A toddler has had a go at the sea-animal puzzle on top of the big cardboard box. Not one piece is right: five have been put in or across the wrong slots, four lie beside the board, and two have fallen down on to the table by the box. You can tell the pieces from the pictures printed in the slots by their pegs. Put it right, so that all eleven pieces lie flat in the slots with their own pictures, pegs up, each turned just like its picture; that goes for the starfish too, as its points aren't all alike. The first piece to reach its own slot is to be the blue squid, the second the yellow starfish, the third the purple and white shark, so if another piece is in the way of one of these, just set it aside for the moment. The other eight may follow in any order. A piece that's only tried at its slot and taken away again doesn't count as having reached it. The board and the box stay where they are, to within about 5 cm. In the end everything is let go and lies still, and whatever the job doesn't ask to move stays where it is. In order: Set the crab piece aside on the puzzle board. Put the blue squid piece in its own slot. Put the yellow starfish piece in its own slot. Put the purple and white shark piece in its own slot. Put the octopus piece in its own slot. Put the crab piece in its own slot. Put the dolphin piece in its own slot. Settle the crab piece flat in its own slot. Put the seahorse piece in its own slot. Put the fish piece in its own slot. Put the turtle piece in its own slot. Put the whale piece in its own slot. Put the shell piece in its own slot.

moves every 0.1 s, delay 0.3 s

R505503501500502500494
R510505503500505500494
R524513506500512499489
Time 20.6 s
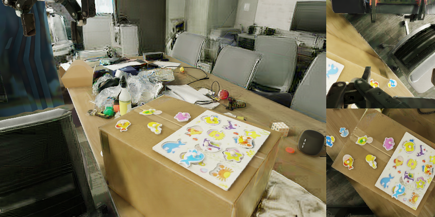C527 R452522350487599500403488519088e413455241

R538519510500519499494
R556529513500529498489
R568535516499536498494
R576540517498544497488
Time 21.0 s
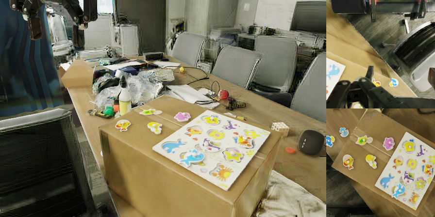C527 R458525352487599502405487529076e413453244

R580542519497550497494
R581542519496553497489
R582541521496555498494
R582539522496556498488
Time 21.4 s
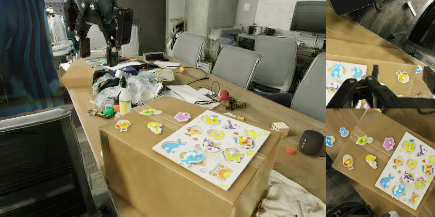C527 R477536356491599507426488566064e415449256

R583539523497556499493
R582539524497557499488
R582540525497557500493
R582540526497557500489
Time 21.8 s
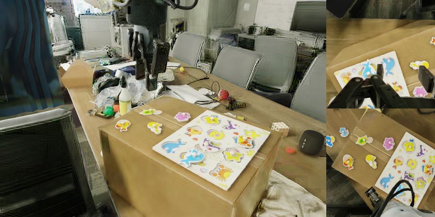C527 R500548361497600508471492595051e423446273

R583541527497557501493
R584541527497557501489
R585542527497557501494
R585543527498556501489
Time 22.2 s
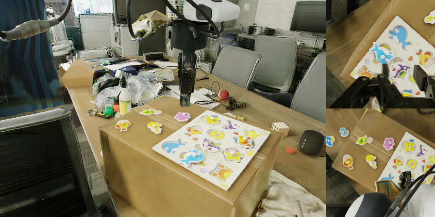C527 R519558366501600506519494598039e434448290

R585543527498556501494
R576542525498552501495
R568540523498549502500
R548534518498541503500
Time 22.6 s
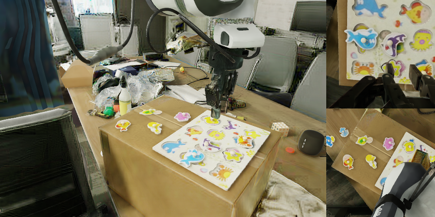C527 R544572372503600502573496568026e451458309

R533528514498535503500
R519518510499526503500
R510510507499519503500
R504503504500512503500
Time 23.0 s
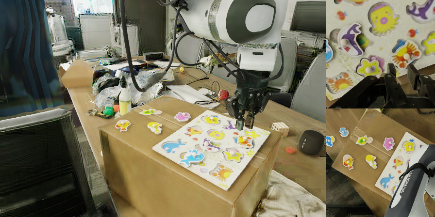C527 R557582376504600500593497538026e460468319

R501498503500508502500
R500496502500505502500
R499496502500504502500
R499496501500503502500
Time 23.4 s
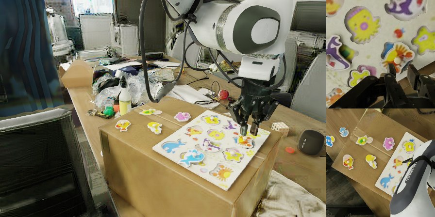C527 R560586377503600499597497525026e463473323

R498497501500503503500
R499497501
R500498501
hold
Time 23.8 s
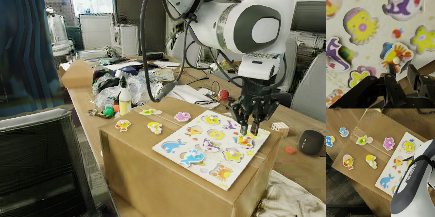C527 R559585377502600499597498523026e463473323

hold
hold
hold
hold
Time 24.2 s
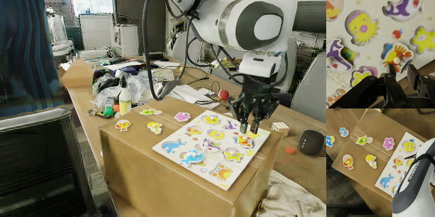C527 R559585378501600499598500521026e463474323

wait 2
R500502502
R499505504
R499511504
R499516504
R500519504
R501521505
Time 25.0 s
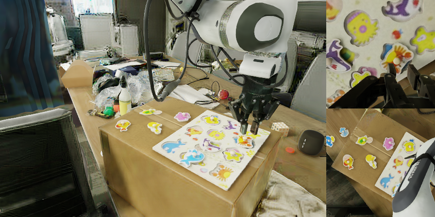C527 R559586378500600498598500521026e464475323

R502518506502499499500
R503516506
R504511506503499499500
R504508505502498499500
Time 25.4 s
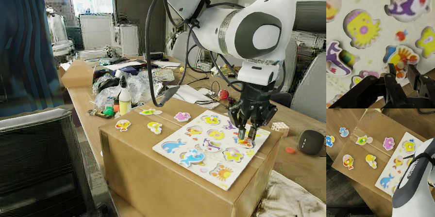C527 R558591378499600497598502520026e465477325

R504507505502498499500
R503507505502498499500
R503507504502498499500
R502507504502498499500
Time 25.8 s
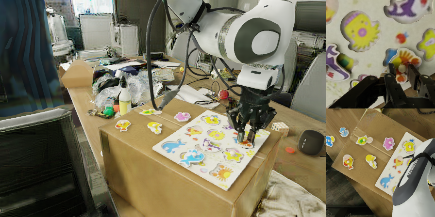C527 R559592378498600498598502520026e465477325

R502507503502498499474
R501507503501498499474
R501507502501498499478
R500507501500498499488
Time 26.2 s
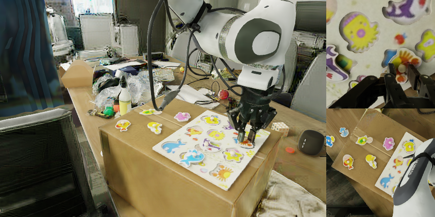C527 R559592378499600499598502520023e466478325

R499501501500499499489
R499495500500499499489
R496483500500498499490
R493471500500497499490
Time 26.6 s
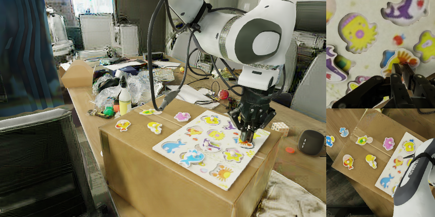C527 R559592379499600499598501521012e465477325

R474465501500491499490
R455460501500485500490
R430464498499476500490
R413469495499469500490
R403476493499461500490
R400482491500456499490
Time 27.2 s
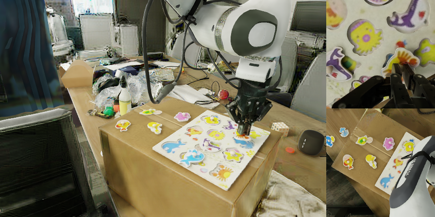C527 R554586382499600500595500531012e461472323

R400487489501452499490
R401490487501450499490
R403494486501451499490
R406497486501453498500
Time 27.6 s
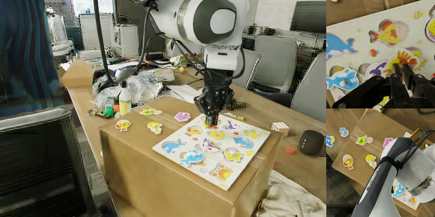C527 R528583386498600499575502566012e450462317

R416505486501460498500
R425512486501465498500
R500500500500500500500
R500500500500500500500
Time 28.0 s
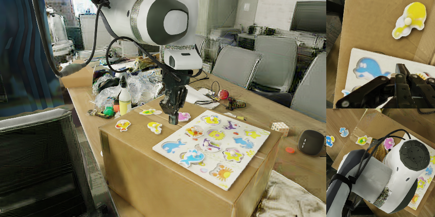C527 R501584387498600500538501592000e441455311

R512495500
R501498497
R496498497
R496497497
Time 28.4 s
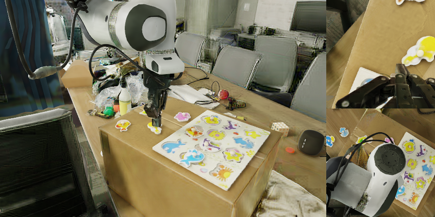C527 R497586387498600501532500595000e439454309

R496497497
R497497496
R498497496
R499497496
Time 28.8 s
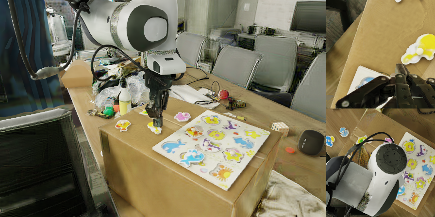C527 R496586388498600500531500595000e439454310

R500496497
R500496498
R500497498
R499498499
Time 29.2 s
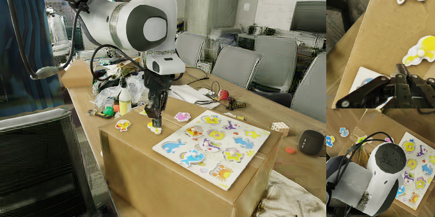C527 R496586387498600499531501595000e439454309

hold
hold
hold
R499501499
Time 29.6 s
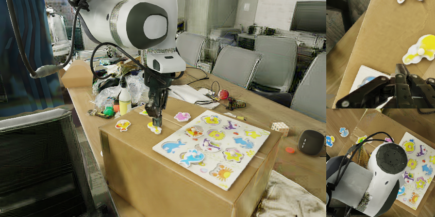C527 R496585387498600500531501595000e439453309

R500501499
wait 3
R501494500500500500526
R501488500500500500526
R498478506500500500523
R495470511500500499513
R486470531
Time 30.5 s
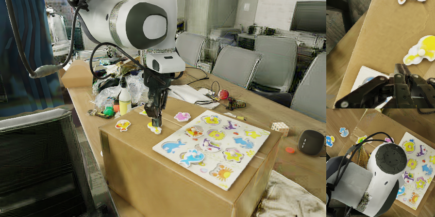C527 R496585387498600500530501595013e438453308

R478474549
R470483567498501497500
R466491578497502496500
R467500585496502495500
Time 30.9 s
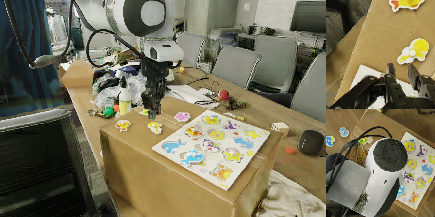C527 R491575394497600502529499596026e436452308

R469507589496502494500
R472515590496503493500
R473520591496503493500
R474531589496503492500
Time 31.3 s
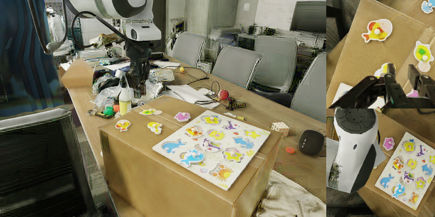C527 R479571413500600501528499596026e434456315

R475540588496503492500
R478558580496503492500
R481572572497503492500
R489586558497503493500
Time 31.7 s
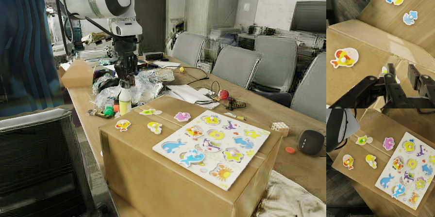C527 R469575436507600499528499596026e432466330

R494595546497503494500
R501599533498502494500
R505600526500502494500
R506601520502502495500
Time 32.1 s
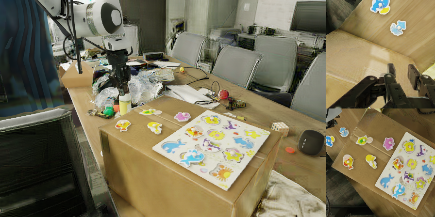C527 R462594451512599495528501596026e431482346

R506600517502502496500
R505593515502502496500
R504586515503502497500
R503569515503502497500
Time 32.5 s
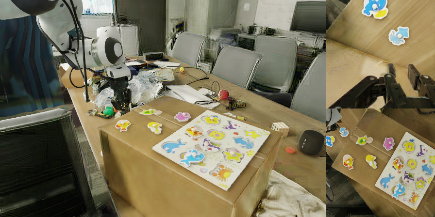C527 R462621453514599493529503596026e430500355

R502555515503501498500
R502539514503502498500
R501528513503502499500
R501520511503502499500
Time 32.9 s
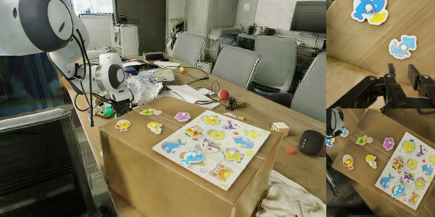C527 R463642454516598492528503596026e431516359

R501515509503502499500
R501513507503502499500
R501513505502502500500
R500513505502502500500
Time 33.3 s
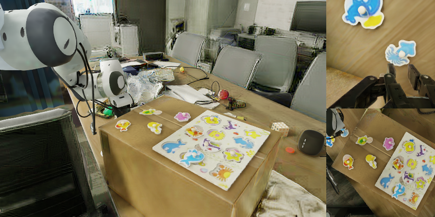C527 R463645456517598493528502596026e431520359

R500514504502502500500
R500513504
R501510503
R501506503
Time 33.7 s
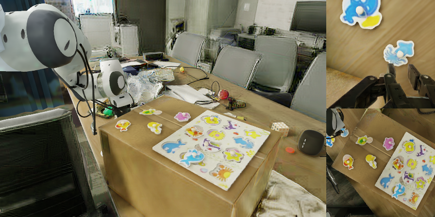C527 R463646456517598494529501596026e431522359

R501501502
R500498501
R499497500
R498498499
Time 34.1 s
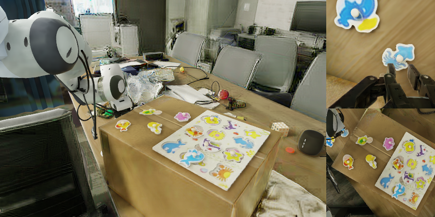C527 R463649457517598495530500595026e431524359

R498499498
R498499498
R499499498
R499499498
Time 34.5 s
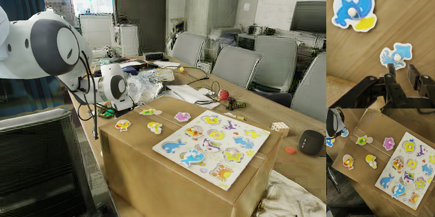C527 R463648457517598495530500595026e431525359

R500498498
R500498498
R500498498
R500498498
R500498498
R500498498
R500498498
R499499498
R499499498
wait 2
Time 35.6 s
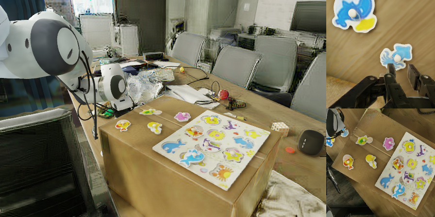C527 R463648457517598495530500595026e432525359

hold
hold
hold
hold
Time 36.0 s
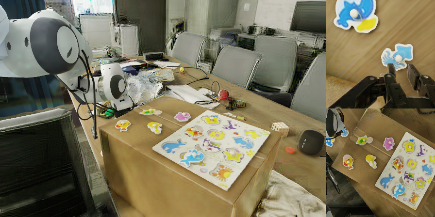C527 R463648457517598495530500595026e431525359

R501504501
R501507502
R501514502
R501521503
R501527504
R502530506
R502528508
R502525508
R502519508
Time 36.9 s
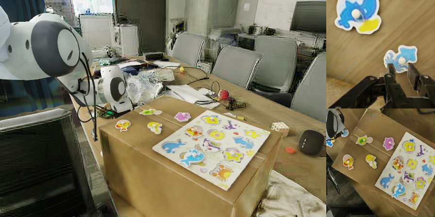C527 R463653456517598494530501596026e432528359

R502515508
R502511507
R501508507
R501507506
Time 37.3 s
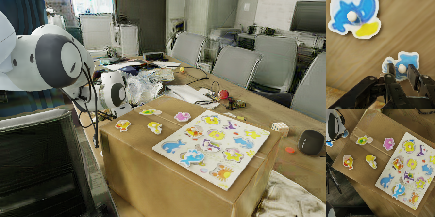C527 R463657456517598494529501596026e432532359

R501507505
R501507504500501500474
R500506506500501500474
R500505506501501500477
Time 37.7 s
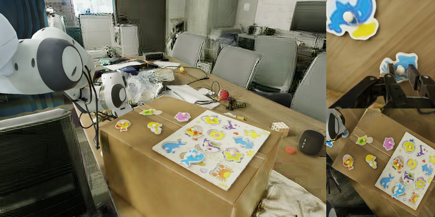C527 R463657456517598494529501596026e432534359

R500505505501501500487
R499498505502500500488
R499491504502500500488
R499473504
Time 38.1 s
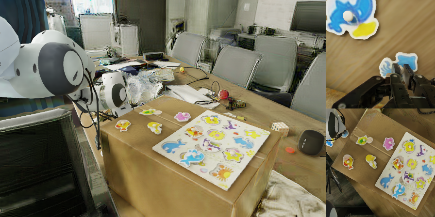C527 R463657456517598493530502595012e432535359

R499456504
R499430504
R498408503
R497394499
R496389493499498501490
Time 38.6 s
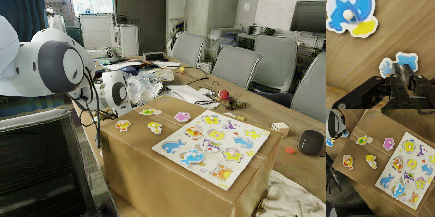C527 R464653458517598493530501595012e432530359

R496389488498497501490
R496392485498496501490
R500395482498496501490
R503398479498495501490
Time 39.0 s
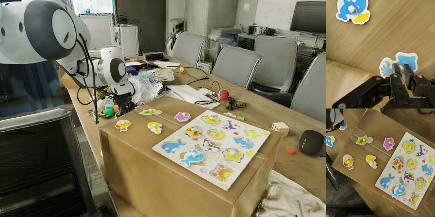C527 R464625461517598495530500595012e431512358

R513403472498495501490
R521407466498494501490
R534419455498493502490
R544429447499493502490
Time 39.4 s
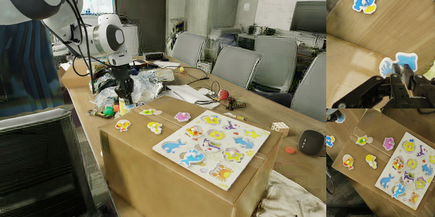C527 R466598459517598494527501596012e431495352

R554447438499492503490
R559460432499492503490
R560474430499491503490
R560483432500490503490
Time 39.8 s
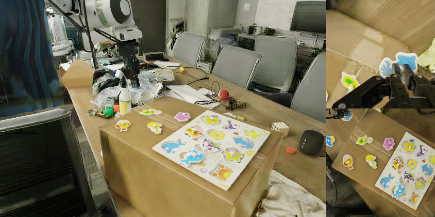C527 R479578449516598493522503598012e434481344

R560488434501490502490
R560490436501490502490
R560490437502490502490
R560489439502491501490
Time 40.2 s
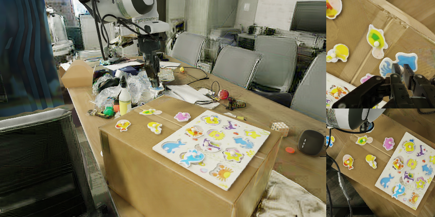C527 R499574430514599490514509599012e440472335

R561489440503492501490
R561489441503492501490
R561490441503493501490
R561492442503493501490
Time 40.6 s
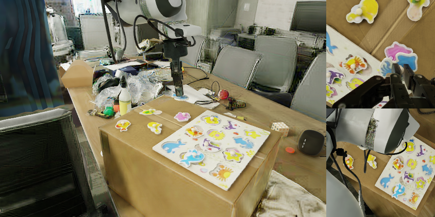C527 R522574409512598488506512599012e446468328

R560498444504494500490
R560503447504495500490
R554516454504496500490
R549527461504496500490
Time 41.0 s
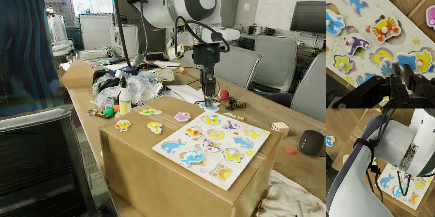C527 R542574390512598487501513599012e453467323

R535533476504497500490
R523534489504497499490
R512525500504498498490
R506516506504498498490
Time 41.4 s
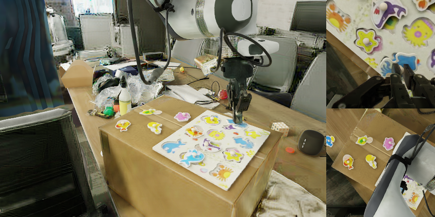C527 R555583376510599487498513599012e459469322

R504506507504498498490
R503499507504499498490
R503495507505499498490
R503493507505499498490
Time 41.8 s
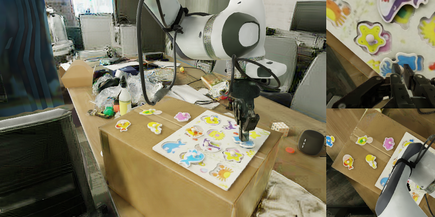C527 R557591375510599487497514599012e461473323

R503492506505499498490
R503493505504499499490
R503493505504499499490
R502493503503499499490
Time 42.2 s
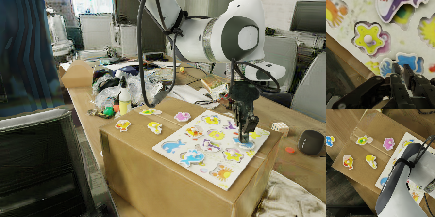C527 R557591376511599487497513599012e462473324

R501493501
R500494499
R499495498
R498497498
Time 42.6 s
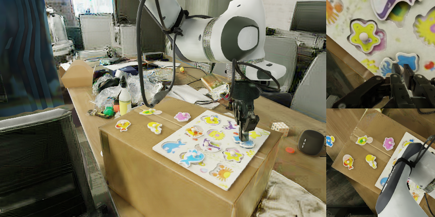C527 R558590377512599490497510599012e462473324

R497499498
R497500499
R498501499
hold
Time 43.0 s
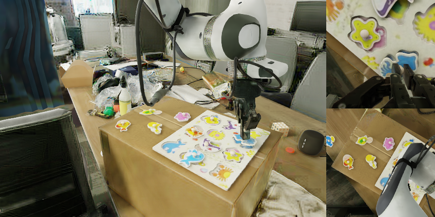C527 R558589377512599491497510599012e461472323

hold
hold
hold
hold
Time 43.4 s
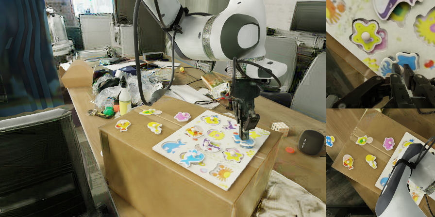C527 R558589377512599490497510599012e461472323

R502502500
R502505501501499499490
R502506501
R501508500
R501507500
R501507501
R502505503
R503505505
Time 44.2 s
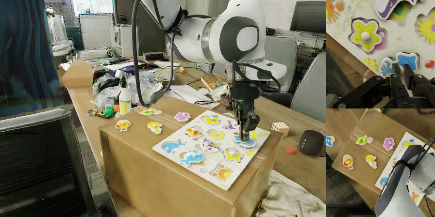C527 R558591376513599491496509599012e461472323

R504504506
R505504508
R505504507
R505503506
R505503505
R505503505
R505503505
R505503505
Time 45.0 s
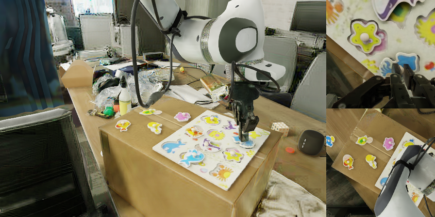C527 R557591377513599492496509600012e461472323

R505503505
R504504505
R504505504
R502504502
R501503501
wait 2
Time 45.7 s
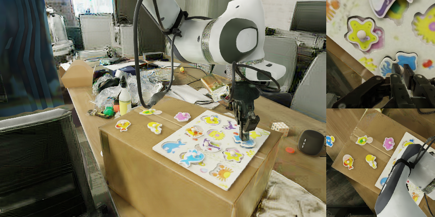C527 R559592378513599492496509599012e462473324

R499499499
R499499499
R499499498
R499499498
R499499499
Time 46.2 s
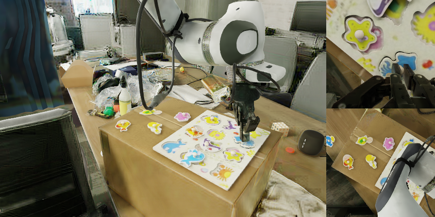C527 R559592378513599492496509599012e462474324

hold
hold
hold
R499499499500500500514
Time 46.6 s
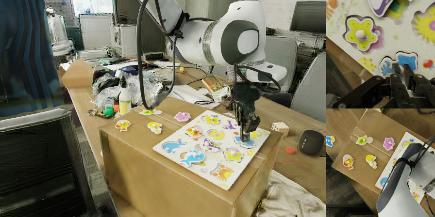C527 R559592378513599491496509599012e462474324

R499499499500500500514
R499499499500500500514
R499498499500500500505
R499493499
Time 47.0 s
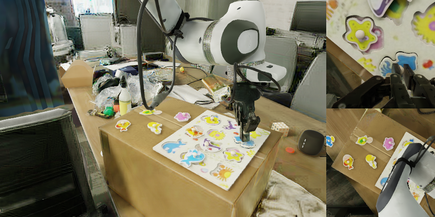C527 R559592378513599491496509599023e462474324

R499488499
R497479496500502500500
R494471493500504501500
R484473479502513502500
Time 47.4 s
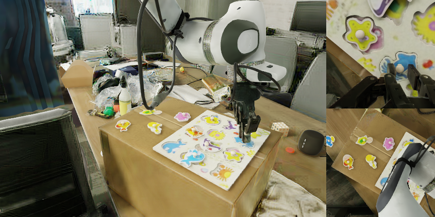C527 R559591378512599491496509599026e462473324

R475478467503521503500
R468490457505534504500
R462499453507543505500
R466507462508545505500
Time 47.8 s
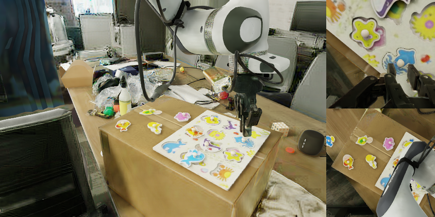C527 R557585376510599492503508600026e460470321

R472511473508544504500
R482510485506535502500
R490509493505527499500
R495506497503517498500
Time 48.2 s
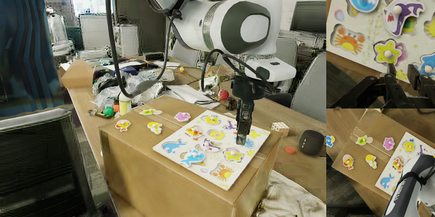C527 R548586364499600497545503589026e457465316

R497503498502511497500
R498500499501507497500
R499499499501505497500
R499499499501505497500
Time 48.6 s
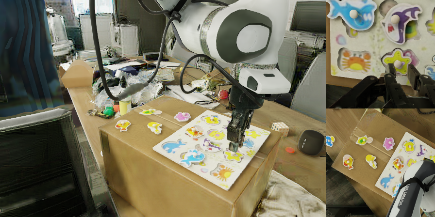C527 R546588363497600500557502582026e457464315

R500499499501504497500
R499499498500503497500
R498499498
R499499499
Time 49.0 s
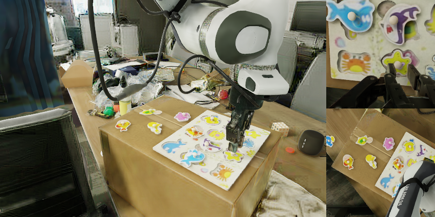C527 R547588363499600500559501580026e456463315

hold
hold
R502500499
R502500499
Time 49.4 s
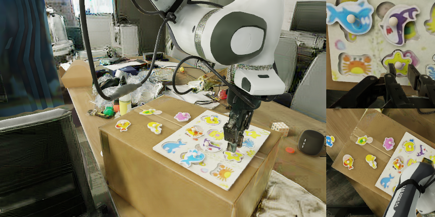C527 R546588363500600501561499579026e455463315

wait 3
R501504500
R502507500
R502513501
R502518501
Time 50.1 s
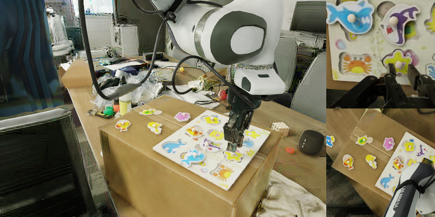C527 R546588363500600500561499579026e455463315

R502521502
R502521503
R502518504
R502514504
R502511504
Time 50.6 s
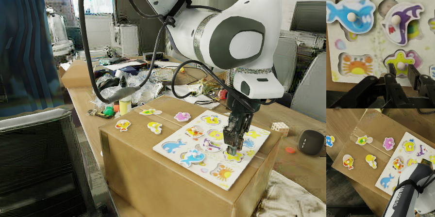C527 R546591362501600499561500579026e456463316

R502508504
R502507505502500501474
R502507505502500501474
R502507505502500501478
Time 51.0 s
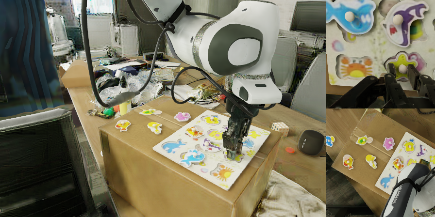C527 R546593362501600499561500580026e456464317

R501507504502500501488
R501500503501500501488
R500494502501499501488
R501484503
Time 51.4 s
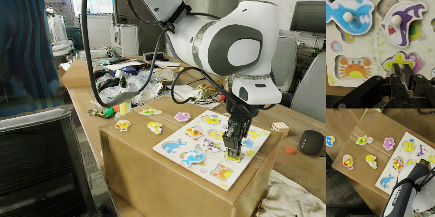C527 R546593363501600500561499579012e456464317

R501475503501497501490
R504469507501488501490
R505466509501479502490
R509469513500464503490
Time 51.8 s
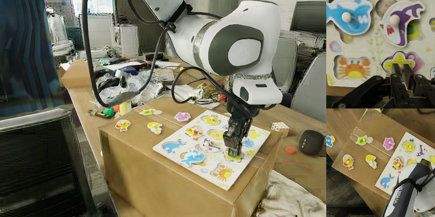C527 R547592364502600501561498579012e457464316

R512474516500452503490
R516481517500443503490
R519487518499438503490
R522493519499435503490
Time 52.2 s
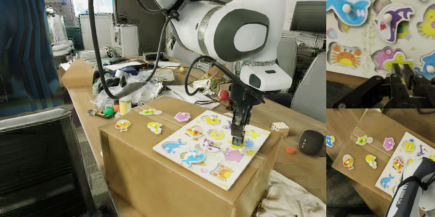C527 R550584368501600504537496593012e457464315

R524498520498434503490
R526501521497433504490
R527502522497433504490
R528503523496433503490
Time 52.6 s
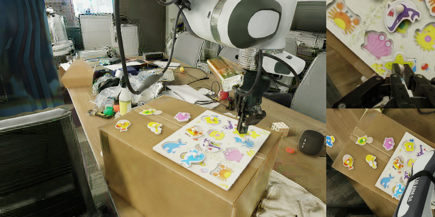C527 R554581374497600505476494597012e462467315

R528504523496433503490
R527508523496439503490
R527510522496445503490
R524515518496459502490
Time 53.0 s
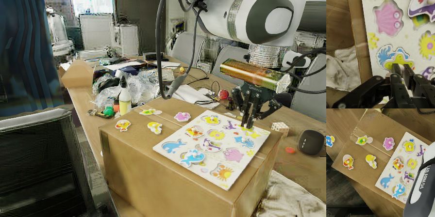C527 R560581380493600501421494561012e470476318

R521518513497471501490
R515517507497483500490
R510514503497490500490
R506507500497494500490
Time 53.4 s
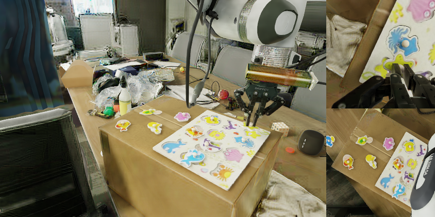C527 R566586387492600496402493521012e476485321

R504502499497496500490
R503499498497496500490
R503497498497497500490
R502497498497497500490
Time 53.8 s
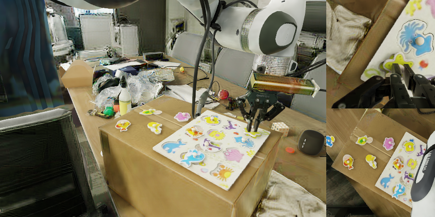C527 R568590388492600495401493514012e478491323

R502497497497497500490
R501497497497497500490
R501497498498498500490
R501498499
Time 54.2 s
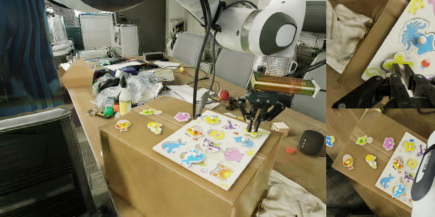C527 R568590388492600495401493514012e479491323

hold
hold
hold
hold
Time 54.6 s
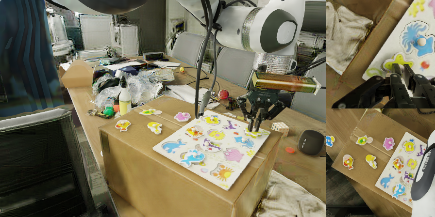C527 R569589387492599493401493512012e479492323

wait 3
R499500502
R499500503
R499503503
R499505503
R500507501
R502507500
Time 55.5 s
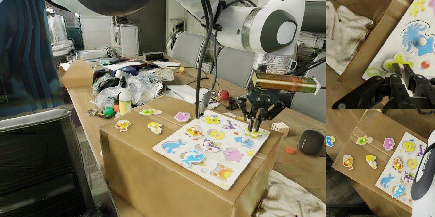C527 R569590388492599493401493512012e479492323

R503506501
R503505501
R504504503
R505503504
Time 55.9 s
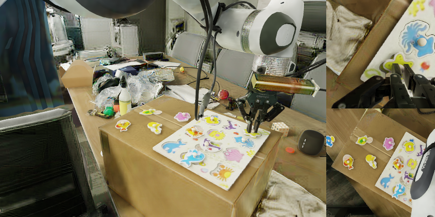C527 R568591388491599492401492512012e479493324

R505503505
R506503506
R504502504
R502501502
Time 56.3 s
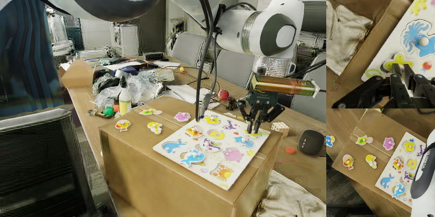C527 R569592388492599493401493512012e480494324

hold
hold
hold
hold
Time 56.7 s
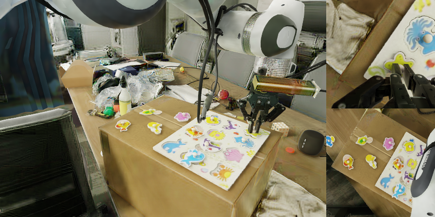C527 R570592389492599493401493512012e480495324

R500500500499501500514
R500500500499501500514
R500500500499501500514
R500500501499501500505
R500494501
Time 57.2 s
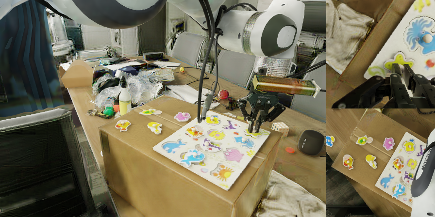C527 R570592389492599493401493512021e480496324

R500487501
R494478497500502499500
R487471494500504499500
R465472483501509498500
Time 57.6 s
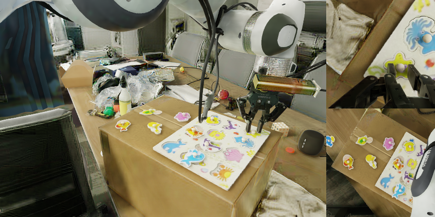C527 R570591389491599492401492512026e480495324

R443475472501513498500
R422482461502519497500
R406488452503524497500
R398499444503528498500
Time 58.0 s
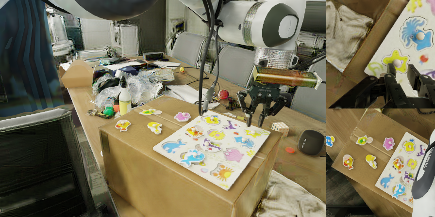C527 R567585388493600493402494517026e476488322

R392516435503531500500
R403531437502530500500
R417537444501527501500
R443528460502520499500
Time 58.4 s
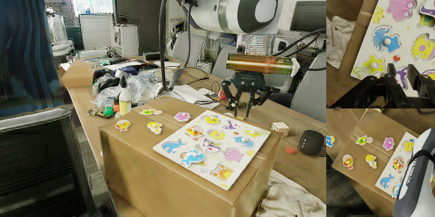C527 R552577385500600499408500538026e464470316

R467514476503515498500
R482502486504510498500
R489497490504506498500
R491495492503504498500
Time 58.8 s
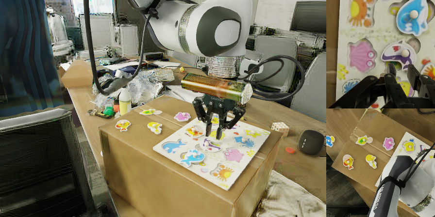C527 R534588373498600498417499556026e455461311

R491495493503503498500
R491495494503503499500
R491496494503503499500
R491497494502503499500
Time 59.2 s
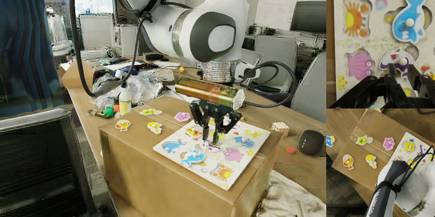C527 R533588372499600499419500559026e454460310

R492499494
R493501496
R496502498
R499502499
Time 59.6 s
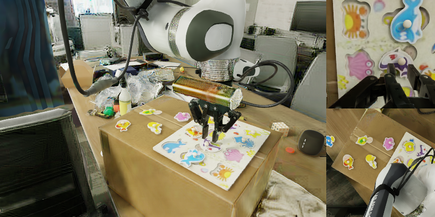C527 R532587371500600501421500561026e452458309

R502502501
R503501501
R503501502
R502501502
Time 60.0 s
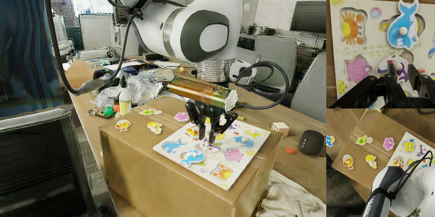C527 R531587370500600501421500561026e451457308

R502501502
R502501502
R502501502
R502501502
R502501502
R502502501
R501502501
R501502501
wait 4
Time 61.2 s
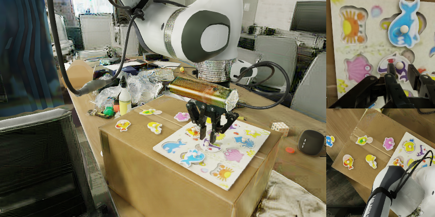C527 R531587371501600501421500561026e452458308

hold
R499502499
R499506500
R499511500
R499515500500499501500
R500516501
R501515502
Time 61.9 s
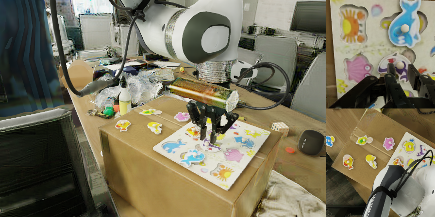C527 R531588371500600501421500561026e452458309

R502511503
R502507503
R502505503
R501505503
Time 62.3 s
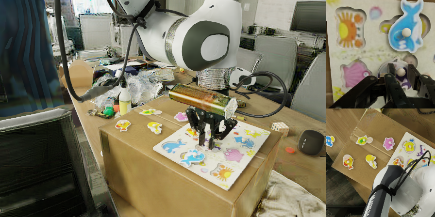C527 R531592370499600500421499561026e453459310

R501505502502499500474
R501506502502499500474
R501506502501499500478
R500506499500499500487
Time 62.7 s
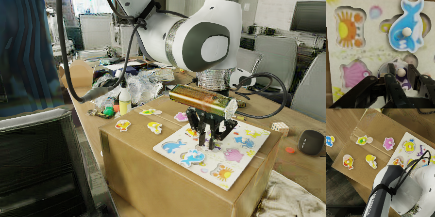C527 R531592371499600500421499562023e454460310

R500499498500499500488
R499491498500499500488
R501480500500497500490
R503470502501494500490
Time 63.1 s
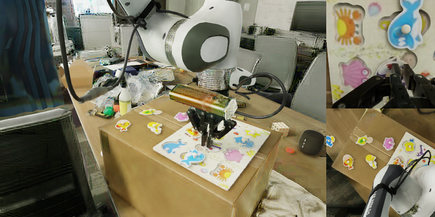C527 R531592371500600501421499562012e454460310

R509466508501483500490
R512466512501472501490
R516472517501456501490
R520479520501445501490
R524488522502437501490
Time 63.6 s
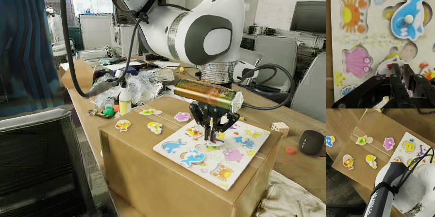C527 R535586375501600503414499551012e454460310

R526494524502433501490
R528499526502432502490
R529500527502431503490
R529500528502430504490
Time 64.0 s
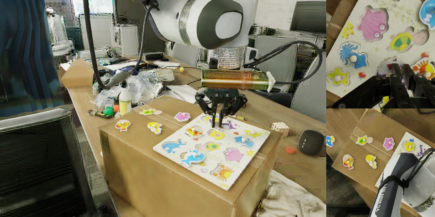C527 R542581383500600506401500486012e459463311

R530501529502430504490
R532503528502434504490
R533506527501438503490
R530513523500451503490
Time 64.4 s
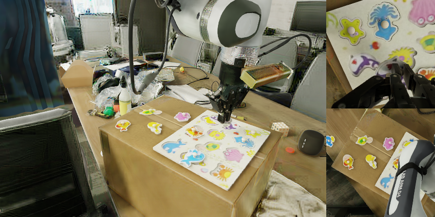C527 R548582391493600506427500431012e467470313

R528518520499463502490
R521518512499478501490
R515515506499488501490
R509508500498494500490
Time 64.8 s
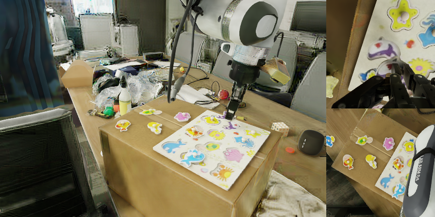C527 R555586399488599504475500403012e476483318

R506501497498496500490
R503496496497497500490
R502493496497497500490
R502493495497497500490
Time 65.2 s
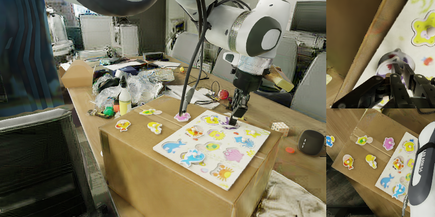C527 R557592401487599504481501402012e480490320

R502494495497498500490
R501494495497498500490
R501495496
R501497497
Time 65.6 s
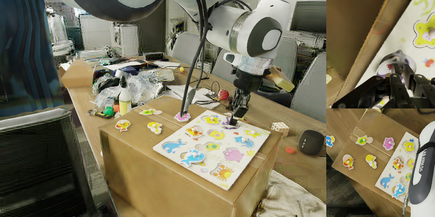C527 R558591401487599503482500402012e480491321

R500499498
hold
hold
hold
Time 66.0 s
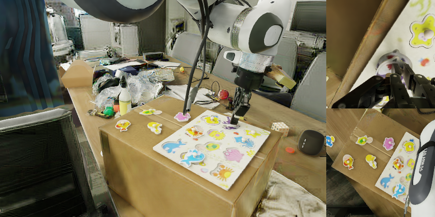C527 R558590400487599501483498401012e480491321

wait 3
R500502499501499500490
R501505497500498500490
R501507497
R501508498
R500507500
R501506501
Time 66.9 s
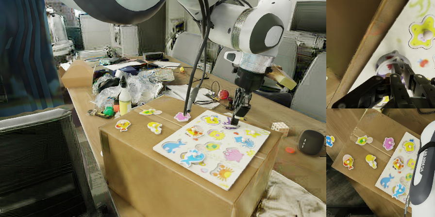C527 R558591399487599501484498401012e481491320

R503504502
R505503502
R507503502
R508503501
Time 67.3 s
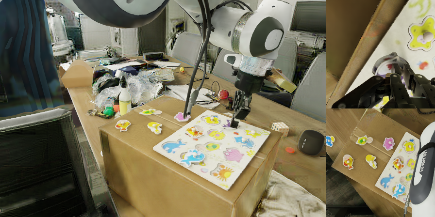C527 R558592399486599500484498401012e481492321

R506502501
R503501500
R502501500
hold
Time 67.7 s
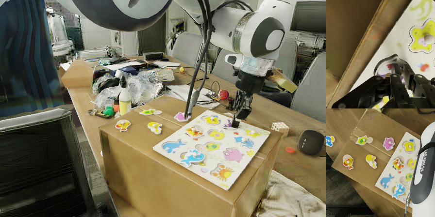C527 R559592399487599501484499401012e481493321

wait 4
R501501500500500500514
R501501500500500500514
R500501500500500500514
R500500500500500500505
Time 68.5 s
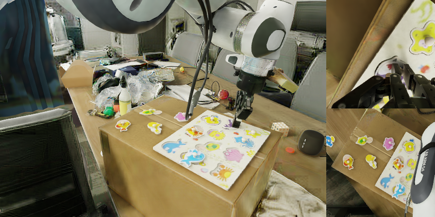C527 R559592399487599501485499401012e481493321

R500494500
R500489500
R497479501
R493471502
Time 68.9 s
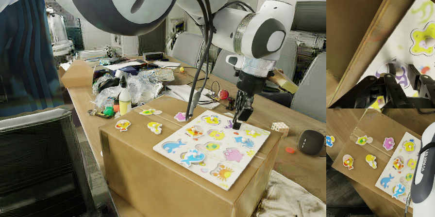C527 R560592400487599501485499401026e482494321

R477471510500502498500
R461473517499504497500
R449482521498508495500
R444491521498511492500
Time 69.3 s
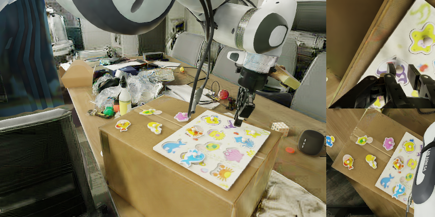C527 R560588400487599501485499401026e480492321

R454499514498512491500
R465505504498512491500
R480505494498511493500
R491504489499509494500
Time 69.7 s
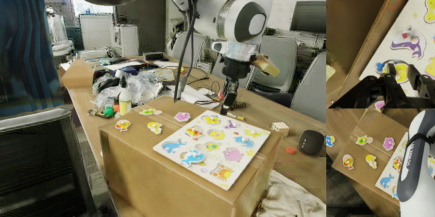C527 R546585411492600500479499402026e475485323

R496500488500507495500
R498497490500506496500
R497495492500505496500
R497494494500504497500
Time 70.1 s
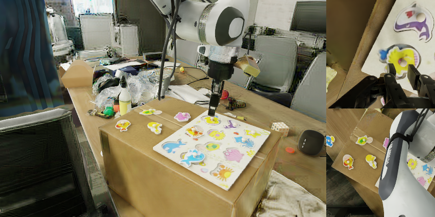C527 R543588410495600499474498403026e471482324

R496494495501504497500
R496495495501504497500
R495496494500503498500
R493500493
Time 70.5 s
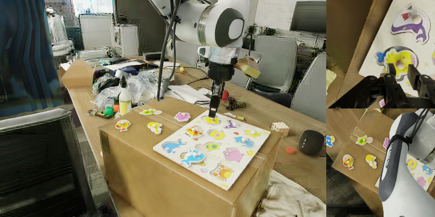C527 R543588410496600500472499404026e471481323

R494504494
R496506496
R498506499
R500504501
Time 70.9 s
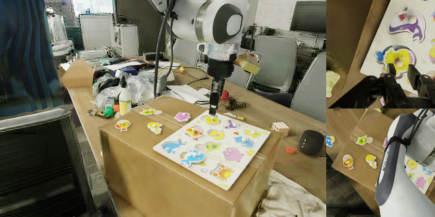C527 R543585409498600500470500405026e469479322

R501501502
R502500503
R502500503
R502500503
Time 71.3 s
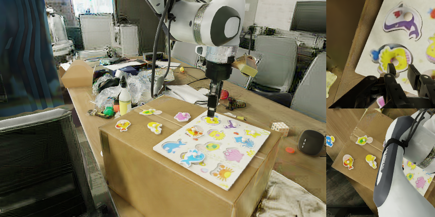C527 R542587408498600499470499405026e469478322

R502500503
R502500503
R502500502
R501501502
R501502501
R500502501
R500502501
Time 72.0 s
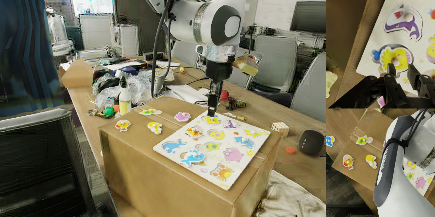C527 R542586408498600500470499405026e469478322

hold
hold
hold
hold
hold
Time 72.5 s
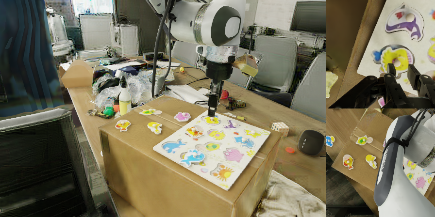C527 R542587409498600500470499405026e469478322

hold
R501502500
R503505502
R503512502
R503518502
R502520501
R503518501
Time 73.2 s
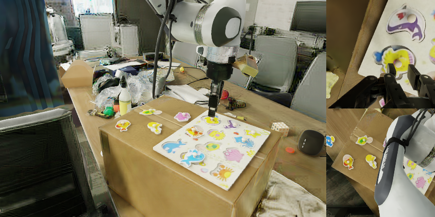C527 R543588409498600500469499405026e470480323

R504513502
R504509503
R504505503
R504505502
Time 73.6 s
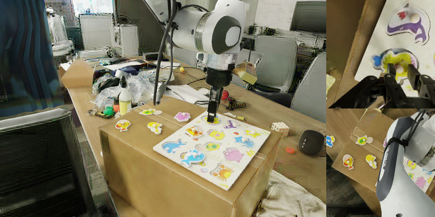C527 R542593409496600499469498405026e471482324

R504505502
R504505502
R504505502501499498474
R503506502501499498474
R502505500501499499477
R500506499500500500487
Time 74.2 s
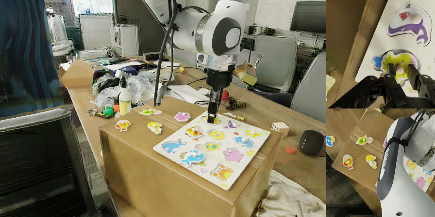C527 R543593409497600499470499405023e471482324

R500499498500500500489
R500493498500500500489
R500487498500500500489
R500480498
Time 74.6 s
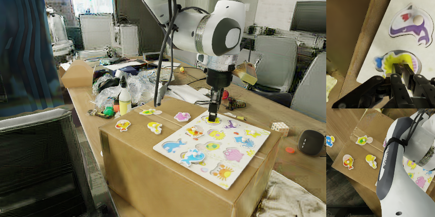C527 R543593410498600500470499405011e471482324

R499474495500508499490
R498469492500515499490
R496469485499531499490
R493471479498544499490
R489477473497556499490
R487481470497564500490
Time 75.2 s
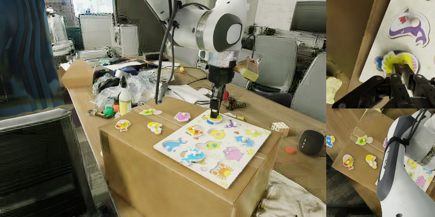C527 R546588410501600501455501411011e469480324

R486484468497568500490
R486486468497570500490
R486488467497571500490
R485489467497572501490
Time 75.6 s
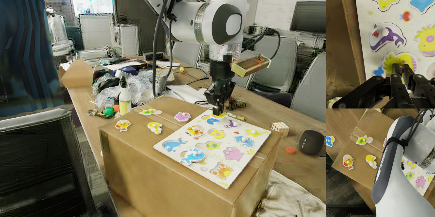C527 R546585404503600497417501445011e466477324

R485491467497572503490
R484492467497572504490
R485494468497567504490
R485497470497562505490
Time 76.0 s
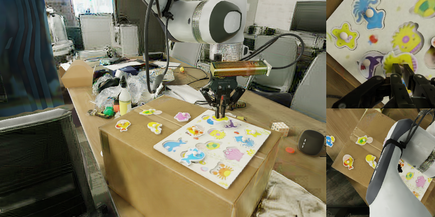C527 R546585396501600493402502520011e462475325

R485501474498548505490
R485505479499537504490
R486506485499523504490
R486507490500514503490
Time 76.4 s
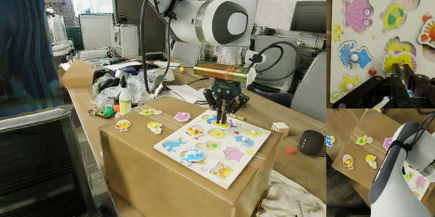C527 R545586390496600492425502566011e462474325

R488504494501509503490
R490503496501506502490
R493500497501505502490
R494499498501504501490
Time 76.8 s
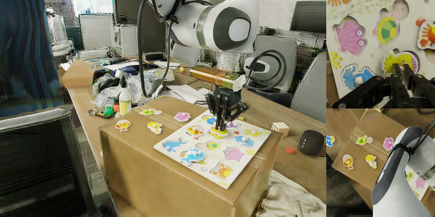C527 R543590387492599491436502577011e462474325

R495497498501504501490
R495497498502504501490
R495497498502504501490
R495497498502504501490
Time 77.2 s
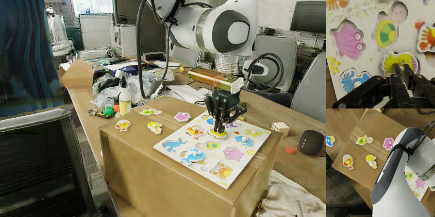C527 R543591387492599491437502577011e462474325

R495496498501504501490
R495496498
R495495498
R496495498
R497496498
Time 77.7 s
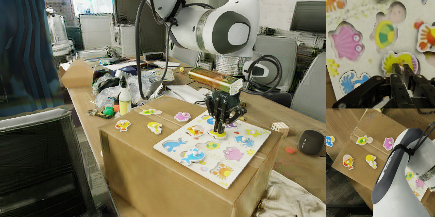C527 R542591387491599492439501579011e461474325

R498497499
hold
hold
hold
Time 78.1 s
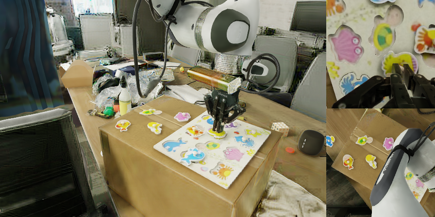C527 R541589386491599493440500580011e461473325

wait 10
R502501504
R503500508501501500490
R503500508
R503501507
R503504505
R503507503
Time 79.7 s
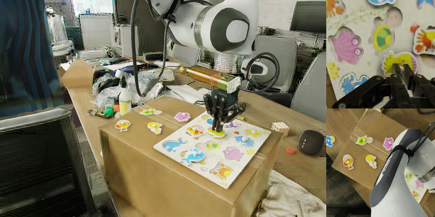C527 R541589387491599493440500580011e460473325

R504509503
R504510503
R504509504
R505508504
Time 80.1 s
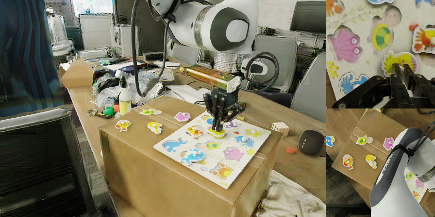C527 R541590387491599493440500580011e461473325

R506506506
R507504507
R508503508
R508503508
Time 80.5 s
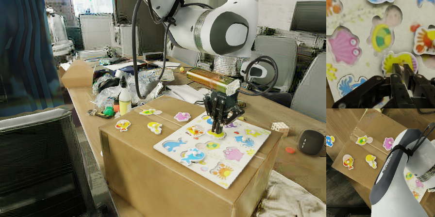C527 R541591387491599493440500580011e461474325

R507502506
R505502505
R504502503
R503502503
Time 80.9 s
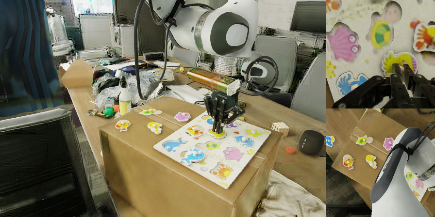C527 R542591388491599493440500580011e461475326

R503502503
R503502503
R503502503
R503502502
R502501501
hold
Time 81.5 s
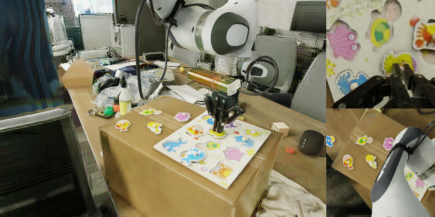C527 R542591389491599494440500580011e462475326

hold
hold
hold
hold
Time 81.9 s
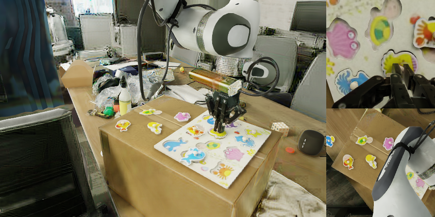C527 R543592389491599494441499580011e462476326

hold
hold
R500500500499500500515
R500500500499500500515
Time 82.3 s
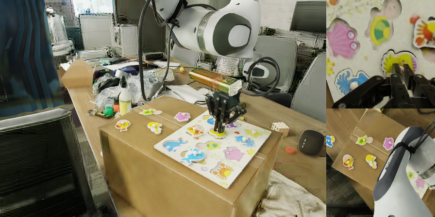C527 R543592389491599494441499580011e462476326

R500500500500500500515
R500499499500500500505
R499492499
R499485499
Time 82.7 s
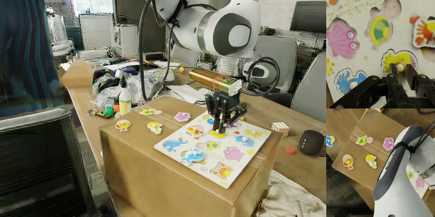C527 R543592389491599494441499581027e462476326

R492476499
R484469499501500499500
R464472499502502497500
R445479499503503495500
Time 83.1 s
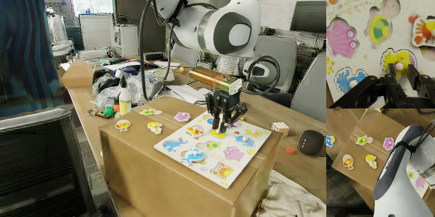C527 R543590390490599494441499581025e461475326

R441491497504504494500
R447501494505504492500
R465505489505503492500
R480506485504503493500
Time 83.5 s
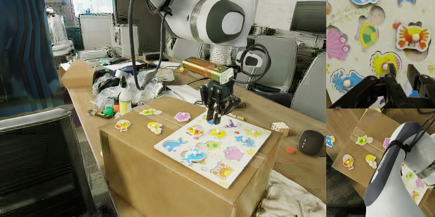C527 R534585393492600497443498582025e457470324

R490503485503501495500
R495499487502501496500
R497496490501500497500
R497495491501500497500
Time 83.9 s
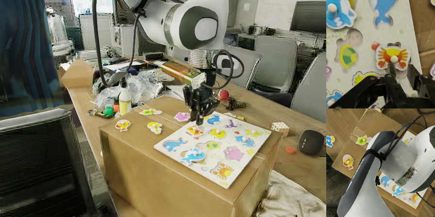C527 R526588393496600501446497584025e452465322

R498494492501499497500
R498495492501499497500
R497496492
R496498493
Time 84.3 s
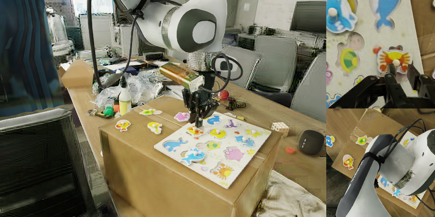C527 R526588392497600501446497584025e451464320

R497499495
R498501498
hold
R501502501
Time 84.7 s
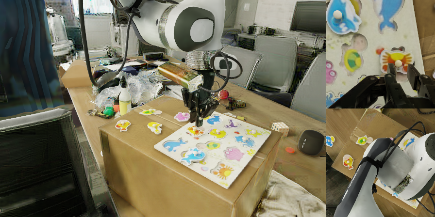C527 R525586390499600502446498584025e450463319

R502501502
R503501502
R502501502
R502501502
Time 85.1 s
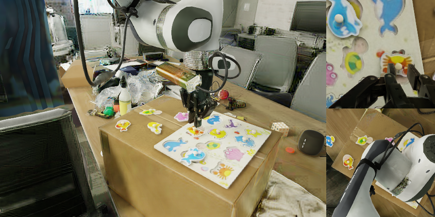C527 R525586390499600502446498584025e449462319

R502501502
R502501502
R502501502
R502501502
R502501502
R502502501
R501502501
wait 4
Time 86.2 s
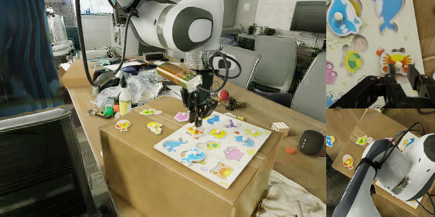C527 R525587391499600502446498584025e450462319

hold
R500502499
R500506499
R500511499
R500516500
R501517501
R501516502
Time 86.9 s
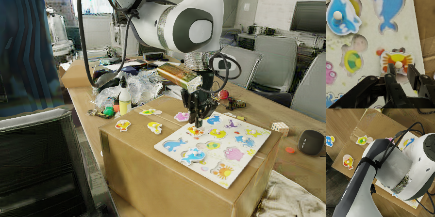C527 R525588390499600501446499584025e450463320

R501512503
R501508503
R501505503
R500505503
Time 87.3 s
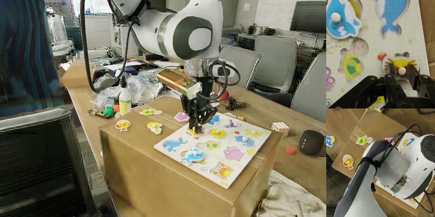C527 R525592390499600500446500584025e451464321

R500505503502500500474
R500505503502500500474
R500505502501500500478
R499506501501501501488
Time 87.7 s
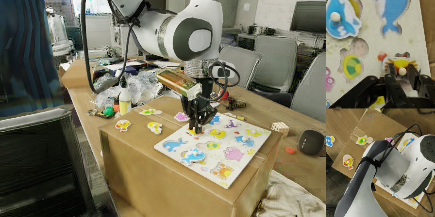C527 R526592390499600500446499584017e451465321

R498499501501501501489
R498492501501500501489
R499480497501498501490
R499468494501496501490
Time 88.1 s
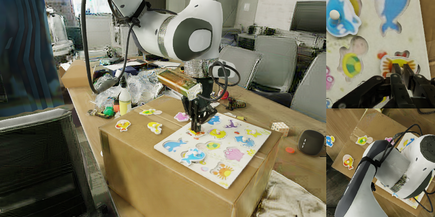C527 R526591391500600501446499584011e451464320

R502464481502485500490
R503463468502474501490
R504469455502458501490
R502475447502447501490
R499481445502438501490
R498484447503434501490
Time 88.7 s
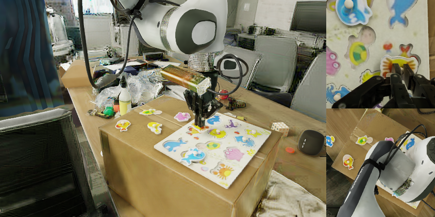C527 R531585385500600503426498568011e451461316

R497487452504435502490
R494488465504450502490
R494489466504449503490
R494490464504444504490
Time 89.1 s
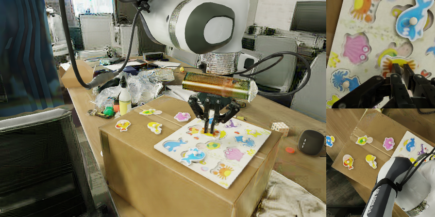C527 R534584372497600504402497520011e451458309

R495491460504437505490
R497494456504439506490
R498497455504443506490
R496503464503456505490
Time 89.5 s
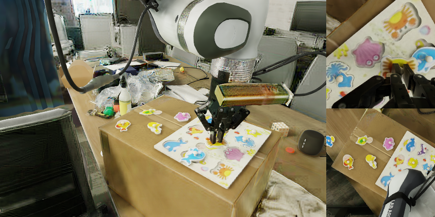C527 R536584363494600503406495467011e453457305

R494508472503467504490
R492510484502480503490
R491510492501488503490
R493506498501493502490
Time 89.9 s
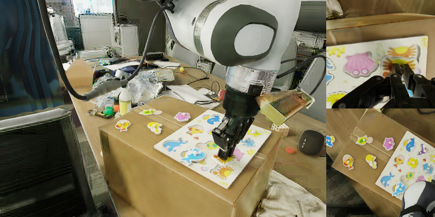C527 R538587350489599501432493427011e456457302

R495503500501495501490
R497499501502496500490
R499496500502497500490
R499495500502497500490
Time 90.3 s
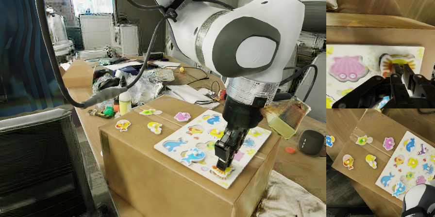C527 R537591349486599499437491423011e457458302

R499495500502497500490
R499495500502498500490
R499495500
R499495500
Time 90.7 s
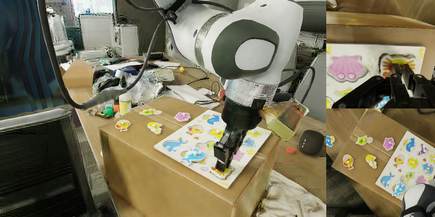C527 R537591349486599499438491422011e457458303

R498495501
R498495501
R498496500
R497498499
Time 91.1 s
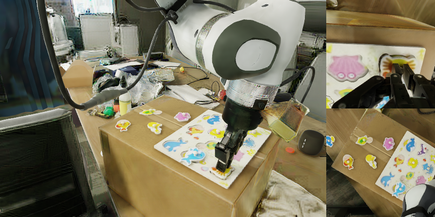C527 R537590349486599500439492421011e457458302

R497500498
R497501498
R498501499
hold
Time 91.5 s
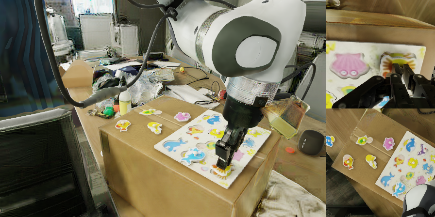C527 R537589349487599501439493421011e457458302

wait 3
R500502499500499499490
R500504499500498499490
R500505499
R501506499
R502506500
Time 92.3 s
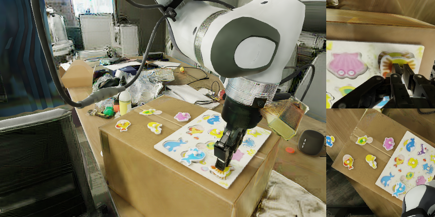C527 R536590349486599501439492421011e456457302

R502506501
R504506501
R506505501
R508505501
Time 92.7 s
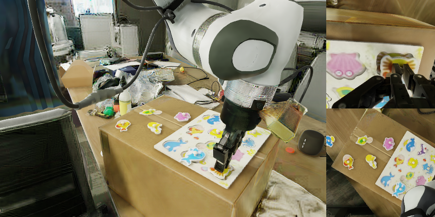C527 R536591348486599501440492421011e456457302

R510505501
R509504502
R508504502
R507504503
R507504503
R507504503
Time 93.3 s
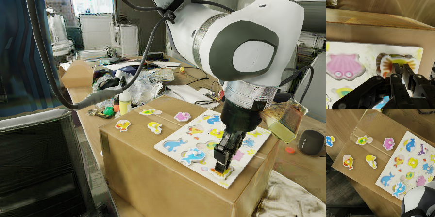C527 R536591348487599501440493420011e457458302

R507504503
R507504503
R506504502
R504504502
R503503501
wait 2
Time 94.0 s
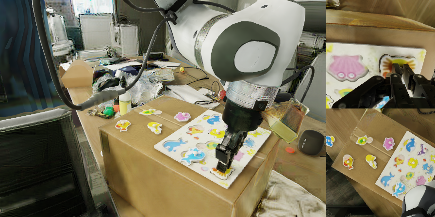C527 R538591349487599501440493420011e457458302

hold
hold
R500500499499500500515
R500500499499500500515
R500499499500500500515
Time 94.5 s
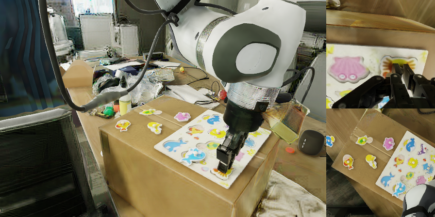C527 R538592349487599501440493420011e458459303

R499499499500500500506
R499493499
R499488499
R496479501
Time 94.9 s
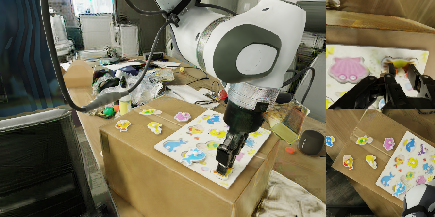C527 R538592349487599501440493420027e458459303

R492470502499501500500
R476470512499503499500
R462472522499506498500
R451482528498509496500
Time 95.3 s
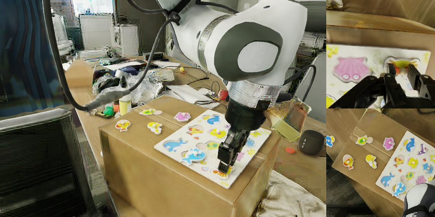C527 R539589350488599502440494420027e456458302

R446491529497512494500
R456500519498513492500
R466505510498513492500
R479506500499511494500
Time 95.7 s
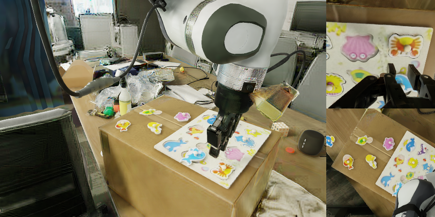C527 R530585360492600501435496424027e452455302

R487504494499509495500
R492500493499506496500
R493497493500504497500
R493495495500503498500
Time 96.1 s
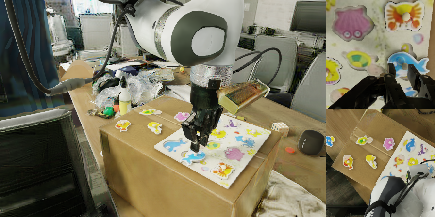C527 R524588363496600501429498430027e449454303

R493494495500503498500
R493494495500503498500
R493494495500503498500
R493494496
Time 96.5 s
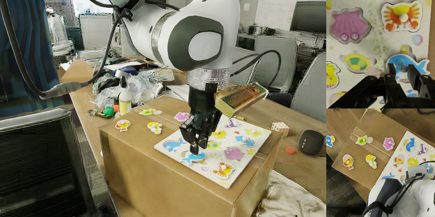C527 R525589363498600501428499431027e448454302

R494495497
R497497498
R500499498
R502501499
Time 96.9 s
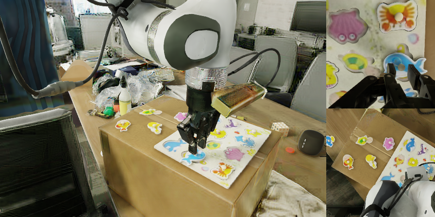C527 R523587362499600501426500432027e447453301

R502502500
R502502501
R501502502
R501502502
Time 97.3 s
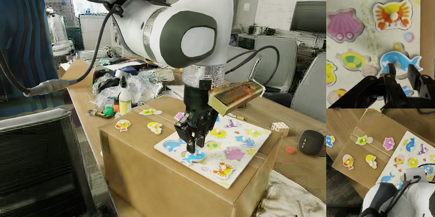C527 R522587361499600501426500433027e446453301

R502502501
R502502501
R502502501
R502502501
R502502501
R502501501
R502501501
R502500501
R502500501
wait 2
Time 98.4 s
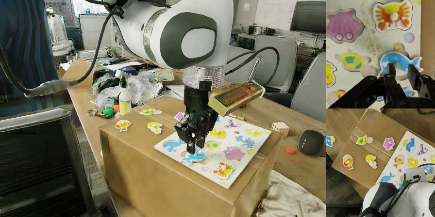C527 R523587362499600501426500433027e446453301

hold
hold
hold
R499503500
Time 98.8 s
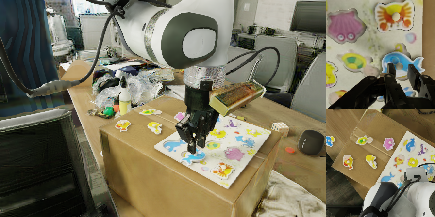C527 R523587362499600500426500433027e447453301

R499506500
R499511500
R499515501
R500516501
R499515502
R499511502
R499508502
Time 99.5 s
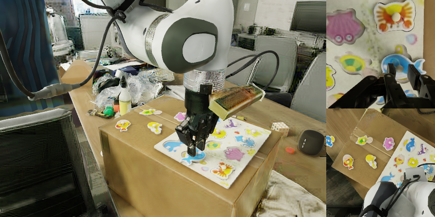C527 R523590361499600500426499433026e447454302

R498506502
R498506502
R498506502500500501474
R498507502500500501474
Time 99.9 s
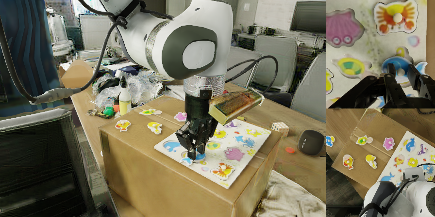C527 R523592362499600500426500433026e449454303

R497507501500500501477
R497507501500500501487
R496502500500500501489
R496498500500500501489
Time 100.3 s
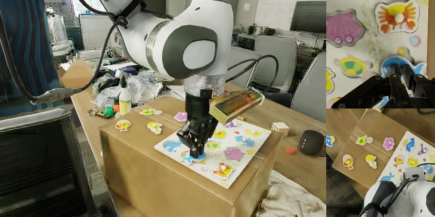C527 R523592362500600500426500433012e449455303

R496494500500500501489
R496490500
R496485500
R496481500
R495478500500508501490
R493475499500515501490
R490474500501529501490
R488474500501540501490
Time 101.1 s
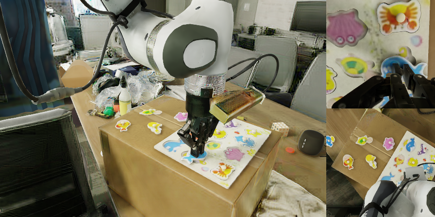C527 R524591362500600500426500433012e448454303

R485476501501554501490
R482478501502564501490
R481481501502567501490
R483484498501553500490
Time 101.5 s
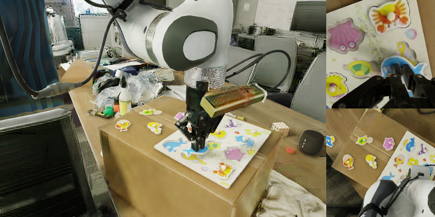C527 R524587364501600502408502461012e446453302

R484485498501553499490
R487487496501539499490
R487487497501545499490
R489488497501536499490
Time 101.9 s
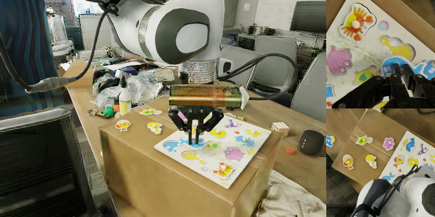C527 R521585366502600503402501519012e444452302

R488488498501544498490
R489489497500535498490
R488489498500544498490
R489490497500535498490
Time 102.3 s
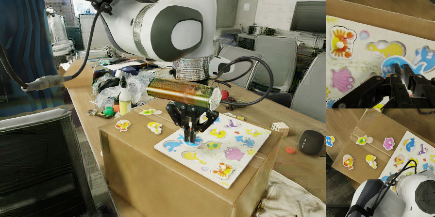C527 R519584367503600502417502556012e443452302

R488490498500544498490
R489490496500535499490
R487490497499547499490
R486491497498554499490
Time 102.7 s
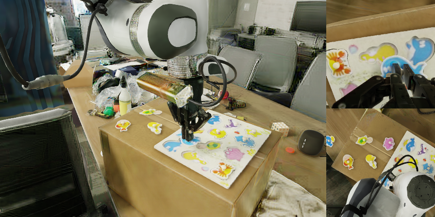C527 R517584369506600500448503586012e442452302

R487491496498547499490
R487491499497554499490
R488492500497562499490
R488493501496568500490
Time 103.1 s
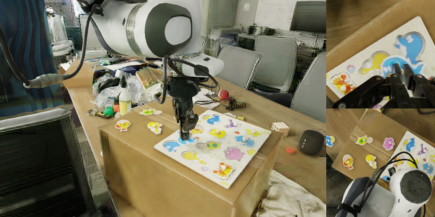C527 R514584370507600498487503599012e441452303

R489496503496570500490
R490500504496562501490
R490504504496554502490
R491506503497540502490
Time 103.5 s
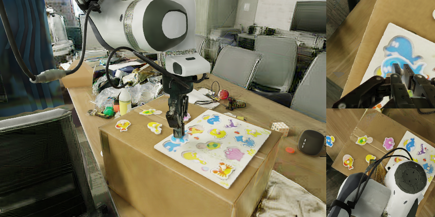C527 R511584372505600493546504589012e440452305

R492508503497529502490
R493508501498518502490
R493507500498511503490
R495504500499507503490
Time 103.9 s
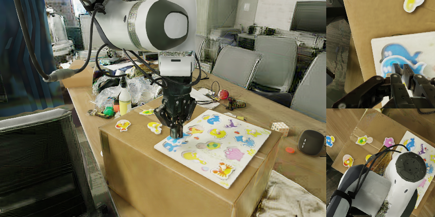C527 R509587373502599490581504559012e442454309

R496501500500505502490
R496498501500504502490
R496496501500504501490
R496495502500503501490
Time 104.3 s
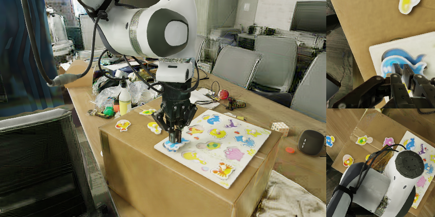C527 R509590373501599488583506555012e442455311

R496495501500503501490
R497495501500503501490
R497496500500503502490
R497496499
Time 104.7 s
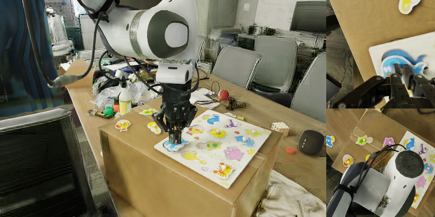C527 R508590373501599488584506554012e443455311

R497497498
R497497498
R498498499
R498498499
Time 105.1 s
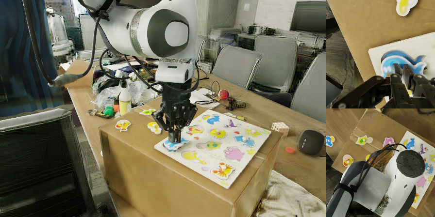C527 R508590374499599489585507552012e442455311

R499498499
hold
hold
hold
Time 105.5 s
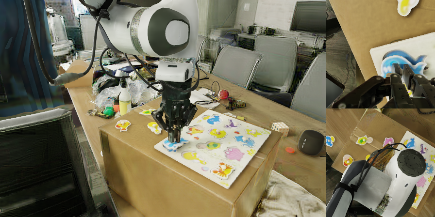C527 R508590374499599488585508552012e442455311

hold
R497499501501497500490
R495500503500494500490
R495500502500494500490
R496501501500494500490
R499503499500495500490
R502506498500496500490
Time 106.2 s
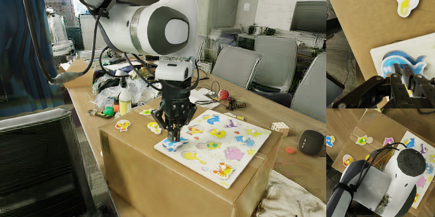C527 R507589375499599488584507553012e442455311

R502507497500496500490
R502509497500496500490
R502510498500497500490
R503511498500497500490
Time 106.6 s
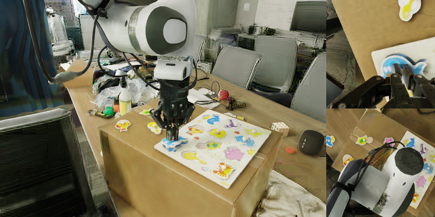C527 R507589375499599488584507554012e442455311

R503510500500497500490
R504510502500497500490
R504509504501497500490
R504509506501497500490
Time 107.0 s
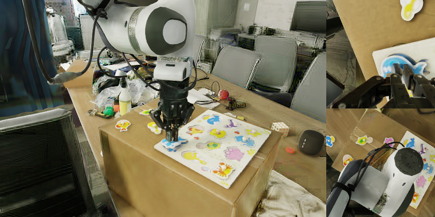C527 R506590375498599489584507554012e442455311

R505509506502497499490
R505509505504497499490
R505509505506497499490
R504510504508497499490
R504510502508497499490
R504509499508497498490
R503507499506497498490
R502505499504497499490
R501503499503497499490
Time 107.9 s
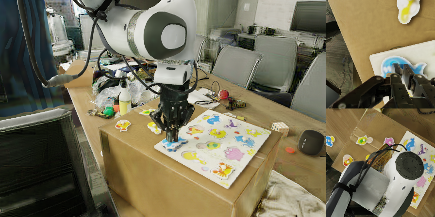C527 R507591376499600493584505555012e442455311

R501503499503497499490
R501503499503498499490
R500503499
R500502499
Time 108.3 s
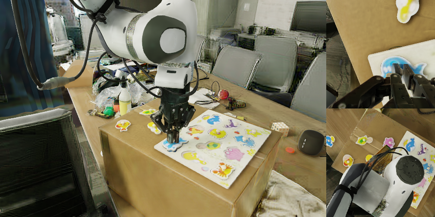C527 R507592376500600496583502556012e442455310

R500502499
hold
hold
hold
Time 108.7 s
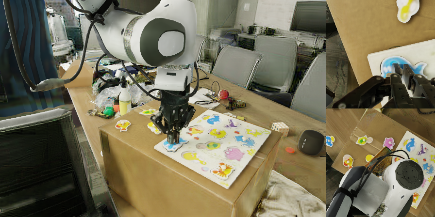C527 R507592376500600498582501557012e442455310

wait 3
R500499500
R500497500
R500495500
R500493500
R500492500
R500490500
R499490498494500501490
R498490495488501501490
R499490496489501501490
R502491500491502500490
R504494502494502499490
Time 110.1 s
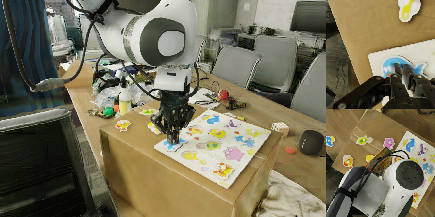C527 R506591374499600494582505557012e442455310

R506495502495502498490
R506496503496502498490
R506496503496502498490
R505497503497501498490
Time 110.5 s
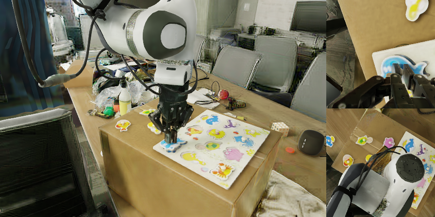C527 R505590374497600491582507557012e442455310

R504498502
R503500501
hold
hold
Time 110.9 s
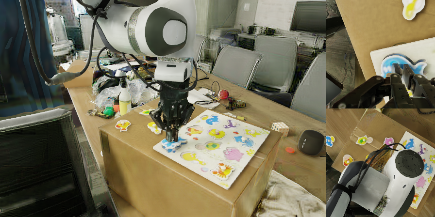C527 R507589374499599488583507556012e442455311

hold
hold
hold
hold
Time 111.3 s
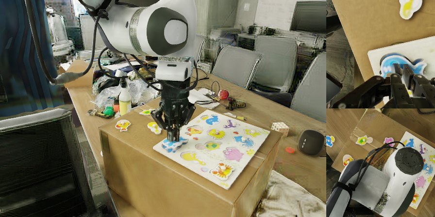C527 R507589374499599488583508556012e442455311

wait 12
R496499498500498500490
R494499496500497500490
R494499496
R496499497
R499501498
R501503498
R502505499
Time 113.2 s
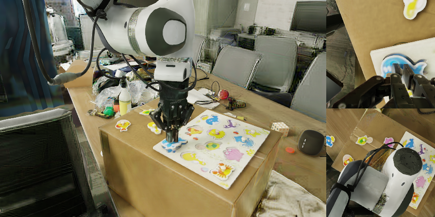C527 R506590374499599487582508557012e442455311

R502506499
R503507500
R503507501
R504506504
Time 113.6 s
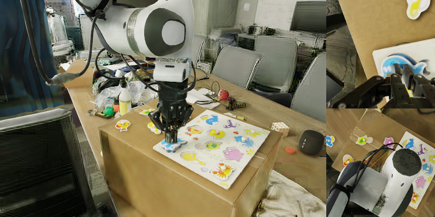C527 R506590373499599487582509557012e442455311

R504506505
R505506507
R505506509
R505506508503499499490
R505506507505499499490
R505506506506499499490
R504507504508500499490
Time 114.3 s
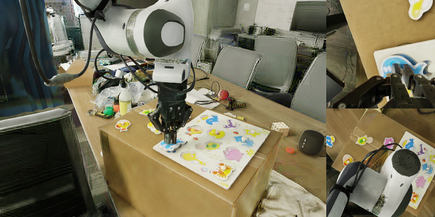C527 R505590374499599487581508557012e442455311

R503507502508500500490
R502505501508500500490
R501504500506500500490
R500503500505501501490
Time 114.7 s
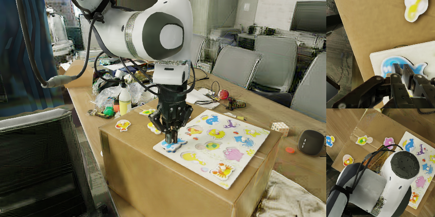C527 R506591375501600491581504558012e442455311

R500501501504501501490
R500500502504501501490
hold
hold
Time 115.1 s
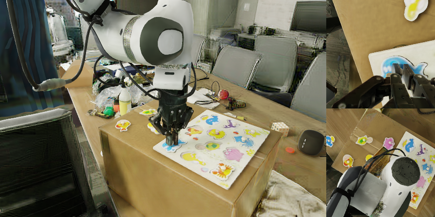C527 R506592374501600494581503558012e442455310

hold
hold
hold
hold
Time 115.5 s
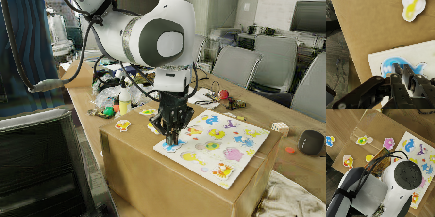C527 R507592375500600497581502558012e442455309

hold
R500500500499500500515
R500500500499500500515
R500500500499500500515
R500500500499500500505
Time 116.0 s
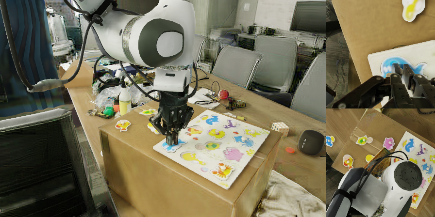C527 R506592375500600497581501558016e442454309

R501494500
R501488500
R505478496
R509470491
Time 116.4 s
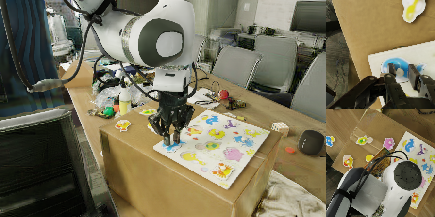C527 R506592375500600497581501558026e442454309

R524471476499501500500
R539474462
R554484447499501500500
R562491439
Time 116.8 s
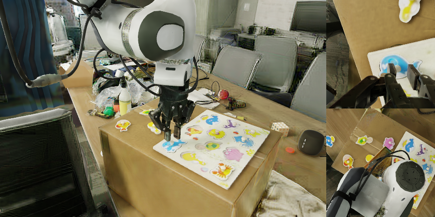C527 R509585373500600499582500557025e441453305

R559499442499502501500
R553503450
R539508466499502502500
R530512479
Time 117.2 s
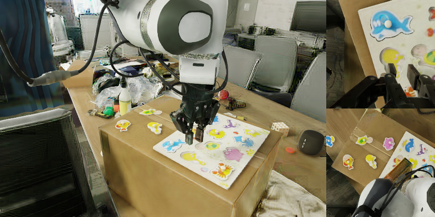C527 R524582358502600500583499556025e443452301

R519515491499501502500
R512515498
R509512501
R508509502
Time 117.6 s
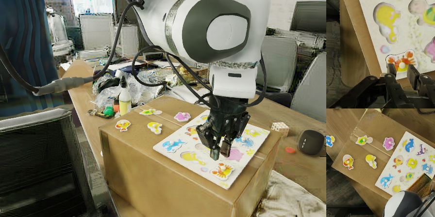C527 R533583348501600501584499554025e446452300

R509506502
R509505502
R509504502
R508505501
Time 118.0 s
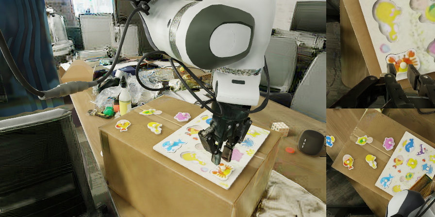C527 R533585348500600501584500554025e447453301

R507505501
R505504500
R504502500
hold
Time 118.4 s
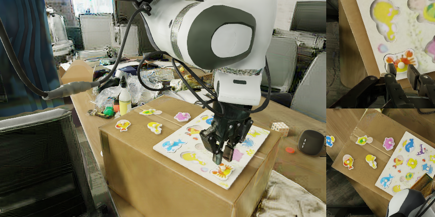C527 R535586349500600501584500554025e448454302

hold
R498498500
R497498500
R497499500
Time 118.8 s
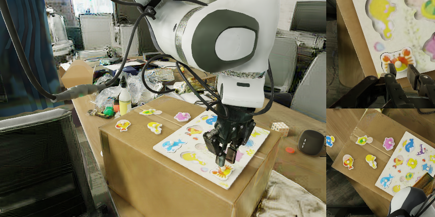C527 R536587349500600500584500554025e449455304

R497499500
R497499499
R497499499
R497499499
R497499499
R497499499
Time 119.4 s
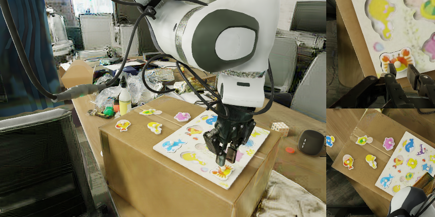C527 R536587349500600500584500554025e449455304

R497499499
R497499499
R498499499
R498498499
R498498499
R499498500
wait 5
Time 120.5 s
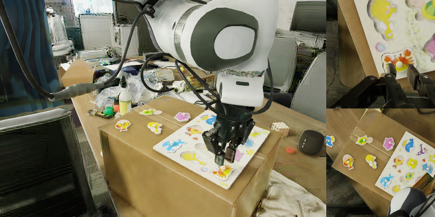C527 R535586349500600500584500554025e449454303

R501505500499500499500
R501508500
R502515501498500497500
R504520501498500495500
R507522501497500492500
R508523501497501491500
R509519500496501492500
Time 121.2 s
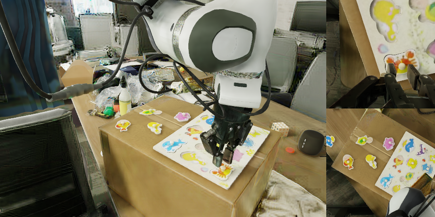C527 R534588349500600500584500555025e449455304

R509515500497501493500
R509513500497501495500
R510510500498501495500
R510508500498501496500
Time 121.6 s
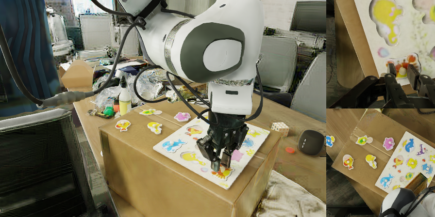C527 R534591349504600498583498555025e449455305

R509507500498501496500
R509506500499501496474
R508506501499501497474
R505505501499501498478
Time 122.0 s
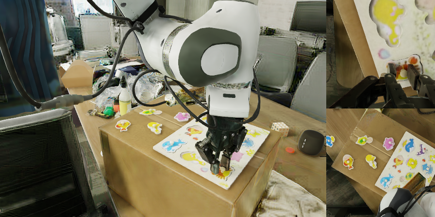C527 R534592348505600498583497555025e449456306

R502505499499501499488
R502500499499501500489
R501494499499500500489
R501489499
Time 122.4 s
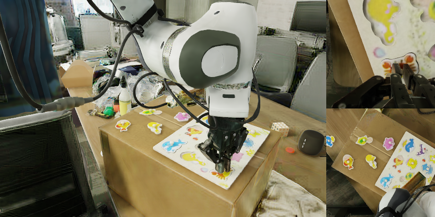C527 R536593349508600497584495554011e449456306

R501483499
R500478499500500502490
R499473499501501504490
R497470498502501508490
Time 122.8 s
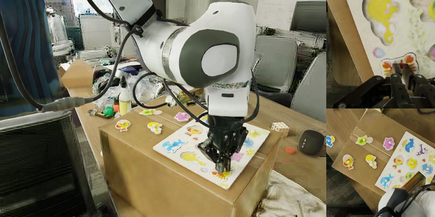C527 R536592349509600496584495554011e449456306

R495468499503501512490
R493477499504501515490
R493487500505500517490
R494499501505499515490
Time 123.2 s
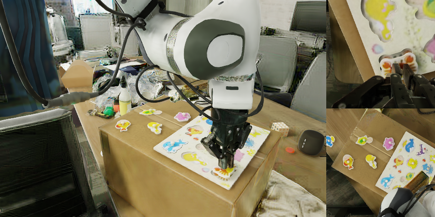C527 R537588348506600496585497553011e449455305

R495507503505499512490
R497512506504498509490
R497512507503498506490
R497508508503497505490
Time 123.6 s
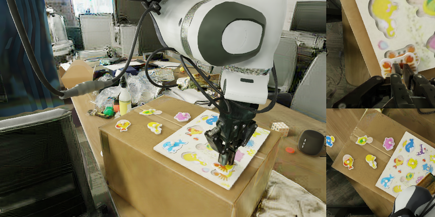C527 R535587346494600499586506550011e450456305

R498504508503497504490
R499499508504498504490
R500497508504498503490
R499497507504498503490
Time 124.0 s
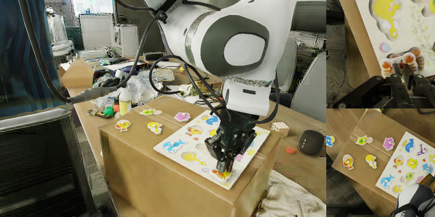C527 R535590347492600498586508550011e452457307

R499497507504498503490
R499497507504498503490
R499497505503498503490
R499497503501498503490
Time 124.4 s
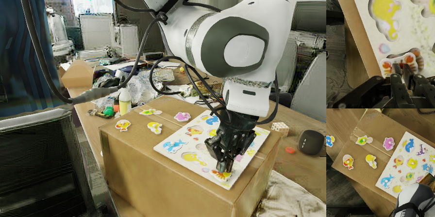C527 R535590347491600499586508550011e452457307

R499498501
hold
hold
hold
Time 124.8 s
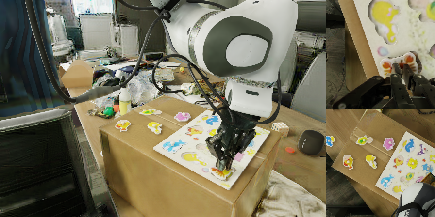C527 R535590348489599501585509552011e453458307

hold
hold
hold
hold
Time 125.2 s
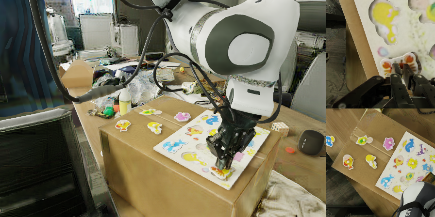C527 R535590348488599501584510553011e453458307

R501502501500498499490
R502504502500496499490
R502505502500496499490
R502507502500497499490
R503507501
R503506500
R505505500
R506505500
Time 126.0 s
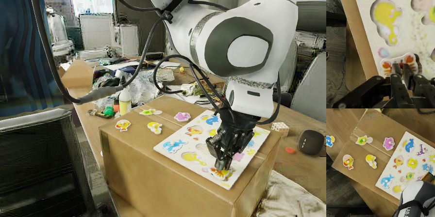C527 R534591349488599500583510555011e453458308

R508504500
R509504500
R507504500501500497490
R505504500501500495490
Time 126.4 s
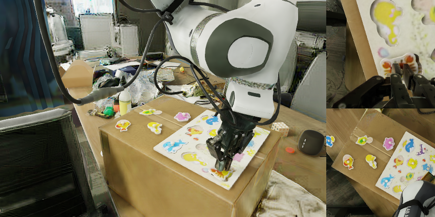C527 R535591349488599500583510556011e454459308

R503505500501500493490
R502505500501500492490
R499505500500500491490
R499505499500500491490
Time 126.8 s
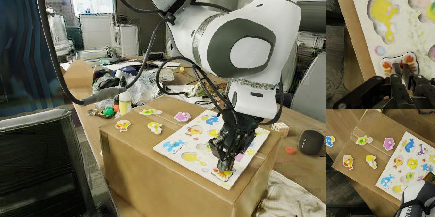C527 R537591349490599500583508556011e454459308

R498505498499500492490
R498504498499501494490
R498504498499501495490
R498503498499501495490
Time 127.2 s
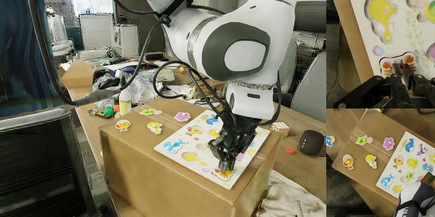C527 R537592349494600501582504556011e453458308

R498503498499501495490
R498503498499501495490
R498503498499501496490
R498503498499501496490
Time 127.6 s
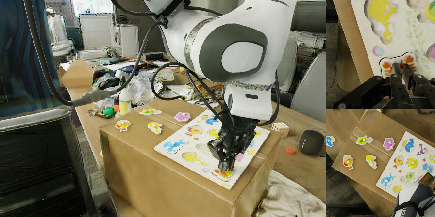C527 R537592349495600502582504557011e453458307

R498503498499501496490
R497503497499501496490
R497503497499501496490
R496503497499501496490
R496503496499501496490
R495503496499501496490
R495504496499501496490
R495504496499501496490
R495504496499501496490
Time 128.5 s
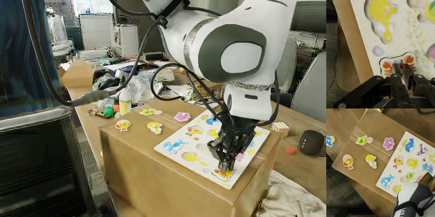C527 R537592349495600502582503557011e453458307

R495504496499501496490
R495504496498501496490
R495504496498501497490
R495504496498501497490
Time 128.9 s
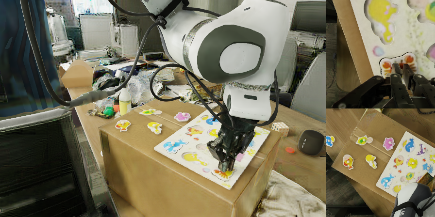C527 R537592349495600502582503557011e453458307

R495504496499502497490
R495504496499502497490
R495504496499502497490
R495504496498501497490
R495504496498501498490
R495503496
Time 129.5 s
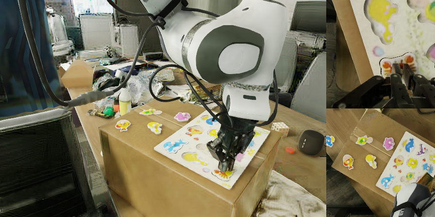C527 R537592349496600502582502556011e453458307

R495503496
R495503496
R495503496
R495503496
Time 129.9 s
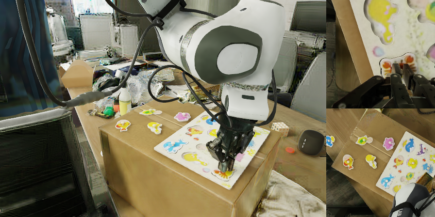C527 R537592349497600502582502556011e452458307

R495502495
R495502495
R495502495
R495502495
R495502495
R495502495
R495502495
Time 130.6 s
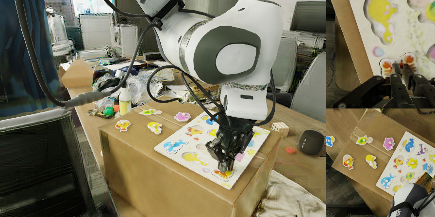C527 R537592349498600501583501556011e452457307

R495502495
R495501495
R495501495
R495501495
R495501495
R495501495
R496502495
R496501496
R497502496
R497501496
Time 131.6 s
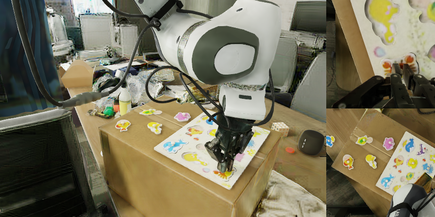C527 R536592349498600501583501556011e452457307

R498501496
R498501496
R499501496
R500501496
R500502496
R500502496
R500502496
R500502496
R500502496
R500502496
R500502496
R500502496
R500502496
R500502496
R500502496
R500502496
R501502496
R501502496500499500490
R502502495
R502502495
R502502495
R502502496
R502503496
R502503496
R502503496
R502503496
R502503496
R502503496
R502503496
R502503496
R502503496
R502503496
R503502496500498500490
R503502497
R504502497
R504502498500497500490
R504502498500497500490
R504502498500497500490
R504502498
R504503498
R504503499
R504504499
R504504499
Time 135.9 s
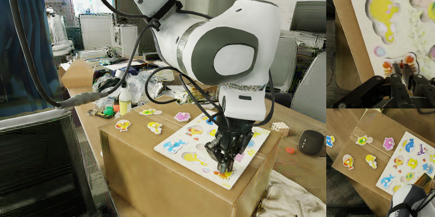C527 R536592349498600501582501557011e452457307

R504504499
R504504499
R504504499
R504504499
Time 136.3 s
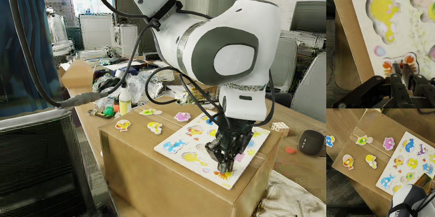C527 R536592349498600501582501558011e452457307

R504504499
R504504499
R504504499
R504503500
R504503500
R505503501
R505503501
R505503502
R506503502
R506503502
R506503503
R506504503
R506504503
R506504503
R505505503
R505505503
R505505503
R505505503
R505505503
R505505503
R505505503
R505505503
R505505503
R506504503
R506503504
R506502504
R506501505
R506500505
R506500505
R506499505
R506499505
R506499505
R506499505
R506499505
R506500504
R505501504
R505502503
R505502503
R504503503
R504503503
R504502503
R504502503
R504502503
R504502503
R504502503
R504502503
R504502503
R504502503500500500515
R504502503500500500515
R504502503500500500515
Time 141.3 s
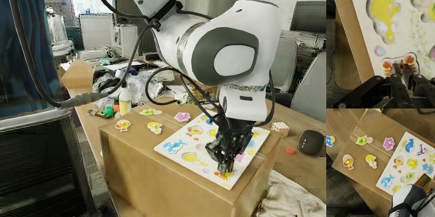C527 R537592348498600501581501558011e452457307

R505500504500500500505
R503494503
R503487503
R499477508500499500500
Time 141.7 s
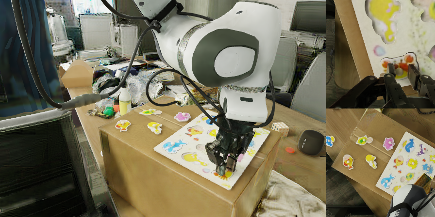C527 R537593348498600501581501558027e452458307

R494466512500498500500
R478463528500494500500
R461461543501491500500
R445466557501486500500
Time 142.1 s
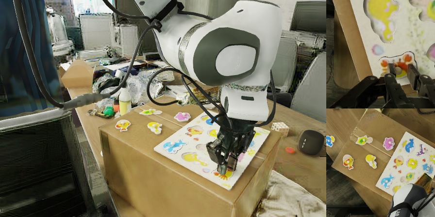C527 R538591350499600500580501560025e451457307

R435473564501483500500
R430480565501477500500
R430485562500473500500
R433489560500470500500
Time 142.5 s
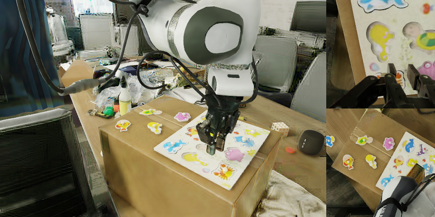C527 R528585364499600501571500570025e447455307

R435491559501467499500
R444495553501468499500
R452499549502470499500
R468504538502475499500
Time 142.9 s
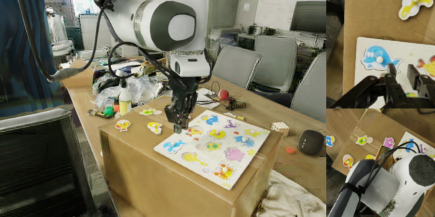C527 R508585383499600500548500588025e442455310

R481509529502479498500
R493509518502485498500
R499507512502489498500
R502501509501493498500
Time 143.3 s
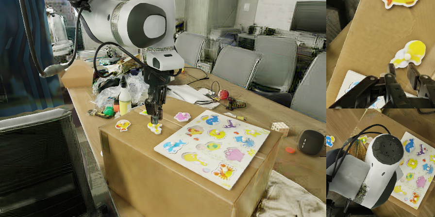C527 R494587394498600501522500598025e439455313

R502496509502496499500
R501493509
R501492508
R501492508
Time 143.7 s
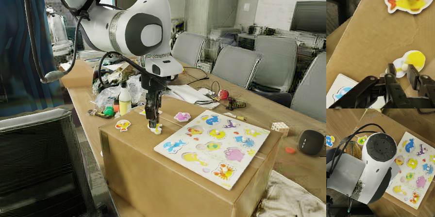C527 R494590395499600501514500599025e440457315

R500492508
R500493507
R499494504
R499496501
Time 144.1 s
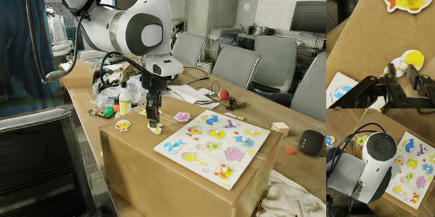C527 R494590396499600501513499599025e440457316

R499497499
R498498498
R498498498
R498498498
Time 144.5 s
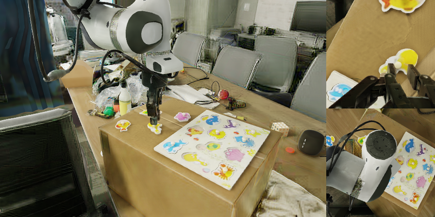C527 R494589398500600502512498599025e440457315

R498498498
R498499498
R498500498
R498501497
R499501498
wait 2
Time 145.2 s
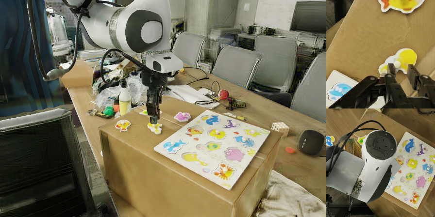C527 R494588398500600502512498599025e440457315

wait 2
R500503501
R500507501
R501513501
R501518502
R502520503
R503521504
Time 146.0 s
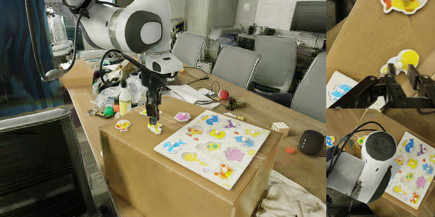C527 R494589397499600502513498599025e440457315

R504518505
R504515505
R504512505
R504509505
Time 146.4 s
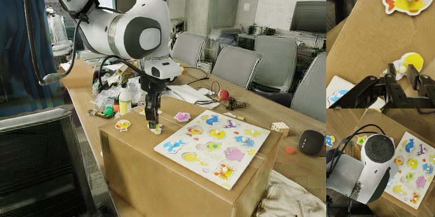C527 R493593396499600502513498599025e440457316

R504508505500500500474
R503507505500500500474
R503507505500500500478
R503507505500499500488
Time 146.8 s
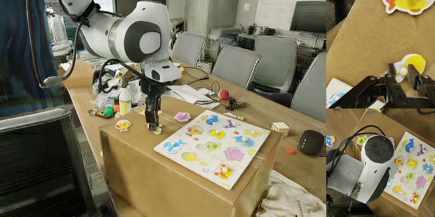C527 R494594396499600502513498599017e441458317

R503499505500499500489
R503492504500499500489
R504479501
R504467497499498500490
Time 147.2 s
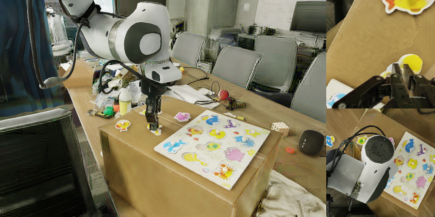C527 R494594397499600503513498599011e441458317

R513461479498494501490
R522458460497489502490
R534464440497482503490
R540473426496477504490
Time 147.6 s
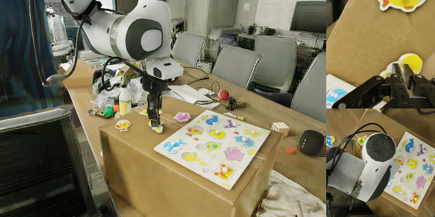C527 R496589397499600504510496599011e441457314

R540484418495472505490
R538492418495469506490
R532500426495471506490
R528506435495474505490
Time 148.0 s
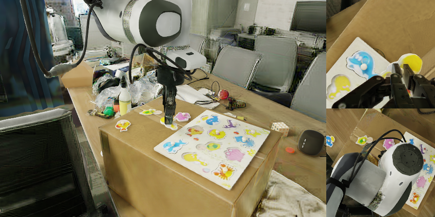C527 R510583379496600501487499599011e442454308

R517511453496481504490
R509515467496486503490
R502516482497492502490
R499515491497495501490
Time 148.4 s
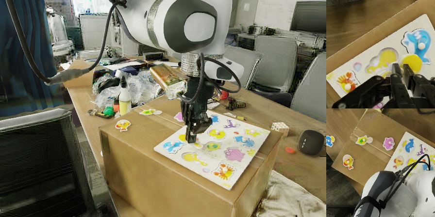C527 R520585361492600497464500593011e445454304

R500511495498497500490
R501507497
R501503498
hold
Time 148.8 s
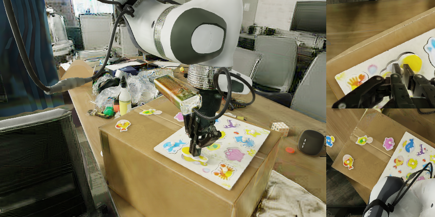C527 R520589358490599495460501591011e447454305

hold
R501498499
R501499499
R500499499
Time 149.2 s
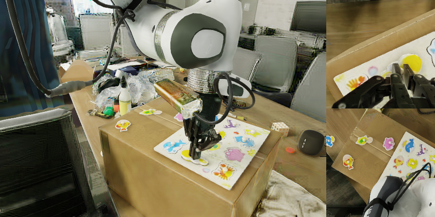C527 R520590358491599495459501591011e447455306

R500499498
R500499498
R500499498
R500499498
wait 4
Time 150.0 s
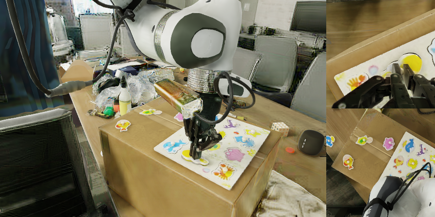C527 R521590357491599494458502591011e447455306

hold
R497498500
R495497501
R495499501
R496501501
R498503500
R500505498
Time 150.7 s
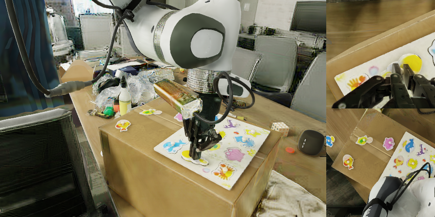C527 R520590357491599494458502591011e447455306

R501505499
R501505500
R502504502
R504503503
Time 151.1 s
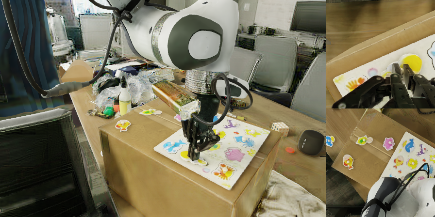C527 R519591357491599494458502591011e447455306

R505503504
R506503506
R505503505
R505502504
R505502504
R505502504
R505502504
R505502504
R504503504
R503503503
R501503502
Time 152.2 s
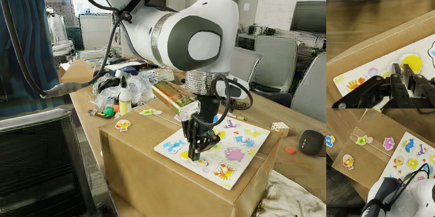C527 R520591357492600494458502591011e447455306

R500502501
hold
R498501500
R497501499
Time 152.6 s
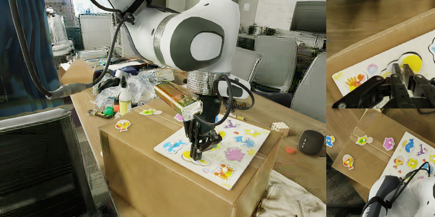C527 R521591358492600494458502591011e448455307

R497501499
R497501499
R497501499
R497501499
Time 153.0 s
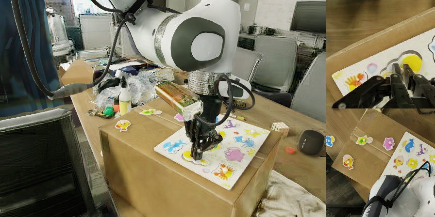C527 R521591358492600494458502591011e448456307

R498501499
R498501499
R498500500
hold
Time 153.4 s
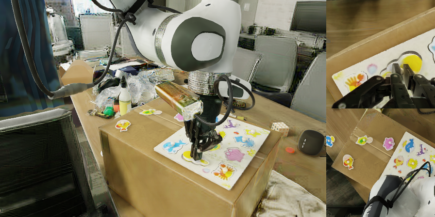C527 R521591358491599494459502591011e448456307

R499499500
R501497500
R501495500
R501493500
R502491501
R503490501
R501490500
R499491498500499499490
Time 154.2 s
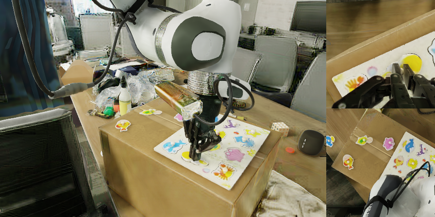C527 R520591358490599493459502591011e448456307

R498491498
R498491498
R499491498
R499491498
R499491498
R499491499
R500492498
R499495498
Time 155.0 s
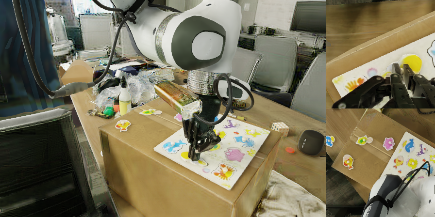C527 R520591357489599493459502591011e448455306

R499498498
hold
hold
R501502501
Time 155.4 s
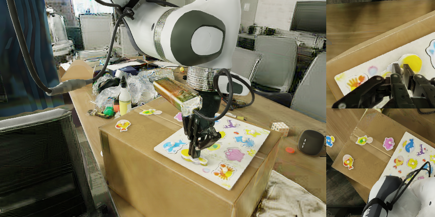C527 R519589357490599493458502591011e447454305

R502501501
R502501501
R502501501
R503501501
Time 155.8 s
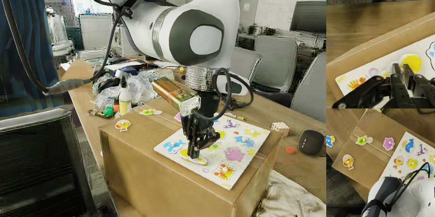C527 R519589357490599493458502591011e446454305

R503501501
R503501501
R502501501
R502501501
R502501501
R502501501
R502501501
R502501501
R501501501
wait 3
R501504501
R501506501499499500490
R501507501
R500507501
R501506501
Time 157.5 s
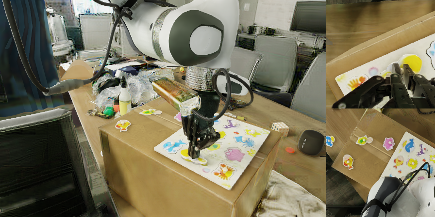C527 R519590357491599493458503591011e447455305

R501505501
R502503502
R503501503
R503501504
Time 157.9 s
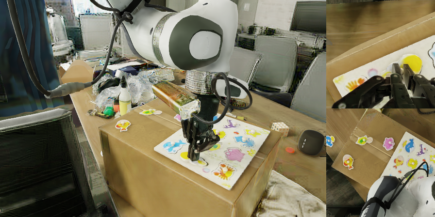C527 R519591357491599492457503590011e447455306

R504501504
R502501503
R501500502
hold
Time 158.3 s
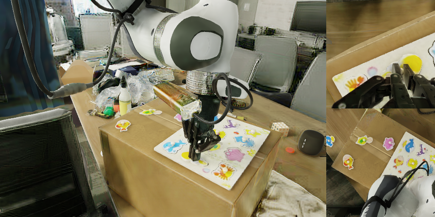C527 R520592358491599492457503590011e448456307

hold
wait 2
R499499500500500501515
R499499500500500501515
R499499500500500501515
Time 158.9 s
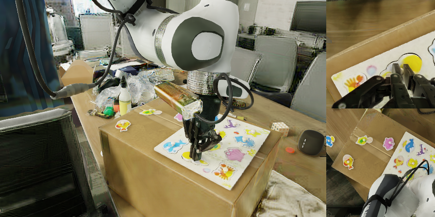C527 R521592358492599492457503590011e448456307

R498499500500500501506
R497493499
R497488499
R492478503
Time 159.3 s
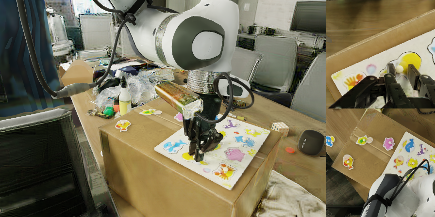C527 R521591358492599492457503590026e448456307

R487470507500501501500
R469469520501503500500
R453471531501506499500
R437478542502508498500
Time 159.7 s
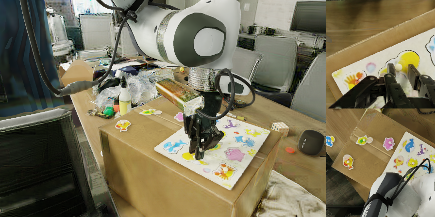C527 R521588360491599492457503590026e446455307

R427484547502510497500
R423490547502513497500
R424494547502515496500
R427498546503517495500
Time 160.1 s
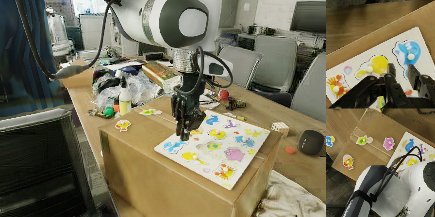C527 R508582373491599494463502593026e442453306

R430501547504518494500
R437505542504517494500
R444508538504516494500
R461513526503514494500
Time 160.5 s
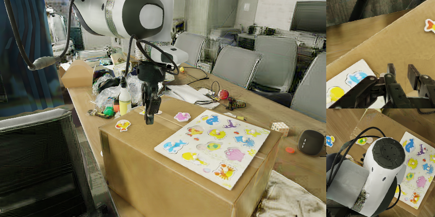C527 R485582390493600496477502597026e436452307

R475517518502512495500
R489518508502509496500
R498516503501506497500
R502511500501504497500
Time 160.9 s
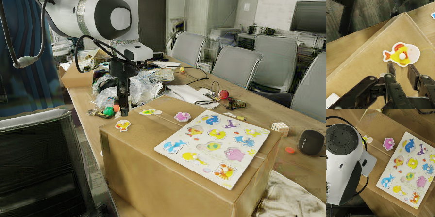C527 R469584401497600499491500600026e433453311

R502506499501502498500
R502502499502502498500
R501501499502501498500
R501500499502501498500
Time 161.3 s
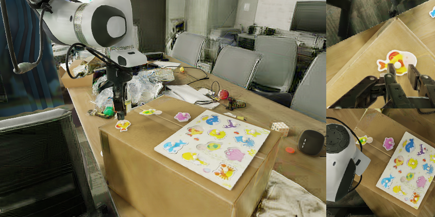C527 R468588402498600499495501600026e433454313

hold
R501501498
R500500497
R499499497
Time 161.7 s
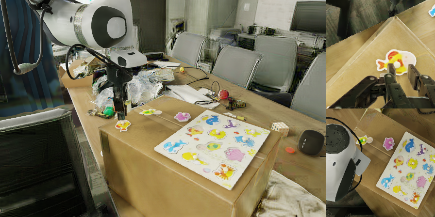C527 R469588402498600500495500600026e433454313

R499498498
R499497499
R499500499
R499504499
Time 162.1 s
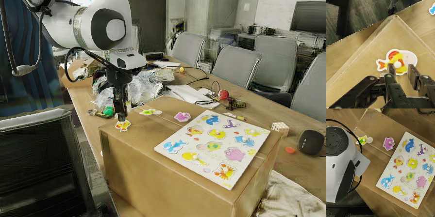C527 R469589402499600501496499600026e433454313

R499511499
R499517500
R500519501
R500520502
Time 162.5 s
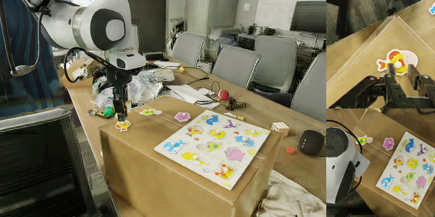C527 R469589401499600501496499600026e433454313

R501518504
R501515504
R501511505
R501508505
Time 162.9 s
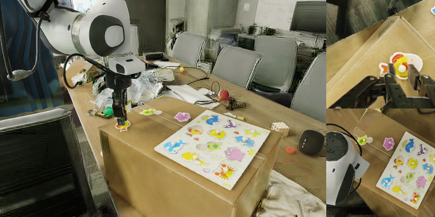C527 R468593400500600501496499600026e433455314

R500507505500500500474
R500506505500500500474
R500506504500500500477
R500506503499500500488
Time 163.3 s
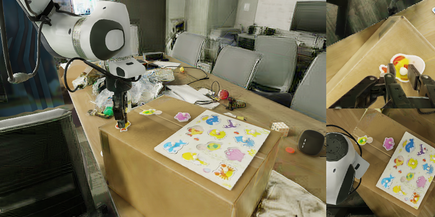C527 R468594401500600501496499600018e433455315

R500498503499500500489
R500489503499500500489
R505474501499502500490
R510461498499504500490
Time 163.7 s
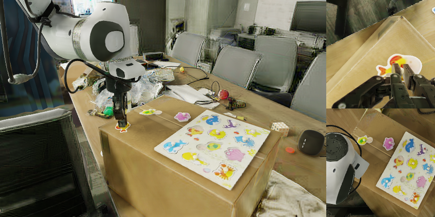C527 R468594401500600501495499600012e433455315

R532457491497512500490
R552456485496520500490
R572466480494532500490
R584476477493541500490
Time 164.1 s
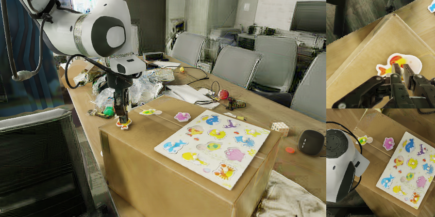C527 R471589403501600502499498600012e434455314

R589487478492548501490
R590496481491551502490
R585505486492548504490
R579512491493544505490
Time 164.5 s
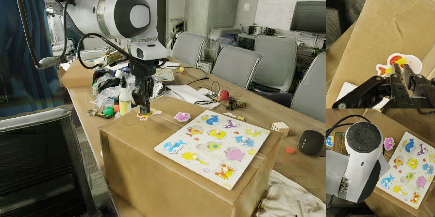C527 R494580397502600498536501593012e438455313

R561518497495533505490
R545522500496525504490
R524520504498515504490
R509516506499508504490
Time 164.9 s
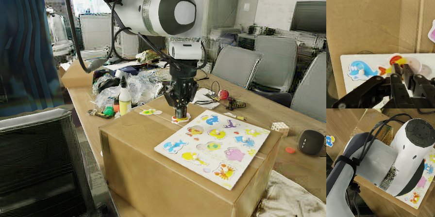C527 R519582391498600492573507568012e445461320

R501509506499504504490
R498502504500502503490
R498498503500502503490
R497495503501501503490
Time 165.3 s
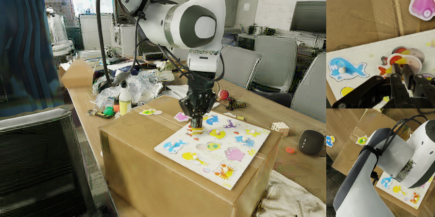C527 R525590391497599490581509559012e450468326

R497495503501501503490
R497495502501501504490
R497495502501501504490
R497495501500501503490
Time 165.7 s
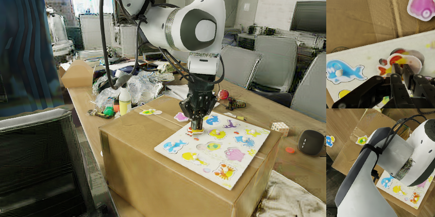C527 R526590391497599490581509558012e451468326

R499497500
hold
hold
hold
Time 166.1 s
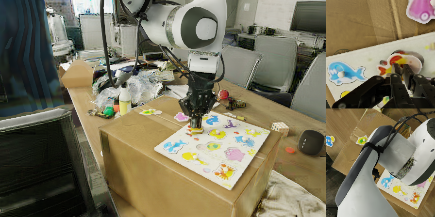C527 R525589392494599490582510557012e451468326

hold
hold
hold
hold
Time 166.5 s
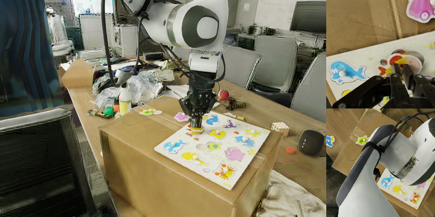C527 R525589391494599490582511557012e451468326

hold
R499502501
R499504502501499500490
R499506502
R500507502
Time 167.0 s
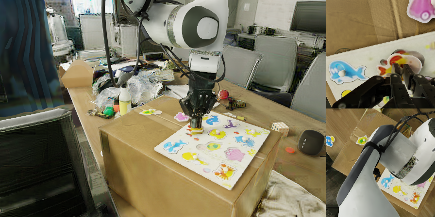C527 R525589392494599490581511557012e451469327

R501507502
R503506502
R504504503
R505503505
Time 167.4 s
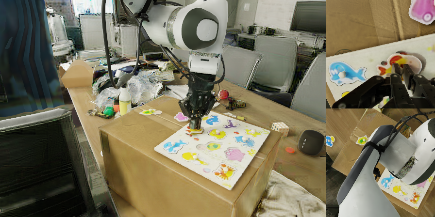C527 R524591391493599490581512558012e451469327

R505502506
R506502508
R504501506
R503501504
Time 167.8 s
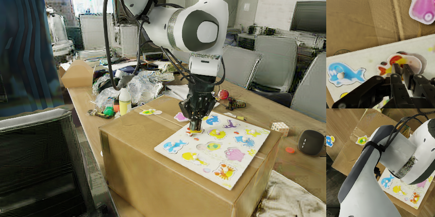C527 R525591392493599490581512558012e452470327

R502501502
hold
hold
hold
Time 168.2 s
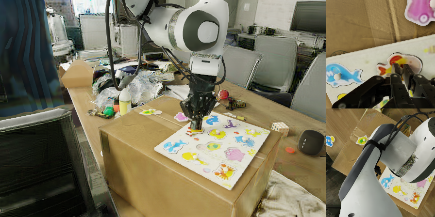C527 R525592393493599490581511558012e452470328

hold
hold
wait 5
R500500499500500500515
R500500499500500500515
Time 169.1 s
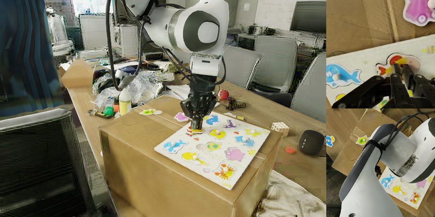C527 R526591393494599491581511558012e452470328

R500499499500500500515
R499499499500500500505
R499494499
R499489499
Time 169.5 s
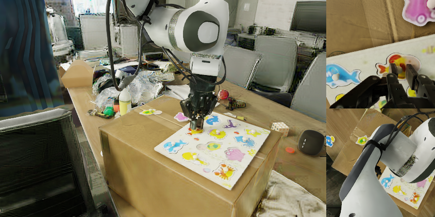C527 R526591393494599491581510558027e452470328

R495479502
R491470505
R475468516
R460470526500501500500
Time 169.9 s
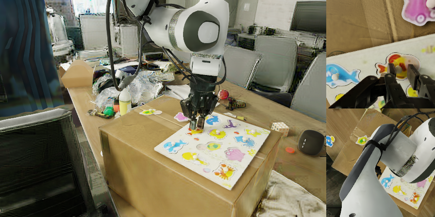C527 R526591394494599491581510558025e452470328

R443477537500502499500
R433484543500503498500
R429491545500504498500
R430496544501505497500
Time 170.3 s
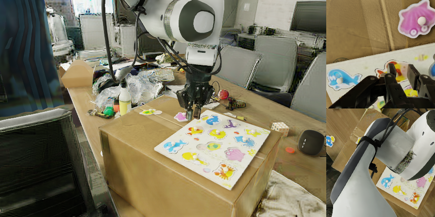C527 R517584404495600495580507559025e448468328

R441501538502505496500
R451505532503506496500
R467510520502505496500
R479513511501505496500
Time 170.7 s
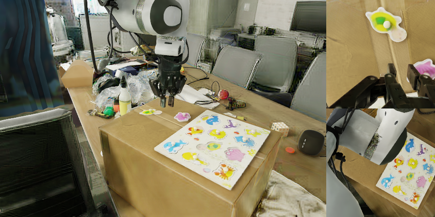C527 R499584418496600497581505558025e442467330

R491513503501504497500
R497511499500504497500
R500507498500503498500
R499503498499503498500
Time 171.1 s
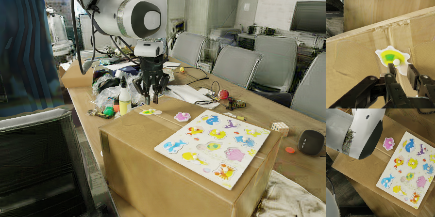C527 R490587425499600500583501556025e438468332

R499500498499503499500
R499500498499503499500
R499500498499503499500
R499500498
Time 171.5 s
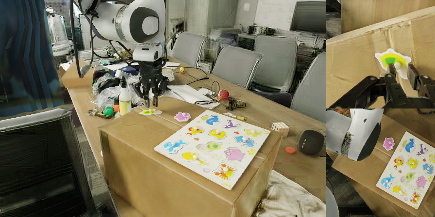C527 R490588425499600501583500555025e438468332

R499500498
R499500498
R499499498
R501499498
R501499498
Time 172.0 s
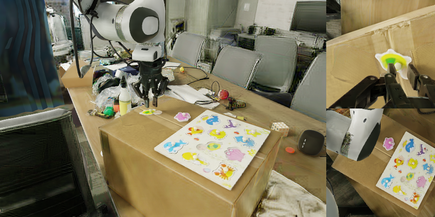C527 R489589425499600500584500553025e438468332

R502499498
R501499499
hold
hold
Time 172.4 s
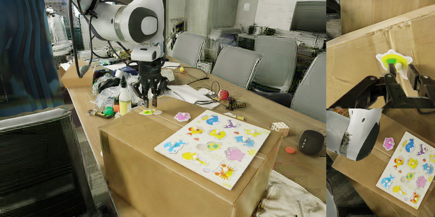C527 R490589424500600500585500553025e438468332

hold
R500502500
R500506500
R501512500
R501518501
R501519502
R501519504
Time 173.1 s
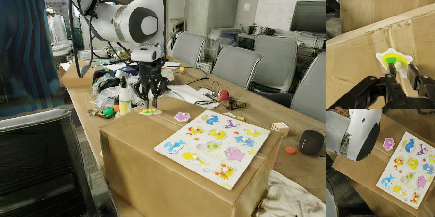C527 R490590424500600499585500553025e438469333

R501516504
R500512505
R500508505
R500506505
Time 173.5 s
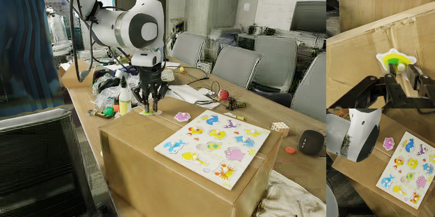C527 R490594423501600498585500553025e438469334

R500505505502499501474
R500505505502499501474
R499505505501499501478
R499505504501499501488
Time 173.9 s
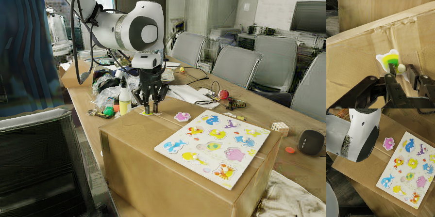C527 R490594423501600499585500553022e438470334

R499498503501500501489
R499491502501499501489
R500479501501498501490
R502467499501496501490
R508461489501487501490
R515459478500479501490
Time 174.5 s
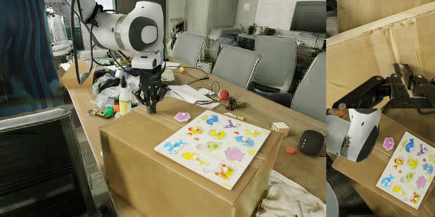C527 R490594424501600499585499553011e438470334

R521464466498466500490
R524471458498456499490
R523478454498443499490
R521482454499434499490
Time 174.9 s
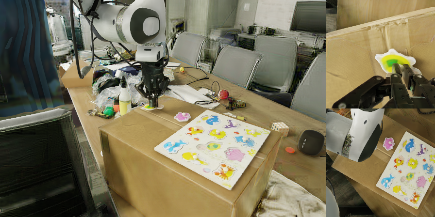C527 R494586424502600503575497566011e439467331

R520484457500431499490
R514486467501446499490
R514487467501444498490
R514488469502443498490
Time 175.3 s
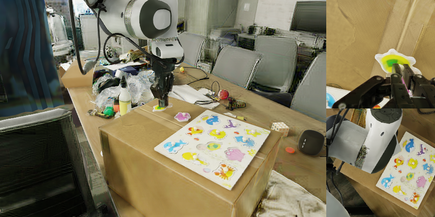C527 R504583411501600503519497598011e442463324

R510490473501452498490
R513490470501450499490
R509490476501461499490
R512490474502454499490
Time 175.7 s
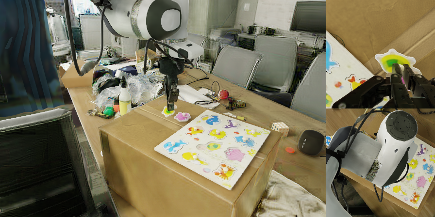C527 R508582405500600505473495596011e444460319

R508490479502464500490
R511490476502456500490
R507490480502465501490
R510491477502456501490
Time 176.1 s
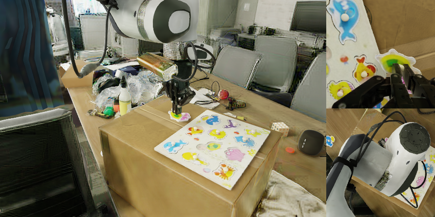C527 R513582399498600506437495577011e447459316

R506491480501465501490
R509491476501456502490
R505491480501466502490
R509491474501454503490
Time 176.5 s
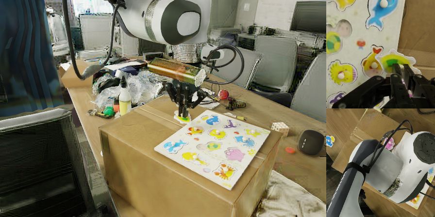C527 R518582394497600506412494547011e449459314

R512492471500447504490
R509491475500454504490
R514492473500451504490
R517494473499446504490
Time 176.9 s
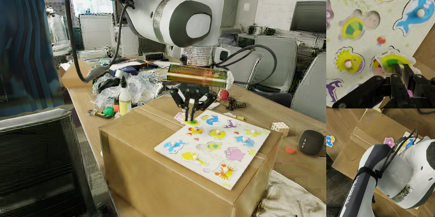C527 R522583389494600505401494508011e451459311

R521498470499447504490
R525502468498451503490
R524509472498463502490
R521514476498473502490
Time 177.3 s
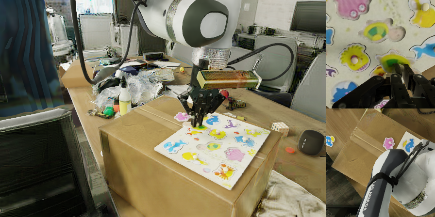C527 R527583381490599502409491459011e454459309

R513514485498483502490
R508512492498489501490
R505507497498494500490
R505503499498496500490
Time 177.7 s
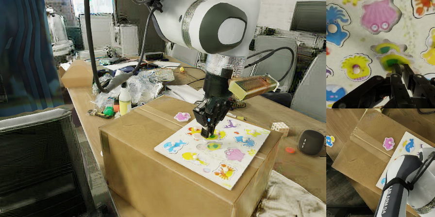C527 R532588373488599498426490433011e458461309

R506499500499497499490
R507496499499497499490
R507495499499497499490
R506495499499497499490
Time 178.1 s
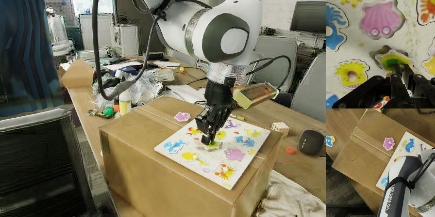C527 R532590373487599497428488432011e460463310

R506496498499497499490
R504497498
R503498498
R501499498
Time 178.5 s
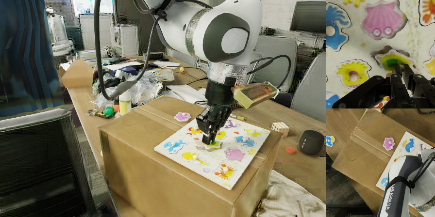C527 R533590373488599497429489431011e460463310

hold
R498499499
R498499499
hold
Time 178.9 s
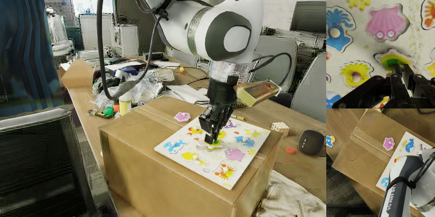C527 R534589373489599497430489430011e460463310

hold
hold
hold
R498499502
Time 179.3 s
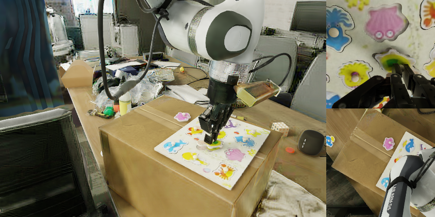C527 R534589373488599496430489430011e460463310

R496499504500499500490
R496501504
R497504503
R498505500
R500507498
R500507498
R501506499
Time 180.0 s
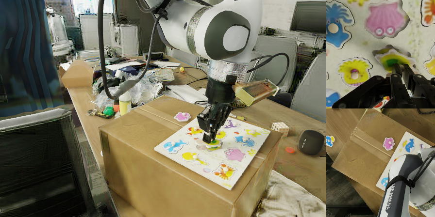C527 R533590374487599496430488429011e460463310

R503505500
R505503501
R507503502
R508502502
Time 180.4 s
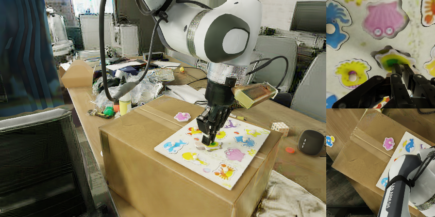C527 R532591373487599495430487429011e461464310

R507501502
R504501501
R503501500
R502501500
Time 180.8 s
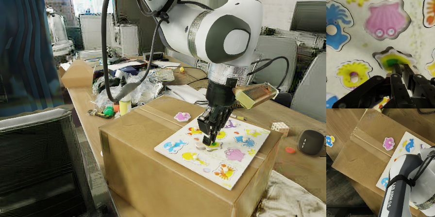C527 R534591374487599496430488429011e461464310

R502501500
R502501500
R502501500
R502501500
R502501500
R502501500
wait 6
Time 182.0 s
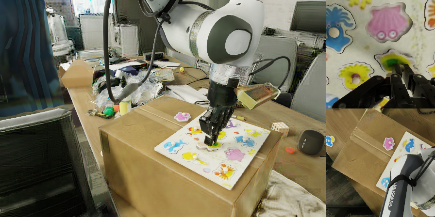C527 R534591373488599496430488429011e462464310

hold
R499500500500500500515
R499499500500500500515
R499499500500500500515
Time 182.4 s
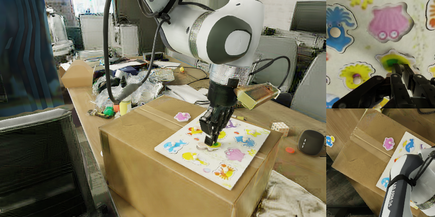C527 R534591374488599496430489429011e461464311

R499499500500500500506
R500493500
R500488499
R496473502
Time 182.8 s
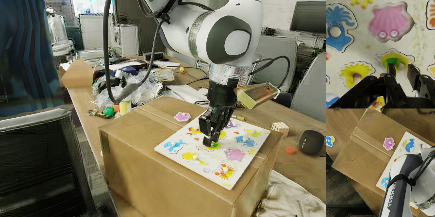C527 R534591374488599496431489429026e461464311

R492459503500502500500
R474451514499504501500
R457448524499507501500
R439457536498512501500
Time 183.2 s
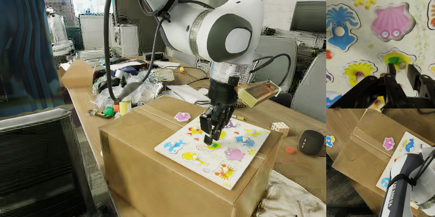C527 R535588375489599497431490429026e460463310

R427467543498515501500
R420479544498519500500
R420487543498522500500
R422492541497526499500
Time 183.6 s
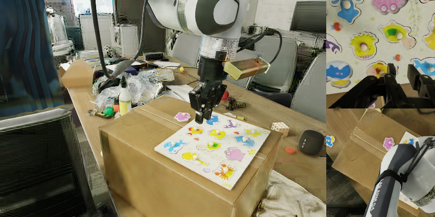C527 R524576386491600498426491433026e453459310

R426494541497528498500
R429496542497530497500
R430496543497531497500
R432497544497532496500
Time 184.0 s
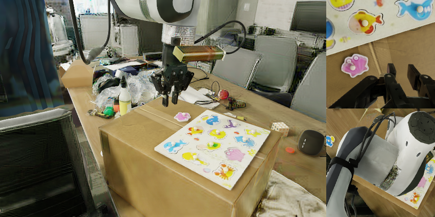C527 R501574402490599497414490451026e446457313

R433497546497532496500
R435499549497533497500
R436502552496533497500
R438512553495533498500
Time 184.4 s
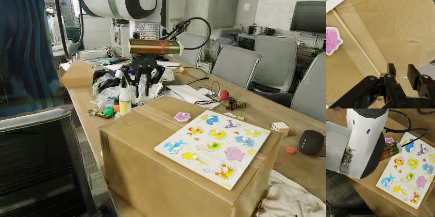C527 R479573415493600497403492477026e440458317

R439520552494532498500
R444535548493532499500
R449547544493532499500
R461562536493531500500
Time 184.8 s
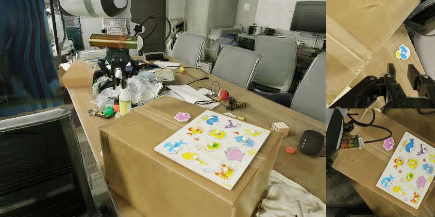C527 R456575433494600498401495511026e435463326

R471572530493530499500
R483581523494527499500
R490585518496524500500
R496587513497521500500
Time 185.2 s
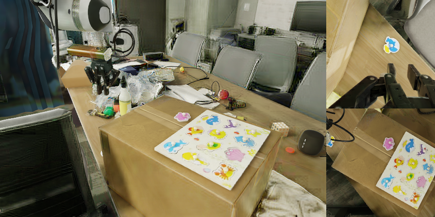C527 R443589441494600494407496536026e433472337

R499587510498518501500
R499586508498515501500
R498586508499512501500
R497578508499509501500
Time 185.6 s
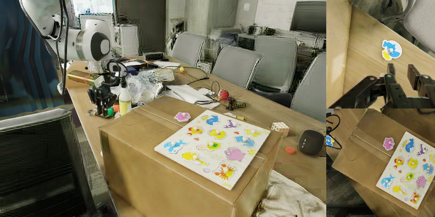C527 R441615444494599492415499552026e432487348

R497571508500506501500
R497554509500505501500
R498540509500505501500
R498524508500505501500
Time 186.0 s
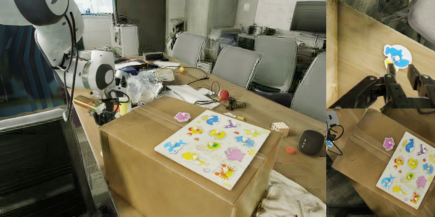C527 R441641443493599491418500557026e433503355

R498514508500505501500
R497507506500505501500
R497503505500504501500
R497501503499504501500
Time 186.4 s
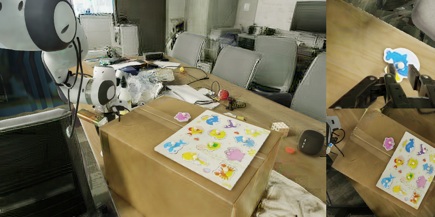C527 R441650445493599491418499558026e433511358

R497501502499504501500
R497501501499504501500
R497502500499504501500
R497501499499504501500
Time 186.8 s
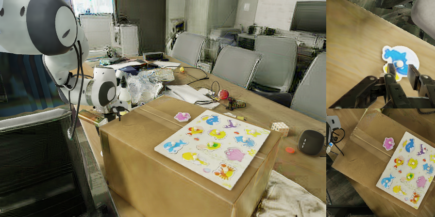C527 R441650445493599492418499558026e433512358

R498501499499503501500
hold
hold
hold
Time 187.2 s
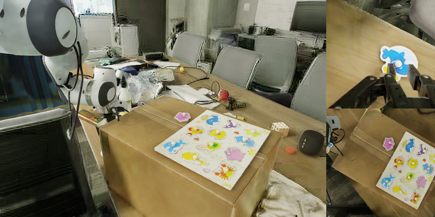C527 R440650446492599492420499560026e433513358

hold
hold
hold
hold
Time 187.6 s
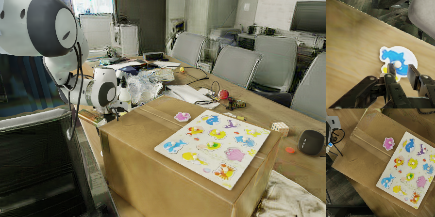C527 R440650446492599492421499561026e433513358

R500504500
R500508501
R500515501
R500520502
R500521502
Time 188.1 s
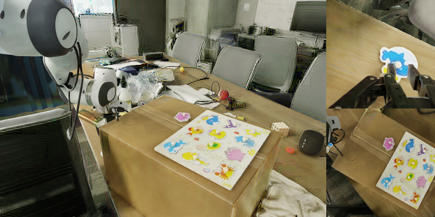C527 R440651445492599491421499561026e433514358

R501520503
R501515504
R501511505
R501506505
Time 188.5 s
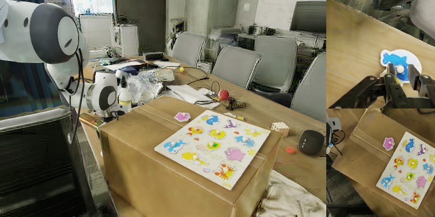C527 R440656445492599490421499561026e433517359

R500506503
R500506502501499500474
R500506501500499500474
R500506501500499500477
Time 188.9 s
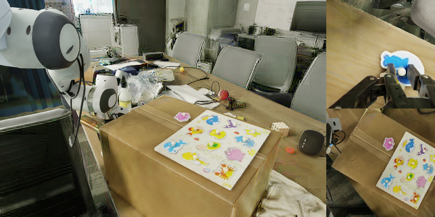C527 R440657446492599491421499561026e433519359

R500506500500499500488
R500499499500499500489
R500493499501499500489
R500475499
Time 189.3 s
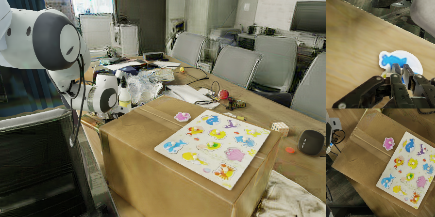C527 R440657446492599491421499561011e433519359

R500458498
R500433498500498500490
R499414494500496500490
R498401489499491500490
R498397485499486500490
R498397481499479500490
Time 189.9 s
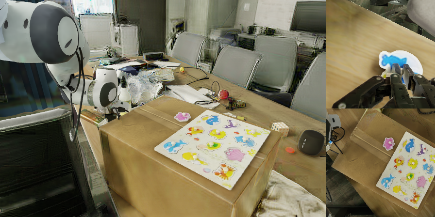C527 R441643450492599493421498561011e432509357

R499400480500474500490
R503403478500467499490
R507406478501462499490
R519410474501458500490
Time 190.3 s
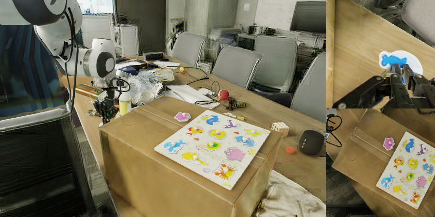C527 R440618451493599492413498549011e432494352

R530414472501456500490
R547425467501454501490
R558434464502454501490
R569452460502454501490
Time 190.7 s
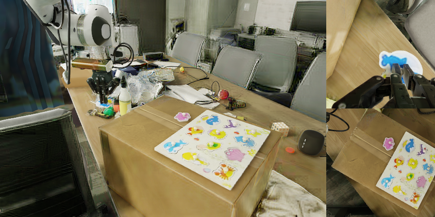C527 R444591449496600491401497515011e433480344

R575465458502454500490
R577479457501454500490
R577488458501453500490
R576494460501453501490
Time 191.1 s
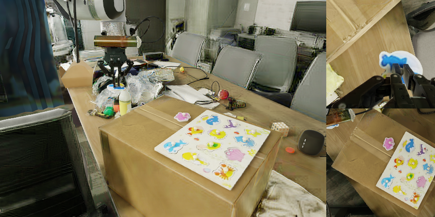C527 R464575441497600492404495473011e439471335

R576496462502453501490
R577496464502453501490
R577495466503453501490
R578496469503454501490
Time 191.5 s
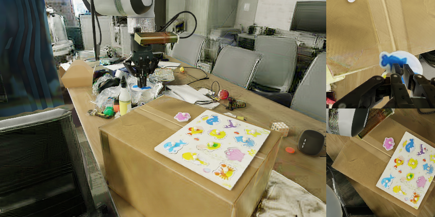C527 R492573429498600492428493431011e448469329

R579498472503454500490
R580505475502458500490
R580512478502461500490
R572524482501467501490
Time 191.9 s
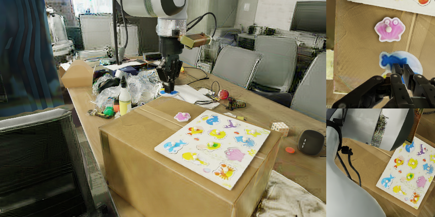C527 R516572418499600492463493407011e456470325

R564534486501471501490
R544536493501478500490
R528536500501483500490
R515526507502489499490
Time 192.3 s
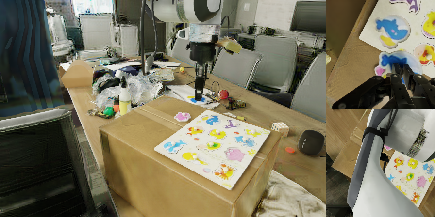C527 R535578410500600493489493401011e464475324

R509517510502492498490
R507509510503494497490
R506503508503495497490
R506500507503495497490
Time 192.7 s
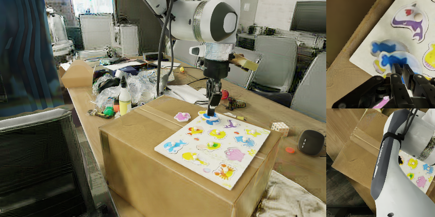C527 R541588408498600491499491400011e469481325

R506499506503495497490
R506499506503495497490
R505499506503495498490
R505499506503496498490
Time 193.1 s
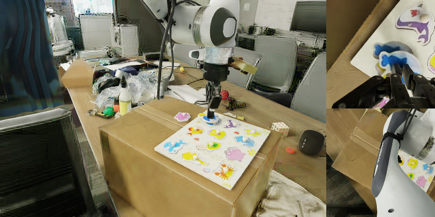C527 R541589409499600492500492400011e470483326

R504499504502497498490
R503500502
hold
hold
hold
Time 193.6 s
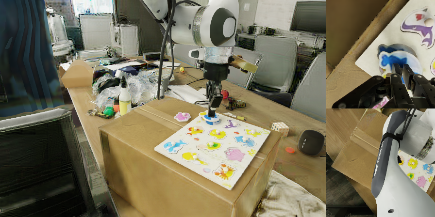C527 R542589411501600493503493400011e470483326

R498500498
R498500499
R499499499
hold
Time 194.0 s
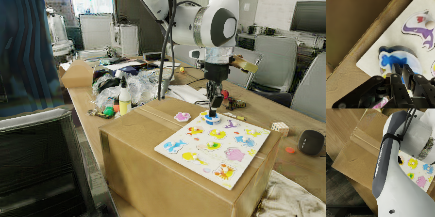C527 R543589411501600494504494400011e470483325

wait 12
R499500498
R499501498
R499501498
hold
hold
hold
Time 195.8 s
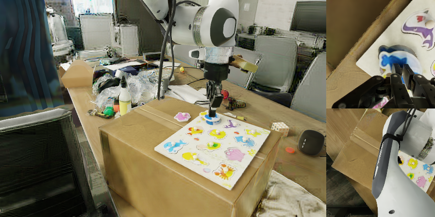C527 R542589411501600494504494400011e470482325

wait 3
R502499500500502500490
R504499500500504500490
R504501500500504500490
R503503501
R501505503
R500507505
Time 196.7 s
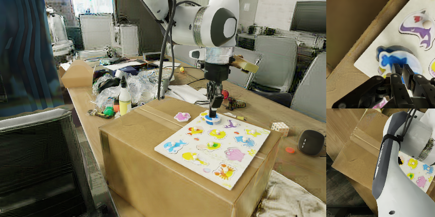C527 R543589410501600493502493400011e470482325

R500508505
R500508505
R502508506
R503508508
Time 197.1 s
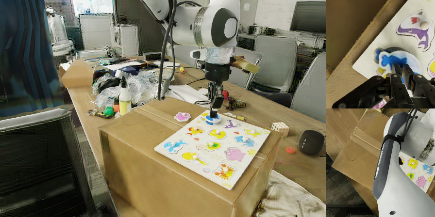C527 R543589409501600493501493400011e470482325

R505507509
R506507510
R506506509
R505506509
R505506509
R505506509
R505506509
R504505509
R503503507
R501501505
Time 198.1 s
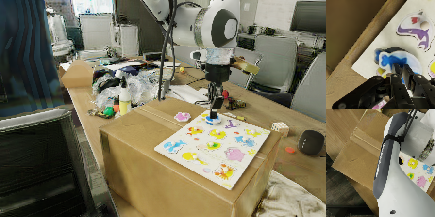C527 R544590410501600493500493400011e471483326

R500499502
hold
R499498499
R498498499
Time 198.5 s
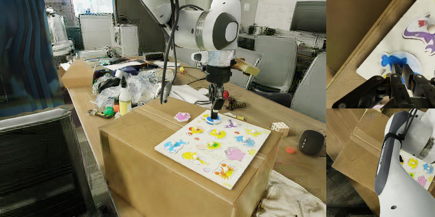C527 R545591412501600494500494400011e471485326

R498499499
R498499498
R498499498
R499499498
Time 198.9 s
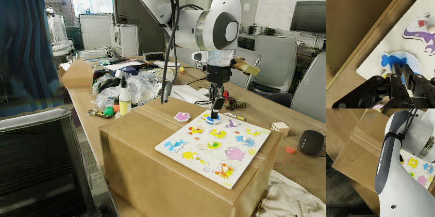C527 R545591412501600494500494400011e472486327

R499499498
R499499499
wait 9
R499499499500500500515
R499499499500500500515
R499499499500500500515
R499499499500500500506
R499494499
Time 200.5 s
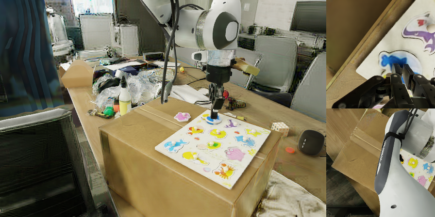C527 R545591411501600493500493400020e471485327

R499488499
R493480500
R488474502
R468478507501499501500
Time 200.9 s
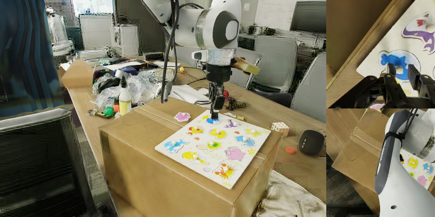C527 R545590411501600493500493400027e471485326

R450484510502498501500
R437495511503498501500
R434503511504498501500
R448511508505498500500
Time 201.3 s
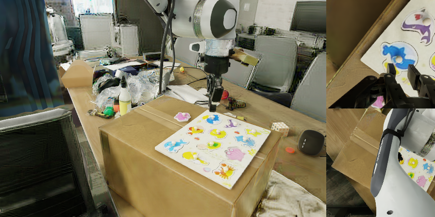C527 R539583414500600494501494400027e468480326

R464516504505498500500
R482516500505499500500
R493513500504500500500
R499508501504500499500
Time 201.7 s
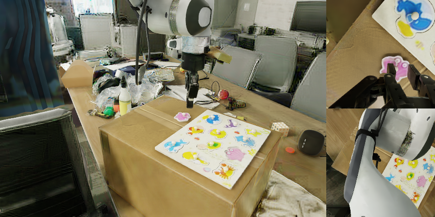C527 R521585417498600496505496400027e462474325

R502504502504500499500
R502501503504500499500
R502500503503500499500
R502500504503500499500
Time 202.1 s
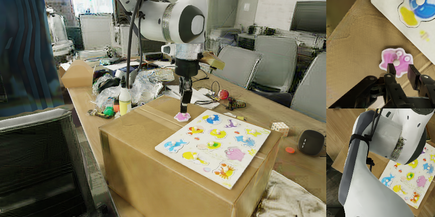C527 R519588416498600497505497400027e462473324

R502500504503500499500
R501500503
hold
hold
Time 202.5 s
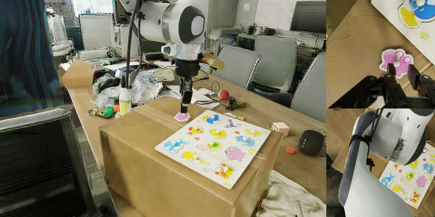C527 R520588417498600498504498400026e462473324

hold
hold
hold
hold
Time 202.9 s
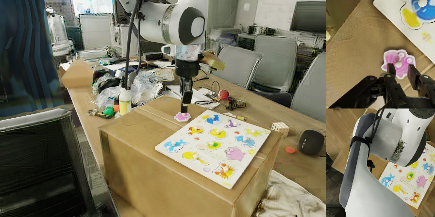C527 R520588417498600500504500400026e462473323

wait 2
R501504500
R502508501
R502514501
R503519502
R504521502
R505522503
R506518503
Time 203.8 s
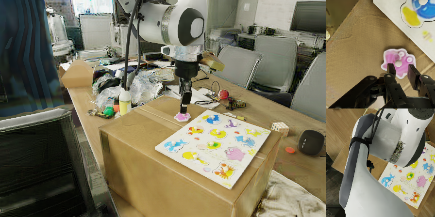C527 R519589417498600500504500400026e462473324

R506515503
R506511503
R506508503
R506507503500500499474
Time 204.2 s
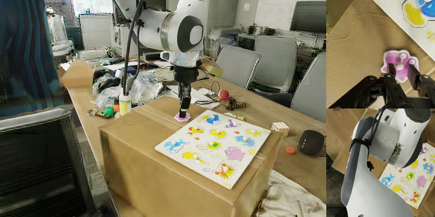C527 R518593417498600500504500400026e463474324

R506507503500500499474
R506507502500500499477
R504505502500500499487
R503497502500500500489
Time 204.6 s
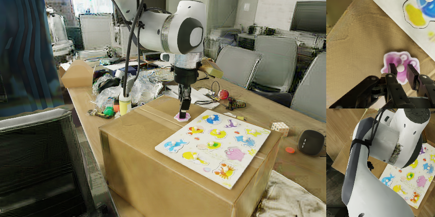C527 R519594417498600500505500400013e463475324

R503489502500500500489
R502479500500502500489
R501469497499503500490
R504465487499511500490
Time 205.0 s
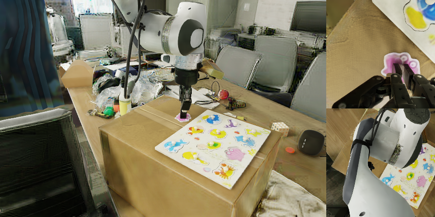C527 R520594417499600500505500400011e463475324

R505463476498519501490
R507467467498532501490
R506473460498542501490
R505479457498555501490
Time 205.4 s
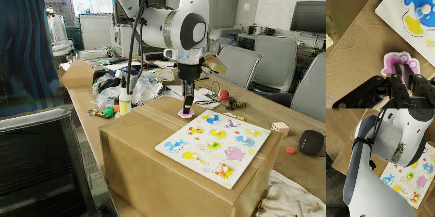C527 R525587417502600501493501400011e462473323

R503483456499563501490
R502486458499569501490
R501487459499572501490
R502488461499573500490
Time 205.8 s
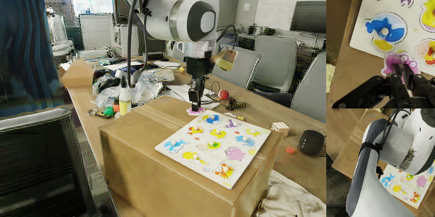C527 R531583406503600499443501418011e460469320

R502489461499574501490
R502490461499574501490
R501490461499575502490
R501491461498575504490
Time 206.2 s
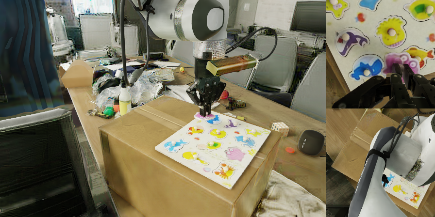C527 R537582395504600495403502477011e458467319

R501491462498575504490
R501492463499574505490
R502492464499574505490
R502494466500571506490
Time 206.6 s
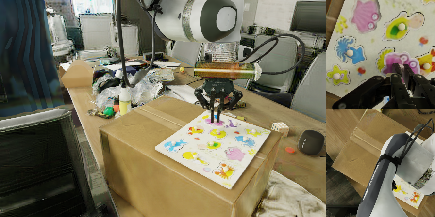C527 R541582384500600493413503550011e457466318

R502497467500568506490
R502501468501558506490
R501505469501550506490
R499511475501536505490
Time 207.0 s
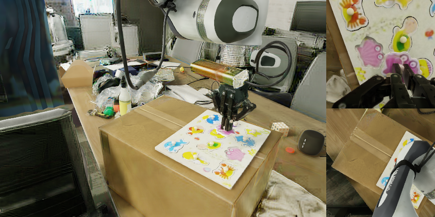C527 R546582374495600495460502591011e458466318

R498515481501526505490
R495516490501515504490
R494515497502509503490
R493510502502505502490
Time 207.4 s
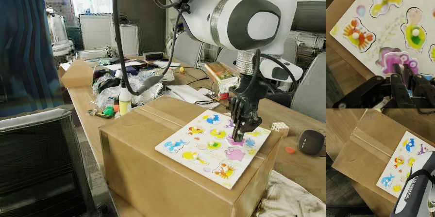C527 R548585365491600498500502600011e459466317

R493506503503504502490
R493502504503503502490
R492499504503502502490
R492498504503502502490
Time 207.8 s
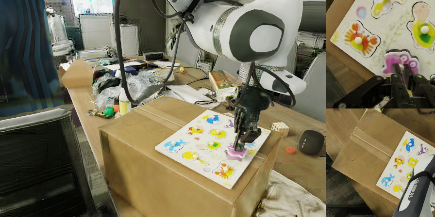C527 R549589364490599498505503600011e461468317

R492498504503502502490
R492498503503502502490
R493498503502502502490
R494497501
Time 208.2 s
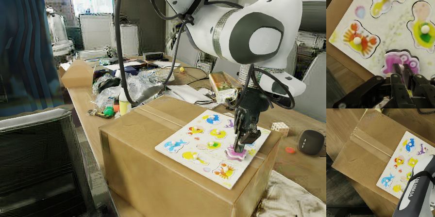C527 R549590364490599498506502600011e461468318

R495496501
R496496500
R497496500
R497497499
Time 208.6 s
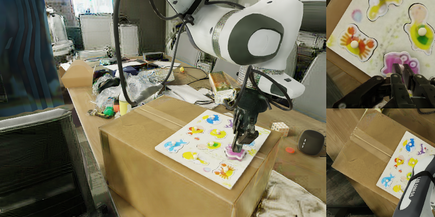C527 R548590365489599500508501600011e461468318

R498498499
R499499498
hold
hold
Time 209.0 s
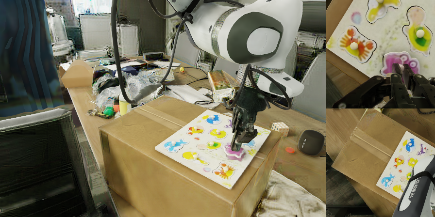C527 R547589365489599501508500600011e460467317

hold
hold
hold
R501503499
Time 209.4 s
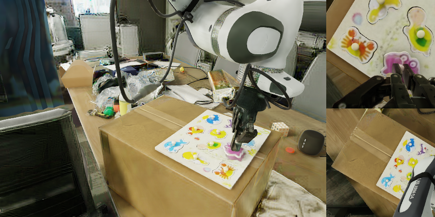C527 R547589364488599501508500600011e460467317

R502506497500500500490
R502508497
R502509498
R503509500
R504508503
R506508503
R508507503
R510507503
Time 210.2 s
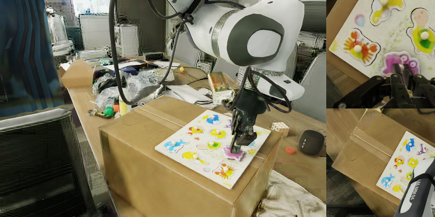C527 R546590363487599500509501600011e461467317

R512507503
R511506504
R510506504
R510506505
R509506505
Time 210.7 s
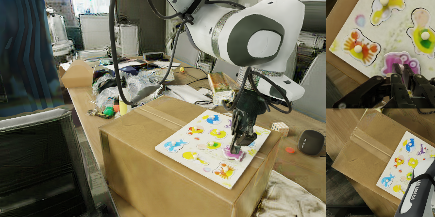C527 R546590363487599501509501600011e461467317

R509506505
R509506504
R508505503
R506503502
R503501501
hold
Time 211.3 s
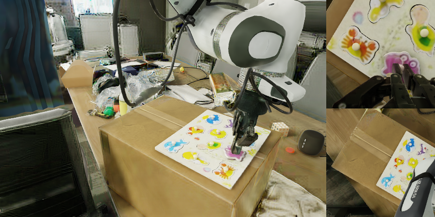C527 R548592364488599501509501600011e462468317

hold
hold
R500500499500500500515
R500499499500500500515
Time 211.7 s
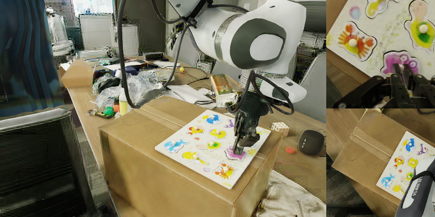C527 R549592365488599501508500600011e462469318

R500499499500500500515
R499499499500500500506
R499493499
R499487499
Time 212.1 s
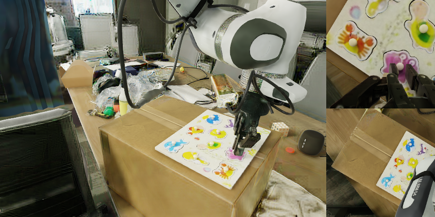C527 R549592365488599501508500600026e462469318

R496469499
R491452498500500499500
R470437494500500499521
R449428489499500500521
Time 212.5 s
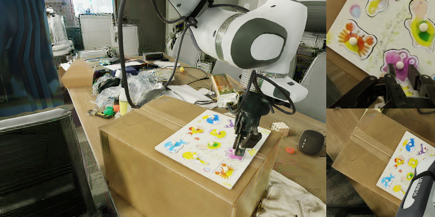C527 R550591365489599501508500600026e461468317

R424434484498501500539
R407442479497501500529
R398452476497502499540
R394458473497502498530
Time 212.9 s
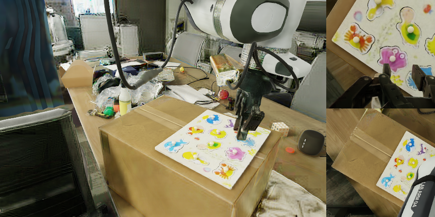C527 R542572366492600503507497600054e452459309

R395462472498502498521
R396463472499502497511
R398463472499502496500
R399462471499502496500
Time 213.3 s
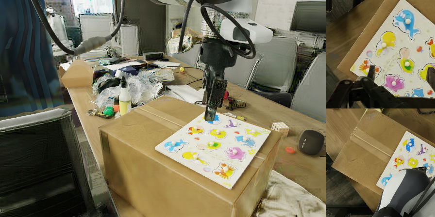C527 R516560363493600501507499600088e436449291

R401462470499501496500
R403463470499502495500
R406464469498502495500
R409465469498502495500
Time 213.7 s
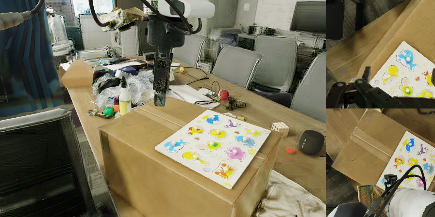C527 R493551360495600502506498600089e424446273

R419469470498502495500
R429473472499503496500
R446481476499504498500
R461488480499504499500
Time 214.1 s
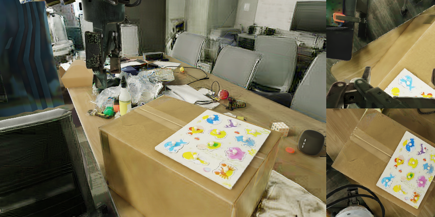C527 R467541356498600501504499600089e411450255

R477495484499504499500
R487499487498504500500
R492501489498504500500
R493501490498503500500
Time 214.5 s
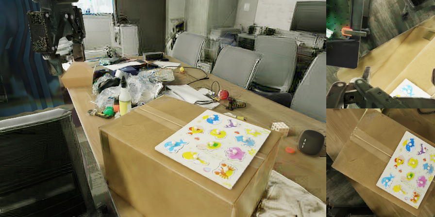C527 R454535353501600502505498600089e406454244

R493501491498503500500
R493501491498503500500
R494500492498503500500
R496499494
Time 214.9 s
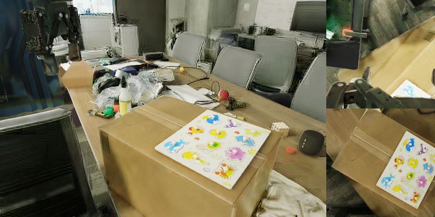C527 R453535352501600502505498600089e405455242

R498499497
hold
hold
hold
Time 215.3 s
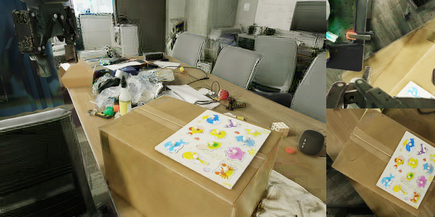C527 R451535350500600500508500600089e405456241

hold
hold
hold
hold
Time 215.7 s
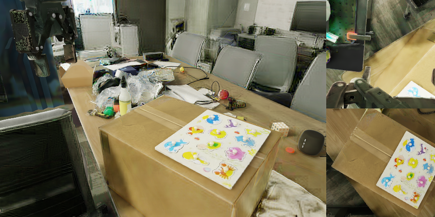C527 R451535350500600500508500600089e405456241

hold
hold
hold
hold
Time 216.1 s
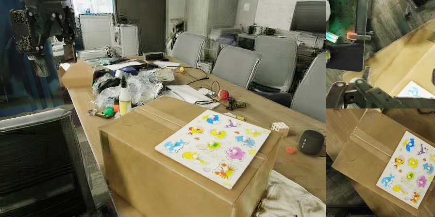C527 R451535350500600500508500600089e405456241

hold
hold
hold
hold
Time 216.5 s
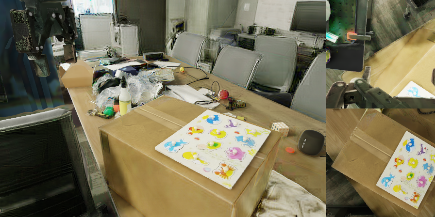C527 R451535350500600500508500600089e405456241

hold
hold
hold
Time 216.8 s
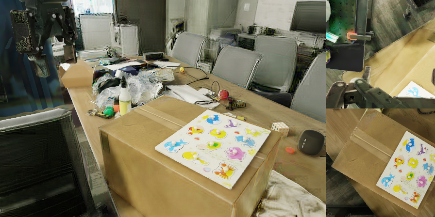C527 R451535350500600500508500600089e405456241

hold
hold
hold
hold
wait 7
done
